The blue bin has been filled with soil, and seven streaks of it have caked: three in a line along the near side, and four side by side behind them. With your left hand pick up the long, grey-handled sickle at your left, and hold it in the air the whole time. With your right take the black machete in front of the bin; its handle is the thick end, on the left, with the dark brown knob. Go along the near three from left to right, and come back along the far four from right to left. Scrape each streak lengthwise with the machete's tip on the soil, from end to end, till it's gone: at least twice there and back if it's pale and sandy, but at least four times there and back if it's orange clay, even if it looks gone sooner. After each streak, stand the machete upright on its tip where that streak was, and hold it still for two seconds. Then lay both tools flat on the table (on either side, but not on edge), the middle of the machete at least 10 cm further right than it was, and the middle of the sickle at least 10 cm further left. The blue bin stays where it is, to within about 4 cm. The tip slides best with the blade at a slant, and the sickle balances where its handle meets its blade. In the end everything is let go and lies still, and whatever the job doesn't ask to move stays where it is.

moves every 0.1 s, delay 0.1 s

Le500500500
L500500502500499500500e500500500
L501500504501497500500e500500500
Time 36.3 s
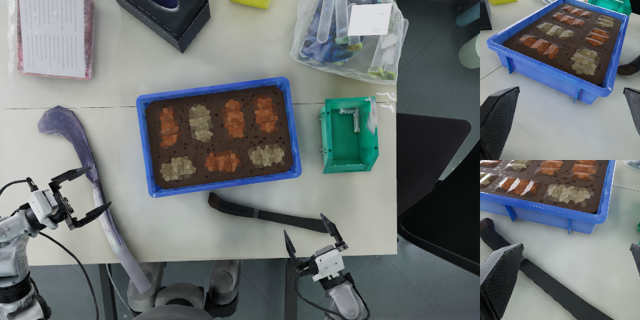C588 R540670219463542583591500541082e539659140 L431667239583530548553488416082e394662172

L501499506501495499500e500501499
L503498507502494498500e500501499
L503498508501493498500e500501499
L503498510501492498500e500501499
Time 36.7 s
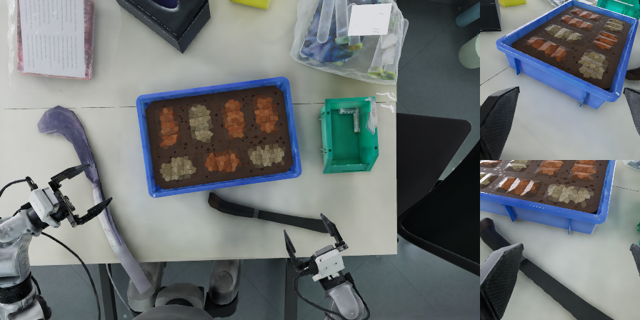C588 R540670219463542583591500541082e539659140 L431667241579529553558489419082e394662172

L503498511501491498500e501501499
L503499511501490498500e501501499
L502499511501488497500e501502498
L501500511500487497500e501502498
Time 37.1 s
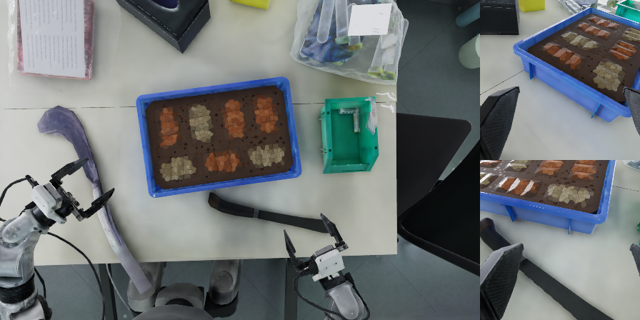C588 R540670219463542583591500541082e539659140 L431666245573527563568489427082e394662171

L501500511500486497500e501502498
L500501511499486497500e501501499
L499503509498485497500e501502498
L498504508497484497500e501502498
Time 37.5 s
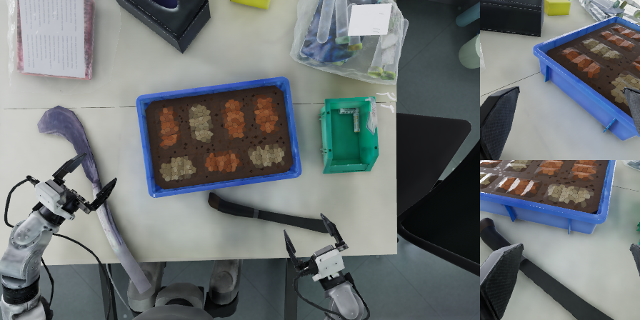C588 R540670219463542583591500541082e539659140 L430667249560526575579487441082e394663171

L497505506496483497500e501502497
L496508503495484497500e501502498
L495510501494484498500e501502497
L494511499493484499500e501502498
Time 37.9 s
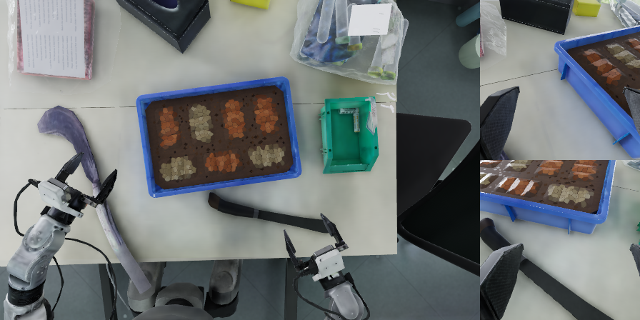C588 R540670219463542583591500541082e539659140 L428670252544529585590483459082e394663170

L494512497492483499500e501502498
L494515493491484500500e501502498
L494517490490485500500e501502497
L494517488489485501500e501502498
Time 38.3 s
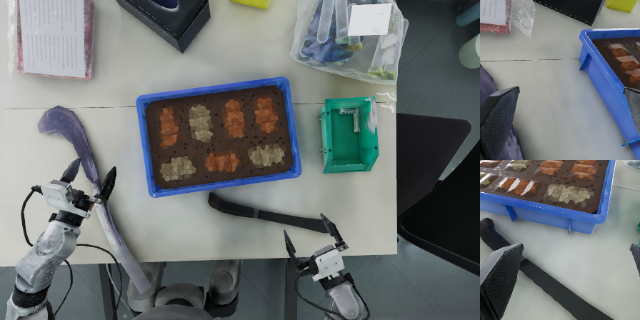C588 R540670219463542583591500541082e539659140 L425674250526538589596481481082e395664169

L494517486489486502500e501502498
L494518484488486503500e501502498
L494518482488488503500e501502498
L494518481488489503500e501502498
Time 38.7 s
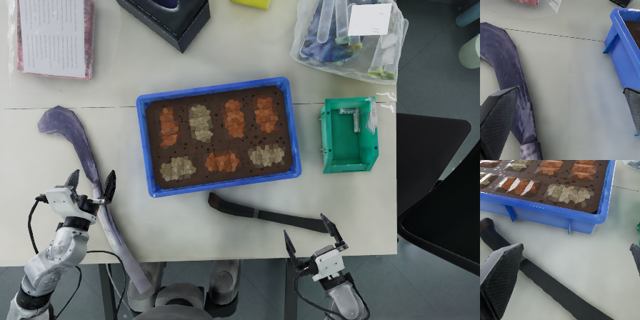C588 R540670219463542583591500541082e539659140 L422680246508550586598483501082e395665169

L494516480489490504500e501502497
L495515479489490505500e501501498
L495513479489491505500e501501498
L496512480490493504500e501501498
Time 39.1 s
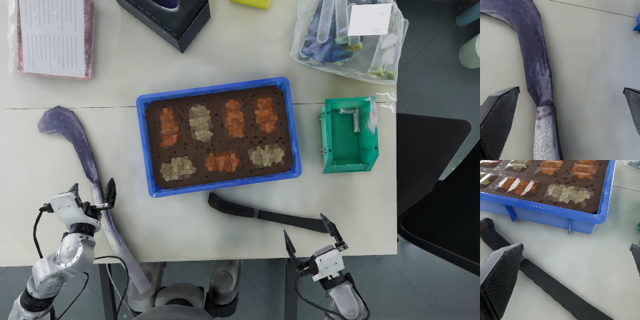C588 R540670219463542583591500541082e539659140 L420685239494561579598489516082e395665168

L495510481491494504500e501501498
L497509483492495504500e501501498
L498508485493496504500e501501499
L498507487494497503500e501501499
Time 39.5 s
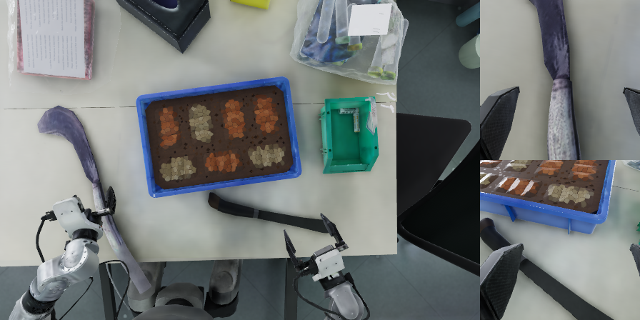C588 R540670219463542583591500541082e539659140 L417688233484568572597497525082e395665167

L499504490496498502500e501501499
L500503493497499501500e501501499
L501502496e501501500
L501502498
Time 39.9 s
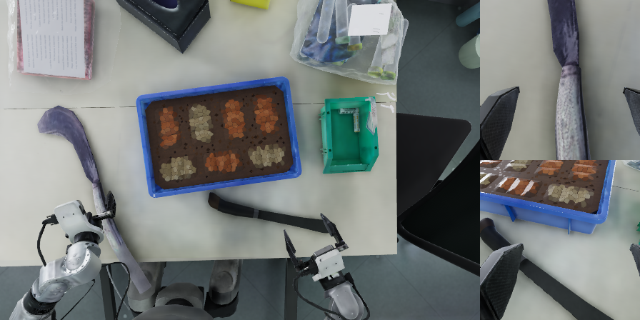C588 R540670219463542583591500541082e539659140 L417689231480570568596500528082e395665167

L501501499
L501501499
L501501499
hold
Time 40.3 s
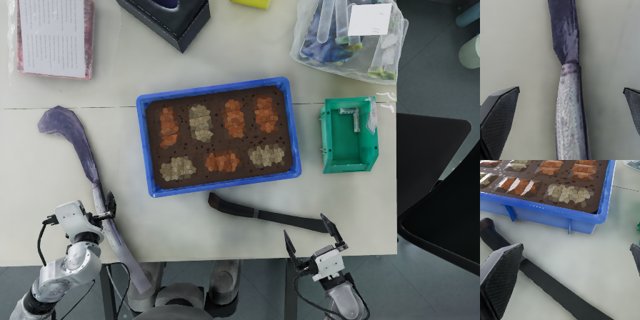C588 R540670219463542583591500541082e539659140 L417689230481571568596500527082e395665167

R496503500498497497500
R492506500496493494500
R486510501492488490495
R482512501490485488495
R481513501490484486495
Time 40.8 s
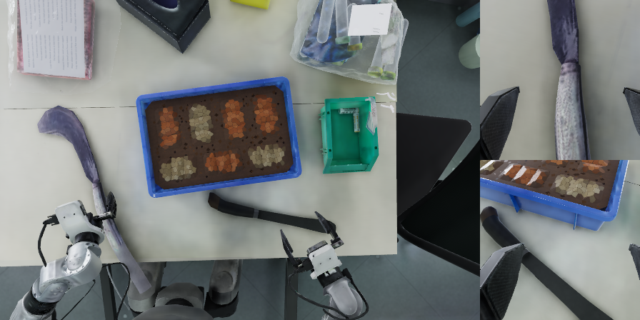C588 R538672219460548578588497547080e540657141 L417689230481571568596500527082e395665167

R481515500489485487500
R481516500489485487495
R481516500489484487500
R482515499489484486495
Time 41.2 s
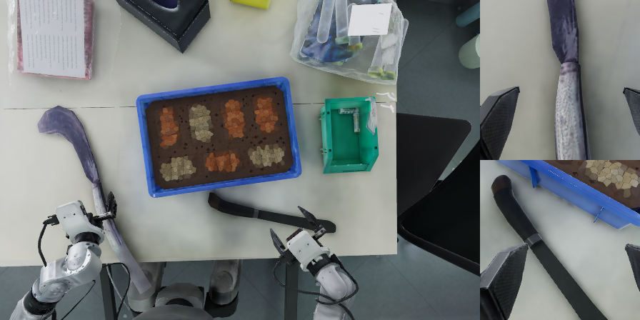C588 R531676220455564563576491564074e545651146 L417689230481571568596500527082e395666167

R482516499489485486500
R483516498488485487500
R483517498488485487500
R484517498488485487495
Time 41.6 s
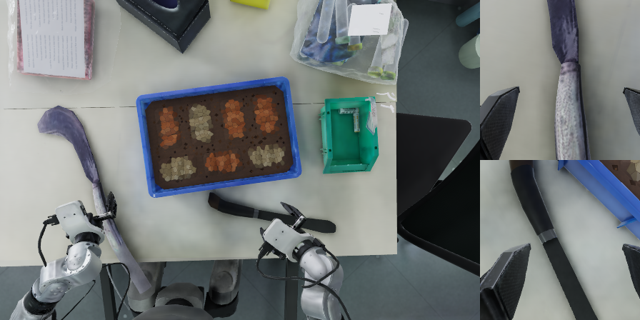C588 R523681221457579543557488581070e548644156 L417689230481571568596500527082e395666167

R485519497487487487495
R488520496487488487494
R492521493487490487500
R495519492489492489500
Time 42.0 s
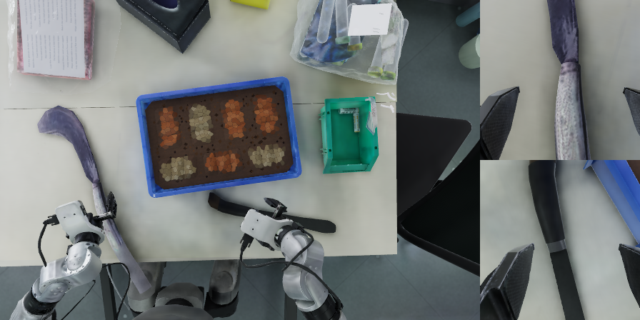C588 R516684222462589526540490591064e548640168 L417689230481571568596500527082e395666167

R499512495493495493500
R499509497495496494500
R498505501497496494500
R497504503497495494500
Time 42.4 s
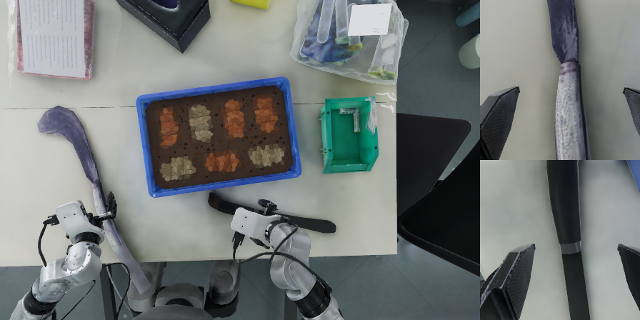C588 R514688220468594514531496595063e546641174 L417689230481571568596500527082e395666167

R497505502496495493500
R497505502496495494500
R499503502498497495500
R502502502499499497500
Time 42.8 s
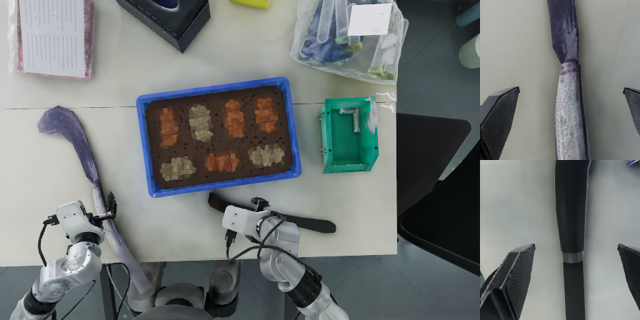C588 R511690220472596507524500597063e545642178 L417689230481571568596500527082e395666167

R502499503
R501498505
R501497505
R501497505
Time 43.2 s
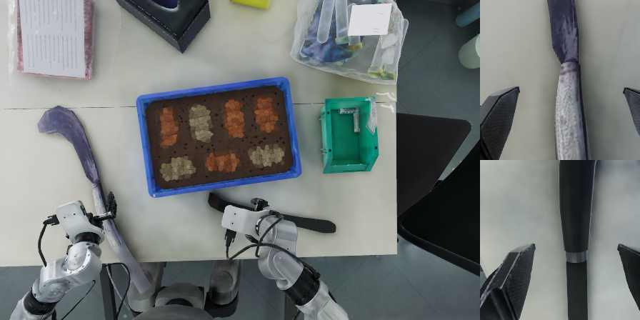C588 R511691219474596505523501597063e544642179 L417689230481571568596500527082e395666167

R501497504
R501498503
hold
hold
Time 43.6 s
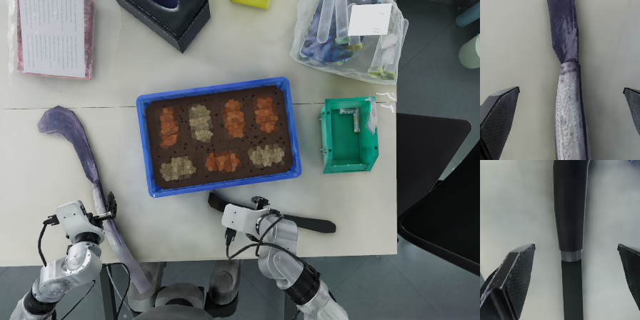C588 R512690220474596507524500597063e544642179 L417689230481571568596500527082e395666167

hold
R497510501500500500490 L499509505497500499471
R495518501500500500490 L497516509495500498471
R495522501500500499494 L496520512494500498482
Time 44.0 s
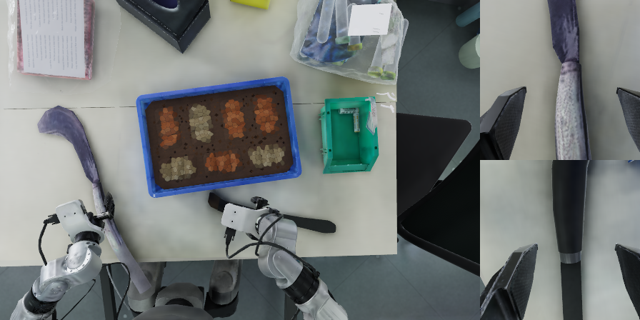C588 R511692220474596507524500597056e544643180 L417691231481572567596500527064e396666167

R498514500 L496514508496499499500
R498512500500500499495 L496510507498499500495
R498512500500500500495 L497508507499500500495
R497512500 L497508508
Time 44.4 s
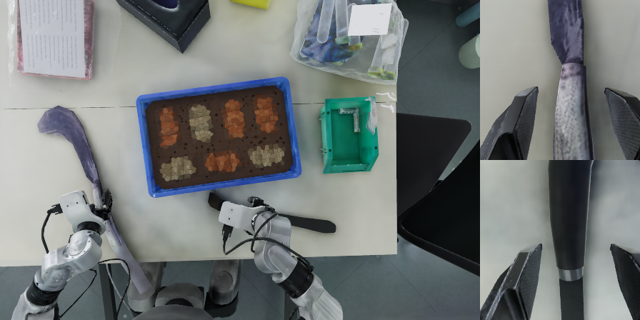C588 R510697221475596507524499597050e543646180 L416696233482576562596500528051e396666170

R498511500 L497507508
R498508500 L497505506
R498508499 L498504507
R498508499 L498504507
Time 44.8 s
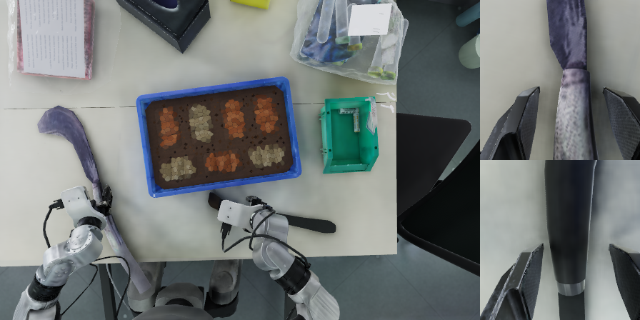C588 R509700221475596507524499597049e542648181 L415699235483577562596500527049e397667170

R498508499 L498503506
R498507499 L497502505e505505503
R499505499500500500460 L498500505500499500460e505505502
R498505499500500500460 L498499504500499501460
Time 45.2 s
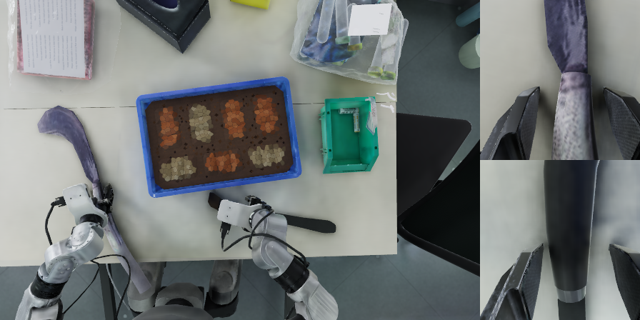C588 R509701221474596507523499597042e542649181 L416701236483577562596500527042e398667171

R500503499500501500464 L497498503500500501465
R500503498499501499471 L499498502501500500474
R500503498499501500471 L499498502501500500474
R500503498499501500471 L498498502501500500474
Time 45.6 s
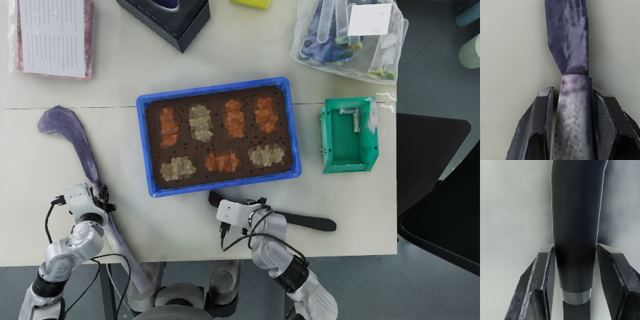C588 R509701221474596507523499597029e542649181 L415701236482577561596500527027e399668171

R500503498 L499498502
R500503498 L499498502
R500503498 L499498502
R500503498 L499498501
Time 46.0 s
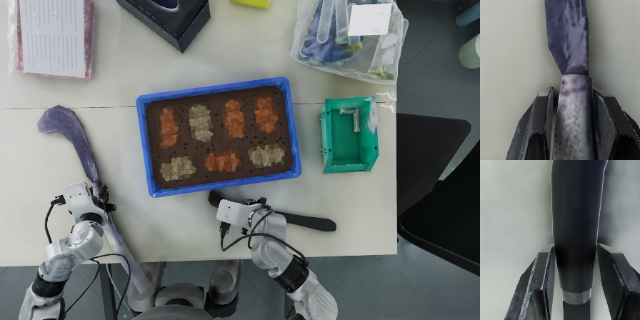C588 R509701221474596507524499597029e542649181 L415701237483577561596500527027e399668171

R500503498 L499498501
R500503498 L499498501
R500503498 L499498501
R500503498
R500503498
R500503498
R500503498
R500503498
R500503498
R500489494500500502490 L501495500
R501476491501500505490 L501490500
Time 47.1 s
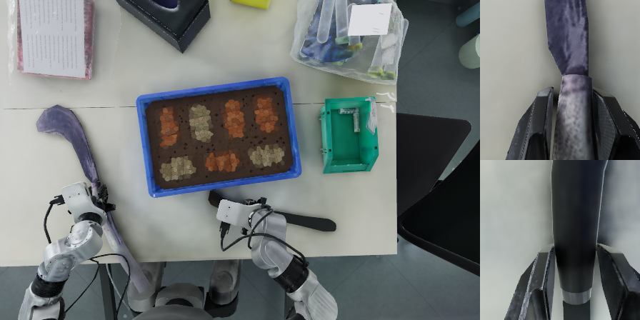C588 R509701221474596507524499597029e542648180 L415700237482577562596500527027e398668171

R502464485502500507490 L497484500
R497456487505498509490 L494482500500502500490
R497455485505497509490 L491480500500503500490
R495468490504497507490 L495486499500503500490
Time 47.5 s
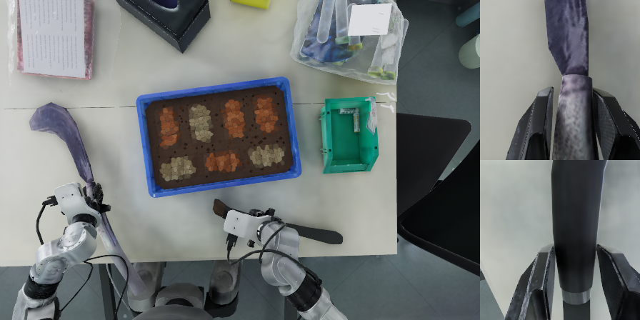C588 R511694216470595508527500596029e545644175 L414696237482576562596500527027e397666172

R496456496506497509490 L486481499499506499490
R498444498507497512490 L475474499499510499490e484477494
R499439497507497513490 L468475498499511499490e484476491
R492442500508496514490 L472482498499510498490
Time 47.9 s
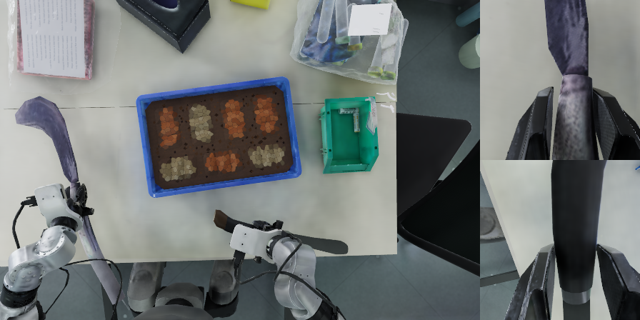C588 R512679212461591510526500597029e548636167 L406687237487576564598502518027e392659171

R492445502508496513490 L473486498499509498490
R495461502506497509490 L479490499500505499490
R494463502506497509490 L481493499500502500490
R490461500505497511490 L485495500500503499490
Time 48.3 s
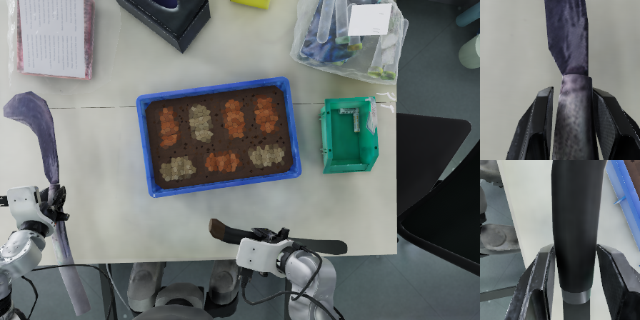C588 R510664212448584515523497597029e548632164 L399682237496576564600500507027e388653169

R487455499505496513490e499487498 L481494500499503500490
R491467499503497510490e499487497 L484496500
R488468499504496512490 L488498499500500500490
R484463499505495516490 L490499499500500499490
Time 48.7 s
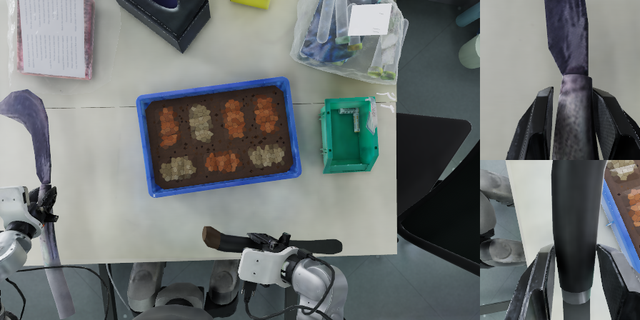C588 R507653212439577516521496598029e548629163 L395680237499577564600500502027e387650168

R484464499505495515490 L490498500
R483464500504494517490 L492497501
R480463501504494520490 L494499500
R485472501503495515490 L495498500
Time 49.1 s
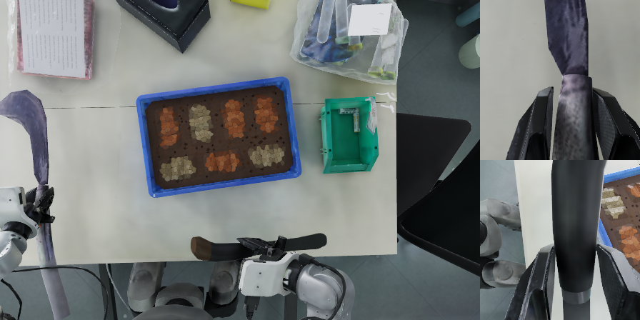C588 R501641212425564516516493598029e548627164 L394680237500577564600499501027e387649168

R485473503502495517490e496484497 L495498501
R483469506503495519490e492472494 L495499500
R478462510504495525490 L497500500
R477458513506496528490 L498499500
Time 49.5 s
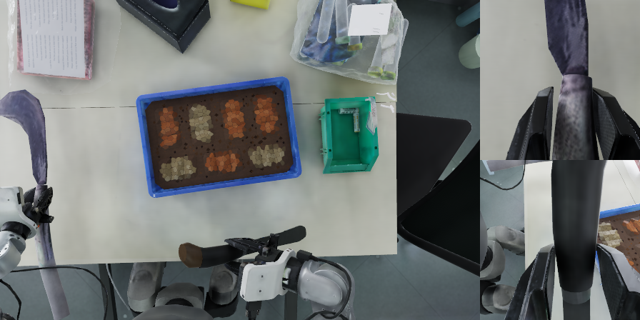C588 R496633213414550513512495599029e546621164 L393680237500577564600499501027e387649167

R479459516506499530490
R480457518508500531490
R481459518509502529490
R482461519510503528490
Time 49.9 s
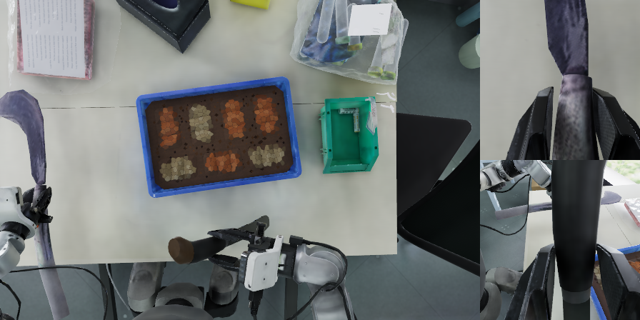C588 R489626219403523513513499599029e541612166 L393680237500577564600499502027e387649167

R485463518511505527490
R485461517513506526490
R485455513517507526490
R487459510517507526490
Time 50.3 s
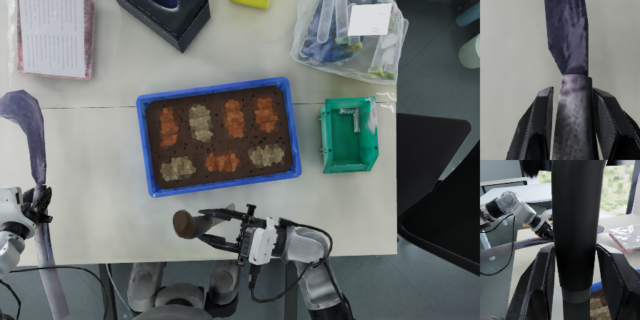C588 R485624228403496524524504597029e542618172 L393680237499577564600499502027e387649167

R490466506517507525490
R494474506516509525490
R499486503514509525490
R506494498509512521490
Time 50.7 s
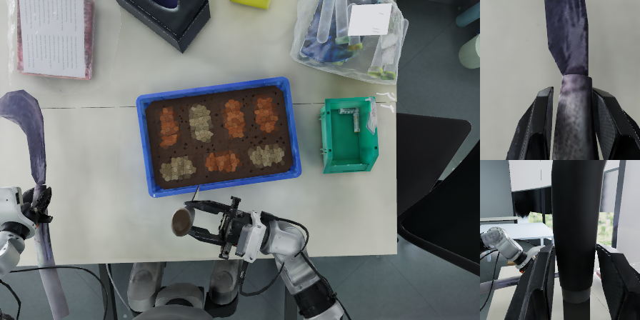C588 R480619231410468530532499595029e542624176 L393680237499577564600499502027e387649167

R508494496507509513490
R505489494506504506490
R502489496505501503490
R502492498504500502490
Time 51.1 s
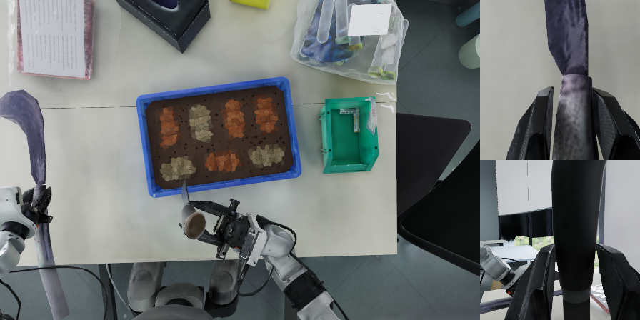C588 R481620231418456536540500592029e542628178 L393680237499577564600499502027e387649167

R502492498504501502490
R502491498504500502490
R502491498504500501490
R501495499
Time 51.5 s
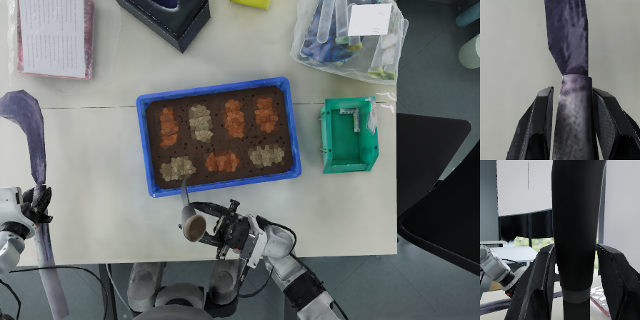C588 R481619231418454535540499592029e542628178 L393680237499577564600499502027e387649167

R502497501
R502498501
R501499501
hold
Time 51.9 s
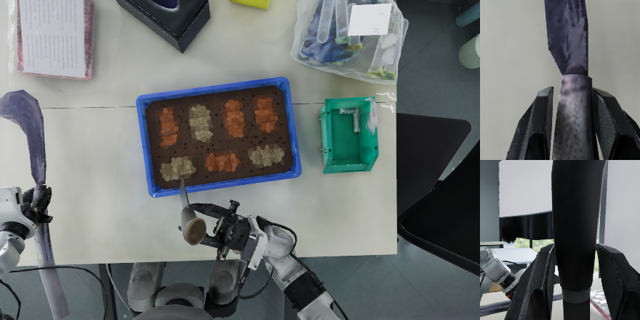C588 R481618230418453534540498592029e542628178 L393680237499577564600499502027e387649167

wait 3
R500500500e500499499
R501500500500501498490e501498498
R503499500502502496490e502495495
R505500499502503493490e503492493
R507498498504503491490e504490490
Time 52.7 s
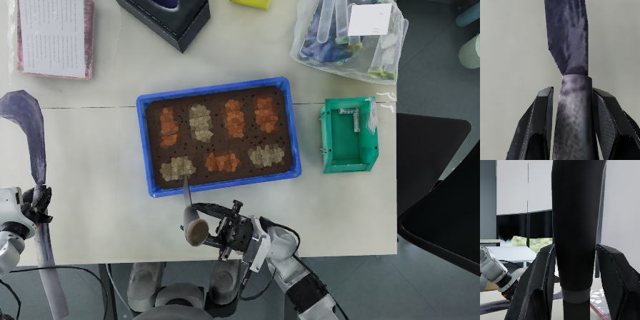C588 R483617230418455535541494591029e542627177 L393680237499577564600499502027e387649167

R511498499504504489490e505489487
R514499499504506488490e505490484
R518499500504508488490e506490481
R524497500504510489490e506492478
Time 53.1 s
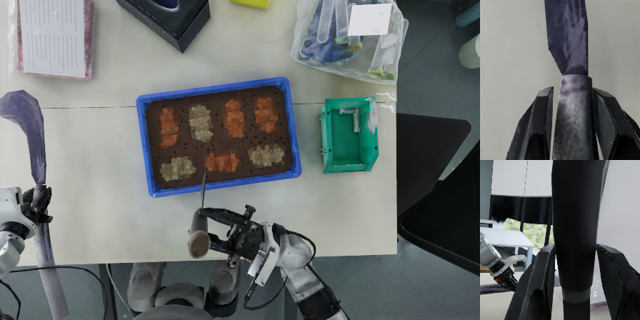C588 R487614229415463536545482587029e544623171 L393680237499577564600499502027e387649167

R527497500503511490490e506495476
R532497500503513491490e506499474
R535496499503514493490e506504473
R537494497504514496490e506510473
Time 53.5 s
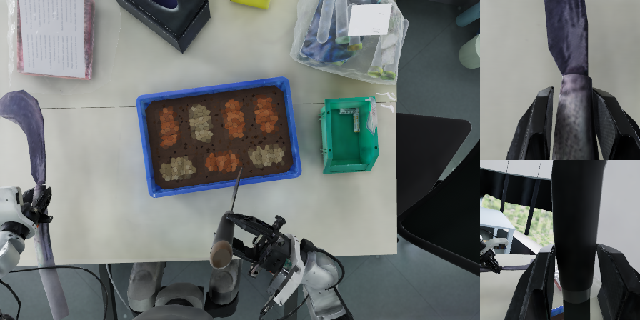C588 R497611228417470546554470578029e546622162 L393680237499577564600499502027e387649167

R540498497502514501490e506518474
R542510500497514504490e505524477
R541516501495512507490e504528481
R535517500496509509490e502531486
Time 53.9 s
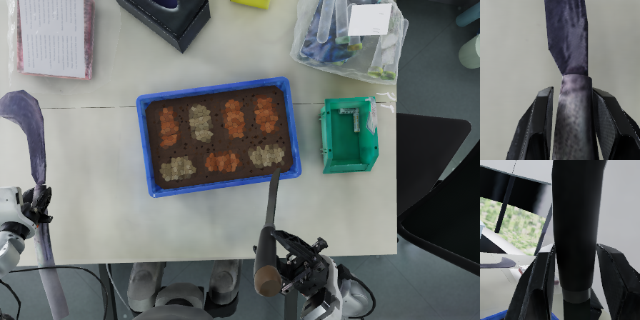C588 R512606225426464557568464564029e548628152 L393680237499577564600499502027e387649167

R529517501497506511490e500534492
R522521503496503513490e499536498
R515523506495499514490e497538503
R504524509495495514490e494537510
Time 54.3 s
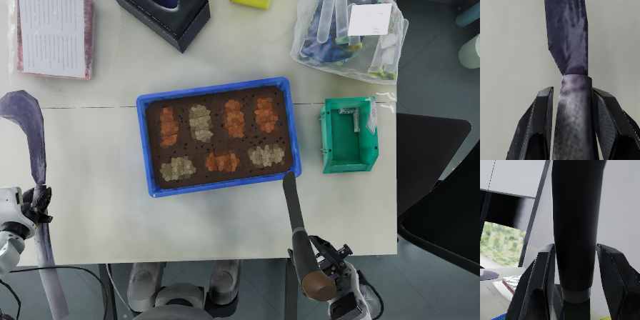C588 R525609223439451562578475557029e547642149 L393680237499577564600499502027e387649167

R494523512495491514490e492535516
R484521513496488513490e490533520
R477519514496486511490e489529523
R469516513497484509490e487525525
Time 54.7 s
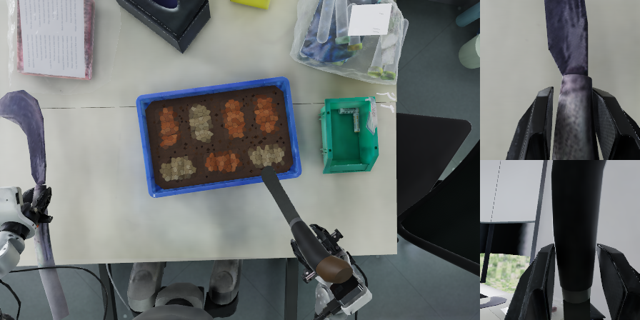C588 R525614226445438557576491564029e544656155 L393680237499577564600499502027e387649167

R464512512497482507490e487521526
R461508510498481506490e486517527
R459504508499482504490e487512526
R459503505499483502490e488509523
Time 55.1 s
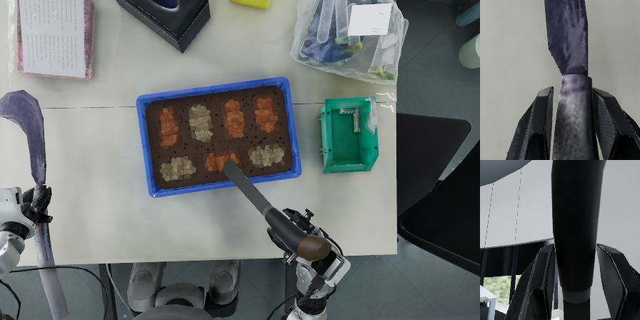C588 R515615230444431546563500577029e539664164 L393680237499577564600499502027e387649167

R463502503500484501490e489506520
R467500500501486500490e491504517
R473501499500489498490e494502512
R480501498500493498490e497500507
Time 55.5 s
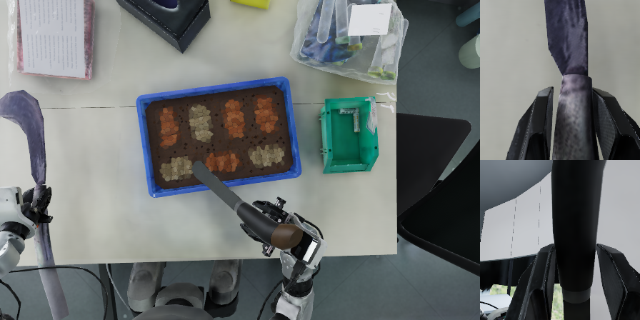C588 R505615232441427535550501586029e535667172 L393680237499577564600499502027e387649167

R487502498500495497490e500499503
R491501497500497497490
R493500497500498498490
R493500497500498498490
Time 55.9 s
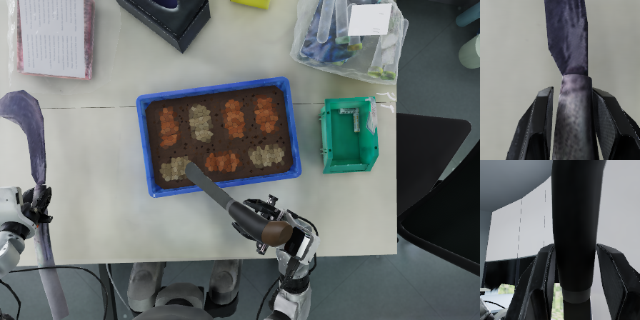C588 R502615232440427533547502588029e534667173 L393680237499577564600499502027e387649167

R493500496500498498490
R494501497500498498490
R496501498
R498501500
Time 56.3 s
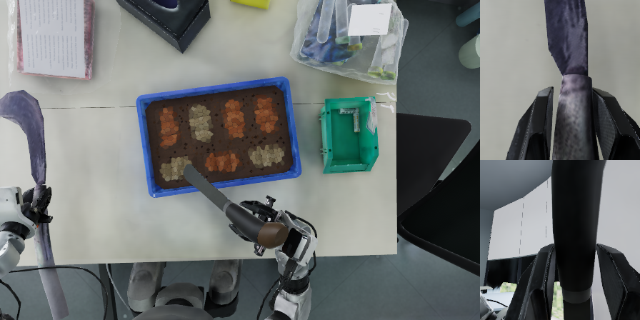C588 R501615232439428533546501589029e534667173 L393680237499577564600499502027e387649167

hold
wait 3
R489509499
R479518498
R482516498
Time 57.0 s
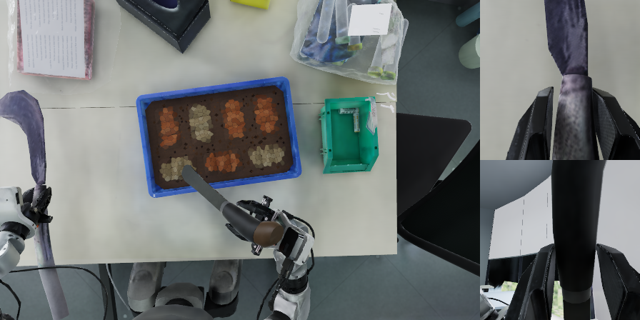C588 R499617231438428533546501589029e533668173 L393680237499577564600499502027e387649167

R483514498502500499490
R484514498
R483515498
R486515499
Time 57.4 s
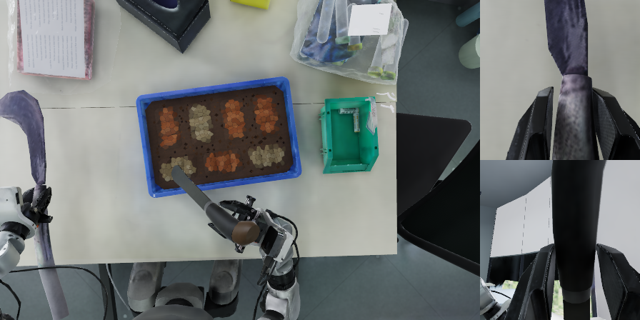C588 R492622231437429531545500589029e529672172 L393680237499577564600499502027e387649167

R489511499
R491509500
R492508500
R493507500
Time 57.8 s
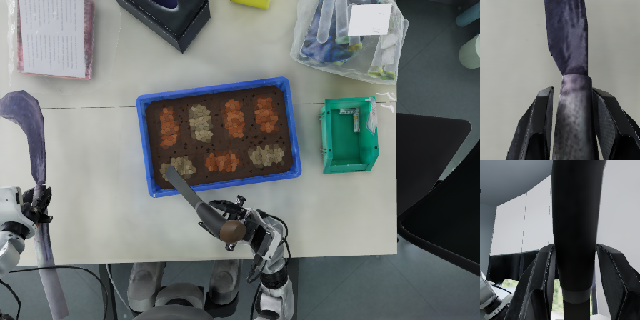C588 R488626230437429531545499589029e527674172 L393680237499577564600499502027e387649167

R493507500500500501490
R493507500
R493507500
R495504499
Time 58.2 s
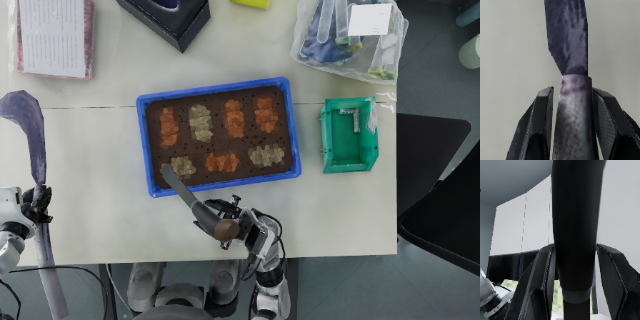C588 R486628230437429531546499589029e525675172 L393680237499577564600499502027e387649167

R497502499
hold
hold
hold
hold
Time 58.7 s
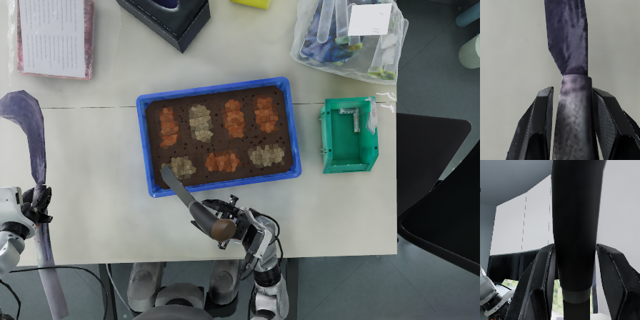C588 R485629230437429531546499589029e524675171 L393680237499577564600499502027e387649167

hold
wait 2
R499506500
R498512499
R497516499
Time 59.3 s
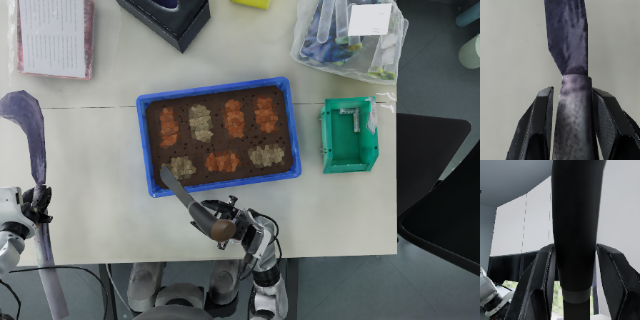C588 R485630230438428531545499589029e523676171 L393680237499577564600499502027e387649167

R496517499
R496513500
R497510500
R505507500
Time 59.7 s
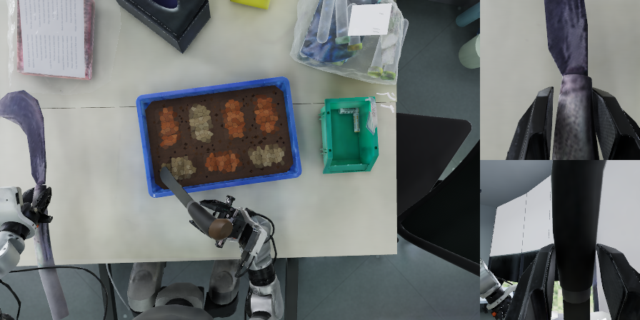C588 R484634229438428531546499589029e522677170 L393680237499577564600499502027e387649167

R511506501
R522504504
R531501507
R538500508
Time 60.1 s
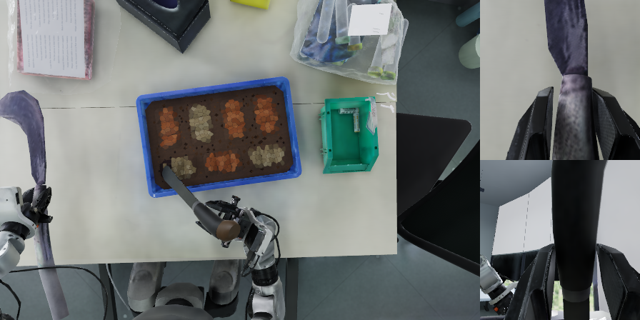C588 R488636229437428530545498589029e523677169 L393680237499577564600499502027e387649167

R543500509
R542500508
R541501508
R531501506
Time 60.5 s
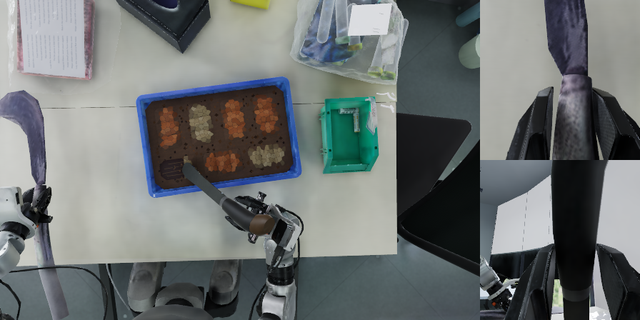C588 R501636231437429531545499589029e528674170 L393680237499577564600499502027e387649167

R524501505
R510500502
R500499500
R486498498
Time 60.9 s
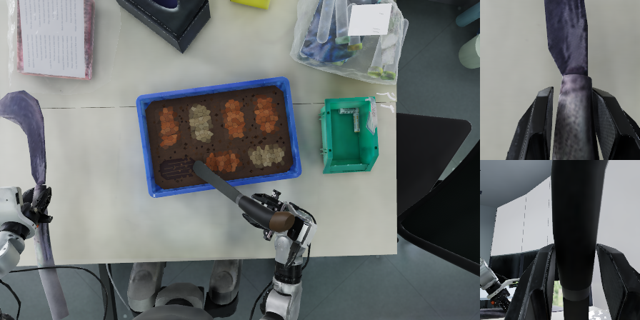C588 R507637232438428531545500589029e529672171 L393680237499577564600499502027e387649167

R475498495
R466499493
R462499493
R463500493
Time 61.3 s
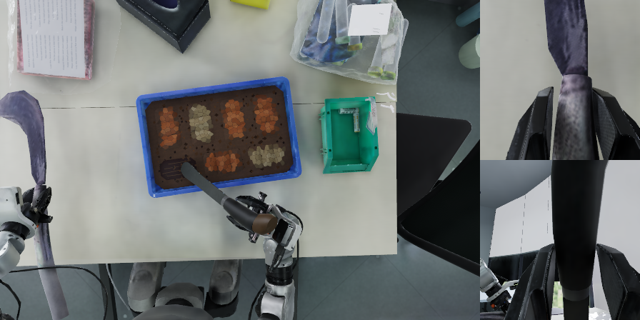C588 R498637231439428532546501589029e527675169 L393680237499577564600499502027e387649167

R465500493
R473500495
R480500496
R494500498
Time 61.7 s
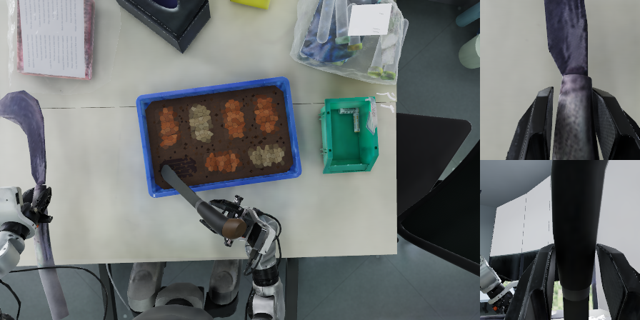C588 R487637229438428531546500589029e523677168 L393680237499577564600499502027e387649167

R504499500
R518498502
R529498505
R538499508
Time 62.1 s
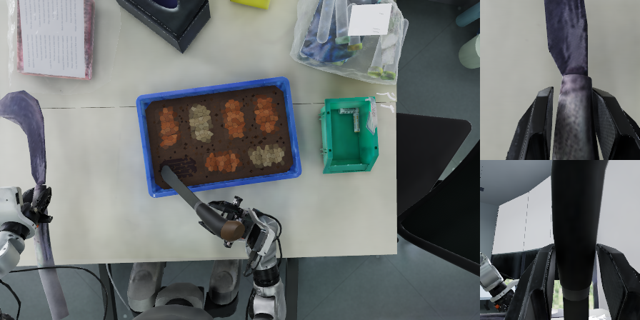C588 R489637229437429530545498589029e524676169 L393680237499577564600499502027e387649167

R542499509
R541499508
R540500508
R531500505
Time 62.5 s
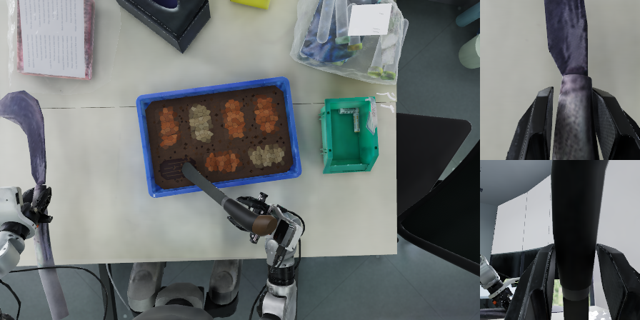C588 R502637231437429531545499589029e528674169 L393680237499577564600499502027e387649167

R524500505
R510499502
R500499501
R486498498
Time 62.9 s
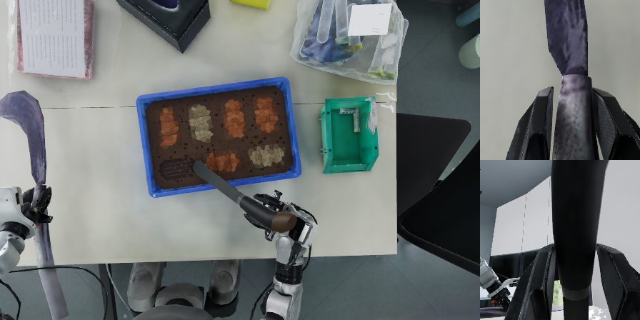C588 R508638232438428531545500589029e530672170 L393680237499577564600499502027e387649167

R475498495
R465499493
R461499493
R462500493
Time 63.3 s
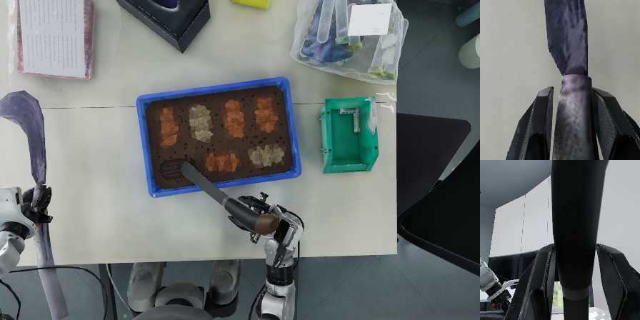C588 R499638231439428532546501589029e527675169 L393680237499577564600499502027e387649167

R464500493
R473500495
R481500496
R495500499
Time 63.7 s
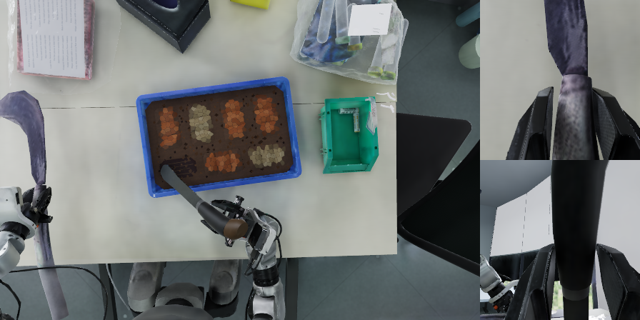C588 R488638229438428531545500589029e523677168 L393680237499577564600499502027e387649167

R504499500
R518498502
R528498505
R537499508
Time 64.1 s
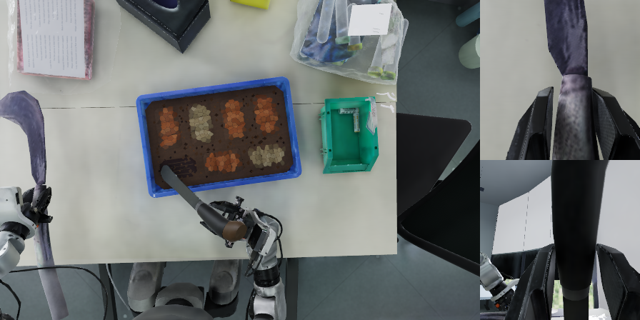C588 R490637229437429530545498589029e524676168 L393680237499577564600499502027e387649167

R541499508
R542499508
R540499508
R531498506
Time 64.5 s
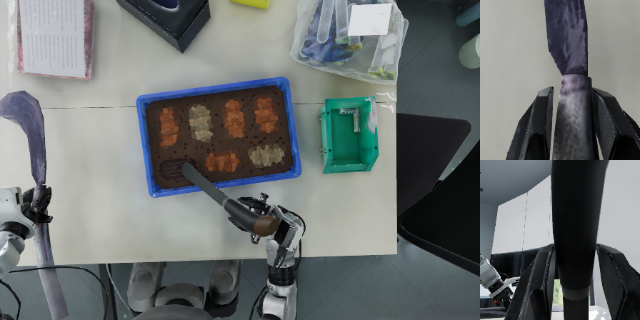C588 R501637230437429531545499589029e528674169 L393680237499577564600499502027e387649167

R524497505
R501490506497502495490
R483483509495503490490
R469479508494503486490
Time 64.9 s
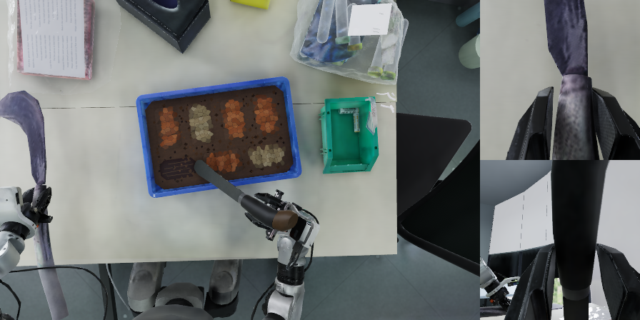C588 R507636233436431534547500588029e531671170 L393680237499577564600499502027e387649167

R464481508493502487490
R463481508494503487490
R462481508494503487490
R472486506495502490490
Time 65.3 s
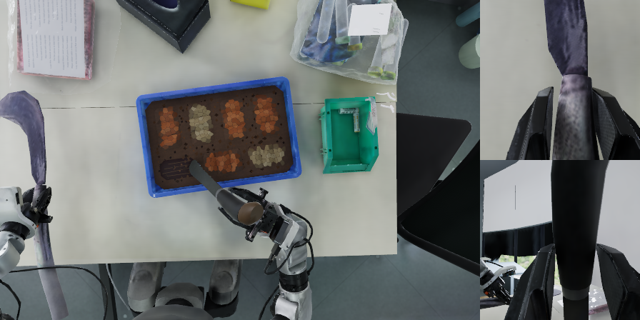C588 R495630236427445541549500587029e535667172 L393680237499577564600499502027e387649167

R471490508495502491490
R469492510494504490490
R463491511494504488490
R472494508495503490490
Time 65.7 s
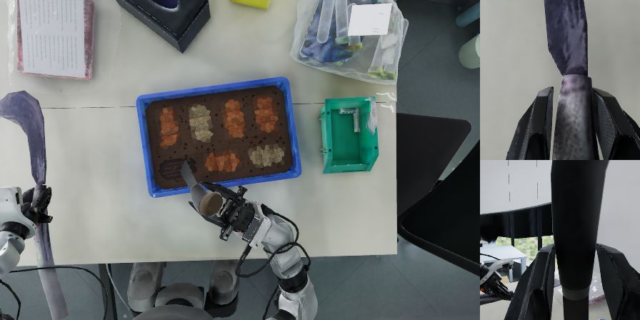C588 R483626239422457546551500586029e536663177 L393680237499577564600499502027e387649167

R475497510495503491490
R477499512495504491490
R478498512495503491490
R482498511496503493490
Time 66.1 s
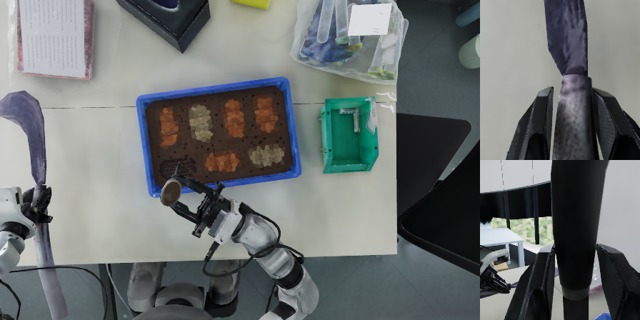C588 R473625242419470550553499585029e535659184 L393680237499577564600499502027e387649167

R487499510496503495490
R491497509497503497490
R497497507499503498490
R498496507499502499490
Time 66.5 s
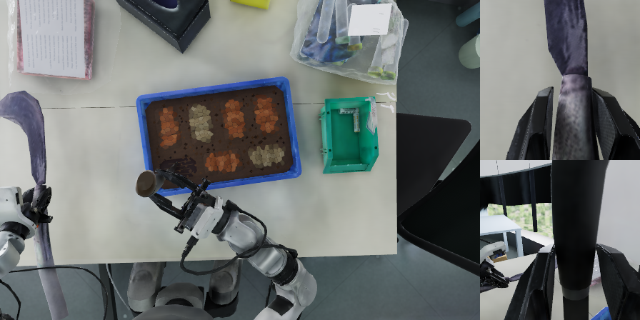C588 R467626244418478553554499584029e533656189 L393680237499577564600499502027e387649167

R498496508499503499490
R497495508499503498490
R498496508499503498490
R498496508499502498490
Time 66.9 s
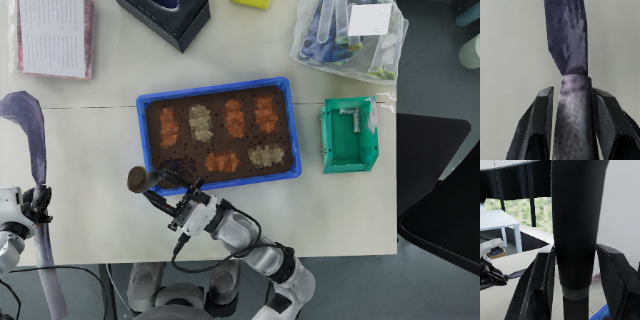C588 R464627245418483554555499584029e532655190 L393680237499577564600499502027e387649167

R499496508
R501495507
R503495506
R504495505
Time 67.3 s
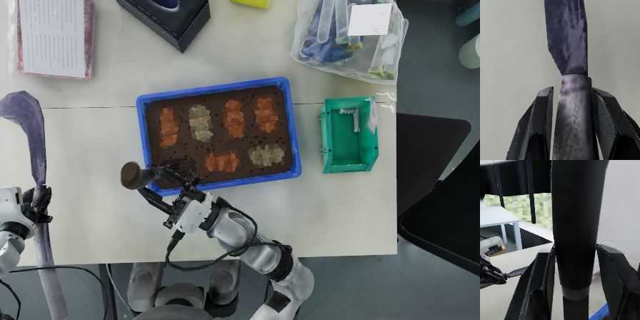C588 R463627246417485554555499584029e531654192 L393680237499577564600499502027e387649167

R504495505
R504495505
R504495504
R504495503
R503495502
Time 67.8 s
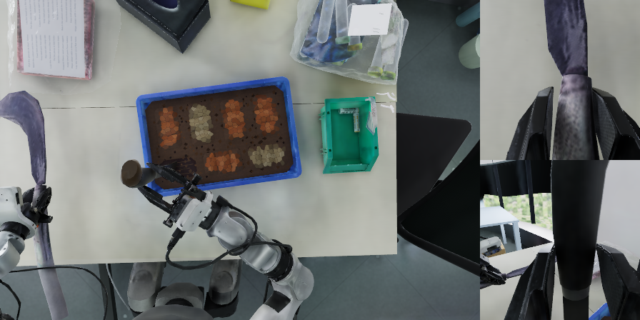C588 R463627247418485554555499583029e531654192 L393680237499577564600499502027e387649167

R503496502
R502496501
R501497500
R501498500
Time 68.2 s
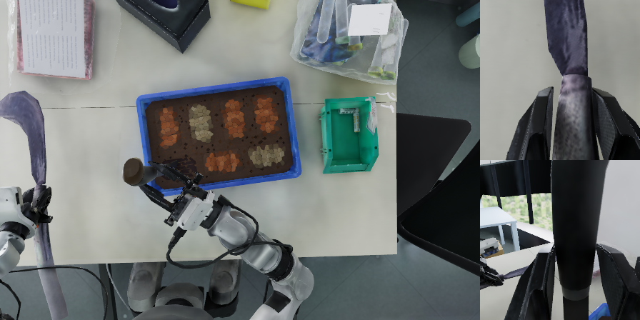C588 R464627247418484555556499583029e531654192 L393680237499577564600499502027e387649167

hold
hold
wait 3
R500506500
R500512500
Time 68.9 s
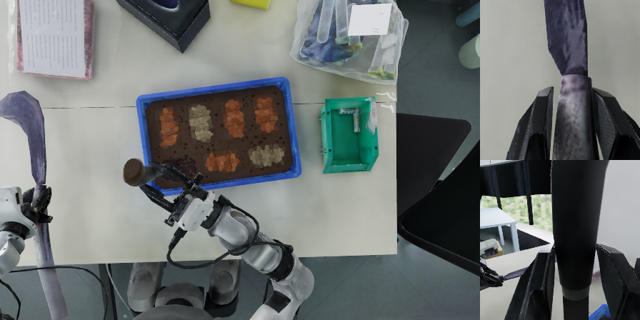C588 R464626247418484555556499583029e531654192 L393680237499577564600499502027e387649167

R499510500
R497505499
R497505499
R497505499
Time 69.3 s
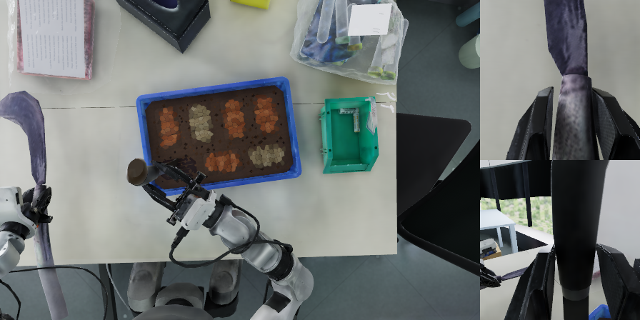C588 R464627248419482556557498582029e531655191 L393680237499577564600499502027e387649167

R497505499
R497505499
R497505499
R497505499
R498504499
R498504499
R499503499
R499503499
R499503500
R499503500
R499503500
R500503500
R500503500
R500502500
R500502500
R500502500
R500502500
R500502500
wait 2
R500489500
R500475500
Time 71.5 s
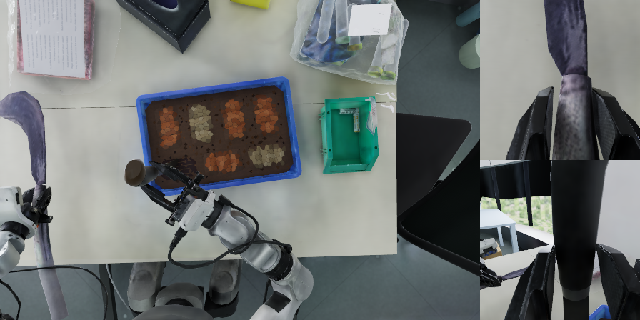C588 R464627247418483555556498583029e532654191 L393680237499577564600499502027e387649167

R512471495503502503490
R526467492508505509490
R537471485513506514490
R538474480516504517490
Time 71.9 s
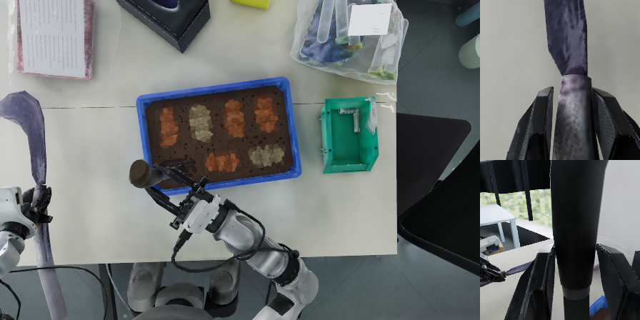C588 R468626246419486557557501582029e534653189 L393680237499577564600499502027e387649167

R538478479517504516490
R538477479519505515490
R539479477520506515490
R538482478519506514490
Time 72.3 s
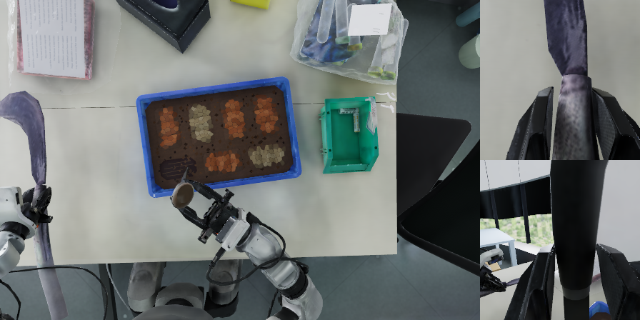C588 R479626240425468558560504580029e537660177 L393680237499577564600499502027e387649167

R538486477519505514490
R536487478518505513490
R533490480516505511490
R527491485514505508490
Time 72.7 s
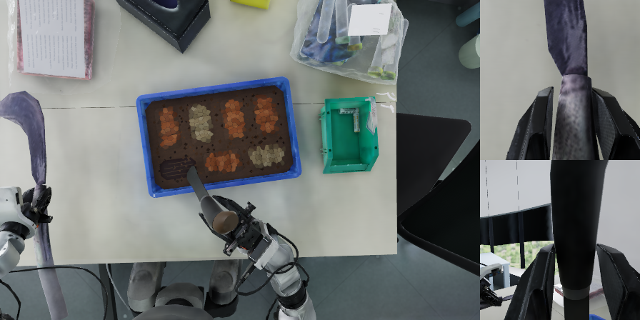C588 R491627233433451556563503578029e536667166 L393680237499577564600499502027e387649167

R521493487512504506490
R518495490510504505490
R515497491508504504490
R513496492508504503490
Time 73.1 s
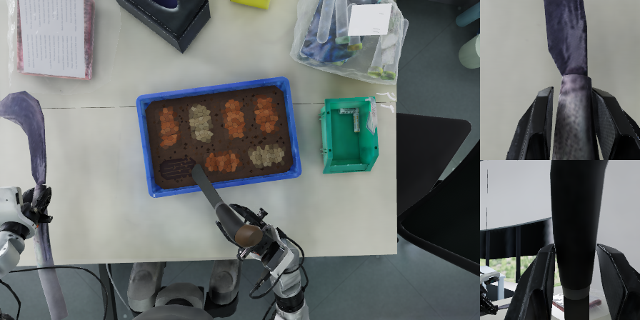C588 R497628230438442553564502576029e534670161 L393680237499577564600499502027e387649167

R511496493507503502490
R511495493507503502490
R510496493507503502490
R511496493507503503490
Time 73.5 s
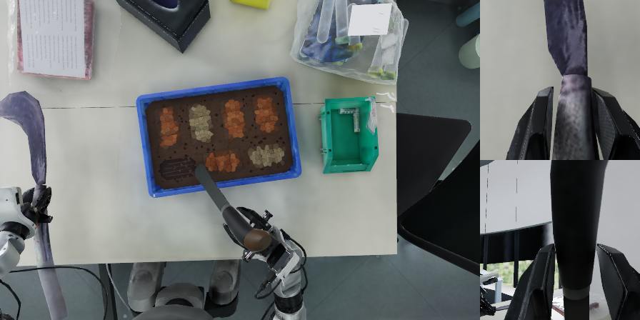C588 R500630228440439552565501576029e533671159 L393680237499577564600499502027e387649167

R509495494506503503490
R507494495505503502490
R505492496505503501490
R504492496505502500490
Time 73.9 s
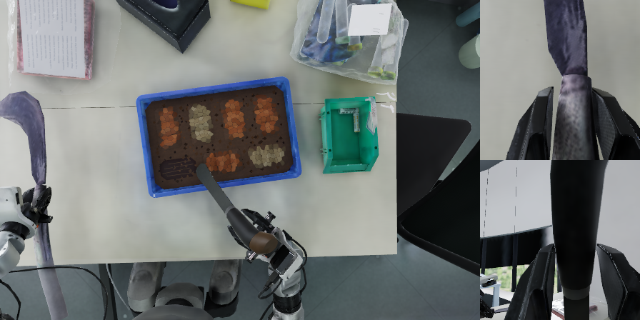C588 R501630228442437552566501575029e532672158 L393680237499577564600499502027e387649167

R503492497505502500490
R503492497504502501490
R502494497503502500490
R501496498
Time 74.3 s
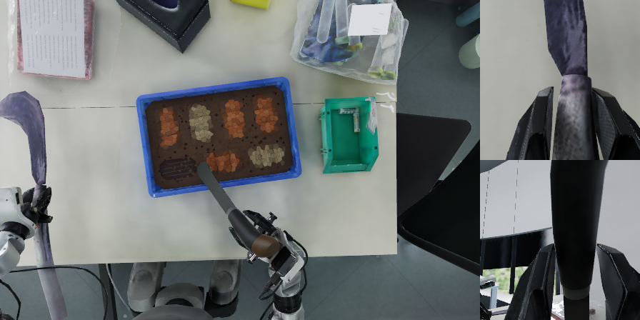C588 R502629227443435551567500574029e532672158 L393680237499577564600499502027e387649167

R500497498
hold
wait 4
R501507500
R503513500
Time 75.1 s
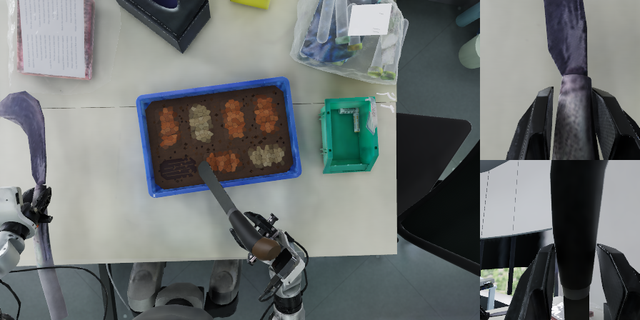C588 R502628227443435550567498574029e532672158 L393680237499577564600499502027e387649167

R505518501499499501490
R505519502
R503516502
R502512501
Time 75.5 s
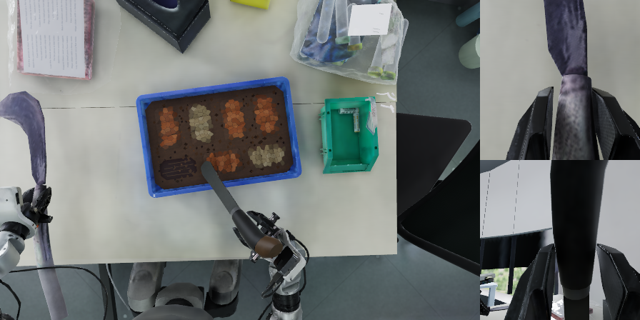C588 R504633226443435550567498574029e531673157 L393680237499577564600499502027e387649167

R507510501
R512508500
R523504503
R532501505498500500490
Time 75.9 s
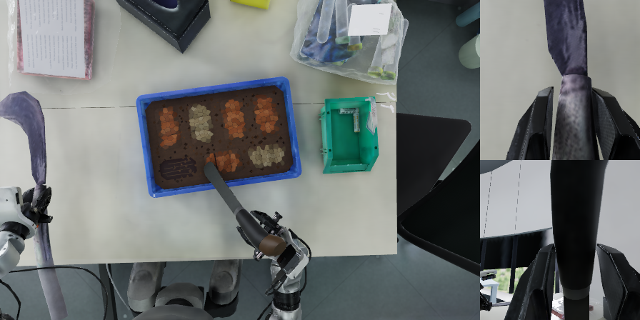C588 R506635226442435549566498575029e531673157 L393680237499577564600499502027e387649167

R539501507
R543502508
R531502506
R530503505
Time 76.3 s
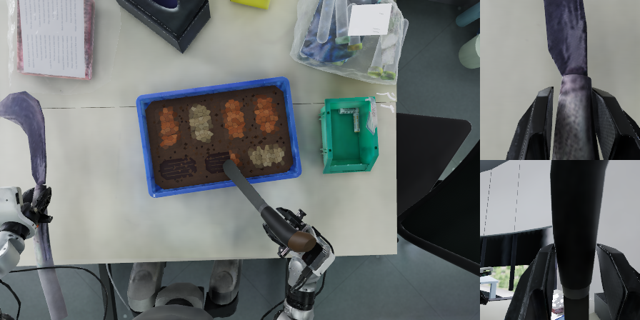C588 R518635228442436550566498575029e535670159 L393680237499577564600499502027e387649167

R530503504
R530503505
R524503504
R509502501
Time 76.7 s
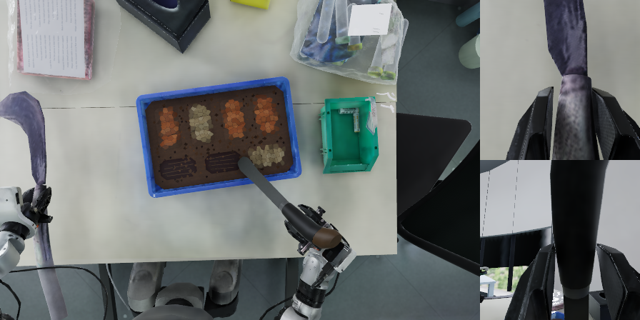C588 R527636229442435550566498575029e537668161 L393680237499577564600499502027e387649167

R499501500
R484499497
R473498494
R463499493
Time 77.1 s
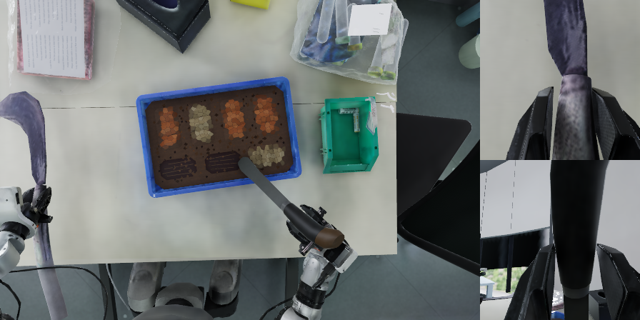C588 R526636229443435551567500574029e536668160 L393680237499577564600499502027e387649167

R459500493
R459502493
R462503493
R470503495
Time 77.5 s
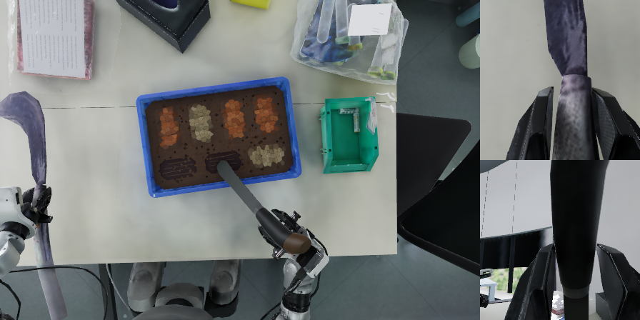C588 R513636226443435551567499574029e533671157 L393680237499577564600499502027e387649167

R478503496
R493502499
R503502501
R518502504
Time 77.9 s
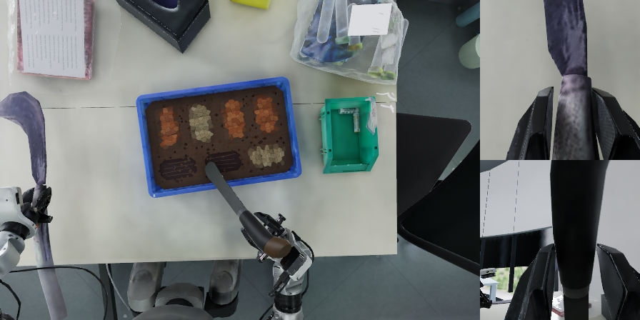C588 R507636225442435550567498574029e531673156 L393680237499577564600499502027e387649167

R529501506
R539501508
R542502508
R531501506
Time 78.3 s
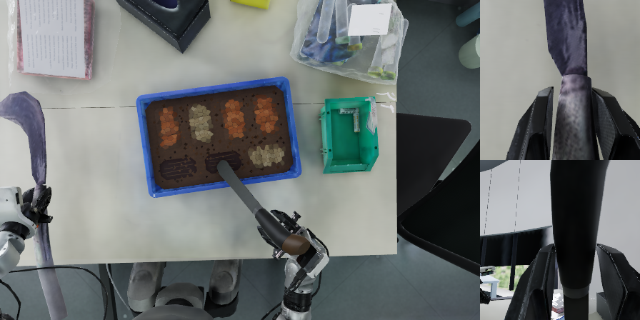C588 R516636227441436550566498575029e534670157 L393680237499577564600499502027e387649167

R529502504
R530502504
R529502505
R523502504
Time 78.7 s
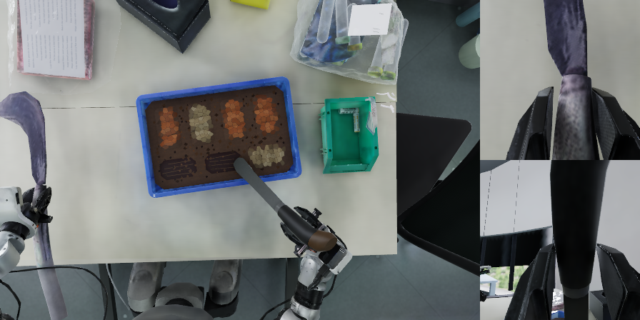C588 R526637228442436550566498575029e536668160 L393680237499577564600499502027e387649167

R509501501
R498500500
R483499497
R472498495
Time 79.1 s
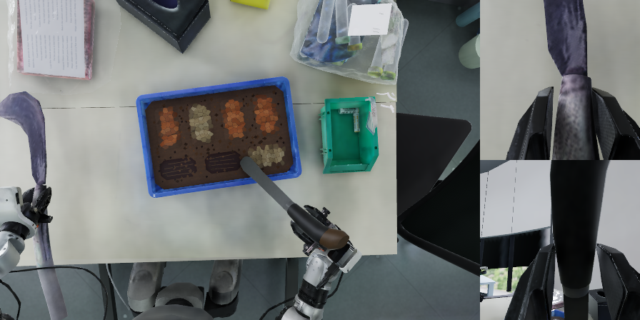C588 R529637228443435551567499574029e537668161 L393680237499577564600499502027e387649167

R465499494
R465499494
R470500495
R476501496
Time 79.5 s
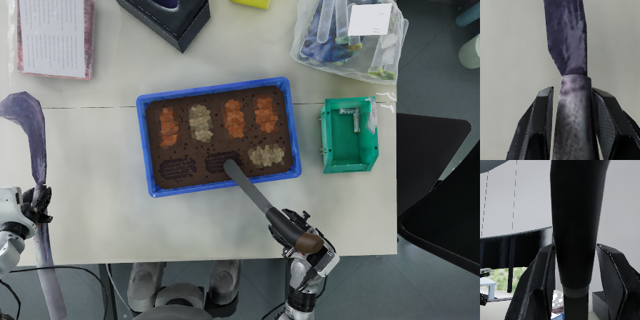C588 R518636227443435551567499574029e534670157 L393680237499577564600499502027e387649167

R480503497
R482503498
R485503498
R488503498
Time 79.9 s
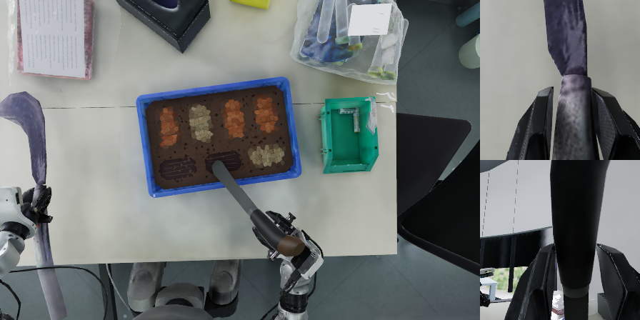C588 R512636226443435550567499574029e532672156 L393680237499577564600499502027e387649167

R492503499
R492501499
R492499499
R491498498
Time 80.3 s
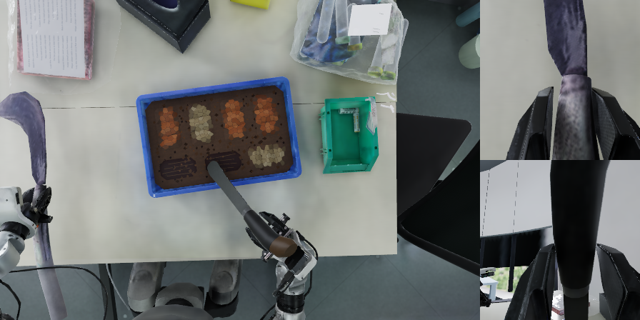C588 R509636225443435550567499574029e532672156 L393680237499577564600499502027e387649167

R492498499
R494500499
R497502500
R498503500
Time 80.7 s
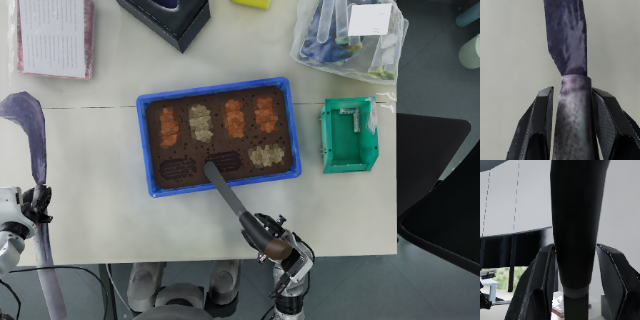C588 R507635225443435550567498574029e531672155 L393680237499577564600499502027e387649167

R498503501
R498503501
R499502501
hold
hold
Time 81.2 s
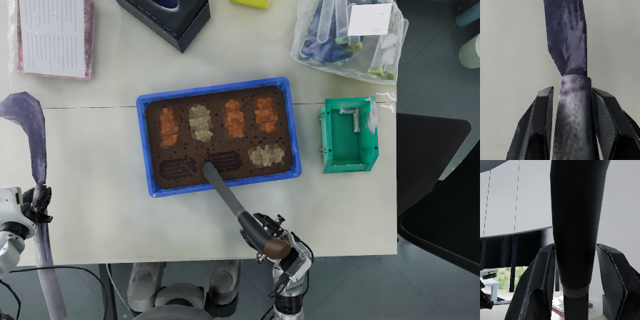C588 R507636225442435550567499575029e531672155 L393680237499577564600499502027e387649167

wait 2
R496498503498500498490
R491496506497500496490
R496496505498500496490
R503498502
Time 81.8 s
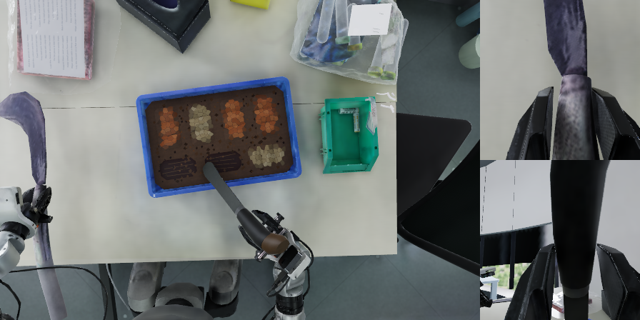C588 R506636227441438553567500574029e532672156 L393680237499577564600499502027e387649167

R518498503
R530498505
R539498507
R543498507
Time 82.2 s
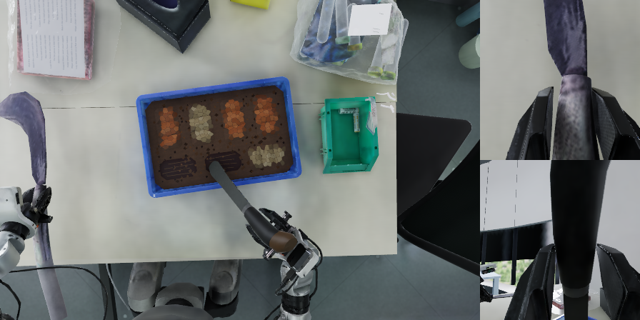C588 R509635227440440552566499575029e534670156 L393680237499577564600499502027e387649167

R532498505
R530498504
R531498503
R531498504
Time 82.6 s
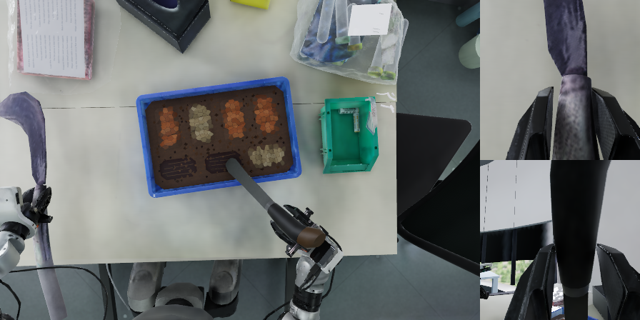C588 R522636229440439552566499575029e537668159 L393680237499577564600499502027e387649167

R525498502
R510497499
R499496498
R484495496
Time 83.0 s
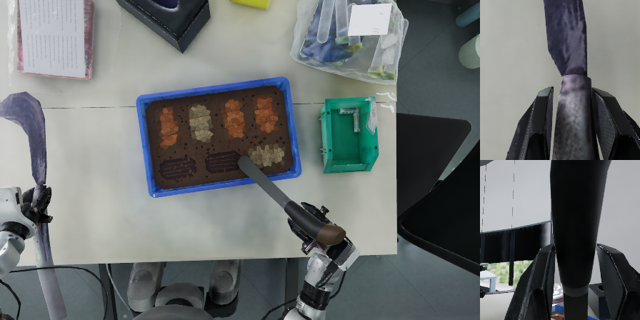C588 R528636230441439553567500575029e538666161 L393680237499577564600499502027e387649167

R473494494
R464495492
R459496491
R460498492
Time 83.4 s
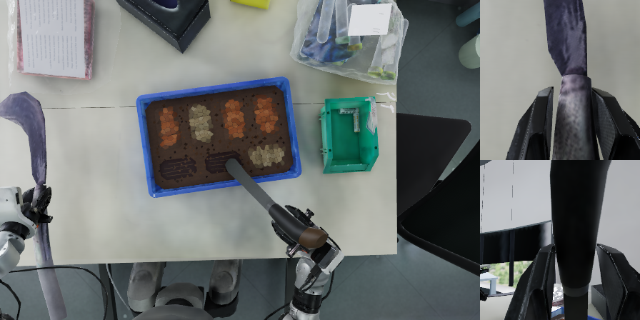C588 R519636228441439554567501574029e536668158 L393680237499577564600499502027e387649167

R461498492
R471498494
R479498495
R494498497
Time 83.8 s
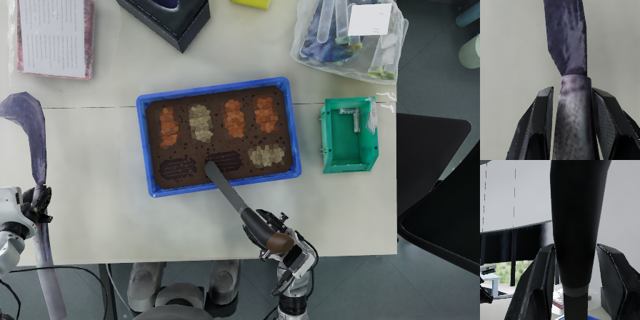C588 R507636227441439553567500575029e533671155 L393680237499577564600499502027e387649167

R504498499
R519497502
R531496504
R540497506
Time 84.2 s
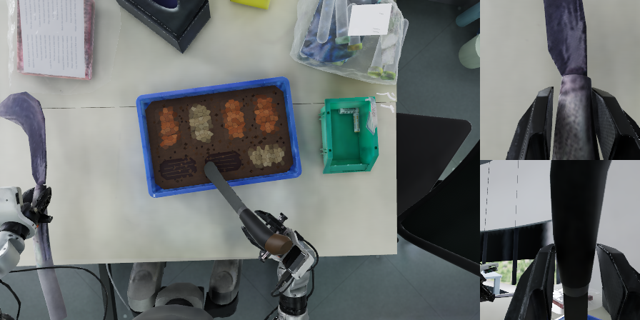C588 R509636227440440552566499575029e534671156 L393680237499577564600499502027e387649167

R543497506
R532497505
R529498504
R530498503
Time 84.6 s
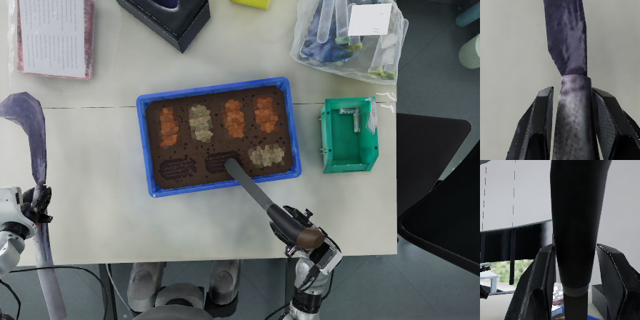C588 R521636228440439552566500575029e537668158 L393680237499577564600499502027e387649167

R530497504
R524498503
R509497500
R499496499
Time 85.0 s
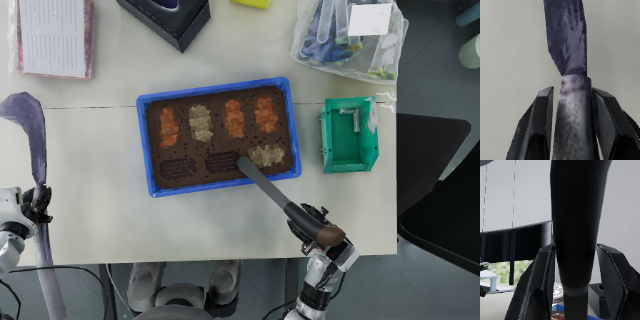C588 R528637229441439553566500575029e538666161 L393680237499577564600499502027e387649167

R484494496
R473494494
R463495492
R459496492
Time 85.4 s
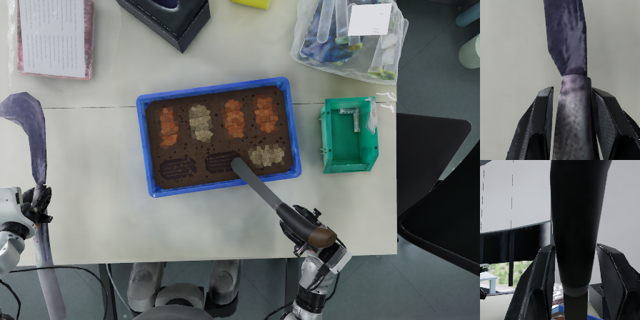C588 R523636229441439554567501574029e537667158 L393680237499577564600499502027e387649167

R472496494
R474497494
R473499495
R473500494
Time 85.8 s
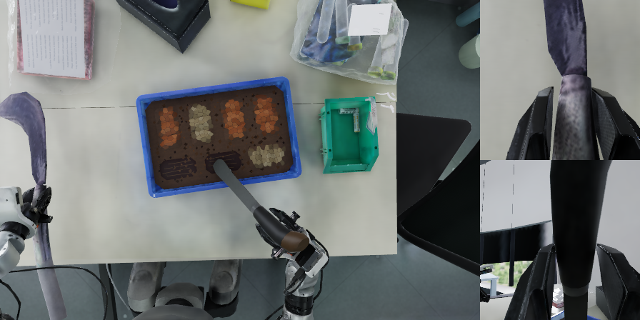C588 R512636227441439553567501574029e534670156 L393680237499577564600499502027e387649167

R480499495
R494498497
R504498499
R519497502
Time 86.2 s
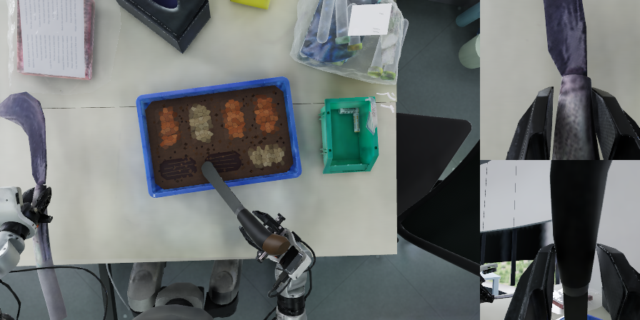C588 R507637226440439553566500575029e533671155 L393680237499577564600499502027e387649167

R531497505
R540497507
R543497506
R532497504
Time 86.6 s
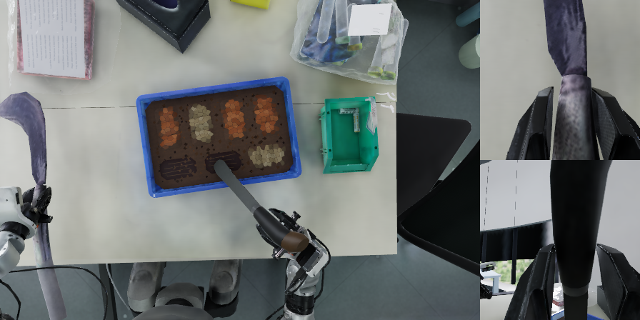C588 R516637227440440552566499575029e535669157 L393680237499577564600499502027e387649167

R530497504
R530497504
R530497504
R524497502
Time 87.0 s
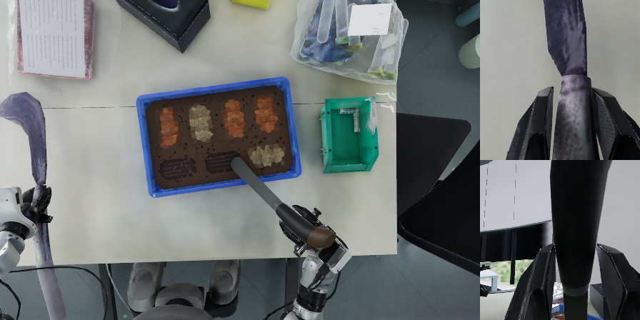C588 R526637229440439552566500575029e538666160 L393680237499577564600499502027e387649167

R502490507496502496490
R484482513493503491490
R472479515491503488490
R466480514492502488490
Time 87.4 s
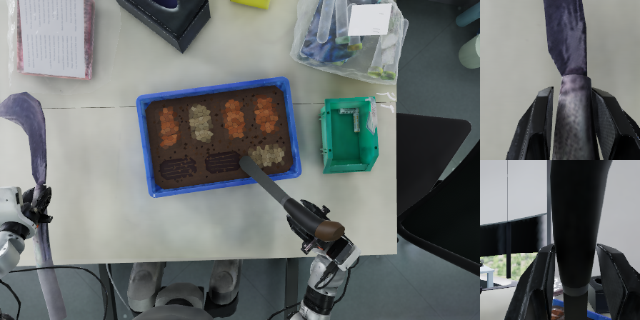C588 R526634232439446558568501573029e540663160 L393680237499577564600499502027e387649167

R465481514491503489490
R464481514491503489490
R473484510494502492490
R473487512494502492490
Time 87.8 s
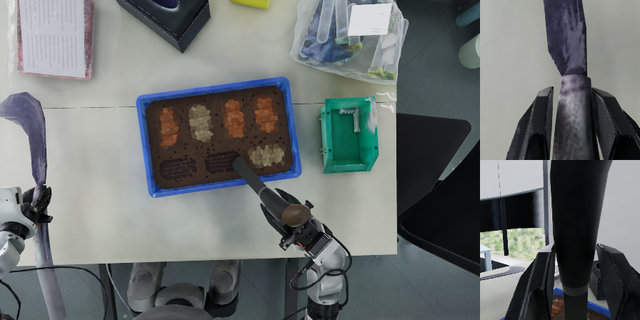C588 R514629237434462565570500571029e544656161 L393680237499577564600499502027e387649167

R471488515493503493490
R465489516492503491490
R474492512494503493490
R480496513494503493490
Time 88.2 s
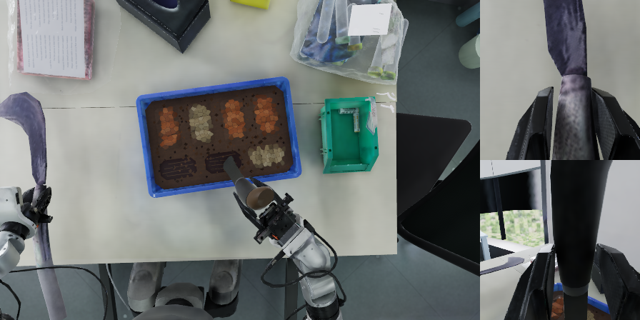C588 R503625242432475569571500570029e546650167 L393680237499577564600499502027e387649167

R484497515494504494490
R485495514495503494490
R488497512495503495490
R492497510496503496490
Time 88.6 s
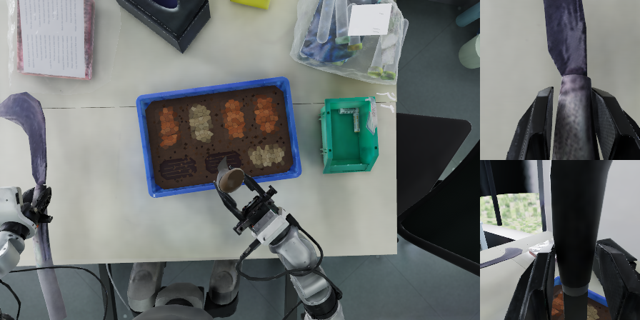C588 R495625247432486572573500569029e546646173 L393680237499577564600499502027e387649167

R495497509497503497490
R498495508499503497490
R499495508500503498490
R500495509500503498490
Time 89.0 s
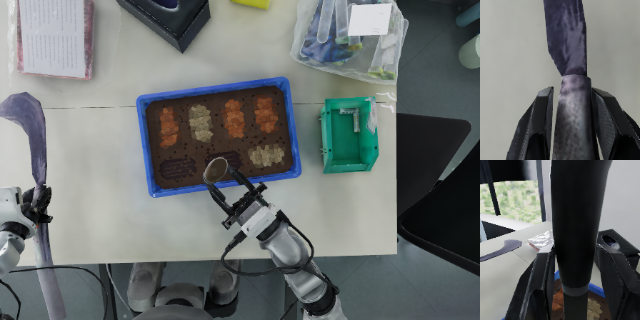C588 R491627249432494573573499568029e545644177 L393680237499577564600499502027e387649167

R500495509500503499490
R501494508500503499490
R503493506
R504493505
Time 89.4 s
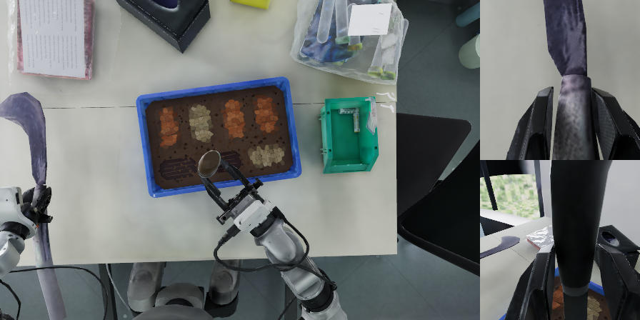C588 R490627251433498574574499567029e544643179 L393680237499577564600499502027e387649167

R505493504
R505493503
R505493503
R506493503
R505493503
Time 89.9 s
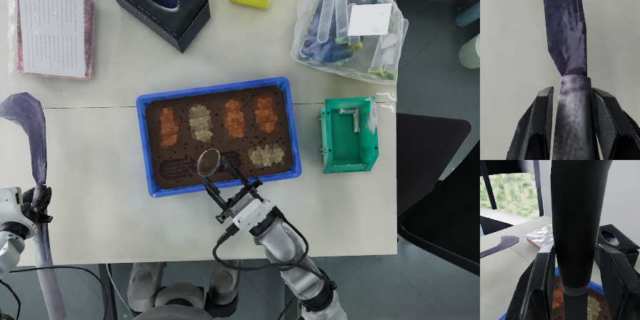C588 R490627251433498574574499567029e544643179 L393680237499577564600499502027e387649167

R503493502
R502494500
R501495499
R500497499
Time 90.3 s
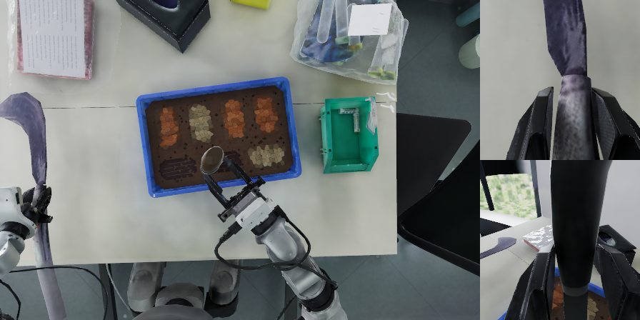C588 R491626252434497575575499566029e544643179 L393680237499577564600499502027e387649167

hold
hold
hold
hold
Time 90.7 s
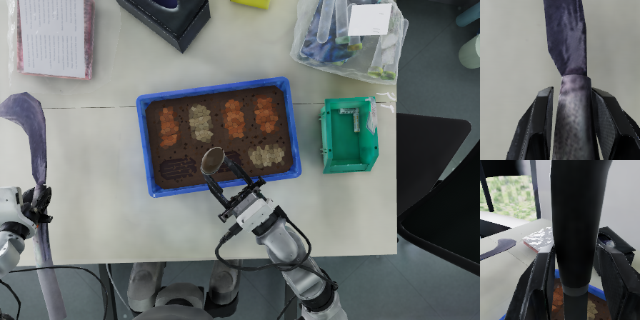C588 R491626252434496575575499566029e544643179 L393680237499577564600499502027e387649167

hold
R500506500
R500512500
R499509500
R497503499
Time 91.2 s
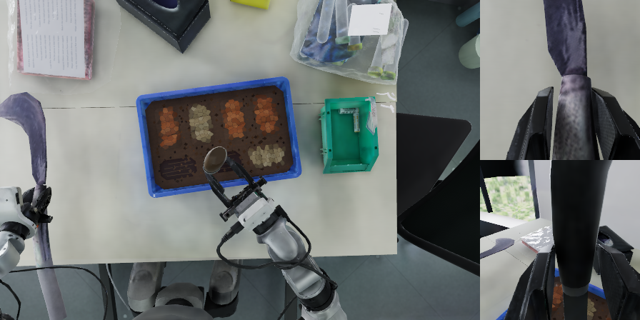C588 R492627252435496576576499565029e544644179 L393680237499577564600499502027e387649167

R498503500
R498503500
R498503500
R498504500
R498504500
R499503500
R499503500
R499502500
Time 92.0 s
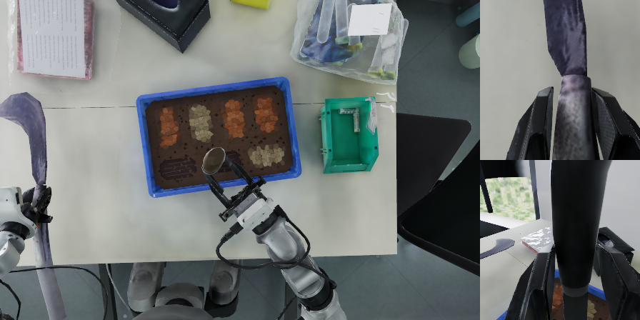C588 R491627252435495575576499565029e544644179 L393680237499577564600499502027e387649167

R499502500
R500502500
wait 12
R500488500
R500475500
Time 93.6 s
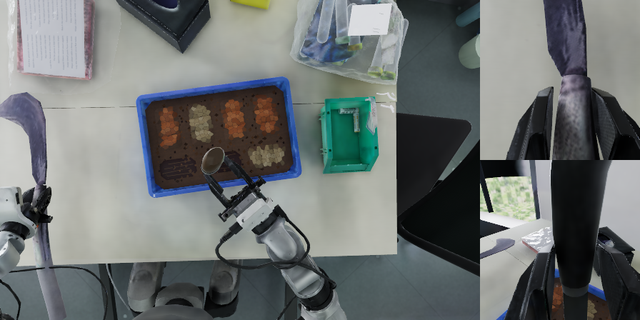C588 R491627252434496575575499566029e544644179 L393680237499577564600499502027e387649167

R510470493504501503490
R520469487510502507490
R528477479514503510490
R527477472519502512490
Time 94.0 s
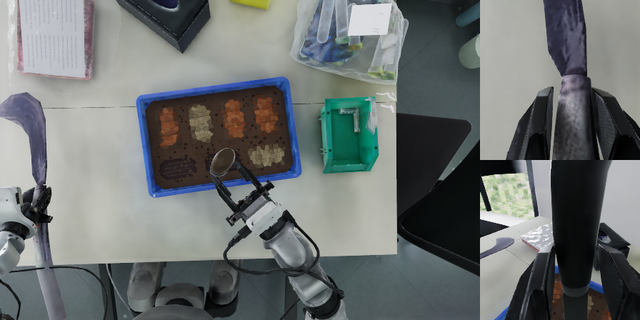C588 R496626250436497577577502564029e545642175 L393680237499577564600499502027e387649167

R526478473520503511490
R527474472523503510490
R528477471523503509490
R528485473520503508490
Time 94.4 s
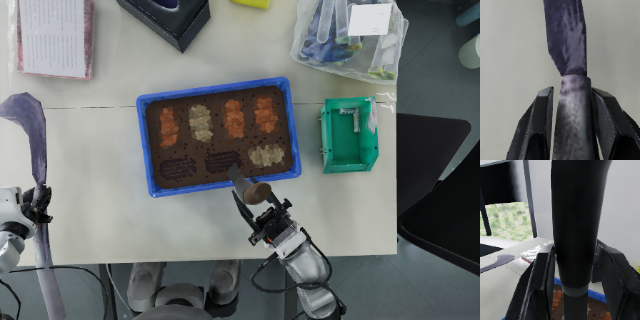C588 R505625241440478577579504562029e546650163 L393680237499577564600499502027e387649167

R527489473519503507490
R524492474518503507490
R522496477516503506490
R517496482513503504490
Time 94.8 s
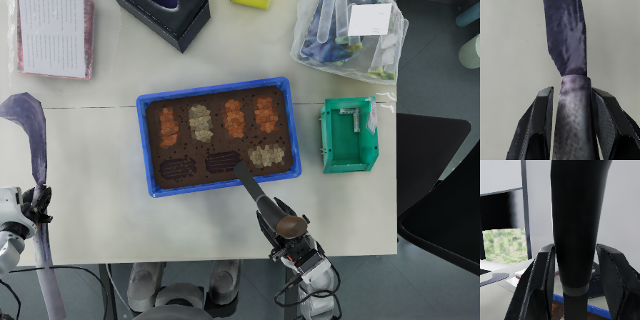C588 R515626233447459574581502559029e543659154 L393680237499577564600499502027e387649167

R514498486510503503490
R511500489509502502490
R510500491508501502490
R508500492506501501490
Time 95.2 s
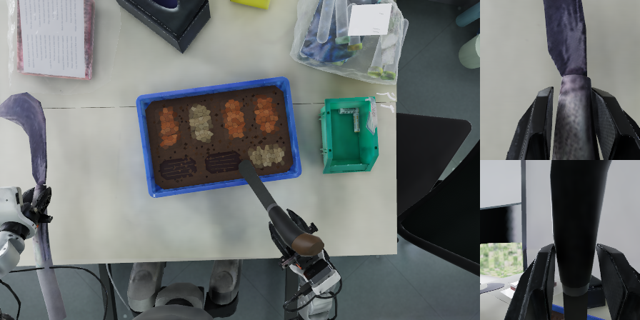C588 R520627229451450571582500557029e539663151 L393680237499577564600499502027e387649167

R505501493505501501490
R505501493505501501490
R506500493505501501490
R504501494504500501490
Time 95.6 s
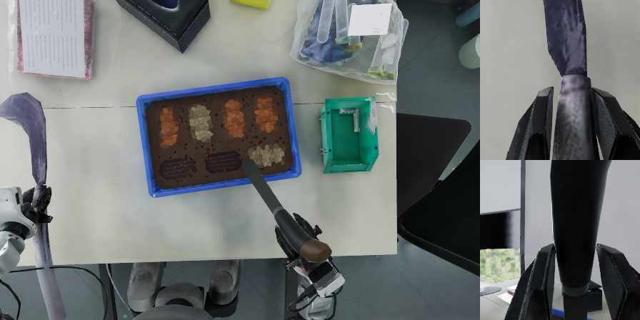C588 R523628227453447570583500556029e538665150 L393680237499577564600499502027e387649167

R503499495504500501490
R501497496503501500490
R499496497
R498496497
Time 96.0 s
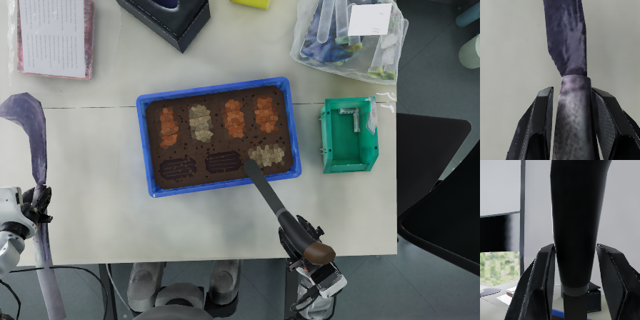C588 R524629226454445570583500556029e537666149 L393680237499577564600499502027e387649167

R497495497503500499490
R497495497503499499490
R498496498
R499497499
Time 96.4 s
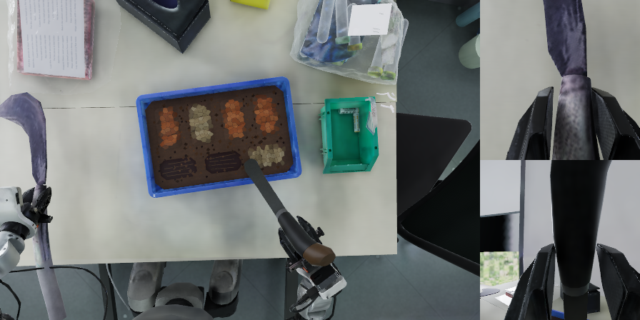C588 R524629226453445569583499556029e537666149 L393680237499577564600499502027e387649167

R499498499
hold
hold
hold
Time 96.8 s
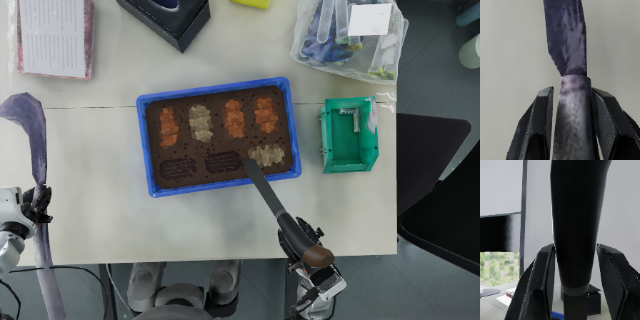C588 R524628226453444568583498556029e537666149 L393680237499577564600499502027e387649167

hold
R502507500
R504514501501500501490
R506519502
R506521503
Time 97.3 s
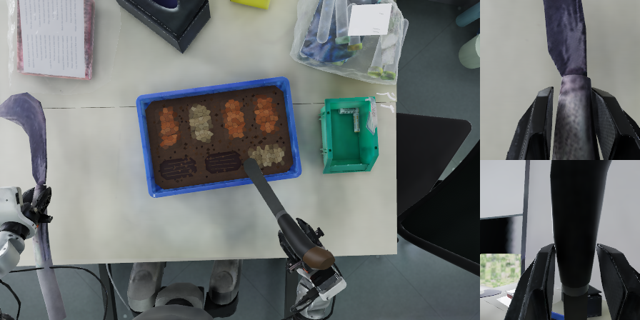C588 R524630225453442567582498556029e536667149 L393680237499577564600499502027e387649167

R504516501
R503512502
R507509501
R512508500
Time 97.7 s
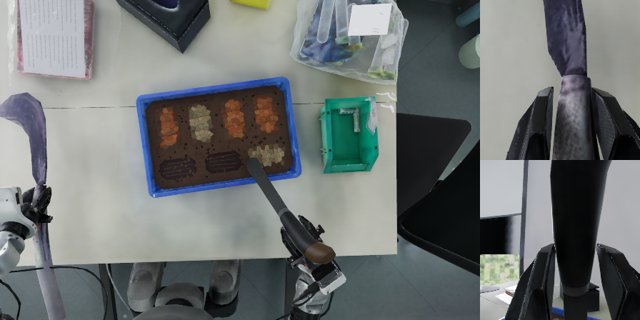C588 R526634226453442567583498556029e535669150 L393680237499577564600499502027e387649167

R522506502
R530503504
R538503506
R541504506
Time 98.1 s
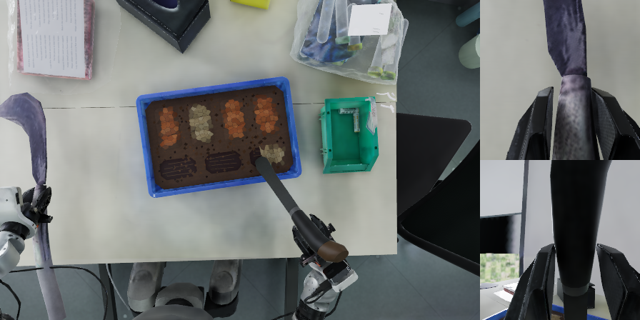C588 R533636226452443566582497557029e536667152 L393680237499577564600499502027e387649167

R541505506
R539504505
R530504504
R522502502
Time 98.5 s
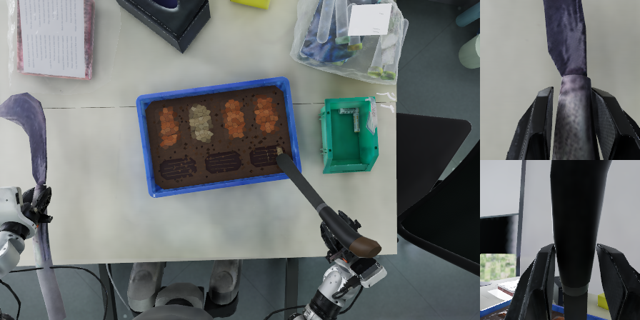C588 R545636228453442566582497556029e539664158 L393680237499577564600499502027e387649167

R508501500
R498499499
R484498497
R473498496
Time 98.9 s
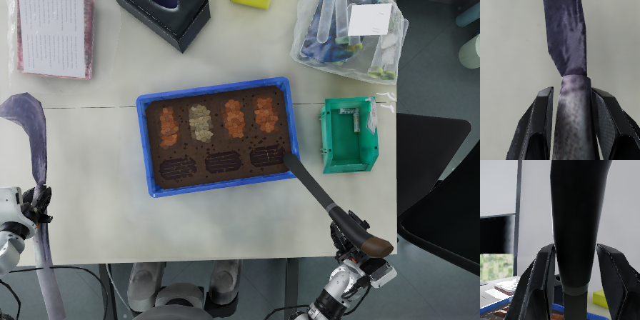C588 R548636227454443568583498555029e540664159 L393680237499577564600499502027e387649167

R465499494
R461500494
R460501494
R462502495
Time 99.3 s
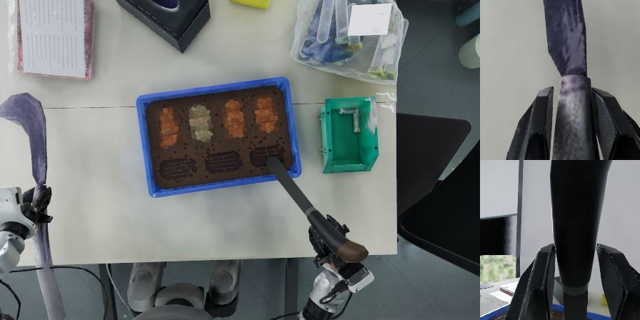C588 R537636225454443568583499556029e537667152 L393680237499577564600499502027e387649167

R471503496
R479504498
R493503500
R503503501
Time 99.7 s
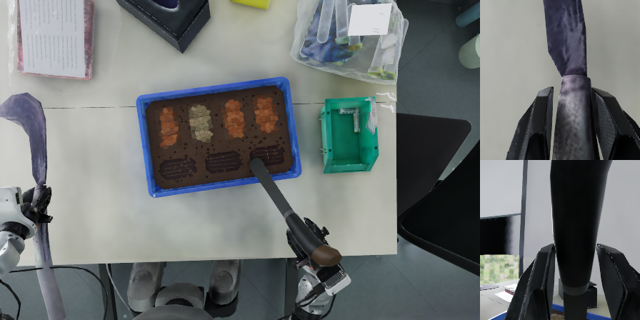C588 R529636224453442567583498556029e534669149 L393680237499577564600499502027e387649167

R517503503
R528503505
R537503507
R541503507
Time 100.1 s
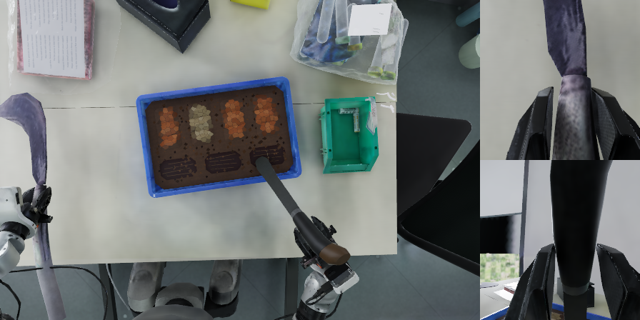C588 R534636225452442566582497557029e536667152 L393680237499577564600499502027e387649167

R541504507
R539505506498501502490
R529504504
R522502503
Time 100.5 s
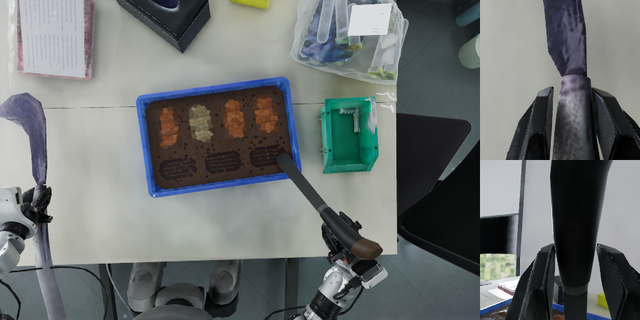C588 R546637227453442566582497556029e539664158 L393680237499577564600499502027e387649167

R508500500
R498499499
R483498497
R473498496
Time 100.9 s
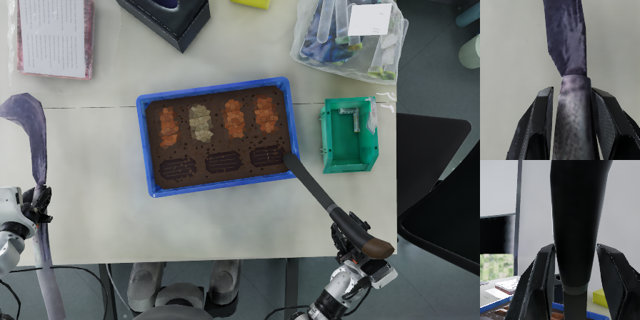C588 R549637227454443568583499556029e540664158 L393680237499577564600499502027e387649167

R464498495
R460499494
R460501494
R462503495
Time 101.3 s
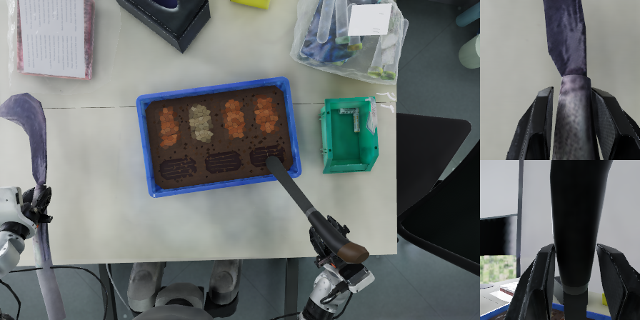C588 R538637225454442568583500556029e537667152 L393680237499577564600499502027e387649167

R471503497
R479502498
R493502500
R503503501
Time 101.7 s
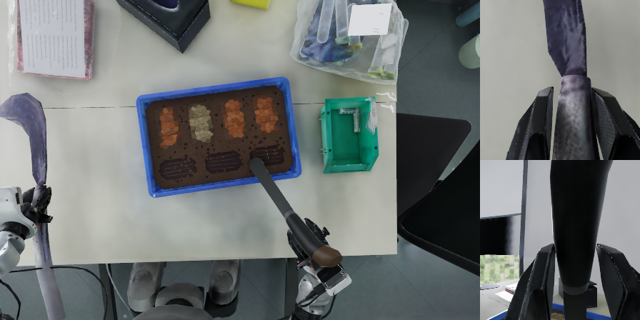C588 R529637224453442567583498556029e535669149 L393680237499577564600499502027e387649167

R517503503
R527502505
R537503507
R541504507
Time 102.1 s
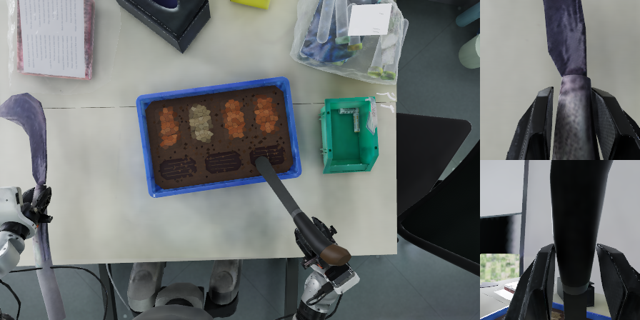C588 R534637225452442566582497557029e536667151 L393680237499577564600499502027e387649167

R541504506
R539504506498502502490
R529502504
R522501503
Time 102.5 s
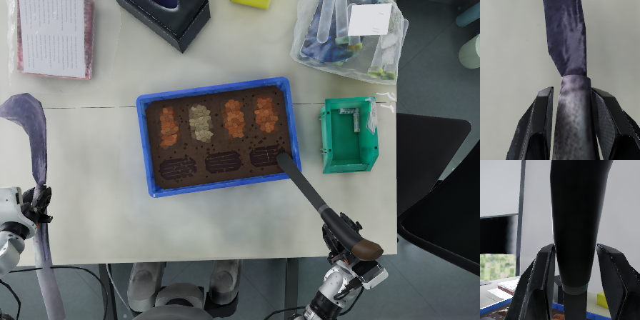C588 R547637227453442567583497556029e540664157 L393680237499577564600499502027e387649167

R498490512491502497490
R480479524485504492490
R464475527483503490490
R463477525486502490490
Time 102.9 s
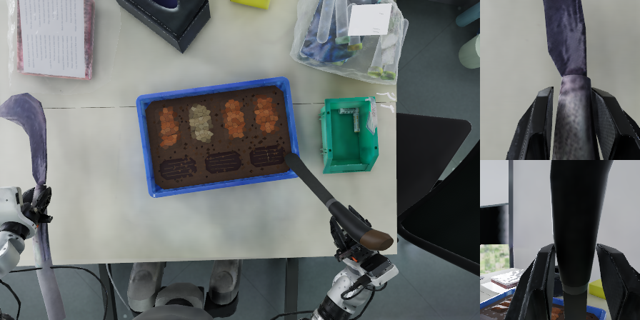C588 R546633231453452575585499553029e543659157 L393680237499577564600499502027e387649167

R466482522487503492490
R478487516491503495490
R478490516491503495490
R478490520490505495490
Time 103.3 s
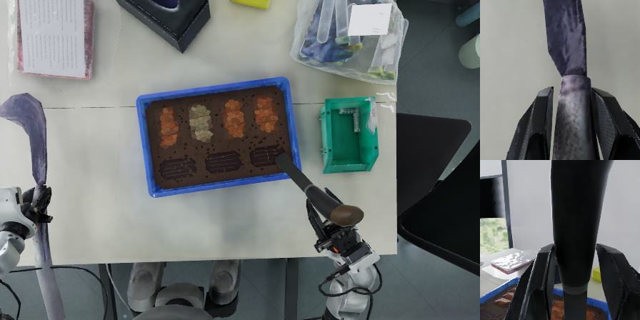C588 R535627239451469582586499551029e546652157 L393680237499577564600499502027e387649167

R471490523488504493490
R481495515492503496490
R487499516492504496490
R490501518491504496490
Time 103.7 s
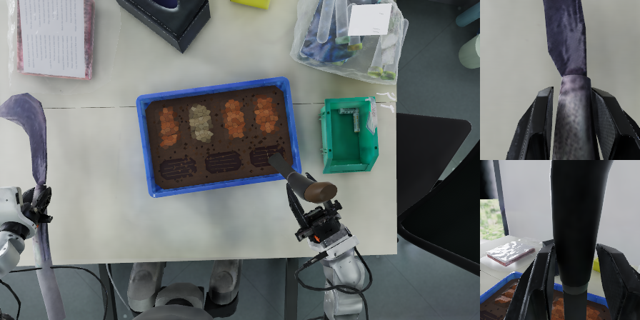C588 R526625245452482586588498548029e548645160 L393680237499577564600499502027e387649167

R487498519491504495490
R491501516492504497490
R495503514493504498490
R498502510496503498490
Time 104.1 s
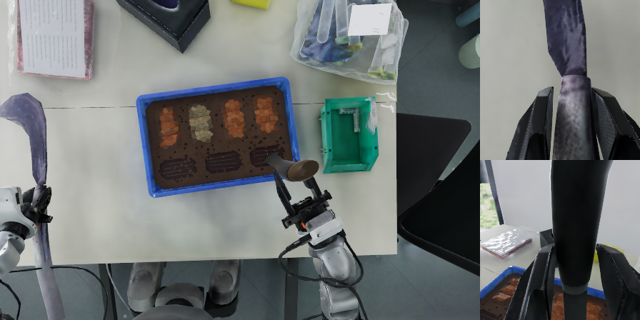C588 R521624251454493588589498546029e548640165 L393680237499577564600499502027e387649167

R501501509497503498490
R503501509497503498490
R503498509497503499490
R504499510497504499490
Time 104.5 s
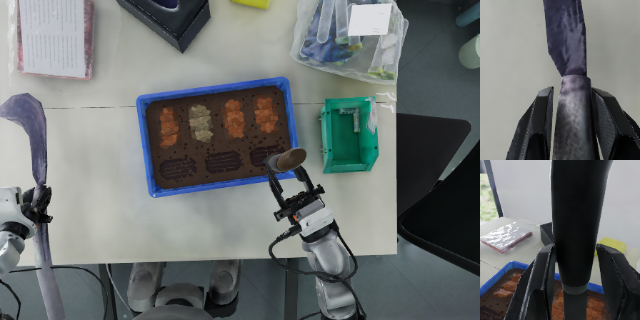C588 R518626253454498589589498546029e548638168 L393680237499577564600499502027e387649167

R503500510497504498490
R504499509498504498490
R506498506499503499490
R507498504500503500490
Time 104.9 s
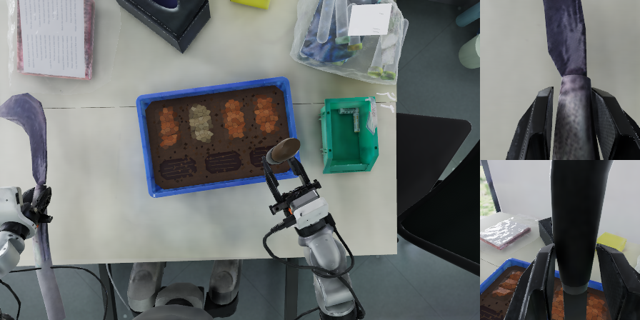C588 R517626256455503589589498545029e548636170 L393680237499577564600499502027e387649167

R507496503501503500490
R506494502502502500490
R506494502502502500490
R505494502
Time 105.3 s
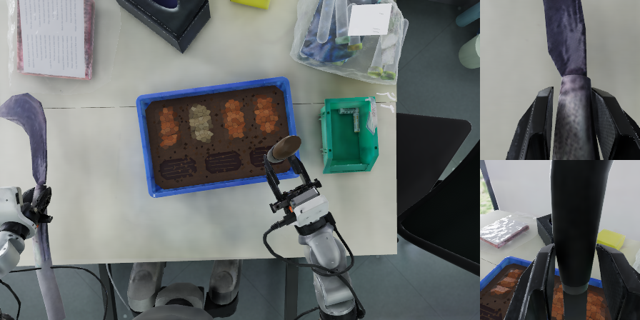C588 R518627256456504590590499544029e547636171 L393680237499577564600499502027e387649167

R503494501
R502496500
hold
hold
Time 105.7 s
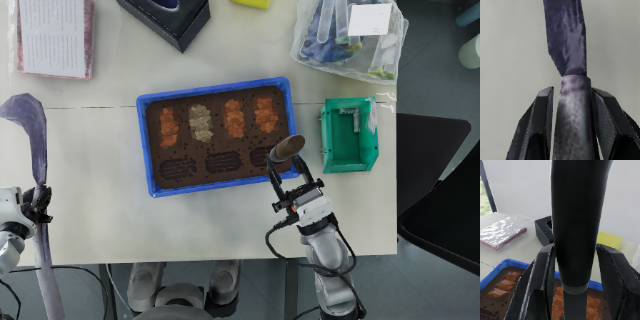C588 R519626256457503590590498543029e547636171 L393680237499577564600499502027e387649167

hold
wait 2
R500507500
R500513500
R499509500
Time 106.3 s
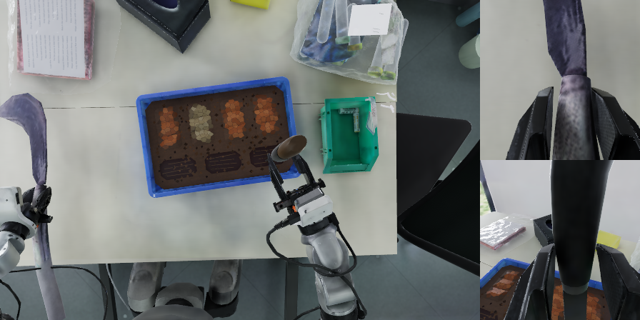C588 R519627257458503591591498542029e547636170 L393680237499577564600499502027e387649167

R497503500
R497503500
R497503500
R498503500
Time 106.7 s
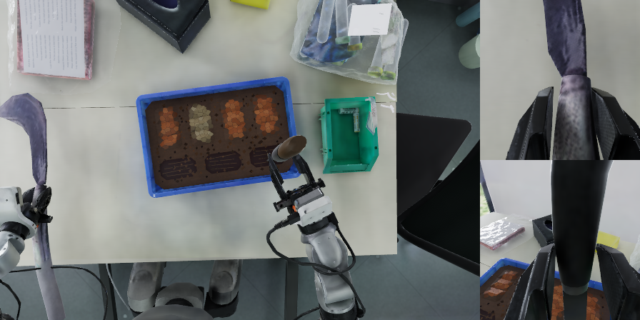C588 R520628257458502591590497543029e548637170 L393680237499577564600499502027e387649167

R497503500
R497503500
R498503500
R498502500
R498502500
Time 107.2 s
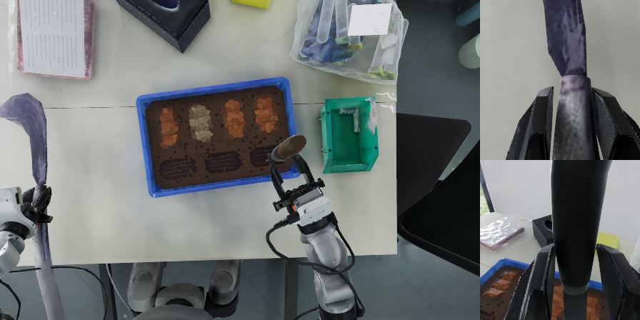C588 R519628257458502591591497542029e548637170 L393680237499577564600499502027e387649167

hold
hold
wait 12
R501487500
R501474499
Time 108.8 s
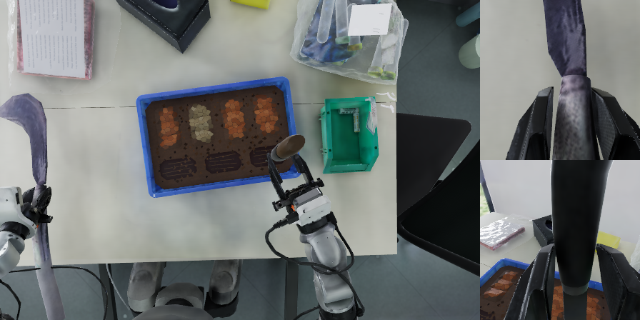C588 R519628257457503590590497543029e547637170 L393680237499577564600499502027e387649167

R507469495505502503490
R514469490511504505490
R517479482518504507490
R516477475525503508490
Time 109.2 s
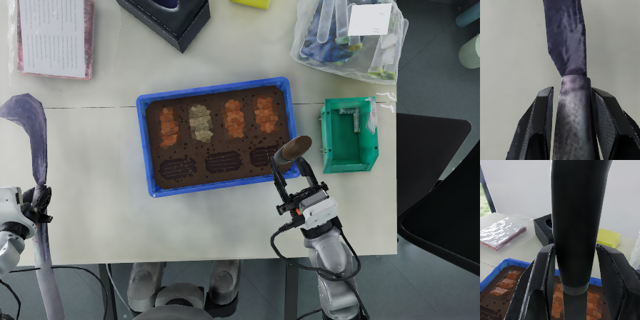C588 R520626255458505591591501542029e548635169 L393680237499577564600499502027e387649167

R517476471531503508490
R517479471531504507490
R511479479524503503490
R508486482520503502490
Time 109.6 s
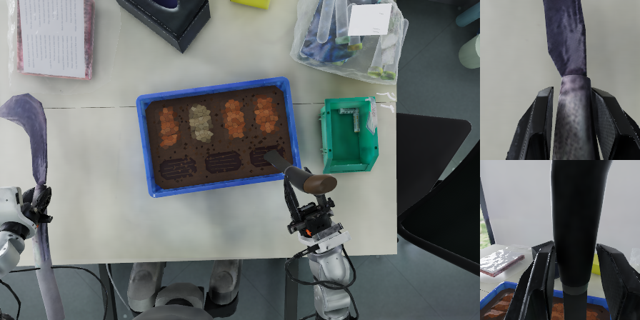C588 R527626247463475590592503539029e547649160 L393680237499577564600499502027e387649167

R507492484518503502490
R509498484517503503490
R505499488513502501490
R504500492510502500490
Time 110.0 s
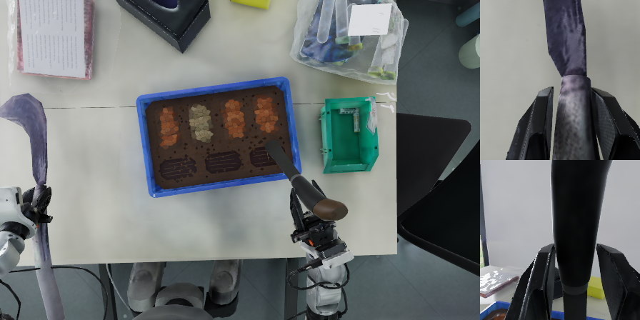C588 R529625242467459585593501536029e544657157 L393680237499577564600499502027e387649167

R503502494508502500490
R503503495507501500490
R502501495507501500490
R502501495507501500490
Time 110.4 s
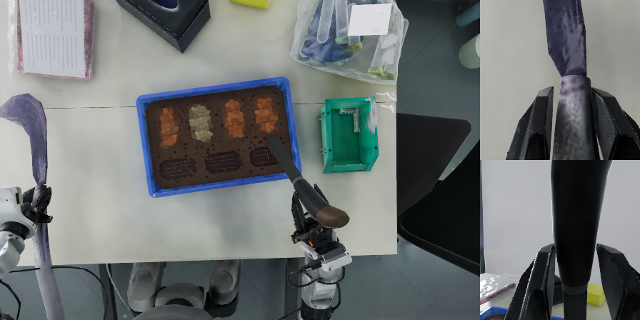C588 R531628241469452582594500535029e541662157 L393680237499577564600499502027e387649167

R502502495507501500490
R501500496506501500490
R500497497504501499490
R498495497503500499490
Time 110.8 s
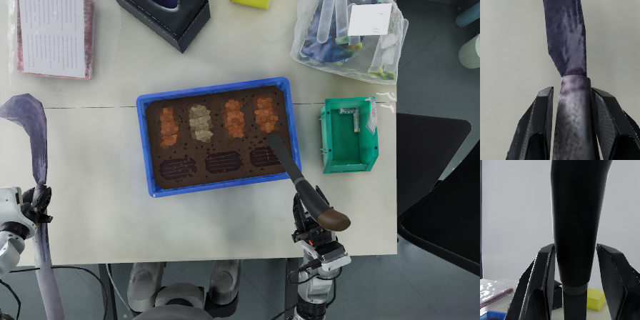C588 R532630240471448580594501534029e539665157 L393680237499577564600499502027e387649167

R498495497503500498490
R498495497503500498490
R498495497503500498490
R499496498
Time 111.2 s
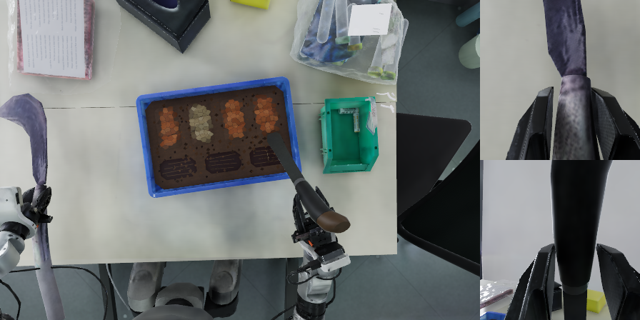C588 R532629239471447580594499534029e539665157 L393680237499577564600499502027e387649167

R499497499
R499498499
hold
hold
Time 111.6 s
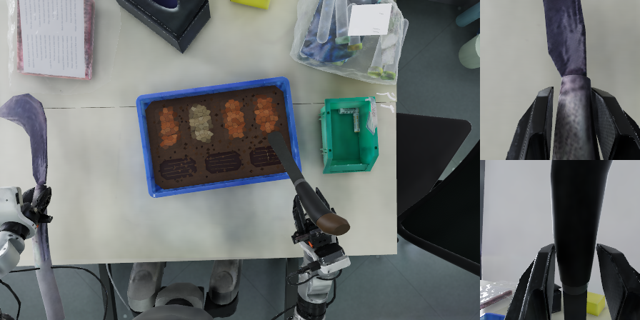C588 R532628239470446579594498534029e539665157 L393680237499577564600499502027e387649167

hold
R500506498
R500513497500500501490
R501517496
R502519497
R501515497500500501490
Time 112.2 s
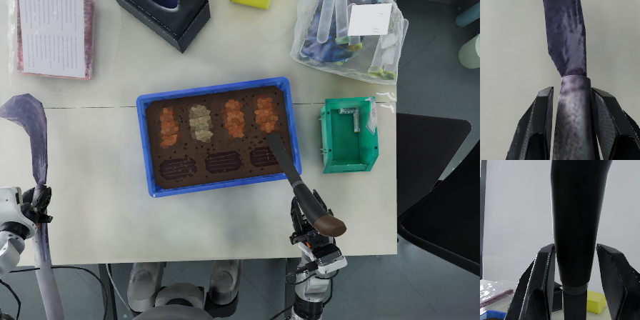C588 R531632238470445578594498534029e538667156 L393680237499577564600499502027e387649167

R501513498
R501512503
R501512508
R499511520
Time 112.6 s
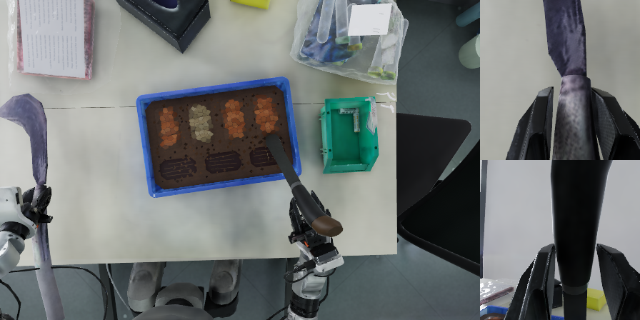C588 R531635238470445578594498535029e536668157 L393680237499577564600499502027e387649167

R497511529
R495511537
R495510540
R496509530
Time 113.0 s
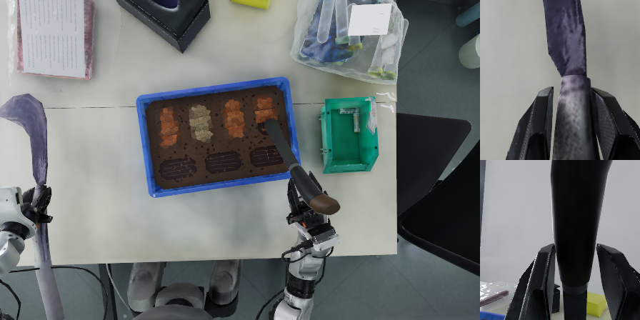C588 R531636247471443577594498534029e534670166 L393680237499577564600499502027e387649167

R496508528
R494506530
R494501529
R495498522
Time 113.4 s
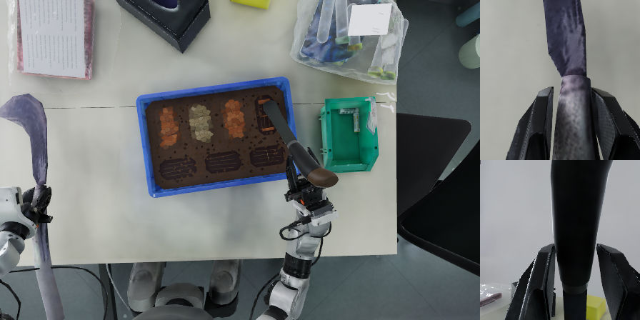C588 R530636258471443577594498534029e531668176 L393680237499577564600499502027e387649167

R497495506
R498494495
R500493479
R502492469
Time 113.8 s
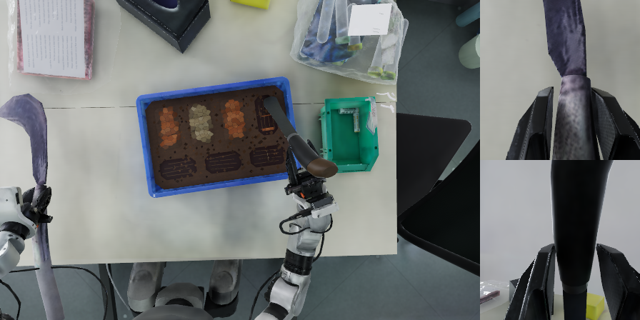C588 R530636259471446579594498533029e532667177 L393680237499577564600499502027e387649167

R503493462
R503491460502498502490
R502491470503499502490
R503492471503499502490
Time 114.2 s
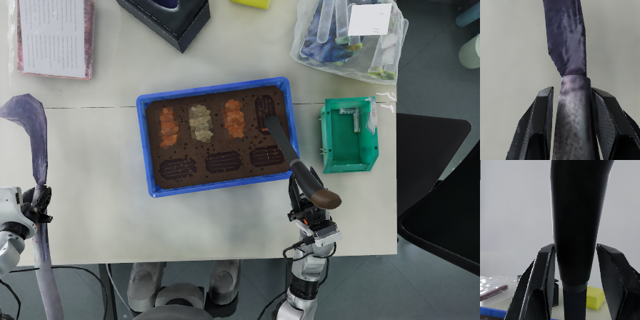C588 R531636246470447580594499534029e536668164 L393680237499577564600499502027e387649167

R504496469
R505502471
R503502478
R502504494
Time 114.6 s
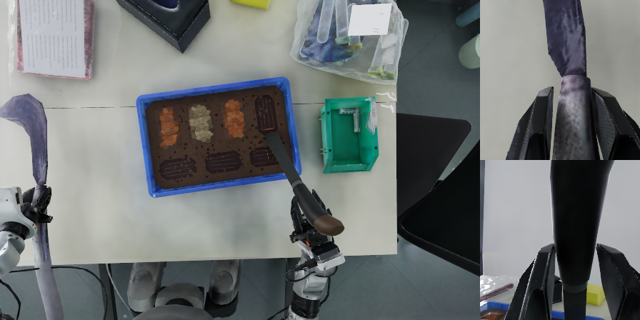C588 R532637237470446579594499534029e536668156 L393680237499577564600499502027e387649167

R501506505
R499507520
R496511530
R494510538
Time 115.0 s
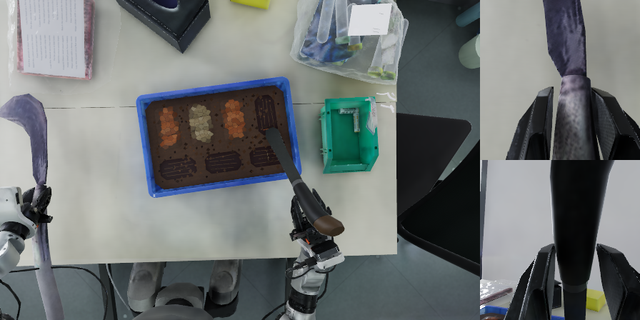C588 R533637238471443577594498534029e535670157 L393680237499577564600499502027e387649167

R494510541
R495509530
R495508529497500500490
R494504531
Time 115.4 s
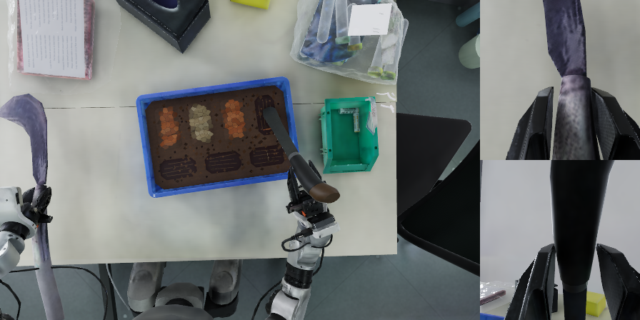C588 R531638251471443577594499534029e532670171 L393680237499577564600499502027e387649167

R494499529
R495496521
R497494506
R498492496
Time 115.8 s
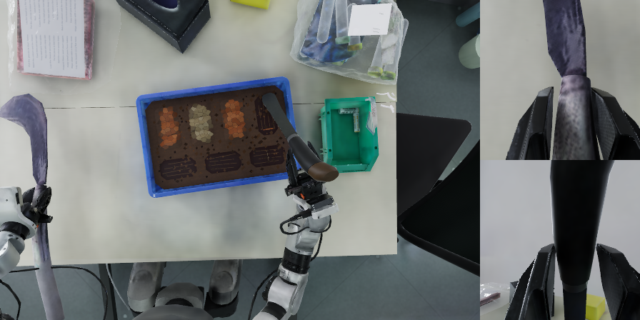C588 R530637259472444578594499534029e531668178 L393680237499577564600499502027e387649167

R499492480
R501491470
R503492463
R503491465
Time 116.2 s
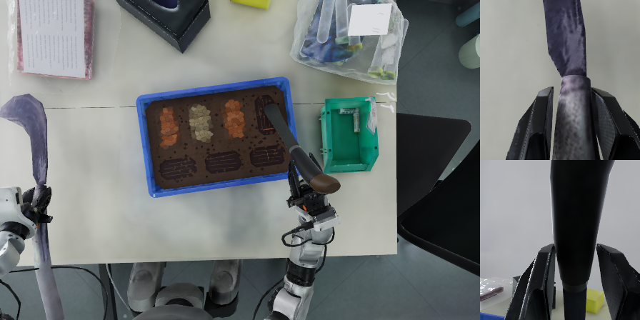C588 R531637252471447579594499533029e534668171 L393680237499577564600499502027e387649167

R502490470502499501490
R502492476
R502495479
R503497483
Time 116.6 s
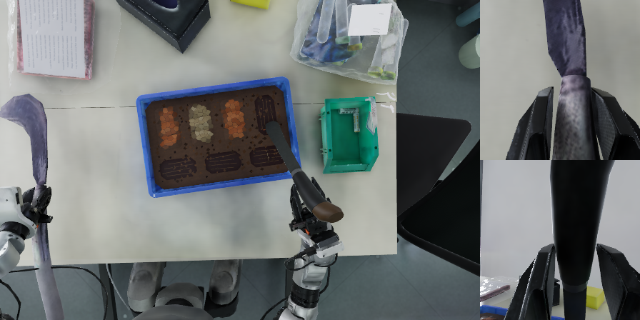C588 R532636242470447579594498534029e536668161 L393680237499577564600499502027e387649167

R503497485
R502496488
R502497491
R502499492
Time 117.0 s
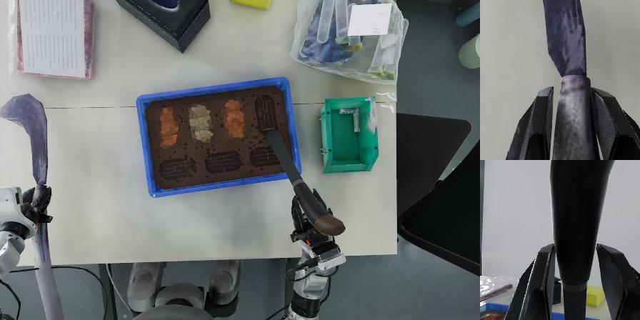C588 R533636238470446579594498534029e536668156 L393680237499577564600499502027e387649167

R502501492
R502501491
R503501492
R502500494
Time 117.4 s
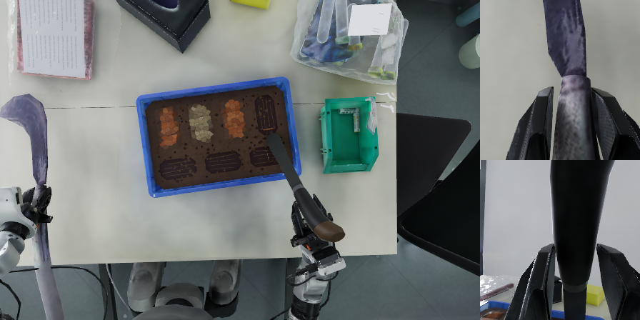C588 R533636235470446579594498534029e536668154 L393680237499577564600499502027e387649167

R502499497
R502499498
R502500499
R502500499
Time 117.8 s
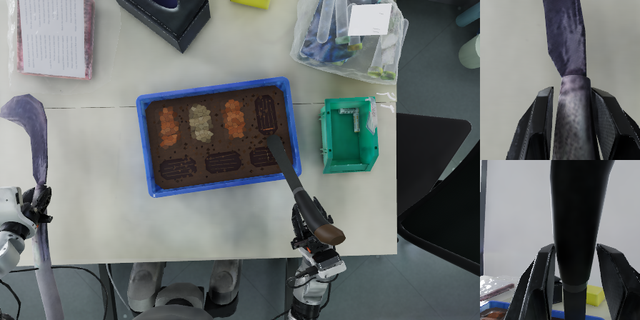C588 R533636234470446578594498534029e536668153 L393680237499577564600499502027e387649167

R502500499
hold
hold
hold
hold
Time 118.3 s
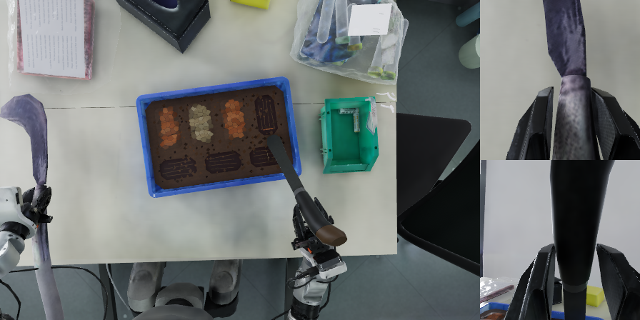C588 R533636234471445578594499534029e536668153 L393680237499577564600499502027e387649167

R496500506497500499490
R493500511493500497490
R493504514494499497490
R494508514497499498490
R497511522
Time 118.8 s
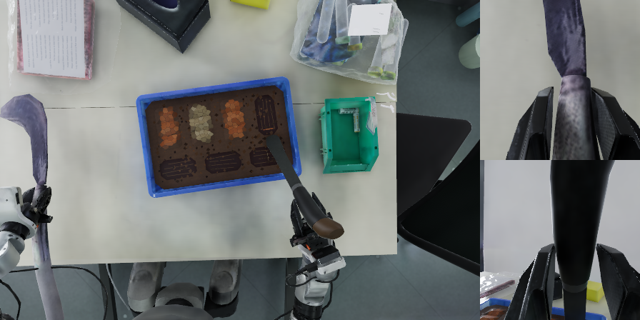C588 R532636237469449580594498535029e537667155 L393680237499577564600499502027e387649167

R497512530
R494510538
R493510542497500499490
R495510531496500499490
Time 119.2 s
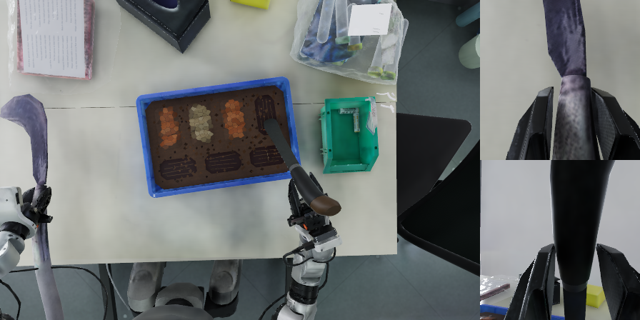C588 R531637247470448580594499534029e535669164 L393680237499577564600499502027e387649167

R495508529497500499490
R494506531497500498490
R494500530497500498490
R495496522497500498490
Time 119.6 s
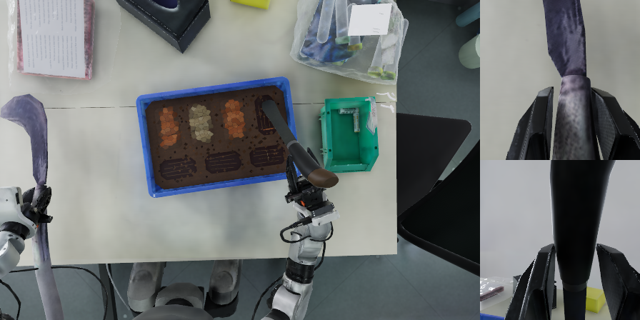C588 R530637258471448580594500534029e533668174 L393680237499577564600499502027e387649167

R497495506
R499493495
R500492479
R502490470
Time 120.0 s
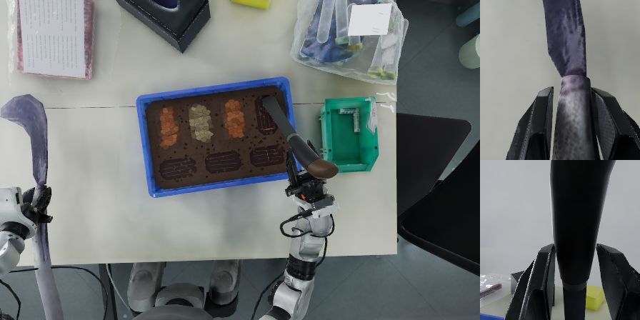C588 R530636259471451582594499533029e534667175 L393680237499577564600499502027e387649167

R502491463
R503492461
R502490470503499500490
R502492472503499500490
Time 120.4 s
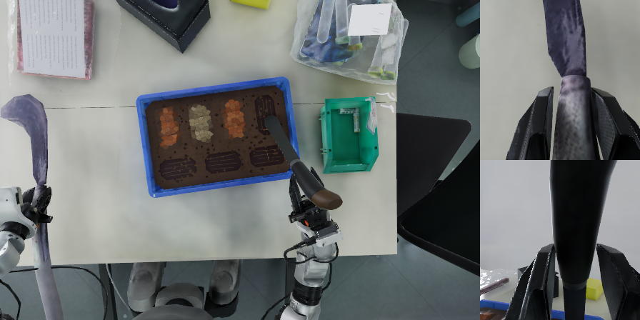C588 R532637246470453583594500534029e537667162 L393680237499577564600499502027e387649167

R503494469503499500490
R504500472
R502501478503499499490
R501504494
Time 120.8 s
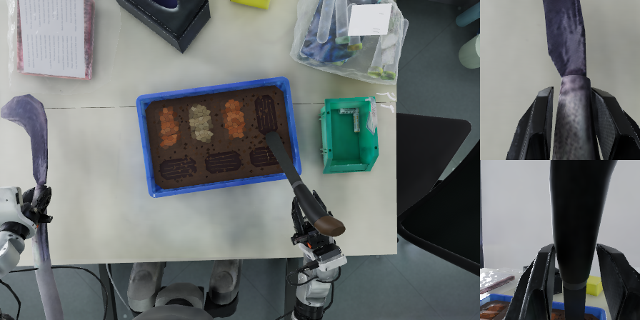C588 R533637237470452582594500534029e537667154 L393680237499577564600499502027e387649167

R499505505
R497506521
R495511531
R494511539
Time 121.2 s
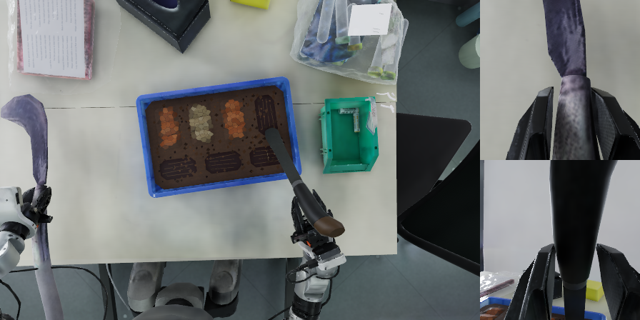C588 R532637239470449580594499535029e536668157 L393680237499577564600499502027e387649167

R494509542
R495508531
R495507529
R493505531
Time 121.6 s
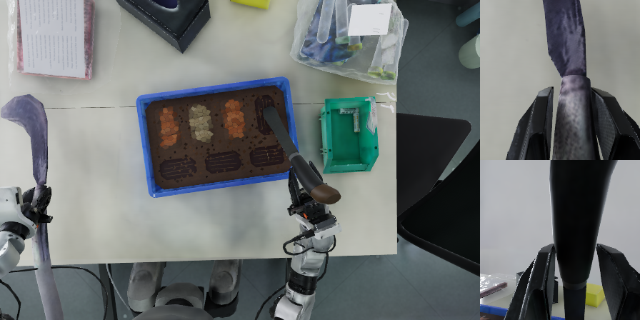C588 R531638251470449581594499534029e534669169 L393680237499577564600499502027e387649167

R493497530
R495495522
R497494507
R499492496
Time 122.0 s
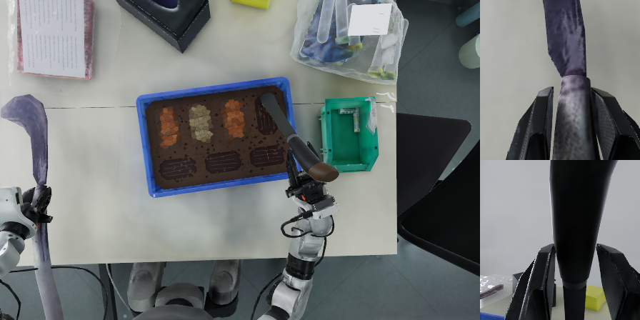C588 R530637259470450581594500534029e533667176 L393680237499577564600499502027e387649167

R500492481
R501490470
R503491463
R502489460
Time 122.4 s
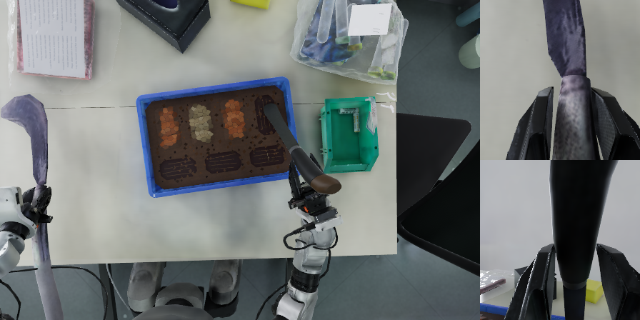C588 R532637252470453583594499534029e536667169 L393680237499577564600499502027e387649167

R502490471
R502491472504499500490
R504495470503500500490
R504500472
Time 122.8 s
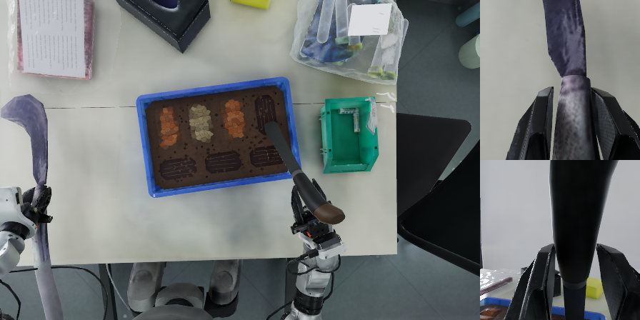C588 R533637241470452583594500534029e537667158 L393680237499577564600499502027e387649167

R502502479
R500504494
R499506505
R497507521
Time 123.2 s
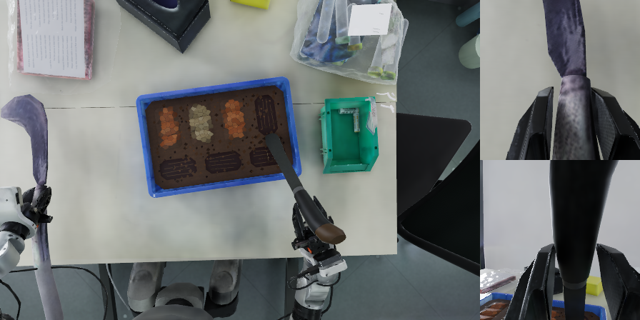C588 R533638235470450581594499534029e536668153 L393680237499577564600499502027e387649167

R495511531
R494509539
R493509541
R494509531
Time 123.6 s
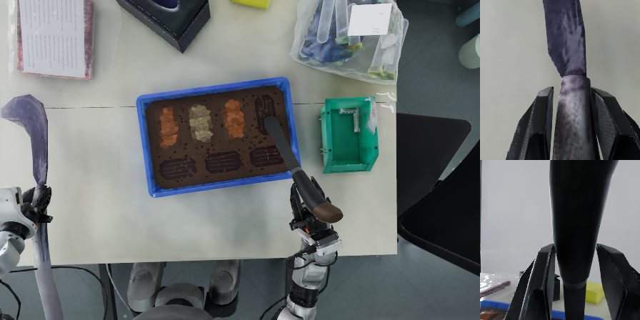C588 R532638245470448580594499534029e535669162 L393680237499577564600499502027e387649167

R494508529497500499490
R493503532
R494494530
R495489522
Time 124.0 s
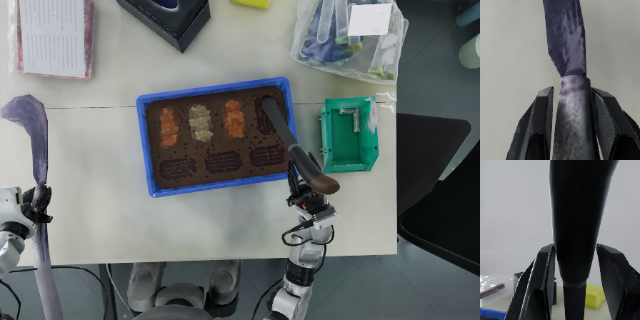C588 R531638256471449581594500534029e533668173 L393680237499577564600499502027e387649167

R490485522490500495490
R485481527483501493490
R480475526479500491490
R478472522477500492490
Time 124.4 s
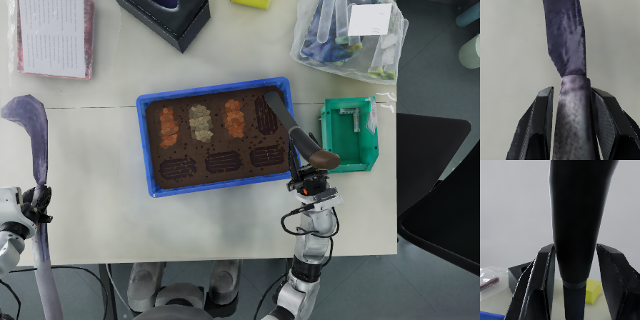C588 R529633264470461587595499532029e536662178 L393680237499577564600499502027e387649167

R482478520477501492490
R481489521475501492490
R486498523478502493490
R492503522482503494490
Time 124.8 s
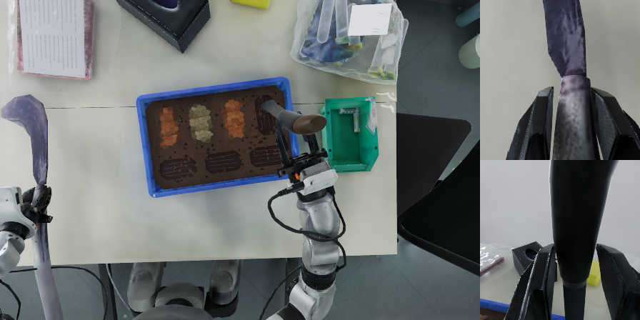C588 R522623271467487594594498533029e539649185 L393680237499577564600499502027e387649167

R497506520486503495490
R499505517489503496490
R500503512492502497490
R500501510495502497490
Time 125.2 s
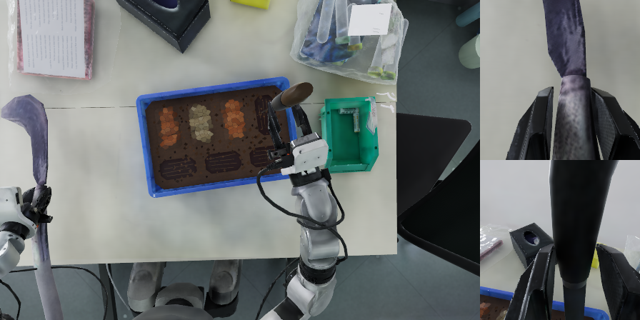C588 R519625277469504595595499531029e537641192 L393680237499577564600499502027e387649167

R500500509496502497490
R499498509497502498490
R500498509497502498490
R499497509497501498490
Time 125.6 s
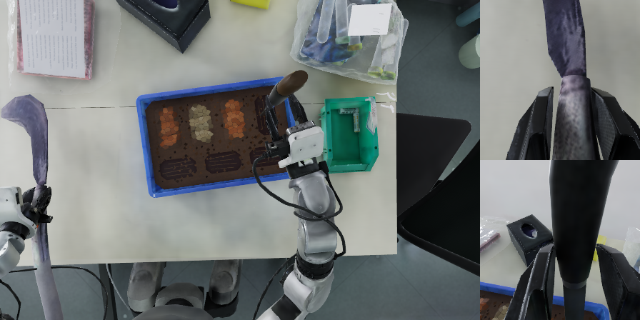C588 R519627280470511595595499531029e534639194 L393680237499577564600499502027e387649167

R500497508
R501496505
R502495502
R501494501
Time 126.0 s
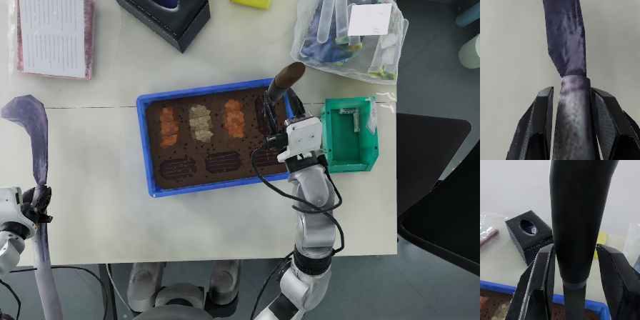C588 R518628282470514594595500531029e533637196 L393680237499577564600499502027e387649167

R501494501
R501494501
R500494501
R500495501
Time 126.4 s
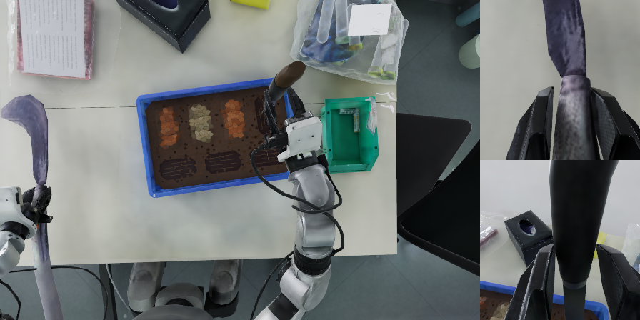C588 R518627282470514594595499530029e533637196 L393680237499577564600499502027e387649167

R500497500
hold
hold
hold
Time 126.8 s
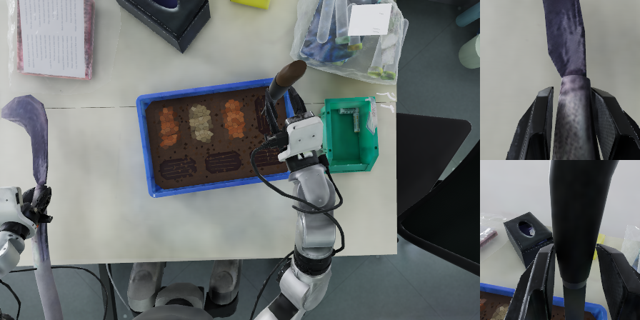C588 R519626282471513595595499530029e533636196 L393680237499577564600499502027e387649167

R499506500
R499511500
R499508500
R500503500
R501503500
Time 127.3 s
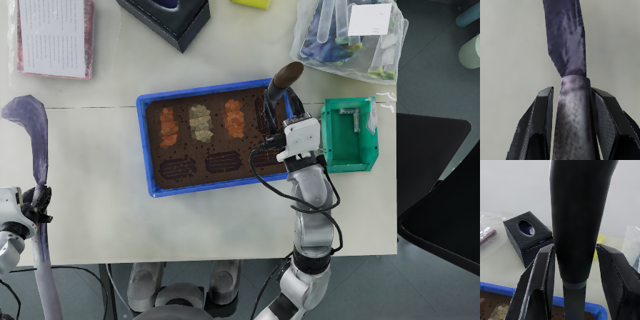C588 R518628282470513595595498530029e533638196 L393680237499577564600499502027e387649167

R501503500
R501503500
R501503500
R501503500
R501503500
R501503500
R500502500
hold
R500502500
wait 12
R500488500
R499475500
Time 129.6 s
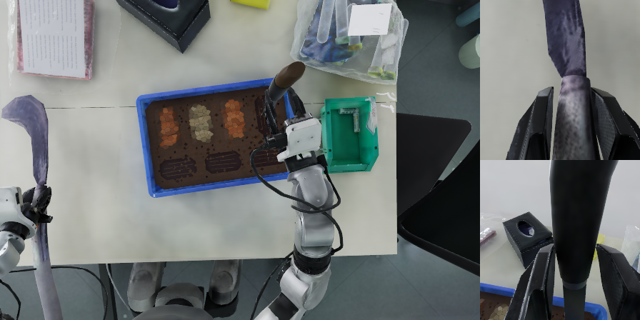C588 R519628282471513595595499530029e533637196 L393680237499577564600499502027e387649167

R499471488505499501490
R500469476512499503490
R499478463516497504490
R494475457520495506490
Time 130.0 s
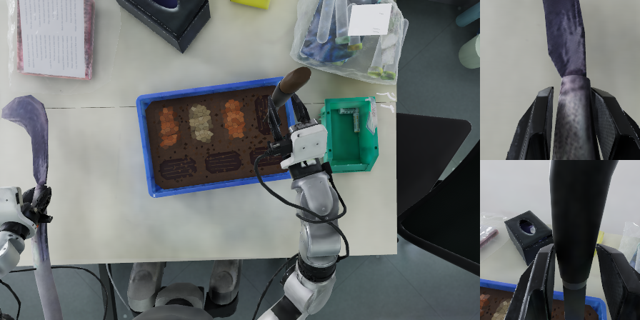C588 R520626278471514595596500530029e535638193 L393680237499577564600499502027e387649167

R493472456523495507490
R493470455525495507490
R494473454525496507490
R497477455523496506490
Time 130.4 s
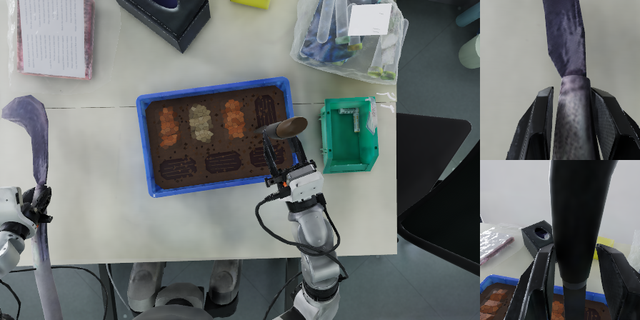C588 R518628264465498594594502535029e541649181 L393680237499577564600499502027e387649167

R497478455524496507490
R497483457523497506490
R498483460522498504490
R499484468518499502490
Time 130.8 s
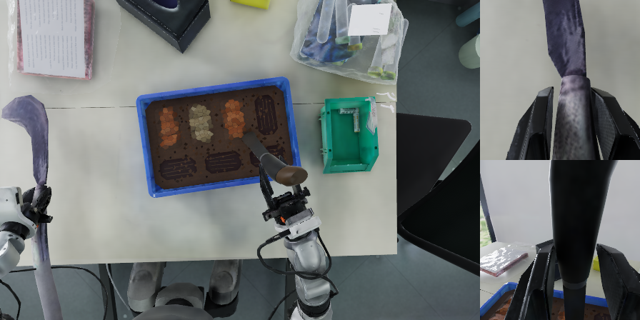C588 R516629251462478590592503539029e541659168 L393680237499577564600499502027e387649167

R498488475515499502490
R498492479512499501490
R498495482510499501490
R498495484509500500490
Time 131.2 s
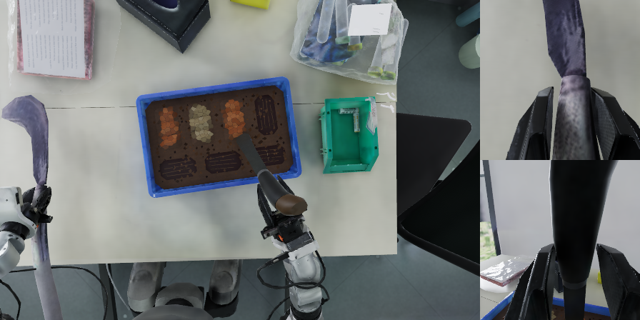C588 R515629243462467586591502541029e539665162 L393680237499577564600499502027e387649167

R498494487508500500490
R498495488507500500490
R498496488507500500490
R498497488507500500490
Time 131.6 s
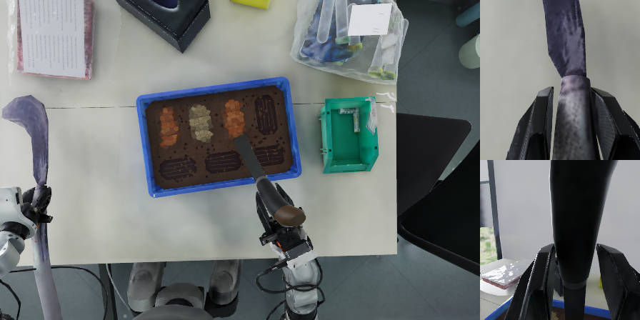C588 R515630240462462584591501542029e537667159 L393680237499577564600499502027e387649167

R497496489506500500490
R497495491505499499490
R497495493504499499490
R498495495503500499490
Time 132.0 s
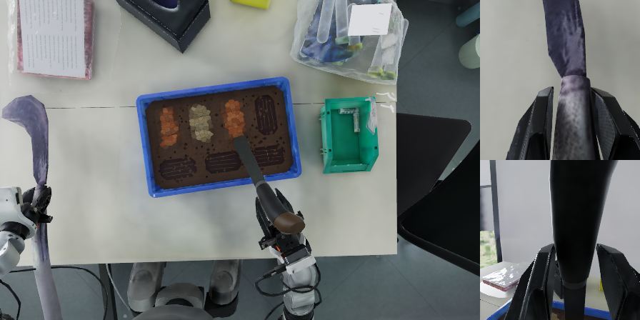C588 R515630238462460583591500542029e536669157 L393680237499577564600499502027e387649167

R499495496503500500490
R499495496503500500490
R499495496503500499490
R499496497
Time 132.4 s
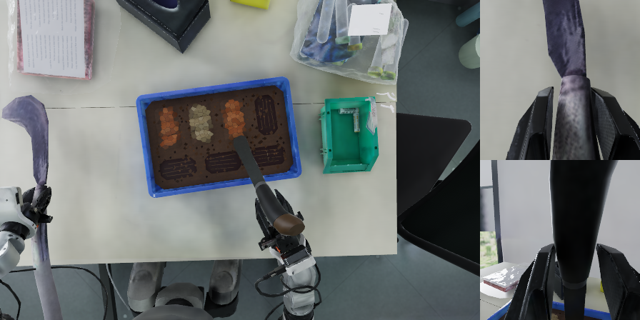C588 R515630238461459583591500542029e536669157 L393680237499577564600499502027e387649167

R499497498
R499498499
hold
hold
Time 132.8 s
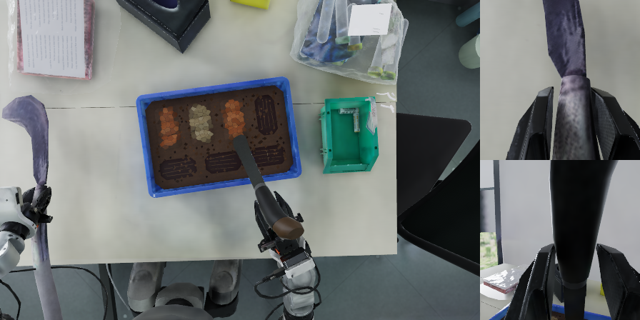C588 R514629237461458582591498542029e535669156 L393680237499577564600499502027e387649167

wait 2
R500506498 L500497500
R501512497 L500494500
R501516496 L500491500
R501516496 L500489501
R501514497 L500489500
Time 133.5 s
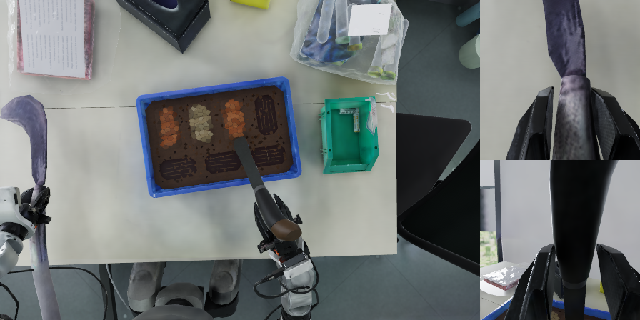C588 R514632236461458582591497542029e534670154 L393678237499577564600499502027e387648168

R500511498 L501490500
R500510504 L501494500
R500511508 L501497500
R499510520 L500499500
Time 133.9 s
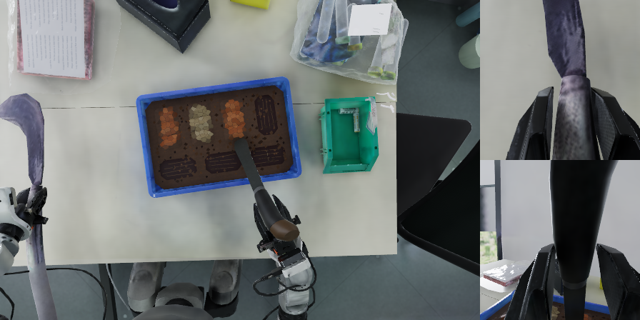C588 R514636235461457581591497542029e532672154 L393675237499577564600499502027e386646168

R497511530
R495509539
R494509542498500501490
R495508530
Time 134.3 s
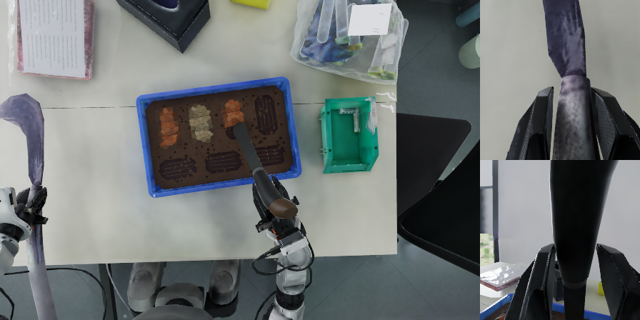C588 R514637246461456581591496542029e531673163 L393675237499577564600499502027e386646168

R496507528
R494505530
R494501529497500501490
R495496521
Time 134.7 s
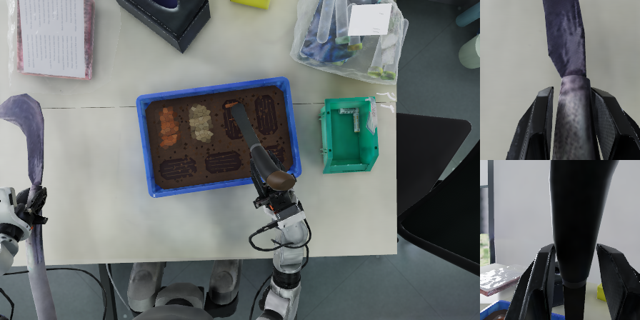C588 R513637256462456581591497542029e529672172 L393675237499577564600499502027e386646168

R498494505
R499493495
R501492479
R503492469
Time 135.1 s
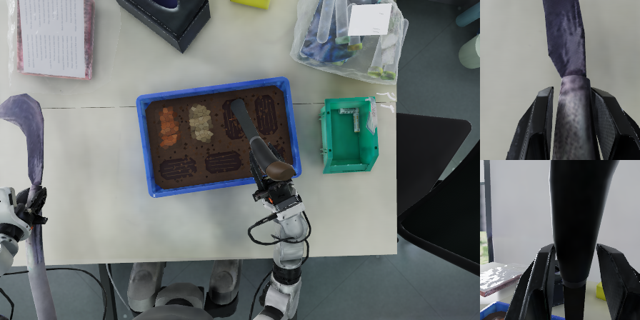C588 R513636257462458582591498541029e529671173 L393675237499577564600499502027e386646168

R504492461
R504492459
R503491469
R503493471
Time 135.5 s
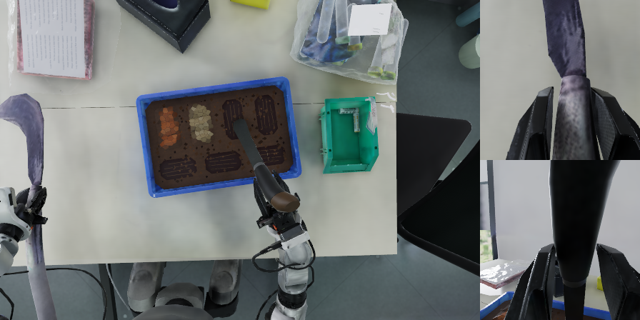C588 R515636245462459583591498541029e532672162 L393675237499577564600499502027e386646168

R504496469
R504502471
R502502477
R500504494
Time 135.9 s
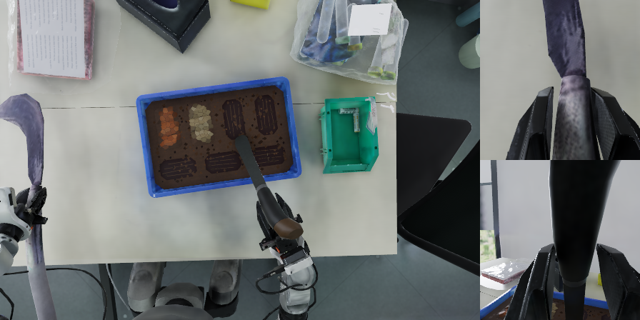C588 R516637235462459583591498541029e532671152 L393675237499577564600499502027e386646168

R498504505
R496506521
R496509530
R495508538
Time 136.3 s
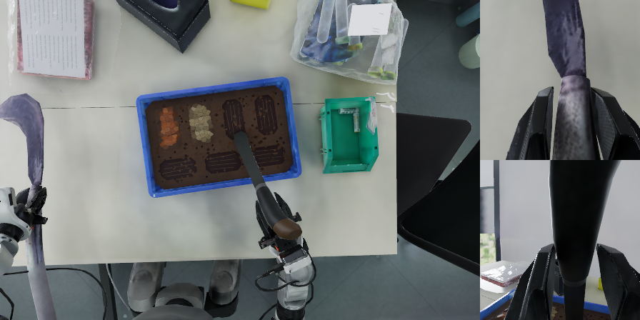C588 R515637237461456581591497542029e531673155 L393675237499577564600499502027e386646168

R494508541
R495508530
R495506529
R494502531
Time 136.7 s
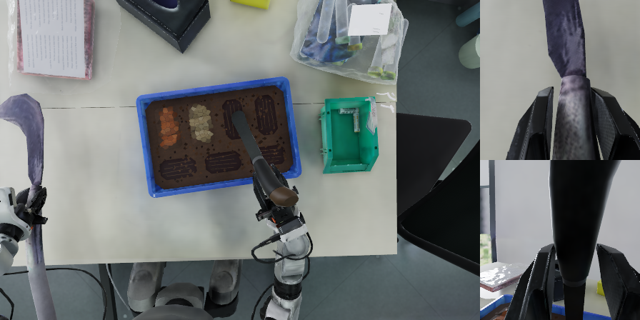C588 R514638249462456581591497541029e529673167 L393675237499577564600499502027e386646168

R493498530
R495495522
R497494506
R499494495
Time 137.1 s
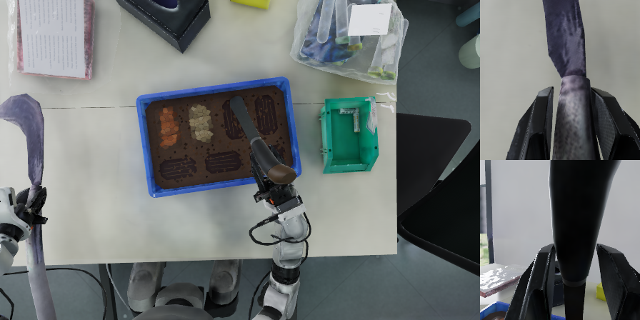C588 R513637258462457582591498541029e528672174 L393675237499577564600499502027e386646168

R501493479
R502491469
R504491463
R502490463
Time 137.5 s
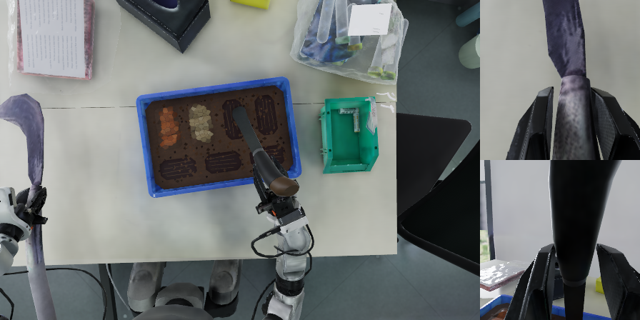C588 R514637251462459583591498541029e531672168 L393675237499577564600499502027e386646168

R502491470
R502492475
R502494479
R502496482
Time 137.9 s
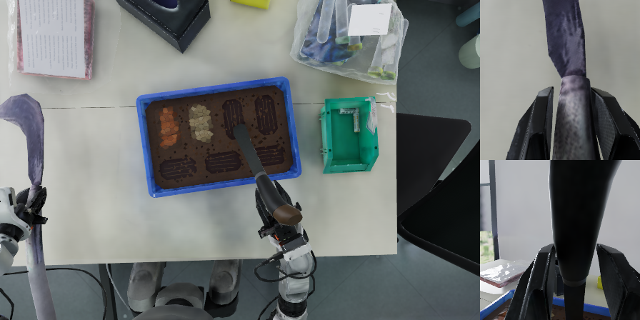C588 R515637241462459583591499541029e532672158 L393675237499577564600499502027e386646168

R501496485
R502496488
R501497491
R501498492
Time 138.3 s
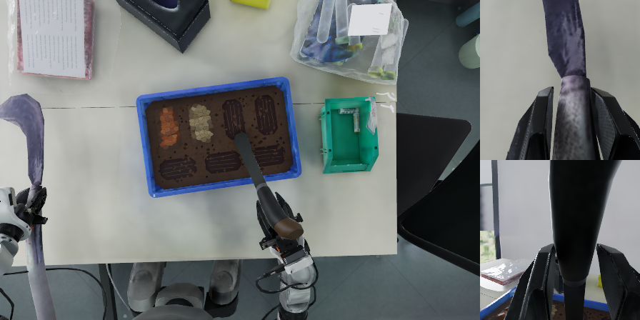C588 R516636236462458582591498541029e532672153 L393675237499577564600499502027e386646168

R501500492
R502500491
R502500492
R501499495
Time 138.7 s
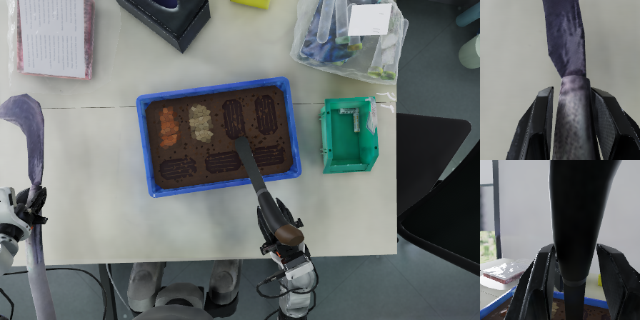C588 R516637233462458582591498541029e532672150 L393675237499577564600499502027e386646168

R501498498
R500498499
hold
hold
hold
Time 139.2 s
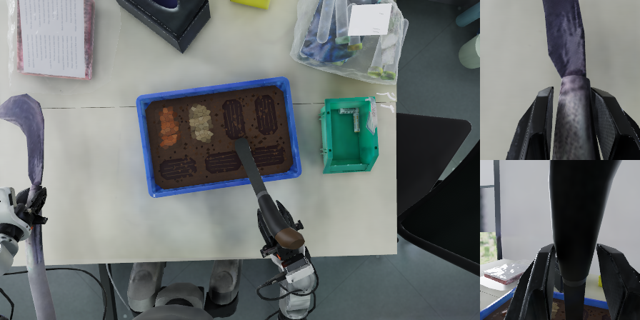C588 R516637232461457582591498542029e531672150 L393675237499577564600499502027e386646168

hold
hold
hold
R497499505496499498490
R493498510492499496490
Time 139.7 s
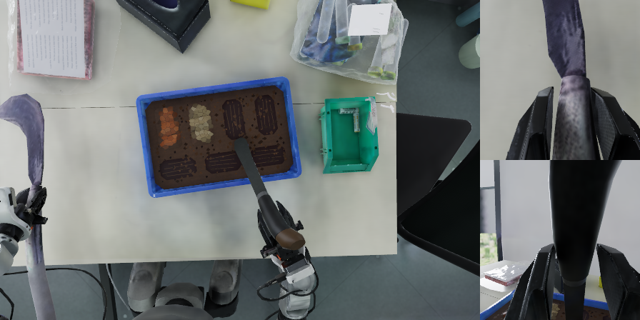C588 R516636232462457582591498542029e532671150 L393675237499577564600499502027e386646168

R493502514493500497490
R496506514497500499490
R497509523
R496511533
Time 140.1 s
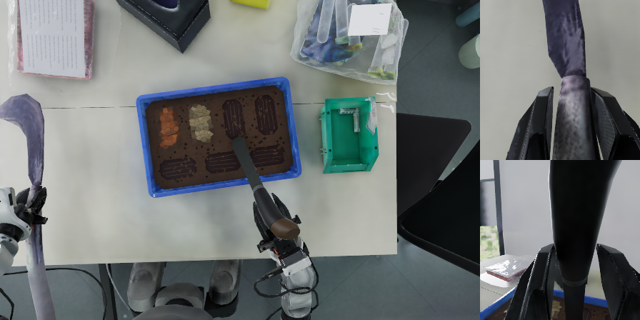C588 R514636237460462583590498543029e534670154 L393675237499577564600499502027e386646168

R495508539
R495508542
R496508531
R496507529
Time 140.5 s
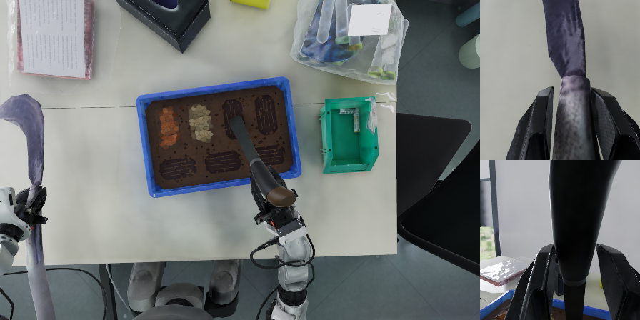C588 R513637249460461583590498543029e532671166 L393675237499577564600499502027e386646168

R495504531
R496498529
R497495521
R499494506
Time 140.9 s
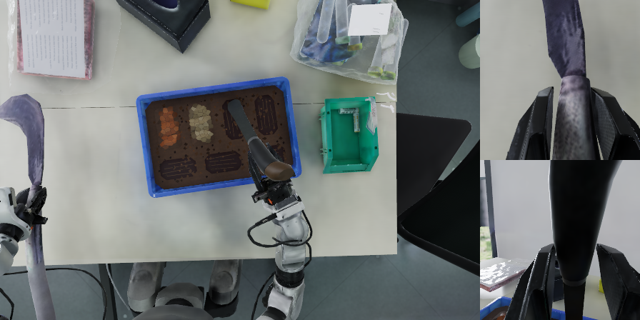C588 R512636259460462584590499543029e531670174 L393675237499577564600499502027e386646168

R501493495
R503492479
R505491468
R506490461
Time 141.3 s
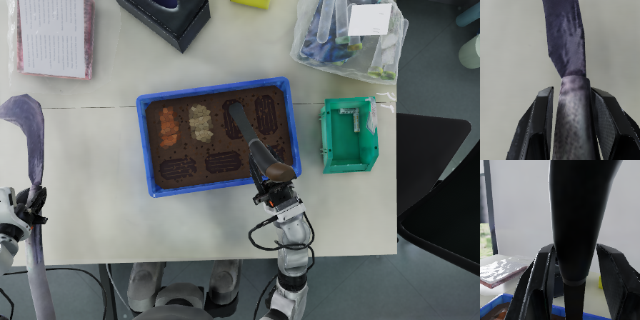C588 R512636256460465585591499542029e532669172 L393675237499577564600499502027e386646168

R505491460
R503491470
R503492471
R505496469
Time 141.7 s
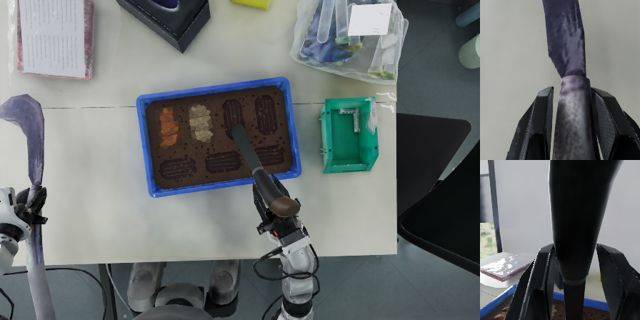C588 R514635243460465585590500543029e535669160 L393675237499577564600499502027e386646168

R505502472
R503502478
R501503494
R499505505
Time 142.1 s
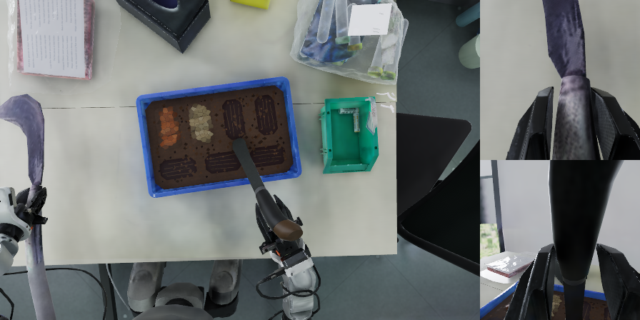C588 R515637234460464584590500543029e534670152 L393675237499577564600499502027e386646168

R497506521
R496510532
R495508539
R495509542
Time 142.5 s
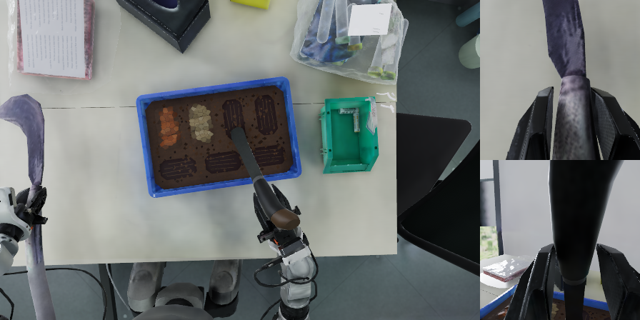C588 R514637241459461583590498543029e533671158 L393675237499577564600499502027e386646168

R496509531497501499490
R497506529
R496502531
R496498530
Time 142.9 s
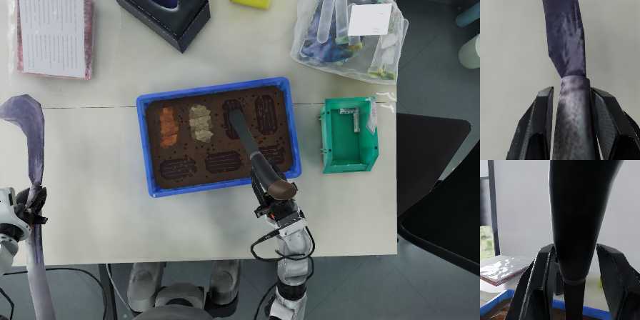C588 R513637253460462583590499543029e532671169 L393675237499577564600499502027e386646168

R497495523
R498494507
R500494496
R502493480
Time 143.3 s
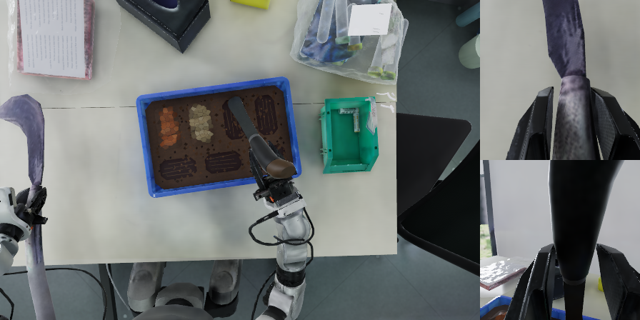C588 R512637259460464584591499542029e531669174 L393675237499577564600499502027e386646168

R504490469
R505490462
R504490459503500500490
R503489470503500500490
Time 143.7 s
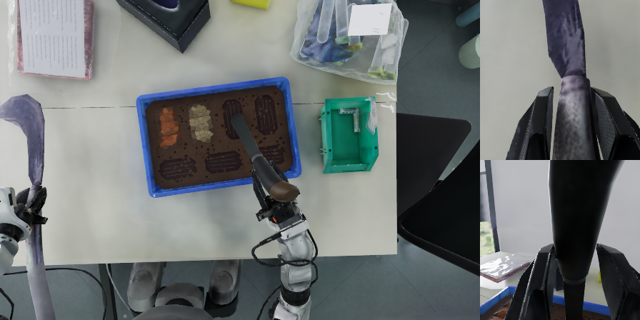C588 R514637248460466585591500542029e534670165 L393675237499577564600499502027e386646168

R503492471503500499490
R505496469
R505503472
R503501479504499500490
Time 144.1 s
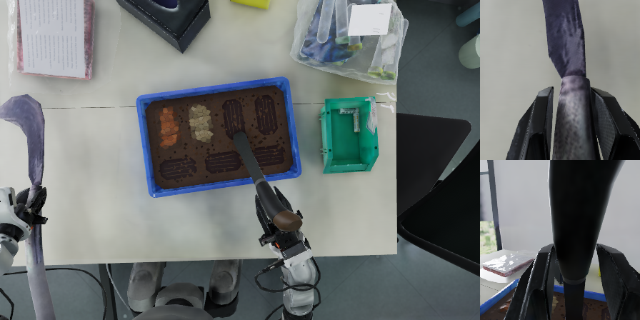C588 R515637237460466585591500542029e535670154 L393675237499577564600499502027e386646168

R501503495
R499504505
R497506521
R496510531
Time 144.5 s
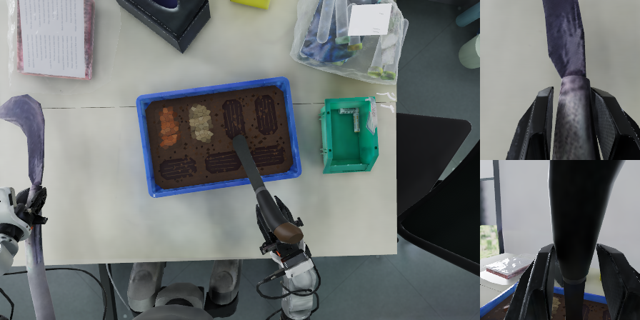C588 R515637235460462583590498543029e533671153 L393675237499577564600499502027e386646168

R495509539
R495510542
R496509531497501499490
R496505529
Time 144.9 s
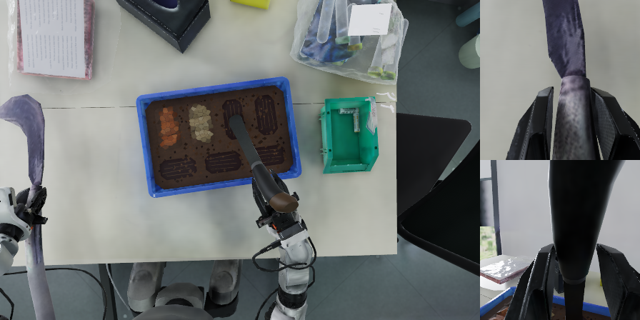C588 R514638246459462583590498543029e532672163 L393675237499577564600499502027e386646168

R495502531
R496494530
R497489523
R491486522491501495490
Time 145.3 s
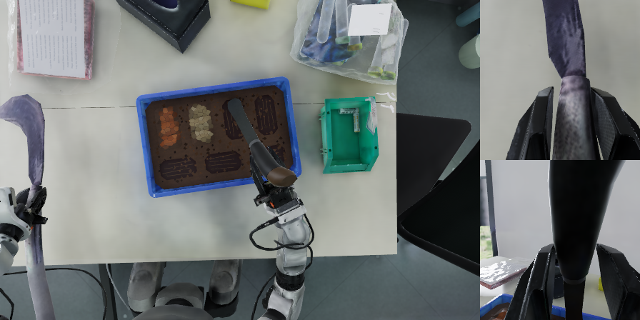C588 R513637257460463584590499543029e531669174 L393675237499577564600499502027e386646168

R485483525484502492490
R481479523479502490490
R479477518478502490490
R481484517476502490490
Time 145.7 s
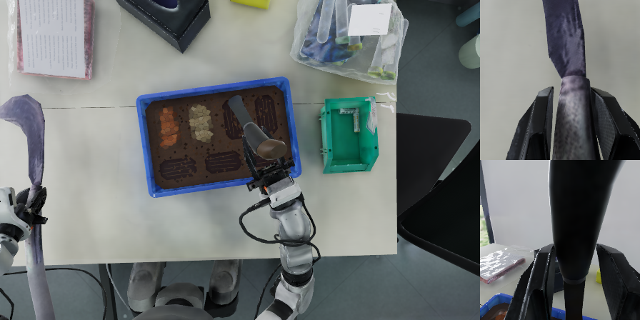C588 R508628265460480589591498541029e534660184 L393675237499577564600499502027e386646168

R482491518476502490490
R492502514482503493490
R497509516485503494490
R498507516489503495490
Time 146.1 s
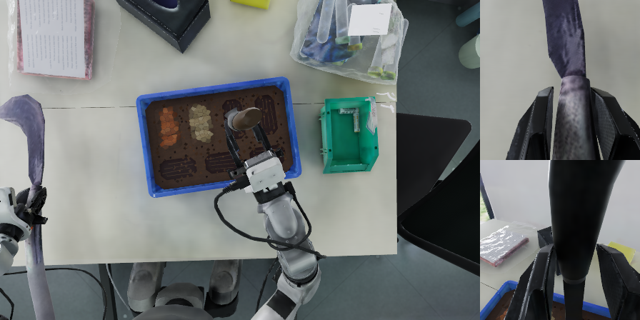C588 R502624270459505591591499541029e532646195 L393675237499577564600499502027e386646168

R496501517491503496490
R497499515493503496490
R499501513493503496490
R500498511495502497490
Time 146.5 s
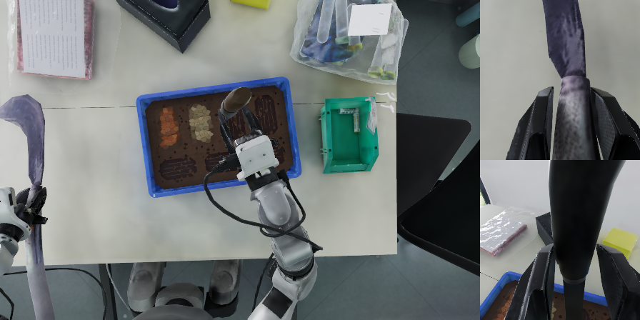C588 R499626274460516590592499540029e530641198 L393675237499577564600499502027e386646168

R501498508497502498490
R501497508498502498490
R500497508
R499497508498501498490
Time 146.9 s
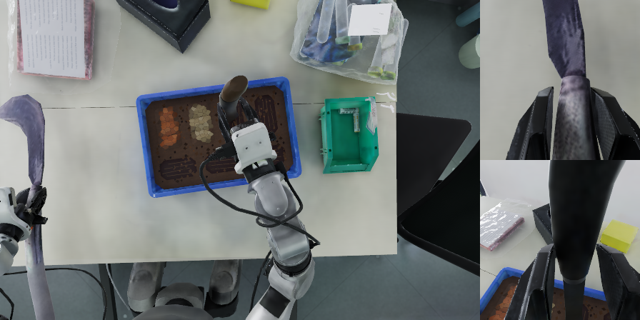C588 R499627277462523590592500539029e527637200 L393675237499577564600499502027e386646168

R500495507
R501494505
R502494503
R502493502
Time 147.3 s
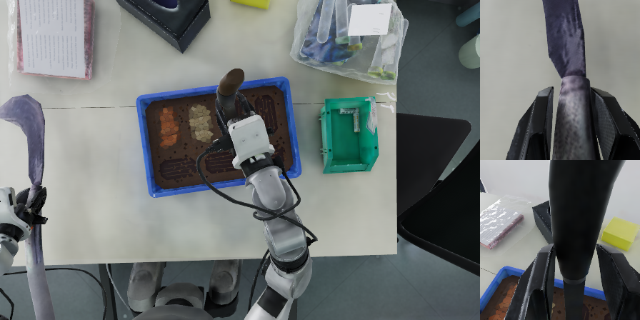C588 R498628278462526589592500539029e526636201 L393675237499577564600499502027e386646168

R502494501
R502494501
R502493501
R502494501
R501495501
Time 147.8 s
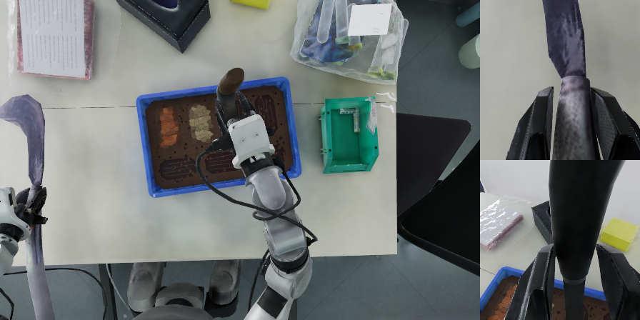C588 R498627279463526589592499539029e526635202 L393675237499577564600499502027e386646168

R501497501
R501498500
hold
hold
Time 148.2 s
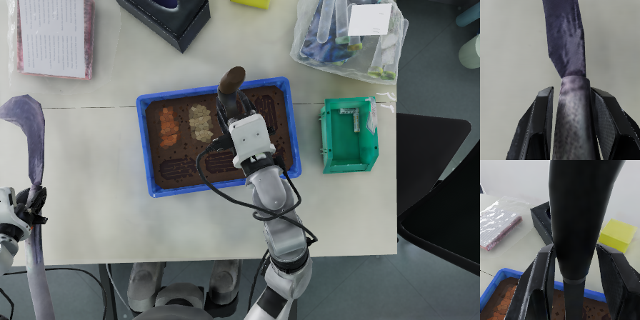C588 R498627279463525589592499538029e526635202 L393675237499577564600499502027e386646168

R500505500
R500511500
R500508500
R499503500
R500504500
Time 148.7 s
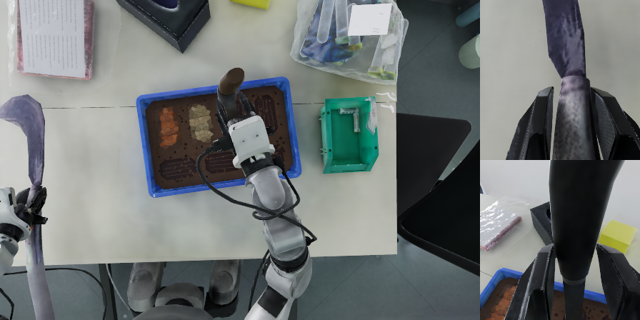C588 R498628279463524590592498539029e526636201 L393675237499577564600499502027e386646168

R500503500
R500503500
R500503500
R500503500
R500503500
R500503500
R501502500
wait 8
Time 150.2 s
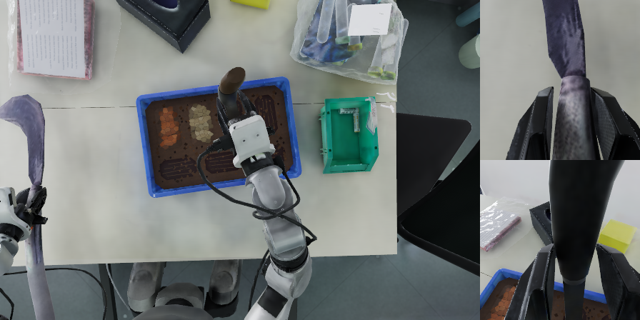C588 R499628279463524590592498538029e526636201 L393675237499577564600499502027e386646168

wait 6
R500488500
R500475500
R500471488505499502490
R501470477511498505490
R499478464516495508490
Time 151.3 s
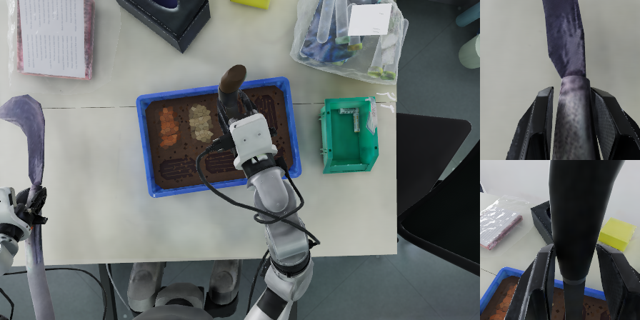C588 R499625277464526589593499538029e526634201 L393675237499577564600499502027e386646168

R497481458518493509490
R498480458520493509490
R498477458522493510490
R499480457523493511490
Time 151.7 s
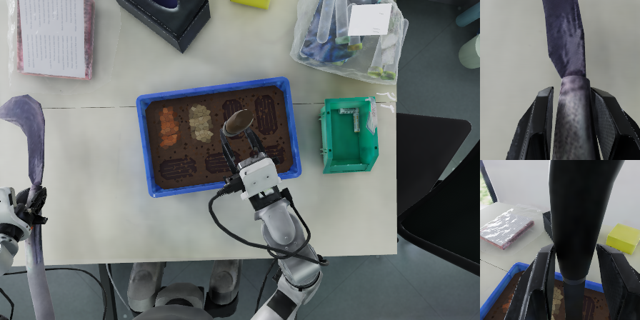C588 R500626265457513589590501544029e533646193 L393675237499577564600499502027e386646168

R501484458521494510490
R500485458521494510490
R500486460520495510490
R501490465518495508490
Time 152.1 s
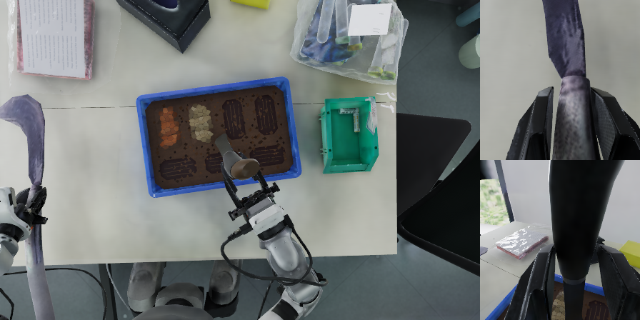C588 R499628251450494586586502550029e536658182 L393675237499577564600499502027e386646168

R503488473516497506490
R502490478514498505490
R501493482512499504490
R500497485509499503490
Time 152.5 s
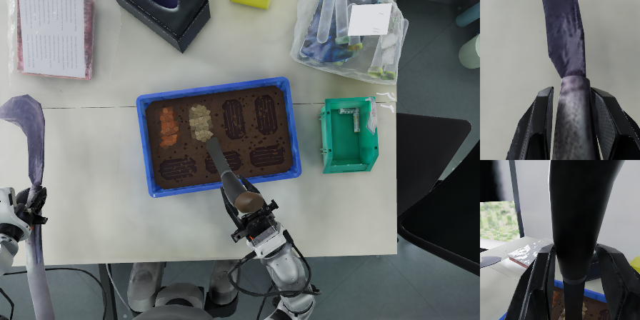C588 R499628243447480582584501554029e535666173 L393675237499577564600499502027e386646168

R500496487508499503490
R500496488507499503490
R500496489507500502490
R500497489506500502490
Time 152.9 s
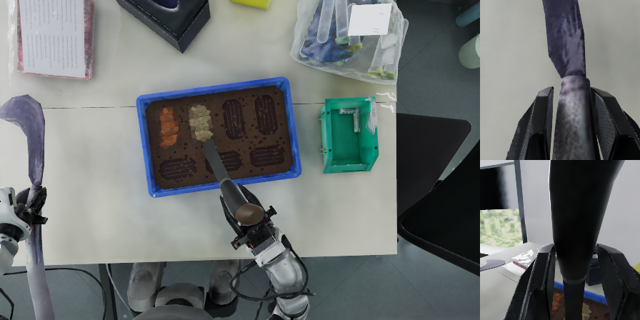C588 R499630239446474580583500555029e533670168 L393675237499577564600499502027e386646168

R500497489506500502490
R500496491506499502490
R500495493505500501490
R500494495504500501490
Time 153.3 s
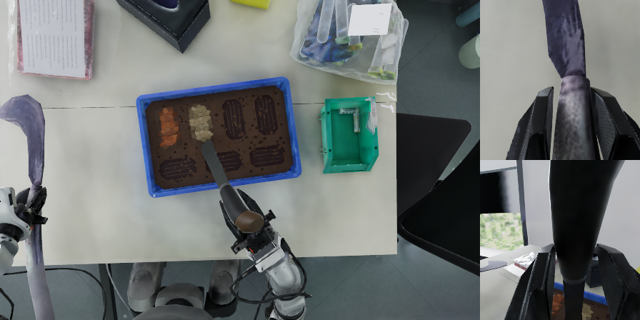C588 R499631237446471579583499556029e532672165 L393675237499577564600499502027e386646168

R500495497
R500495497
R500495497
R500496497
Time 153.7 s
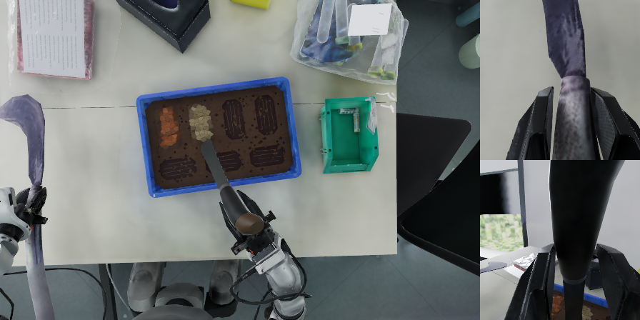C588 R499630237446470579583498556029e532672165 L393675237499577564600499502027e386646168

R499498498
hold
hold
hold
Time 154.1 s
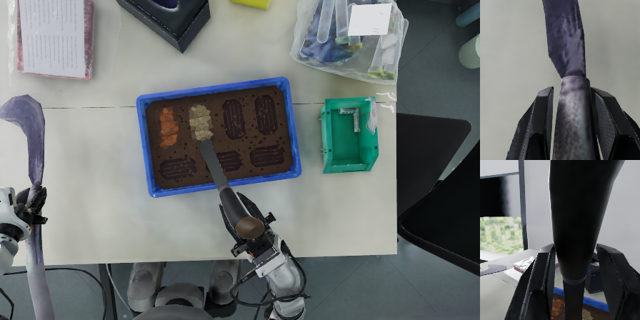C588 R499629236447468578583498556029e531672164 L393675237499577564600499502027e386646168

hold
R500507498
R500514497
R501517496
R500515495
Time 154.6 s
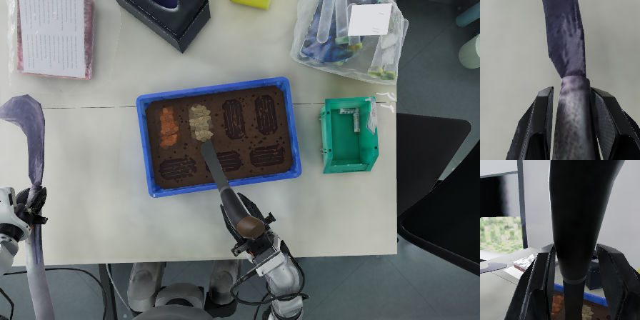C588 R499632235447469579583499555029e530673162 L393675237499577564600499502027e386646168

R501512497
R500510498
R500509503
R500510508
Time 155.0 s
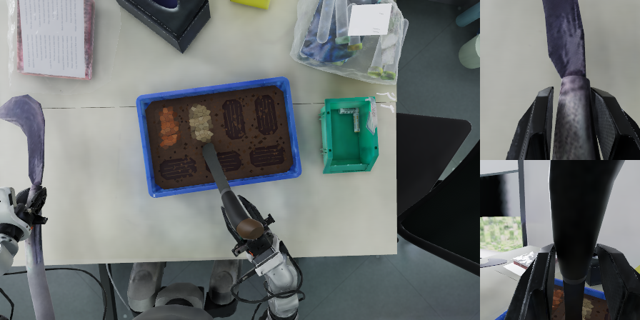C588 R499636234447468578583498555029e528675159 L393675237499577564600499502027e386646168

R498511521
R496511531
R495511539
R494509541498500500490
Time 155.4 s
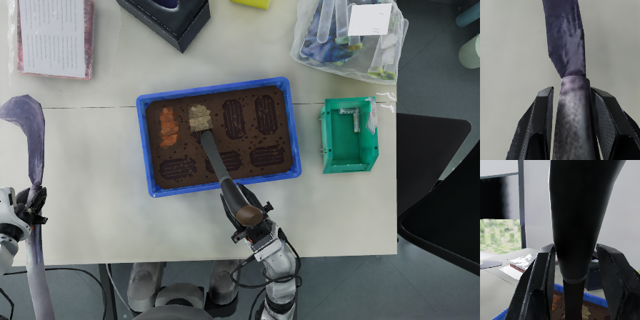C588 R499637241447466578583497556029e526676164 L393675237499577564600499502027e386646168

R495509530
R496506528
R495503530
R495497528
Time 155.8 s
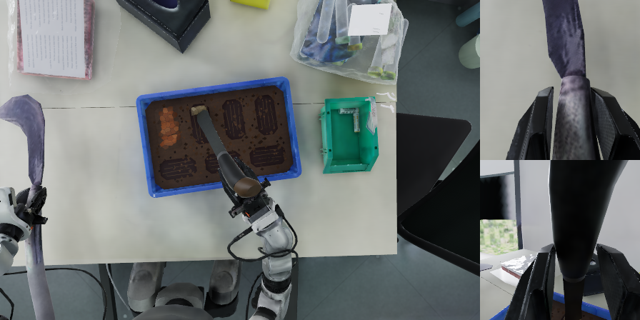C588 R498638252447466578583497555029e525675173 L393675237499577564600499502027e386646168

R497494520
R499493504
R501492494
R503492478
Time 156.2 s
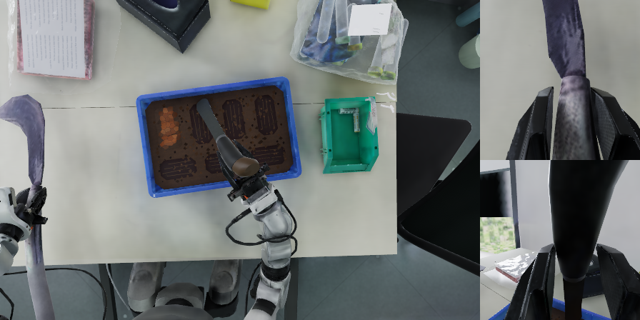C588 R497638258447468579583498555029e524673178 L393675237499577564600499502027e386646168

R504491467
R505493460
R504493458
R503493469
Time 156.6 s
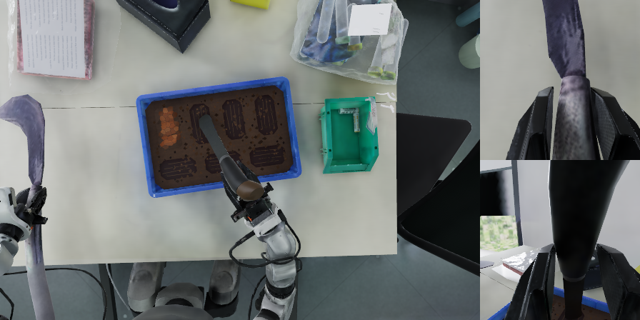C588 R499638247448469579584499555029e527674170 L393675237499577564600499502027e386646168

R503493470
R504495467
R504501470
R502501477502498500490
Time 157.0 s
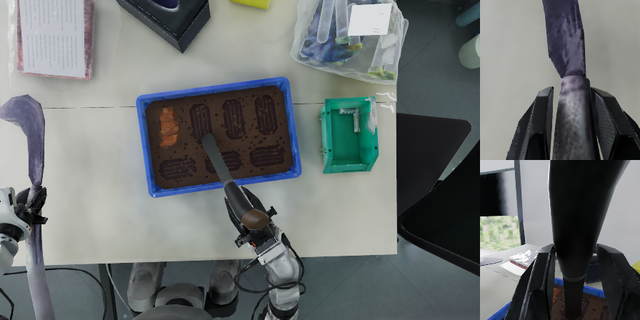C588 R501638237448469580584499555029e528675160 L393675237499577564600499502027e386646168

R500503493e500499491
R498504504
R496505520
R495507531
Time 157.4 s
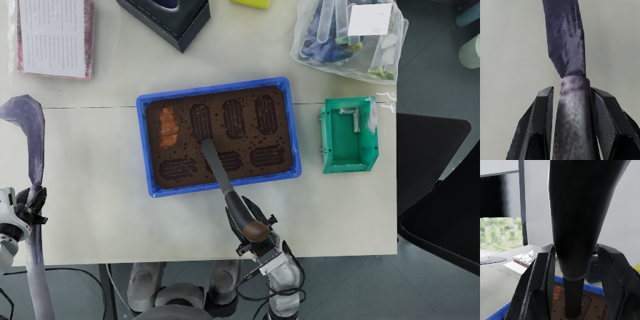C588 R501639234447467578583498556029e528675157 L393675237499577564600499502027e386646168

R494506538
R493507541
R495506530
R495504528
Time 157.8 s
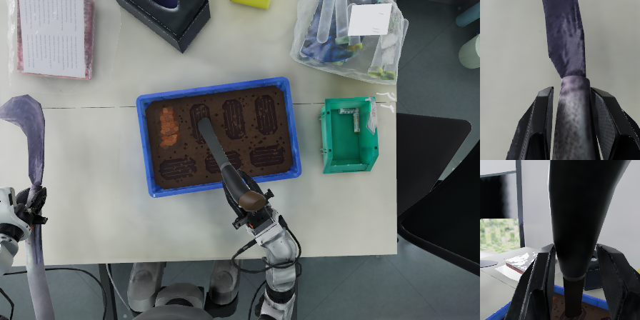C588 R499639247447467578583498556029e526675168 L393675237499577564600499502027e386646168

R495501530
R495496528
R496493521
R498492505
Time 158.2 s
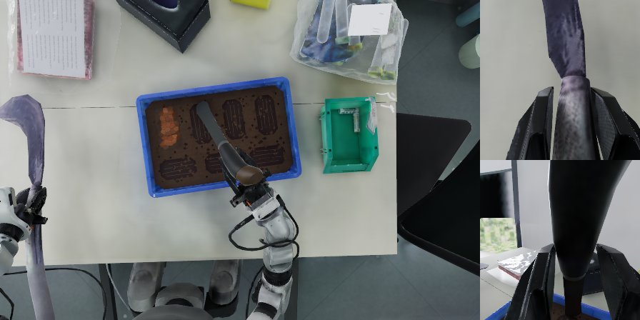C588 R498639256447468578583498556029e525673176 L393675237499577564600499502027e386646168

R500493495
R503493479
R504491468
R505491460
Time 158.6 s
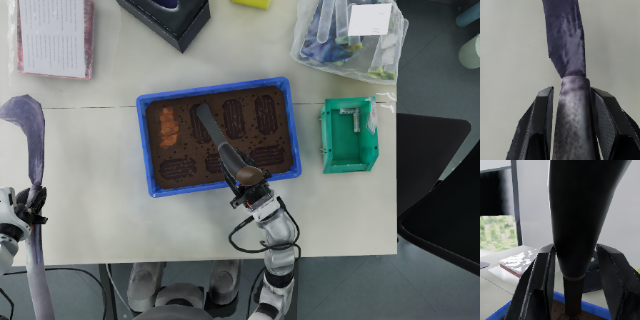C588 R499638254447470579583499555029e526673175 L393675237499577564600499502027e386646168

R504492458
R503491468
R503493470
R504495468
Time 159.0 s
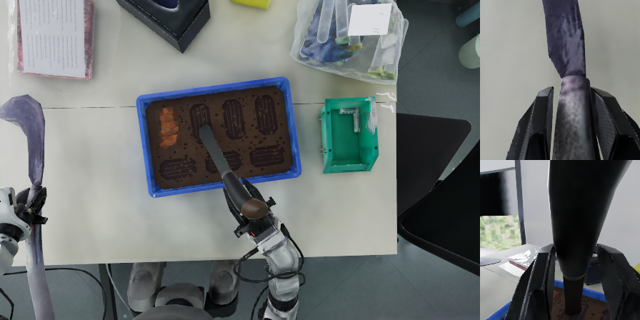C588 R500638241447469579583499556029e528675163 L393675237499577564600499502027e386646168

R504500471
R501502477
R500503493
R498503504e500500502
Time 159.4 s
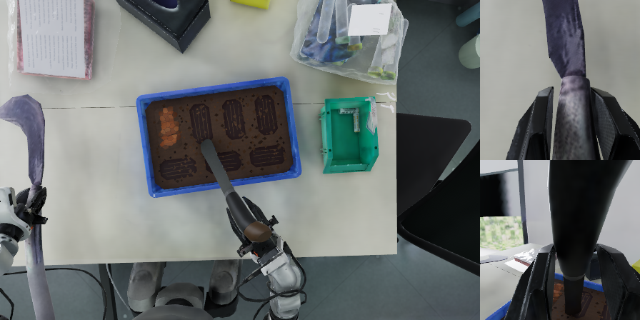C588 R502639233447469579583499556029e528675155 L393675237499577564600499502027e386646168

R496504520e501500518
R495507530
R495506538
R494507541
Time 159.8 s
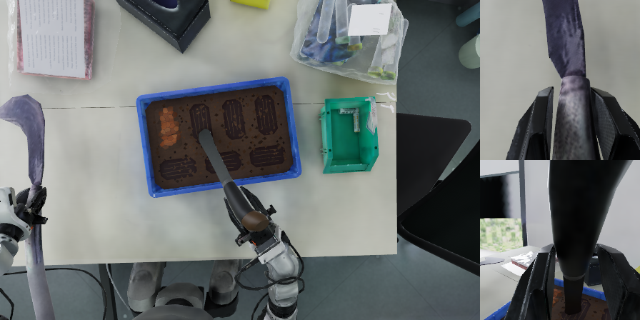C588 R501639239446467577583497556029e528675161 L393675237499577564600499502027e386646168

R495506530
R495505529
R495501530
R495493529
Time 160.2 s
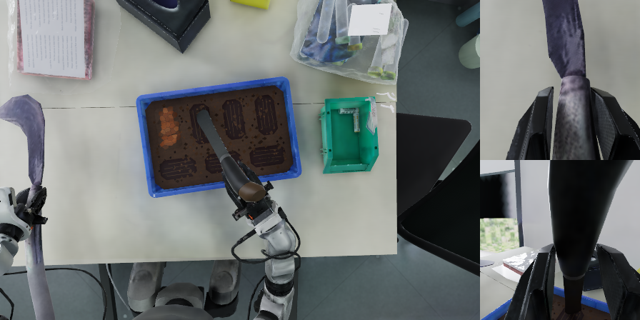C588 R499640251447467578583498556029e526674171 L393675237499577564600499502027e386646168

R497486521
R488481518493501496490
R481480520485503492490
R473477517480503488490
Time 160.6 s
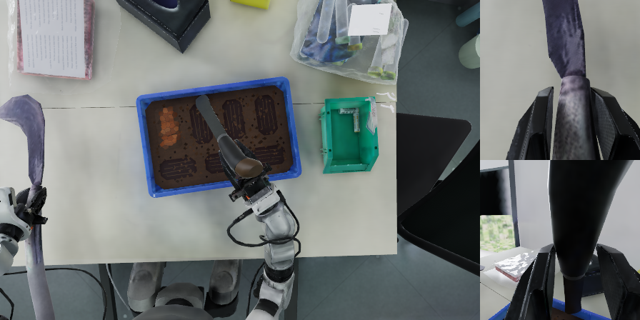C588 R497635260448472581584498554029e526669182 L393675237499577564600499502027e386646168

R472476513478503487490
R473484512477504487490
R475491512477504487490
R480502517479504488490
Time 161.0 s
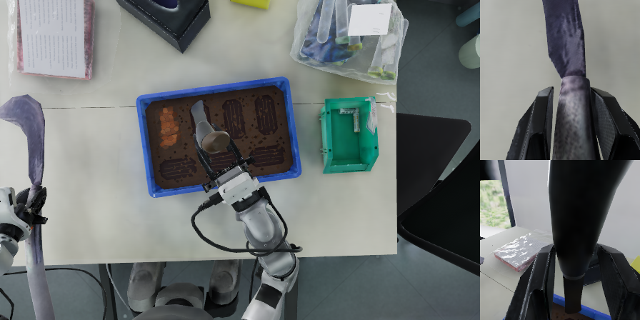C588 R488624265449497586586498551029e525655196 L393675237499577564600499502027e386646168

R485507518482503490490
R489506516486503492490
R491503513489503494490
R496501509493503496490
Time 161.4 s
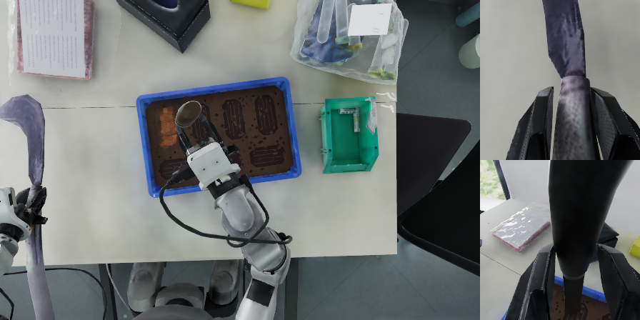C588 R481626270452520585587499549029e519643204 L393675237499577564600499502027e386646168

R497499508496502497490
R497498507497501497490
R496496507498501497490e498485502
R495495507498501498490
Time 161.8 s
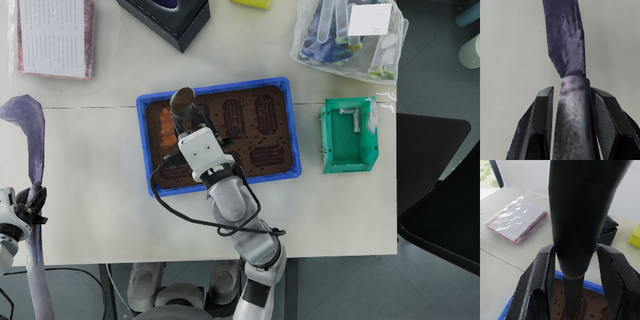C588 R480628273455529585588499547029e516639206 L393675237499577564600499502027e386646168

R495494507499501499490
R495495507498500499490
R496495504
R498494501
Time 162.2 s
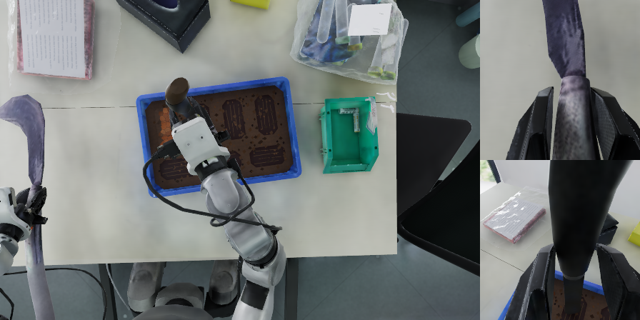C588 R479628275457532584589499546029e515635206 L393675237499577564600499502027e386646168

R499494500
R499494499
R499494499
R499494499
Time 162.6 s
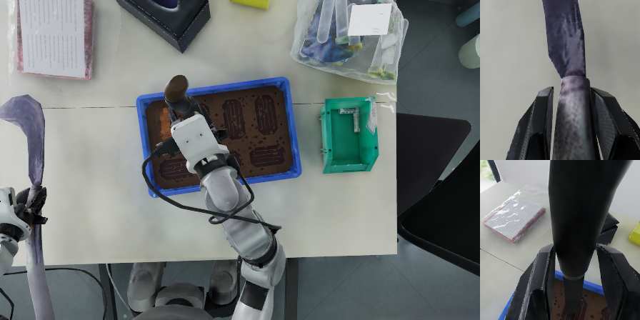C588 R479628276457533584589499546029e515634207 L393675237499577564600499502027e386646168

R499495499
R499495500
R499496500
R500497500
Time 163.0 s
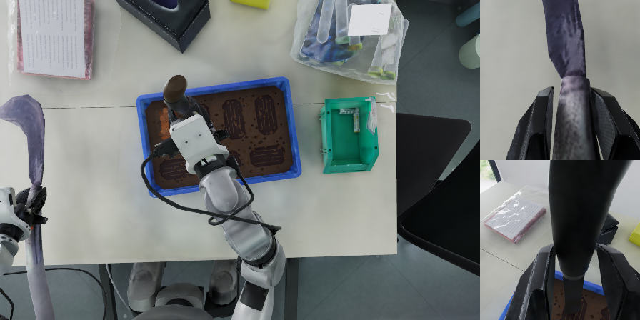C588 R479627276456532584589499546029e515634207 L393675237499577564600499502027e386646168

hold
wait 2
R500506500
R500512500
R500509500
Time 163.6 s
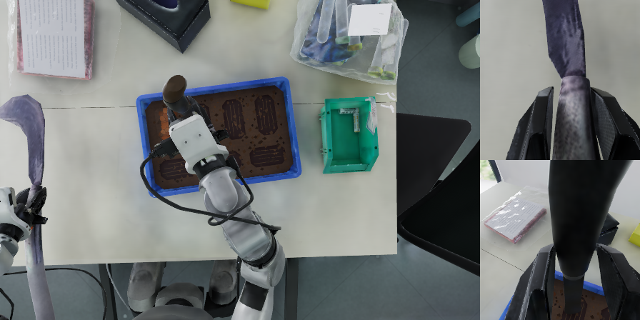C588 R479628276456532584588498547029e515634207 L393675237499577564600499502027e386646168

R499504500
R500504500
R500504500
R500504500
R500504500
R500504500
R500504500
R500503500
R500503500
R500503500
R500503500
R500502500
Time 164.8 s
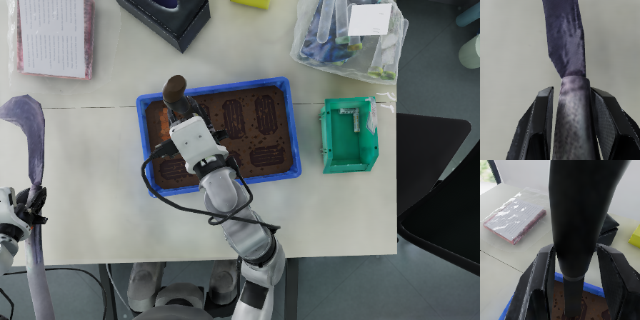C588 R479628276456531585589498546029e515635207 L393675237499577564600499502027e386646168

R500502500
R500502500
R500502499
R500502499
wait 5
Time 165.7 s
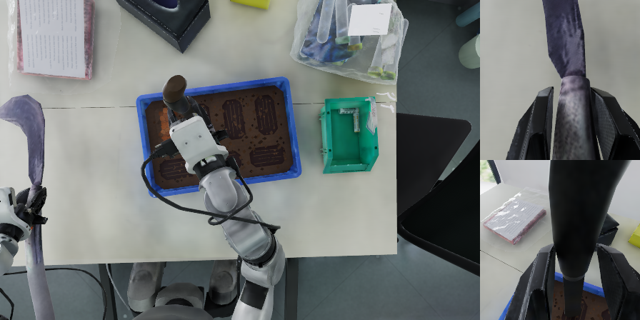C588 R478628276456531584589498546029e515635207 L393675237499577564600499502027e386646168

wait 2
R501488500
R501475500
R502471490504499503490
R504467480511498506490
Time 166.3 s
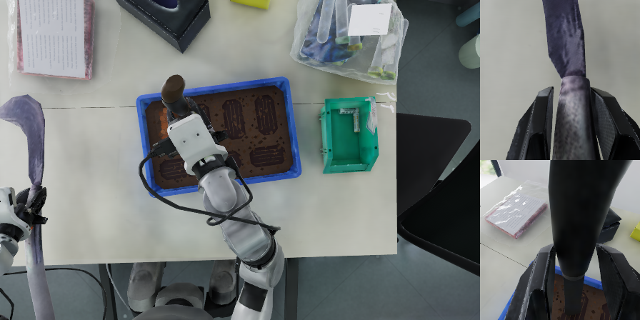C588 R479627275457536583588499547029e514634207 L393675237499577564600499502027e386646168

R505474467516495510490
R504478460519493511490
R503478461519493512490e524531486
R504479460519493512490e525530481
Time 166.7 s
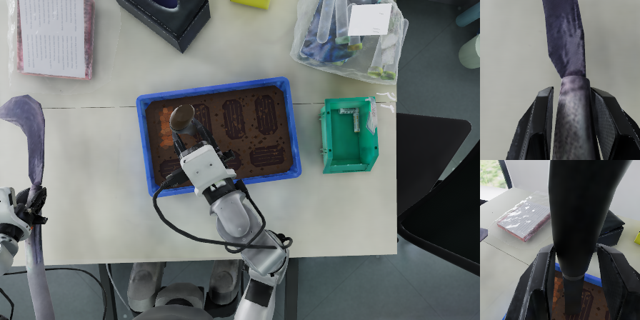C588 R480627267451527583586500550029e518641205 L393675237499577564600499502027e386646168

R502483459519492513490
R499486460518492512490
R502484462519493512490
R504485464519494512490
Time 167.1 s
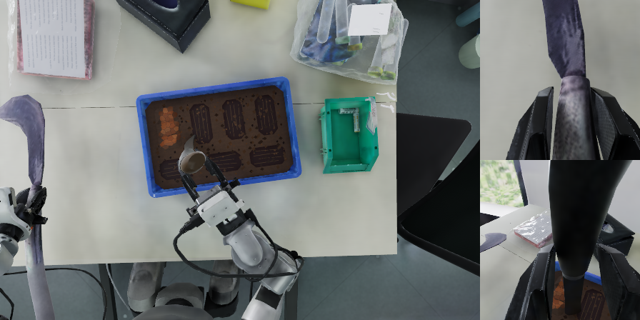C588 R482628252443507582582501557029e526655195 L393675237499577564600499502027e386646168

R504487468518495511490
R504485476516497509490
R502485481514497507490
R502489485511498506490
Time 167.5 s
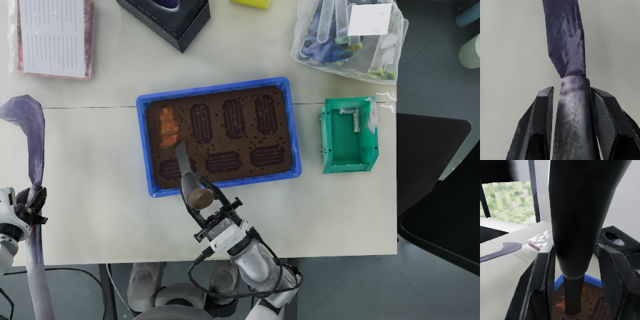C588 R482630243438492578578500563029e528665185 L393675237499577564600499502027e386646168

R502491487509498506490
R502491489508499505490
R501491490508499505490
R501492491508499504490
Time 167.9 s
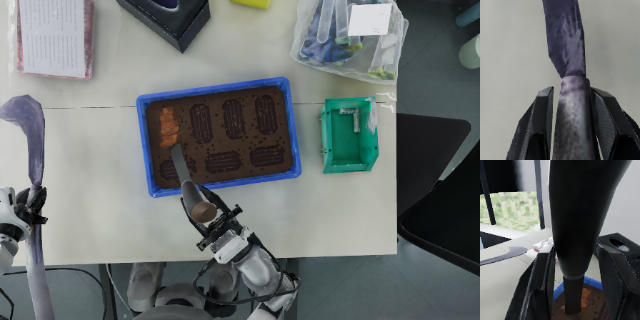C588 R482631239436486576576500565029e528669180 L393675237499577564600499502027e386646168

R501492491507499504490e505503487
R500493491507499503490e506502487
R499493492506499503490
R498491494506499503490
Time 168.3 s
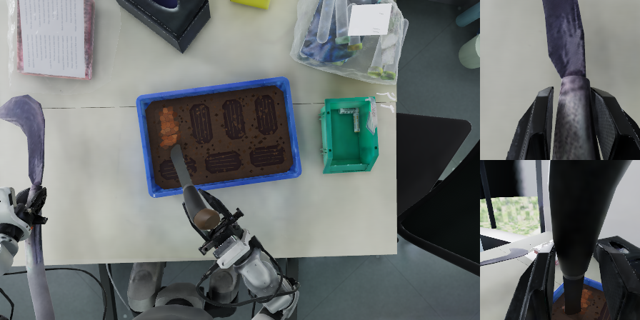C588 R483632236436482575576499565029e529671175 L393675237499577564600499502027e386646168

R499490497505499503490
R499491497504499502490
R500491498504499502490
R500492498503500502490
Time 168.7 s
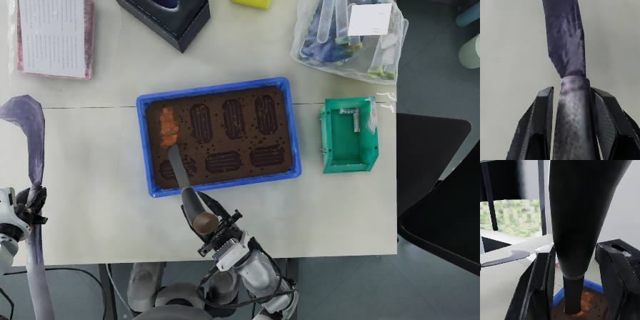C588 R482632236436480574576498565029e529672174 L393675237499577564600499502027e386646168

R500493498503500502490
R500496499
R500497499
hold
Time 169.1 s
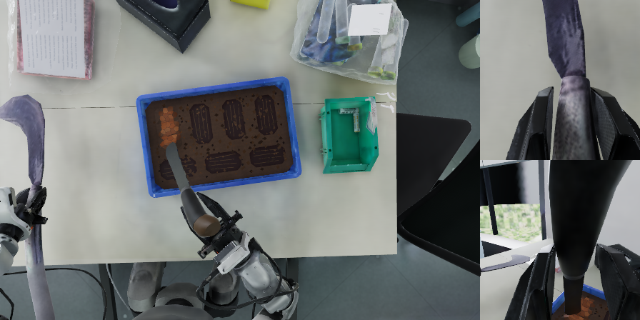C588 R482630235436477573576498565029e529672174 L393675237499577564600499502027e386646168

hold
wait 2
R500507498
R501513496
R501516495
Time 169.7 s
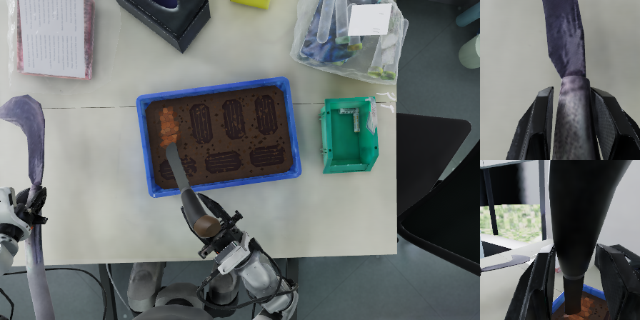C588 R483631235436477574576498565029e528672173 L393675237499577564600499502027e386646168

R500513494
R499510495
R499509496e503501487
R499507502e504499493
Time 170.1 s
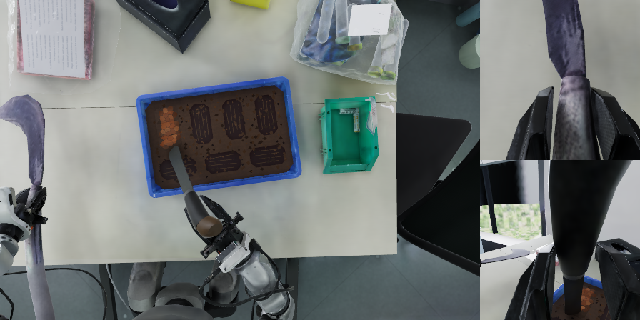C588 R483636234437477574576498565029e527675167 L393675237499577564600499502027e386646168

R500508507
R499510521
R497511530
R496510539
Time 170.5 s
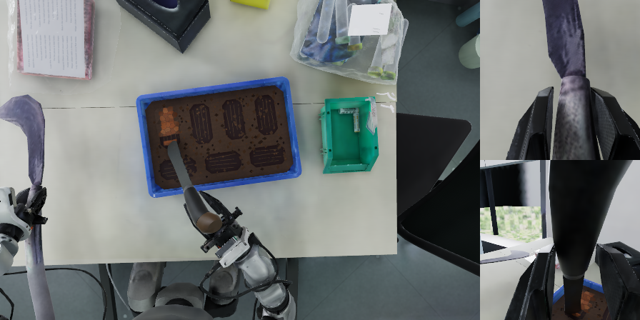C588 R482637237436475572575497566029e527674168 L393675237499577564600499502027e386646168

R495508541
R497507530
R497505528
R496501530
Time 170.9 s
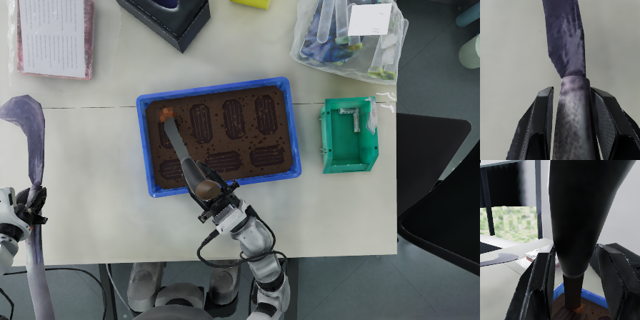C588 R481638249436475573576497565029e524673178 L393675237499577564600499502027e386646168

R497497528
R499493520
R501492504
R502492493
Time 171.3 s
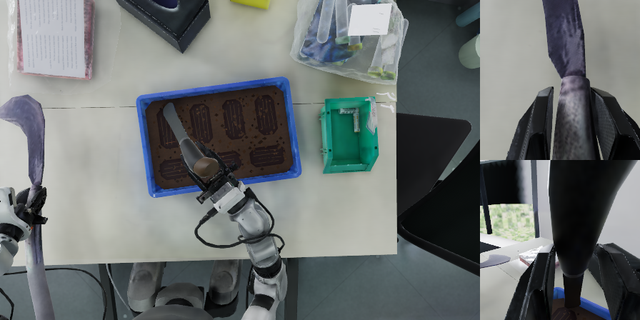C588 R481638258436477574576497565029e523670183 L393675237499577564600499502027e386646168

R504492477
R507492467
R507493459
R506494457
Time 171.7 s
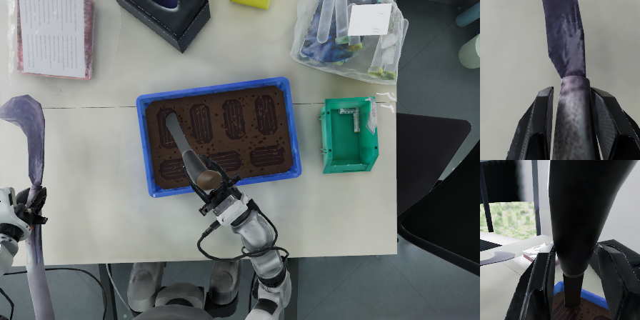C588 R482638250437479574576498565029e525671179 L393675237499577564600499502027e386646168

R504493467
R504493469
R505496468
R505501470
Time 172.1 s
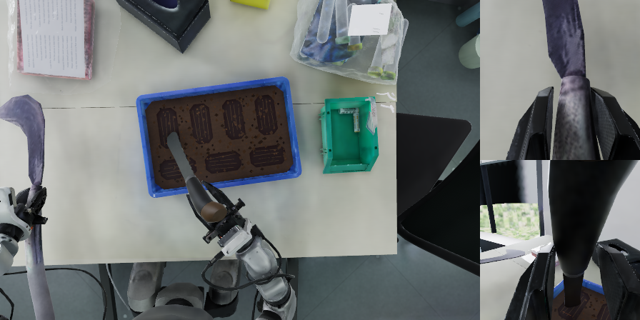C588 R484637238436478574576498565029e528673170 L393675237499577564600499502027e386646168

R503503477e508499474
R501503493e505498488
R498505504
R496506520
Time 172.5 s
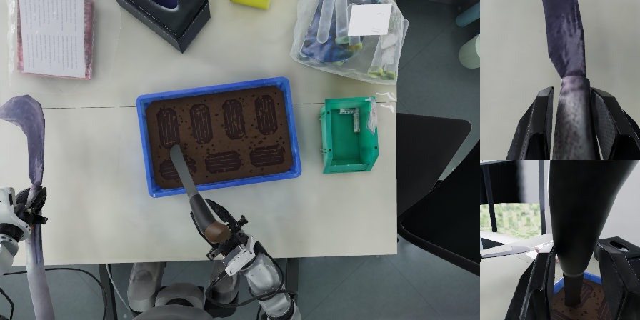C588 R485639232436477573576497565029e530673163 L393675237499577564600499502027e386646168

R496507530
R495506538
R494506541
R496505530
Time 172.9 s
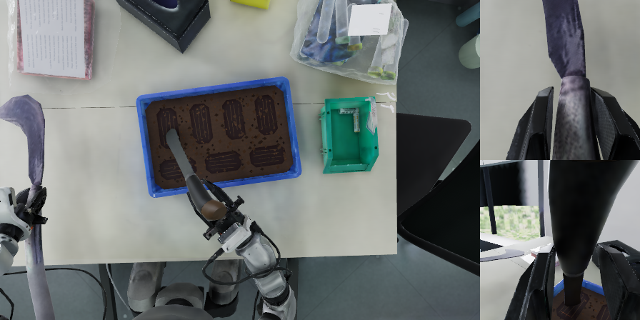C588 R484639241436475573575497565029e528674169 L393675237499577564600499502027e386646168

R497503528
R496500530
R496496529
R498493521
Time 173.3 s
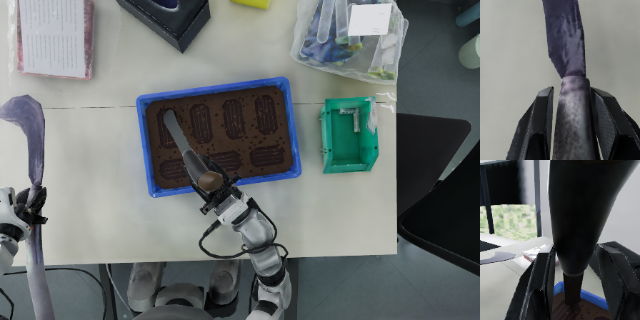C588 R482639253436477573576497565029e525672179 L393675237499577564600499502027e386646168

R500492505
R501492494
R503493478
R506491468
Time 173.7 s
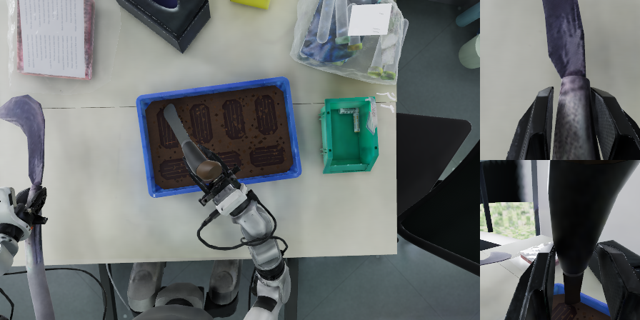C588 R482639255436478574576498565029e525670182 L393675237499577564600499502027e386646168

R506492461
R505493462
R504493467
R504494473
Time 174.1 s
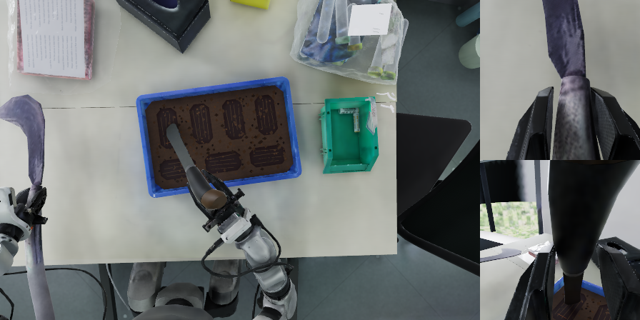C588 R484638243436478574576498565029e528672173 L393675237499577564600499502027e386646168

R503495478
R503497482
R503498486e508497486
R503499488e508496488
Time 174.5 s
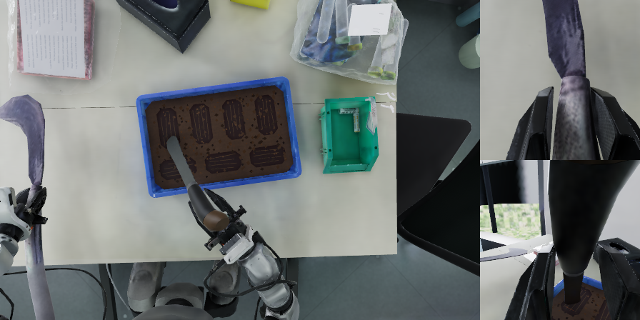C588 R485638236436478574576498565029e530673167 L393675237499577564600499502027e386646168

R502497491
R500497491
R502498492
R503499491
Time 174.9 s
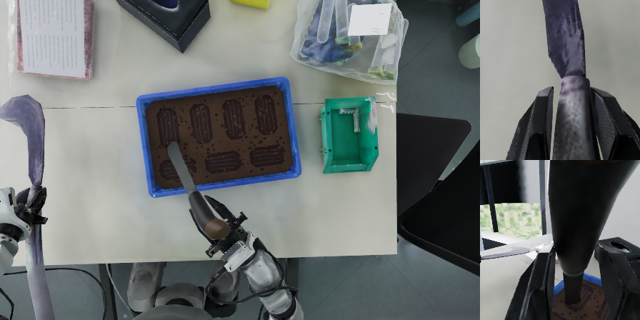C588 R485638233436478573576498565029e532672163 L393675237499577564600499502027e386646168

R502498492
R501498494
R501498497e505496497
R501498498e505496498
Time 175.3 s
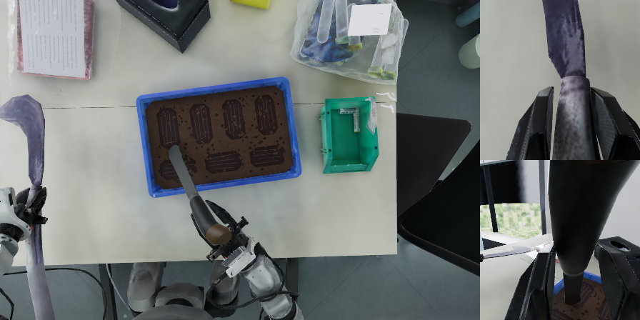C588 R486638231436477574576497565029e532672161 L393675237499577564600499502027e386646168

R500499499
hold
hold
hold
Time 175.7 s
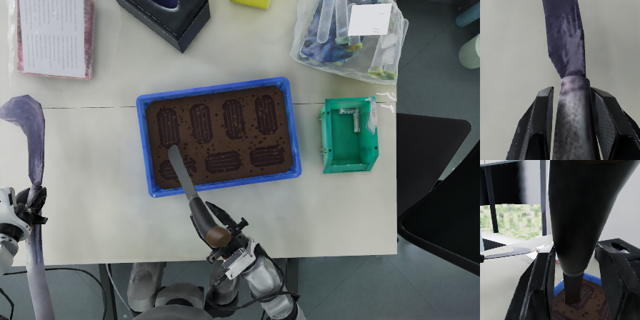C588 R485638231436476573576497565029e533671161 L393675237499577564600499502027e386646168

hold
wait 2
R495498504497500497490
R489497508494500493490
R489501511494499494490
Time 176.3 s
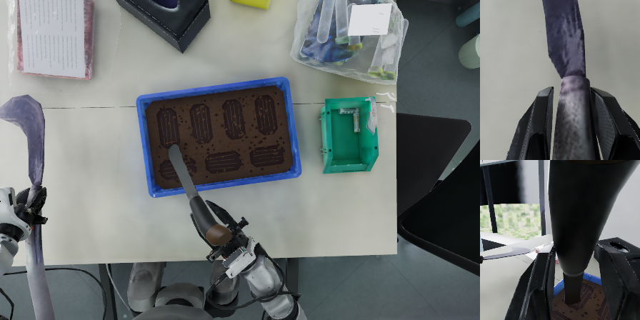C588 R485637232436478574576497565029e533671162 L393675237499577564600499502027e386646168

R493506512496499497490
R497510523
R497509532
R496507539
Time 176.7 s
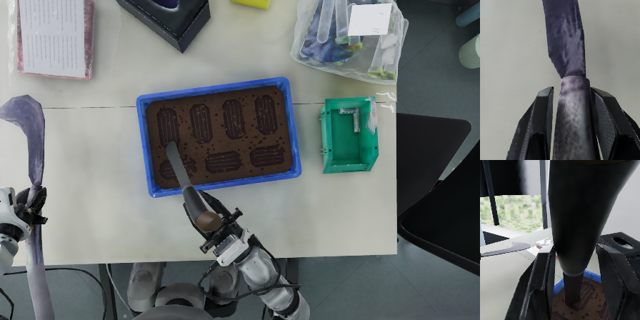C588 R482638237434483574575498566029e533669170 L393675237499577564600499502027e386646168

R496506542
R497506531
R498502529
R497499530
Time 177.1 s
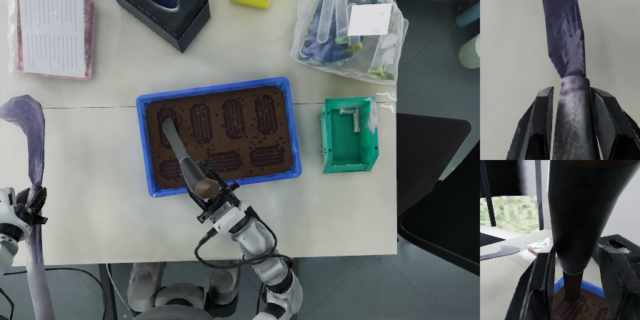C588 R481638249435483574575498566029e530668179 L393675237499577564600499502027e386646168

R498494528
R500490521
R501490505
R503490494
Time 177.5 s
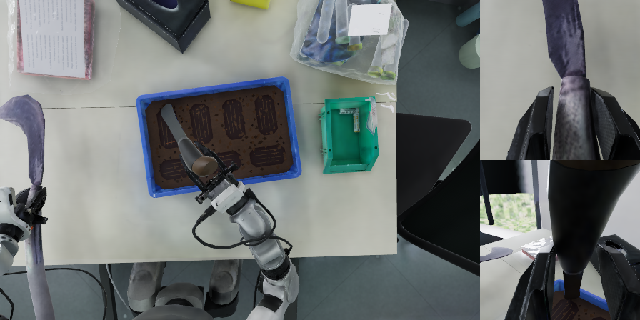C588 R480638258435485574576498566029e528666185 L393675237499577564600499502027e386646168

R505491477
R507489467
R507490460
R506491458e518500471
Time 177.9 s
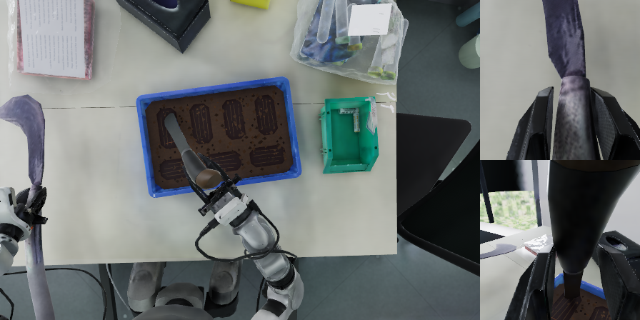C588 R482638251435486575576499565029e531666181 L393675237499577564600499502027e386646168

R504490467504500500490e514498478
R503490469503499500490
R504492468503500501490
R505496471503500500490
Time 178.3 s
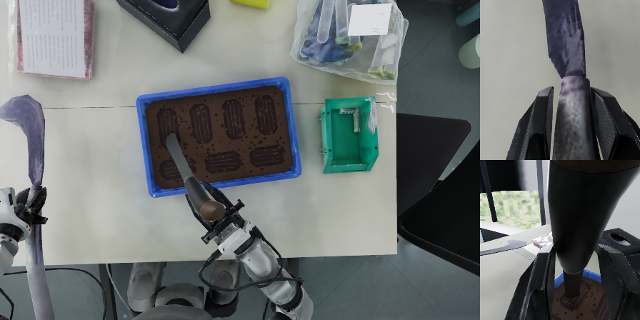C588 R484638239435486575576499566029e535667171 L393675237499577564600499502027e386646168

R503500478503500500490
R502500493504500500490
R500502505503500499490
R498504521
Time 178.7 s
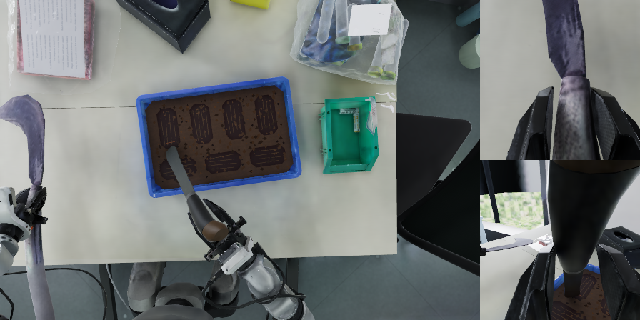C588 R484638232435485574575499566029e536668165 L393675237499577564600499502027e386646168

R496507532
R496505539
R495504542
R497503531
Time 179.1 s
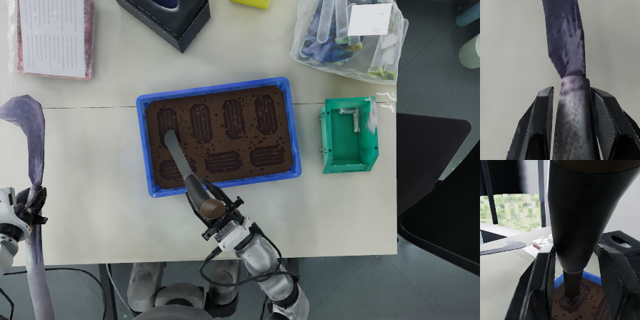C588 R483639243434484574575498566029e533668173 L393675237499577564600499502027e386646168

R497502529
R497498531501501499490
R497493529
R499490522
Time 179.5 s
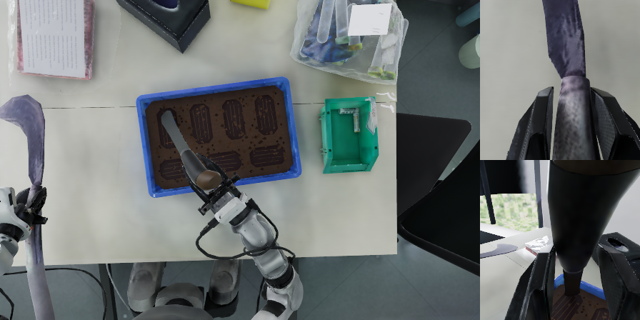C588 R481639254435484574575498566029e530667181 L393675237499577564600499502027e386646168

R500489505
R501489495
R504491479
R506487468
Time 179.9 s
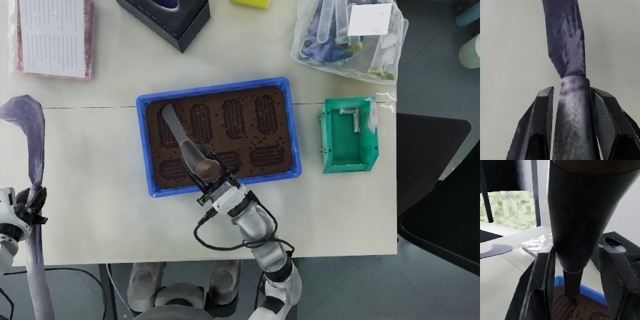C588 R481639256435486575576498565029e529666183 L393675237499577564600499502027e386646168

R506489460
R505490457e517500471
R504491469e514498478
R504489470503499500490
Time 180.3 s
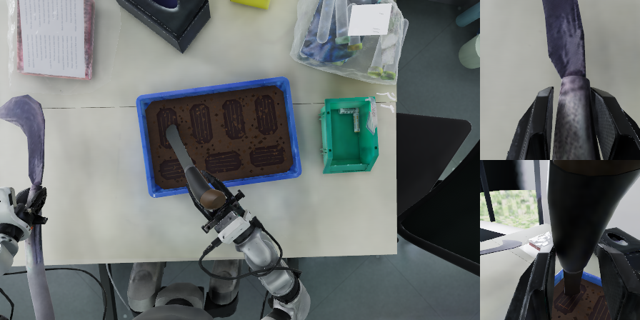C588 R483639243435487575576498565029e534667174 L393675237499577564600499502027e386646168

R505491468
R505496471
R503499478503500500490
R501500494504500500490
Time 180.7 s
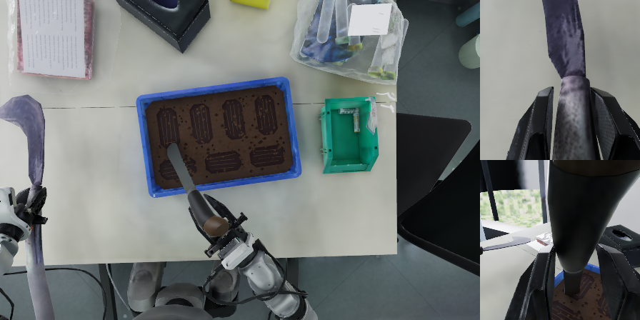C588 R485639233435487575575499566029e537666166 L393675237499577564600499502027e386646168

R500502505504500500490
R498503521
R497507532
R495505539
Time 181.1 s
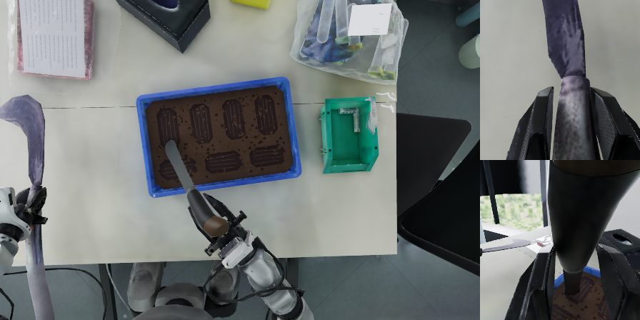C588 R484639236434484574575498566029e535668166 L393675237499577564600499502027e386646168

R495504541
R497503530
R498499529
R496497531
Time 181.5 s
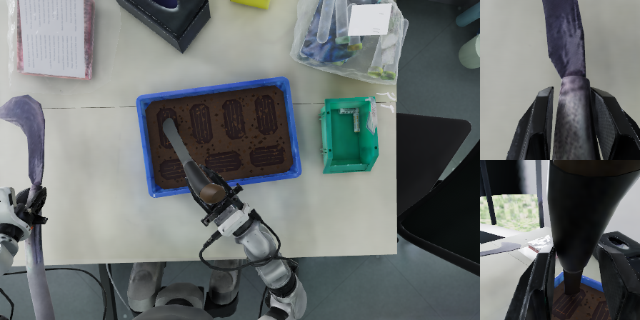C588 R482640248434484574575498566029e532668177 L393675237499577564600499502027e386646168

R497492529
R498487521
R489482517494504494490
R479478518488506490490
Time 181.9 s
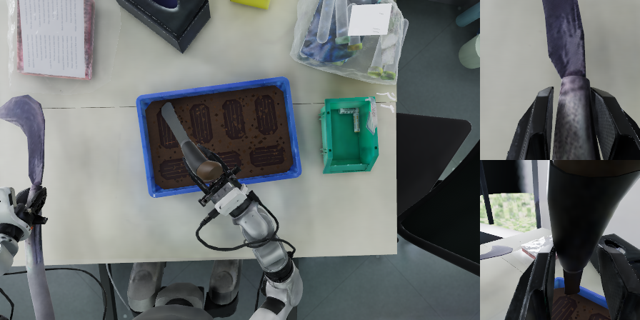C588 R481637257435485575576498565029e529664186 L393675237499577564600499502027e386646168

R472477513482506487490
R472477509480507486490
R474485509478508485490
R476491509479508485490e466446528
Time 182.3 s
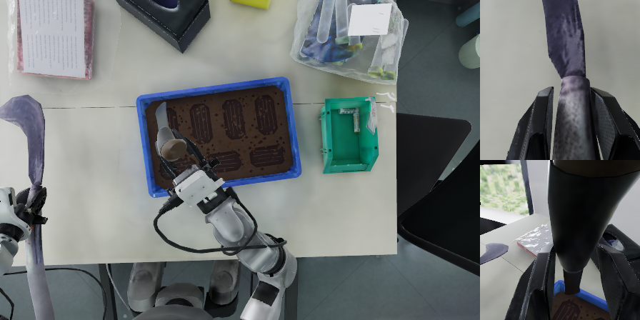C588 R471627262440507580580498560029e522650200 L393675237499577564600499502027e386646168

R488499508485506489490e481464514
R491503511488505491490
R489502512490504492490
R487498513491504492490
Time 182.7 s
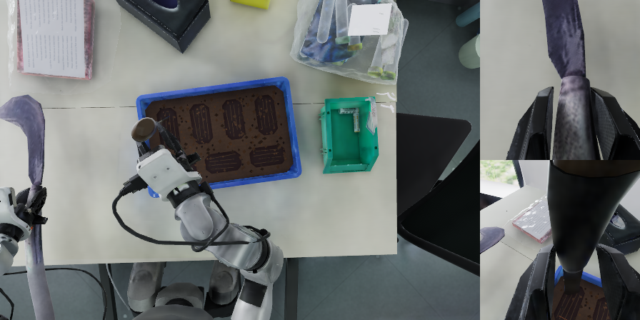C588 R465626265448530580583499555029e513637207 L393675237499577564600499502027e386646168

R490497512492504493490
R496499512494504494490
R497499509496503495490
R497497508498503496490
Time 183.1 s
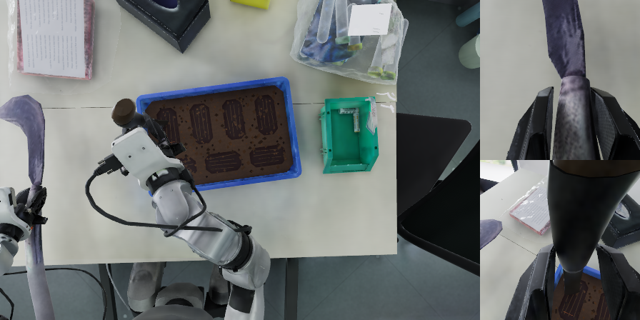C588 R461627269452541578585499552029e507628208 L393675237499577564600499502027e386646168

R496494507499502497490
R496493507500502498490
R497493507500502497490
R497493505
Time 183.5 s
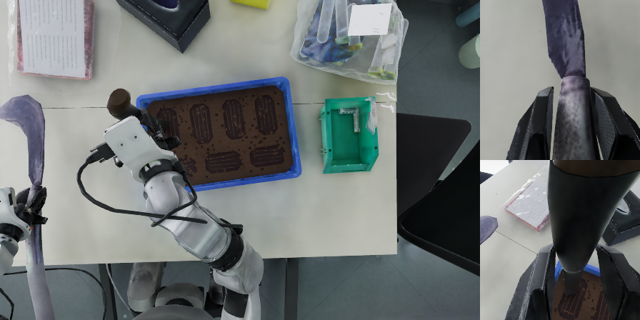C588 R459628271455546577586499551029e503624208 L393675237499577564600499502027e386646168

R500494503
R501493501
R501493500
R501493500
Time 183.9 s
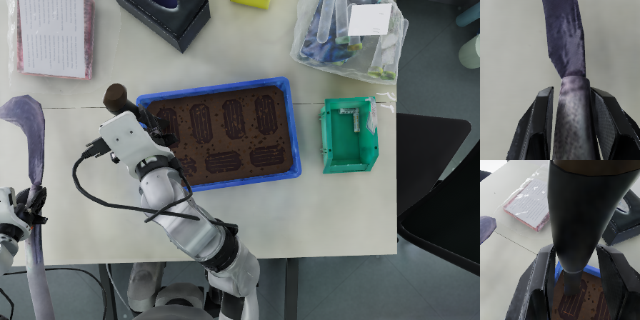C588 R459628272456547577586499550029e502622207 L393675237499577564600499502027e386646168

R501493500
R500494499
R500495499
R500496499
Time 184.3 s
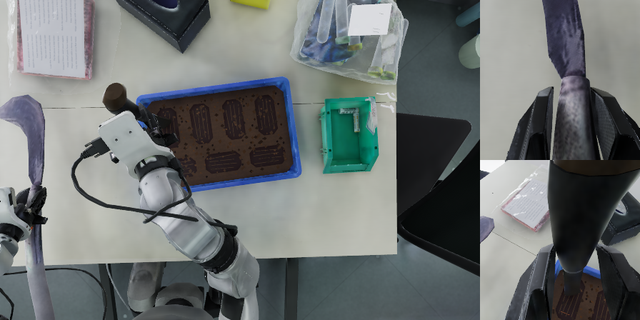C588 R459627272457547577587497550029e502622207 L393675237499577564600499502027e386646168

R499496499
R500497500
hold
hold
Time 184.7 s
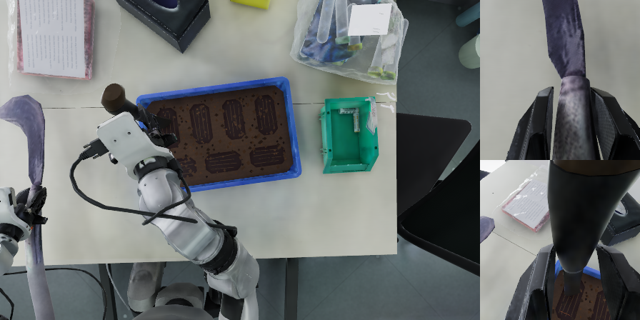C588 R459627272457547577587497550029e502622207 L393675237499577564600499502027e386646168

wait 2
R500506500
R500512500
R499510500
R498503499
R499504499
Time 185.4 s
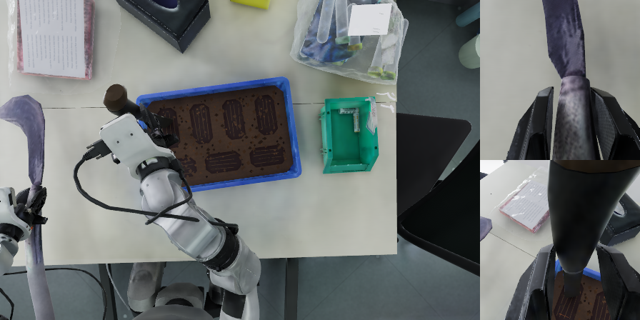C588 R459628272457545578587496550029e502624208 L393675237499577564600499502027e386646168

R499504499
R499504499
R499504499
R499504499
R499503499
R499503500
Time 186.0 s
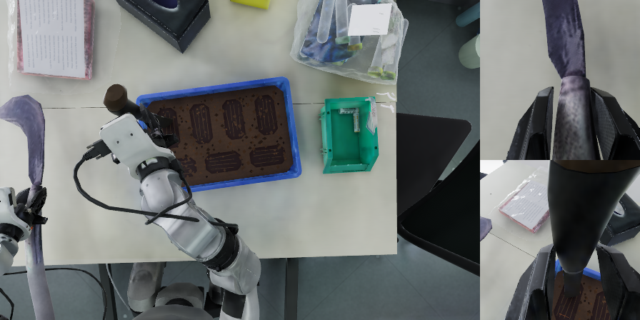C588 R459628272458545578587496549029e502624208 L393675237499577564600499502027e386646168

R499503500
R499502500
R499502499
R499502499
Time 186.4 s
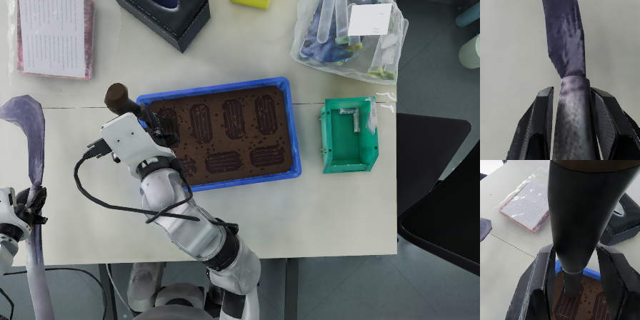C588 R459628272458545578587497549029e502624208 L393675237499577564600499502027e386646168

R499502499
R499502499
R499502499
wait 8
R501491500
R501481500
R505478497501500500490
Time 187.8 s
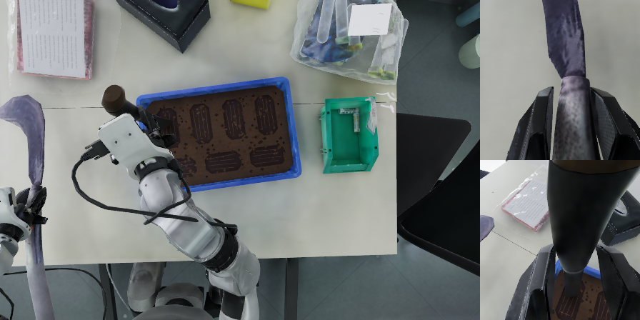C588 R458628271456548576586497551029e502623207 L393675237499577564600499502027e386646168

R511473495506501501490
R513472492509500501490
R510469488510498502490
R514471490504497496490
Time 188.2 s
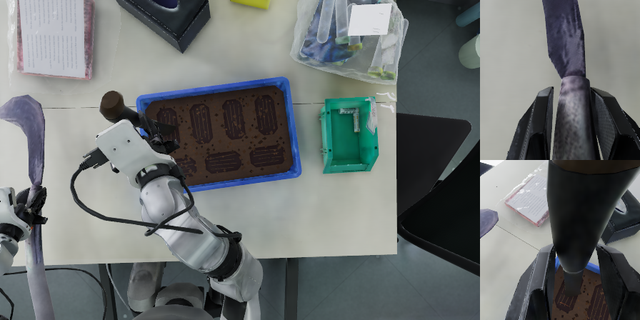C588 R460624268455548575584494554029e503619206 L393675237499577564600499502027e386646168

R522474492498497489490
R535482494495500485490
R547497494492503484490
R544502495493504487490
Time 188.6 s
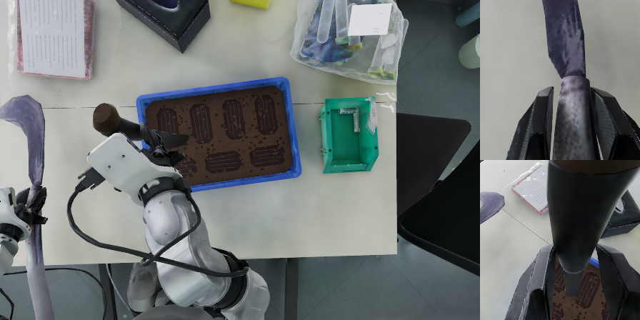C588 R465618262456557569578487561029e505609202 L393675237499577564600499502027e386646168

R542500494495503489490
R541501493496501490490
R547501492497500489490
R532498496499500492490e516489487
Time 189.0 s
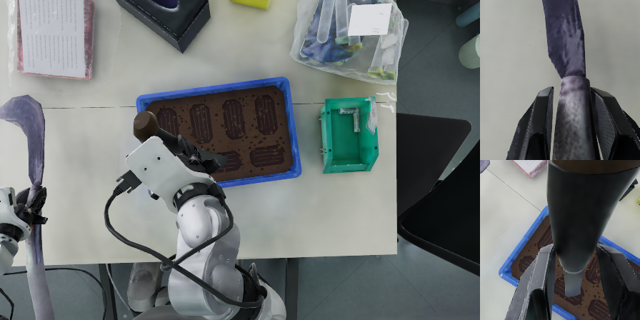C588 R479621257464570561576485563029e509604198 L393675237499577564600499502027e386646168

R530499496499499492490e515490487
R531502493498496492490
R542505491497496490490
R544506491497495489490
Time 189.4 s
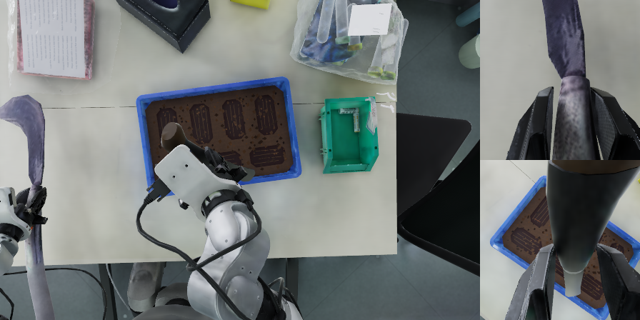C588 R489623253468578554572483567029e516602194 L393675237499577564600499502027e386646168

R540506489497493488490 L499501500
R538507490497492488490 L499501500501501501490
R538509489496491488490 L497503500
R538510488496490488490 L496504500
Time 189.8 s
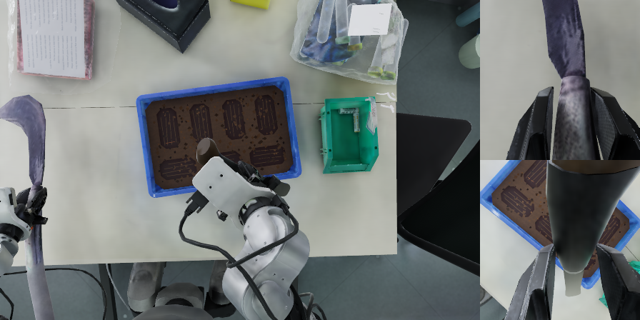C588 R502628247473586543563482575029e523602189 L393676237500577564600499502027e386646168

R533509489497490489490 L497503501502500500490
R531512489498489489490 L496504501
R531516488498489489490 L496505501503500500490
R528515489498489490490 L495504501503500501490
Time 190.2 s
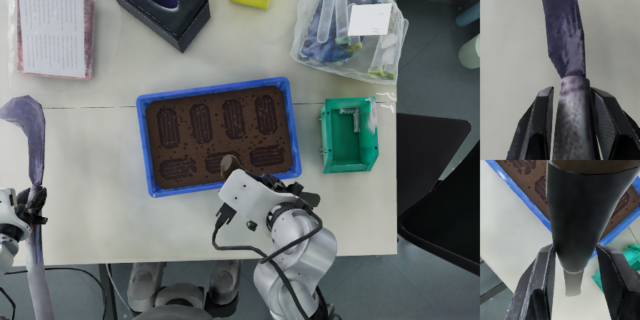C588 R512633242478592533553483583029e528603186 L392677237500576565600499501027e386647167

R527519490498489490490 L496505501503500501490
R525522490498488489490e512504487 L495504502504500501490
R524522490498489490490e511504487 L495505502503500500490
R522524490497489490490 L494505502503500501490
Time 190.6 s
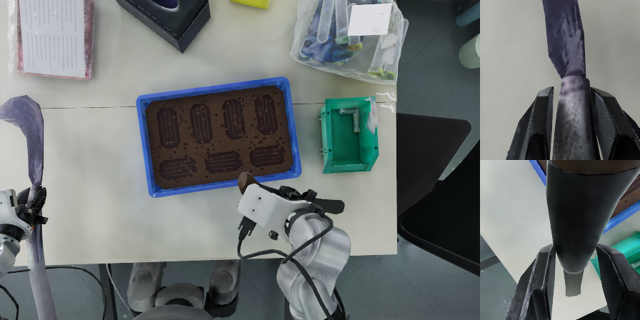C588 R522642235485596523538484591029e535606181 L390680237499574567600500501027e387649165

R522528489496488490490 L494504502504500501490
R523526491498489490490 L494507501503500501490
R522527492499488489490 L495505501503500501490
R521528493499488489490 L496503503504500500490
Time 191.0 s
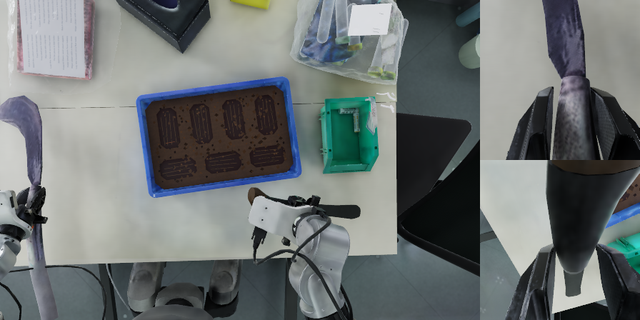C588 R529653229492599513525489596029e538609177 L388682237499572569600500502027e387651163

R519526494498488489490 L496505501
R518526494498489489490 L496505501502501500490
R516525496499489489490 L496505501502500501490
R515522497499491490490 L497505500
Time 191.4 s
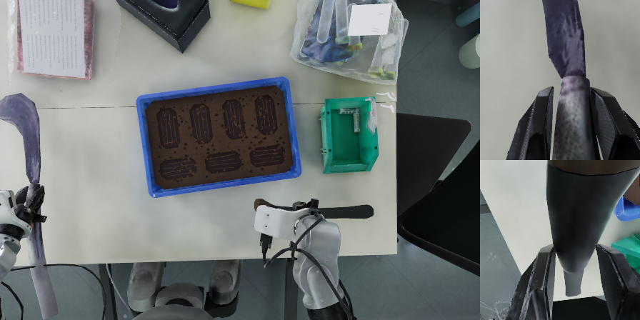C588 R535664224503600506511494599029e541612176 L387683237499570571600500501027e387651162

R511514500500493492490 L498503500
R510511501501494493490 L498502500
R508509501501494494490 L499502500
R508509501501495494490 L499502499
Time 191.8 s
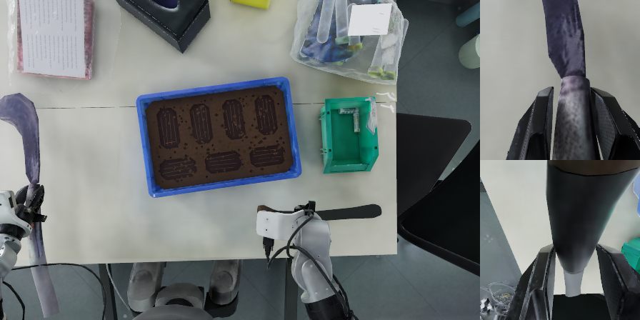C588 R538670221511599502503498600029e541614176 L386684238498569572600501502027e387652162

R507507502501496495490 L499502499
R506505503501497496490
R506504504502497496490 L499501501501500500490
R505504504502496496490
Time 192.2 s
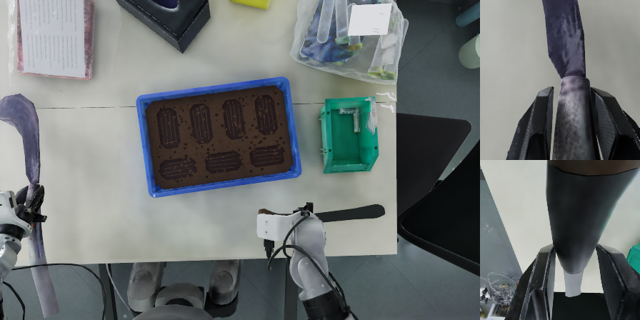C588 R540674219516599499499501600029e541614176 L386684237498569572600501502027e387652161

R505505503502496496490
R505503504502497496490
R504500505502498498490
R503498506503499498490
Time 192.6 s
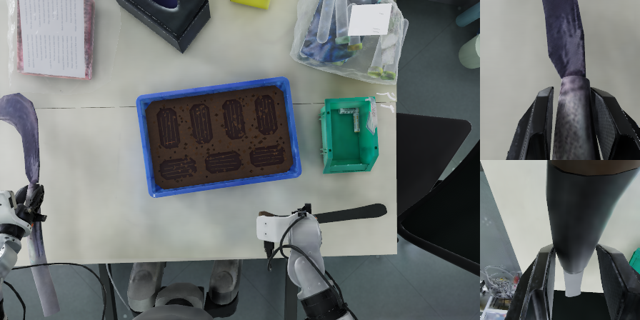C588 R540676218519598498496503600029e541614176 L386684238498569572600501502027e387652161

R503498506503499499490
R503498507503500499490
R503497507503499499490
R502497506503500500490
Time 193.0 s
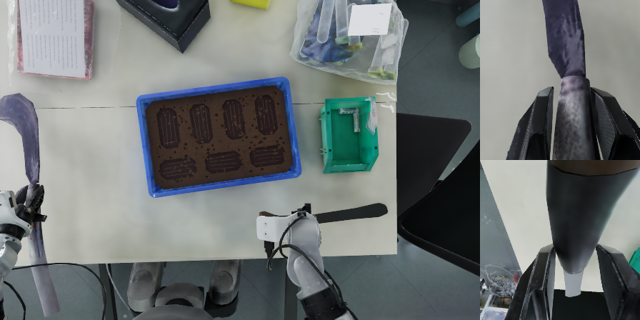C588 R541676219520598498495503600029e541614177 L386684238498569572600501502027e387652161

R501497505
R500498503
R500499502
hold
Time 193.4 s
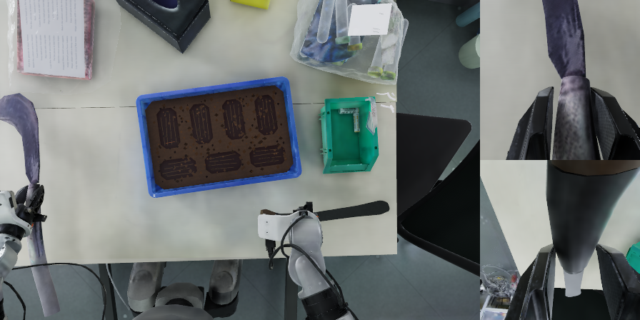C588 R541676220520598500495501600029e541615177 L386685238498569572600501502027e387652161

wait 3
R500509500 L500503500
R500518500 L500506500501501501490
R500523499 L500510500
R499522499 L500511501
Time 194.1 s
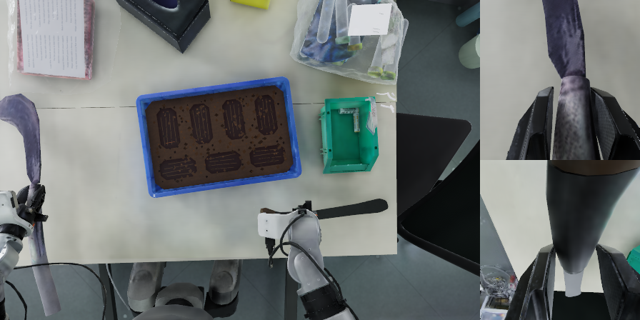C588 R541679220520598501495500600029e541615178 L386686237498569572600501501027e387653161

R497526497 L500513501
R495530495 L500515501
R495530494 L500515501
R495528493e500513508 L500515501
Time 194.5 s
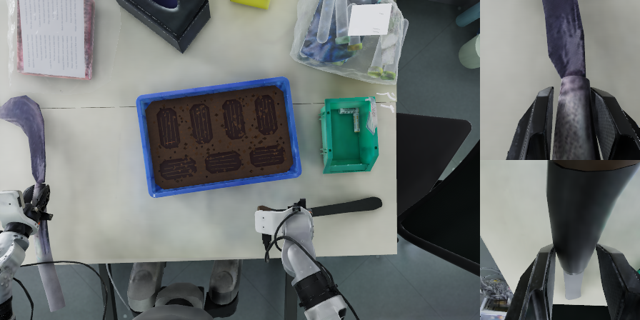C588 R540688220521598502494499600029e540617181 L386691237498569573600501501027e388655160

R496523494e501512506 L500514501
R496518496 L500513501
R497512500 L501512502
R498511498 L501510502
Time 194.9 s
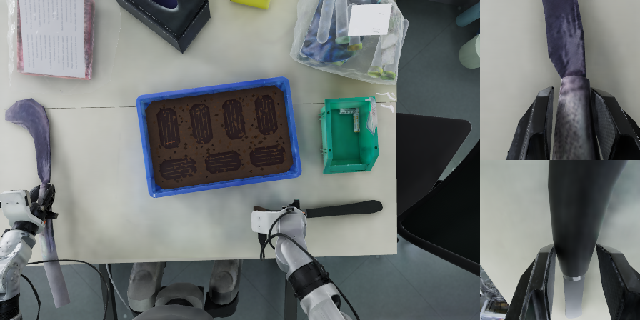C588 R539696219520598501494500600029e540621184 L385697237498569573600501501027e389657160

R499509496 L501508501
R500506497 L501507499
R500504497499501500517 L502505499498500499520
R500502497499501500517 L502503499499500499520
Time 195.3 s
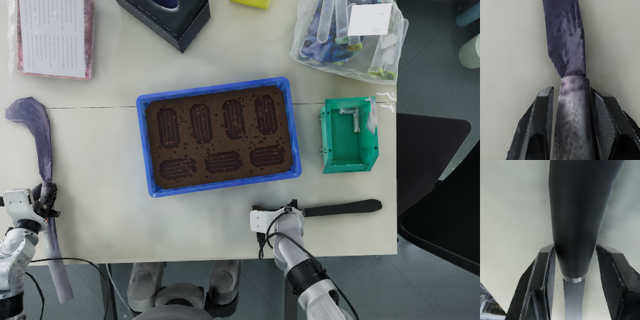C588 R539699219520598502494499600029e540622185 L385699238498568574600502501028e390658160

R500502497499501500515 L502503499498500499516
R501502495 L502504497
R501502495 L502505496
R501502495 L502505496
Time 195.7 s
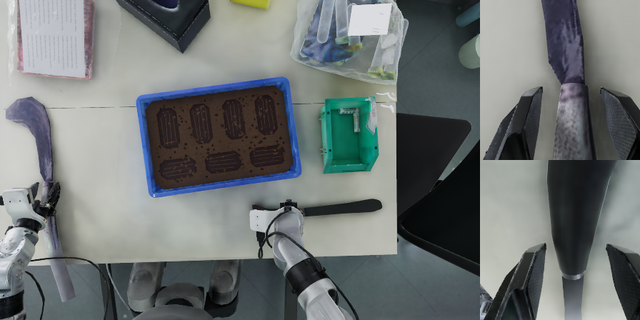C588 R539699219520598502494499600045e540622186 L385698238498567574600502501045e390658160

R501502496 L502504497
R500494497499500500516 L502497495499501500516
R499485498499500500516 L501489493500501500516
R496471498499500500525 L501474489500500500526
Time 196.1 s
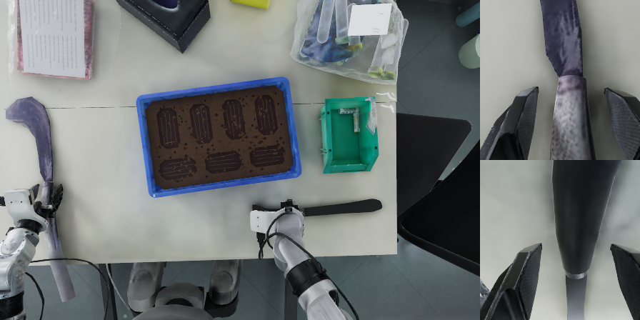C588 R539698218520598501495500600056e540622185 L386699237499569572600501501055e390658160

R496462499500499499518 L501464488501500500519
R497461498500499499514 L502460488501500500514
R496463498499498499506 L502462489502500499506
R498478498 L501475493
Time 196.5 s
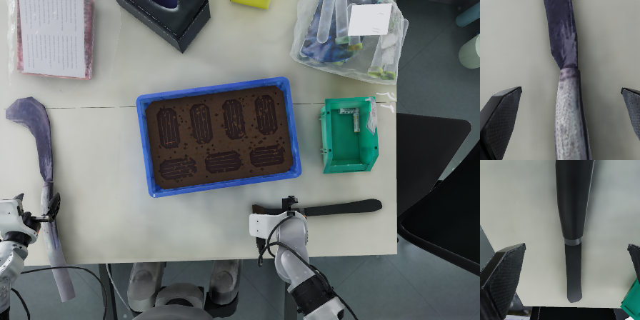C588 R537685218520598502496499600079e541617180 L386688232498569572600502501079e388653155

R499490499 L500486498
R499498500 L499495500
R499498502 L499498500
R499498503
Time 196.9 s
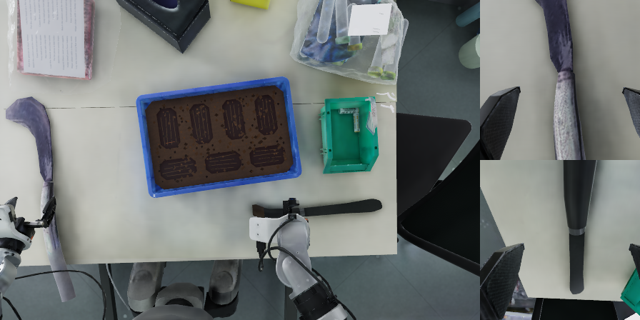C588 R537681217520598500496501600081e542616178 L386684231499568573600501500081e387651154

R499498503
R499498503
R499499502
hold
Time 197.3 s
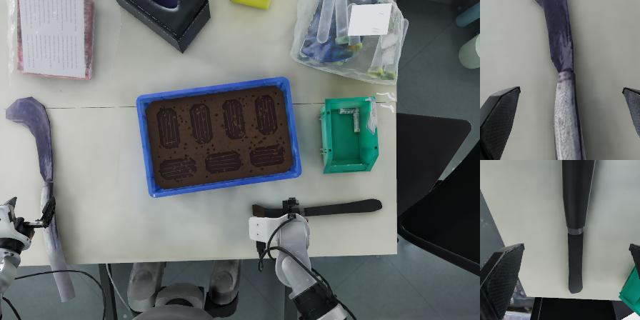C588 R537681218520598501495500600081e542616178 L386683231499568573600501501081e387651154

hold
hold
hold
hold
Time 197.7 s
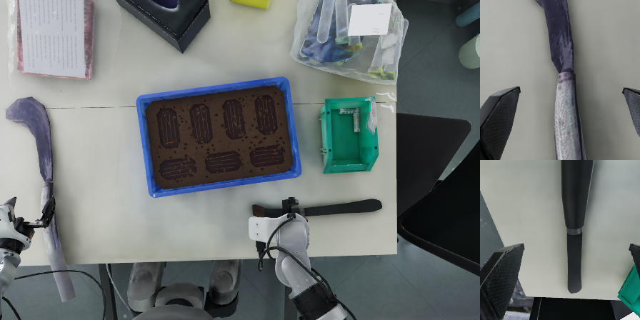C588 R537681218520598501495500600081e541616178 L386683231499568573600501501081e387651154

hold
hold
hold
hold
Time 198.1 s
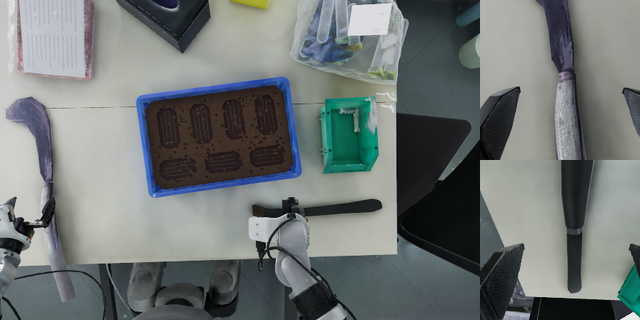C588 R537681218520598501495500600081e541616178 L386683231499568573600501501081e387651154

hold
hold
hold
hold
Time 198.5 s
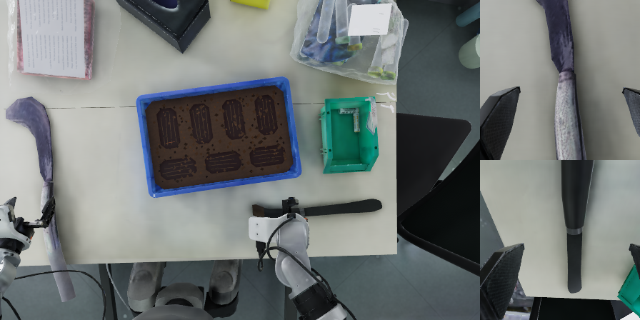C588 R537681218520598501495500600081e541616178 L386683231499568573600501501081e387651154

done
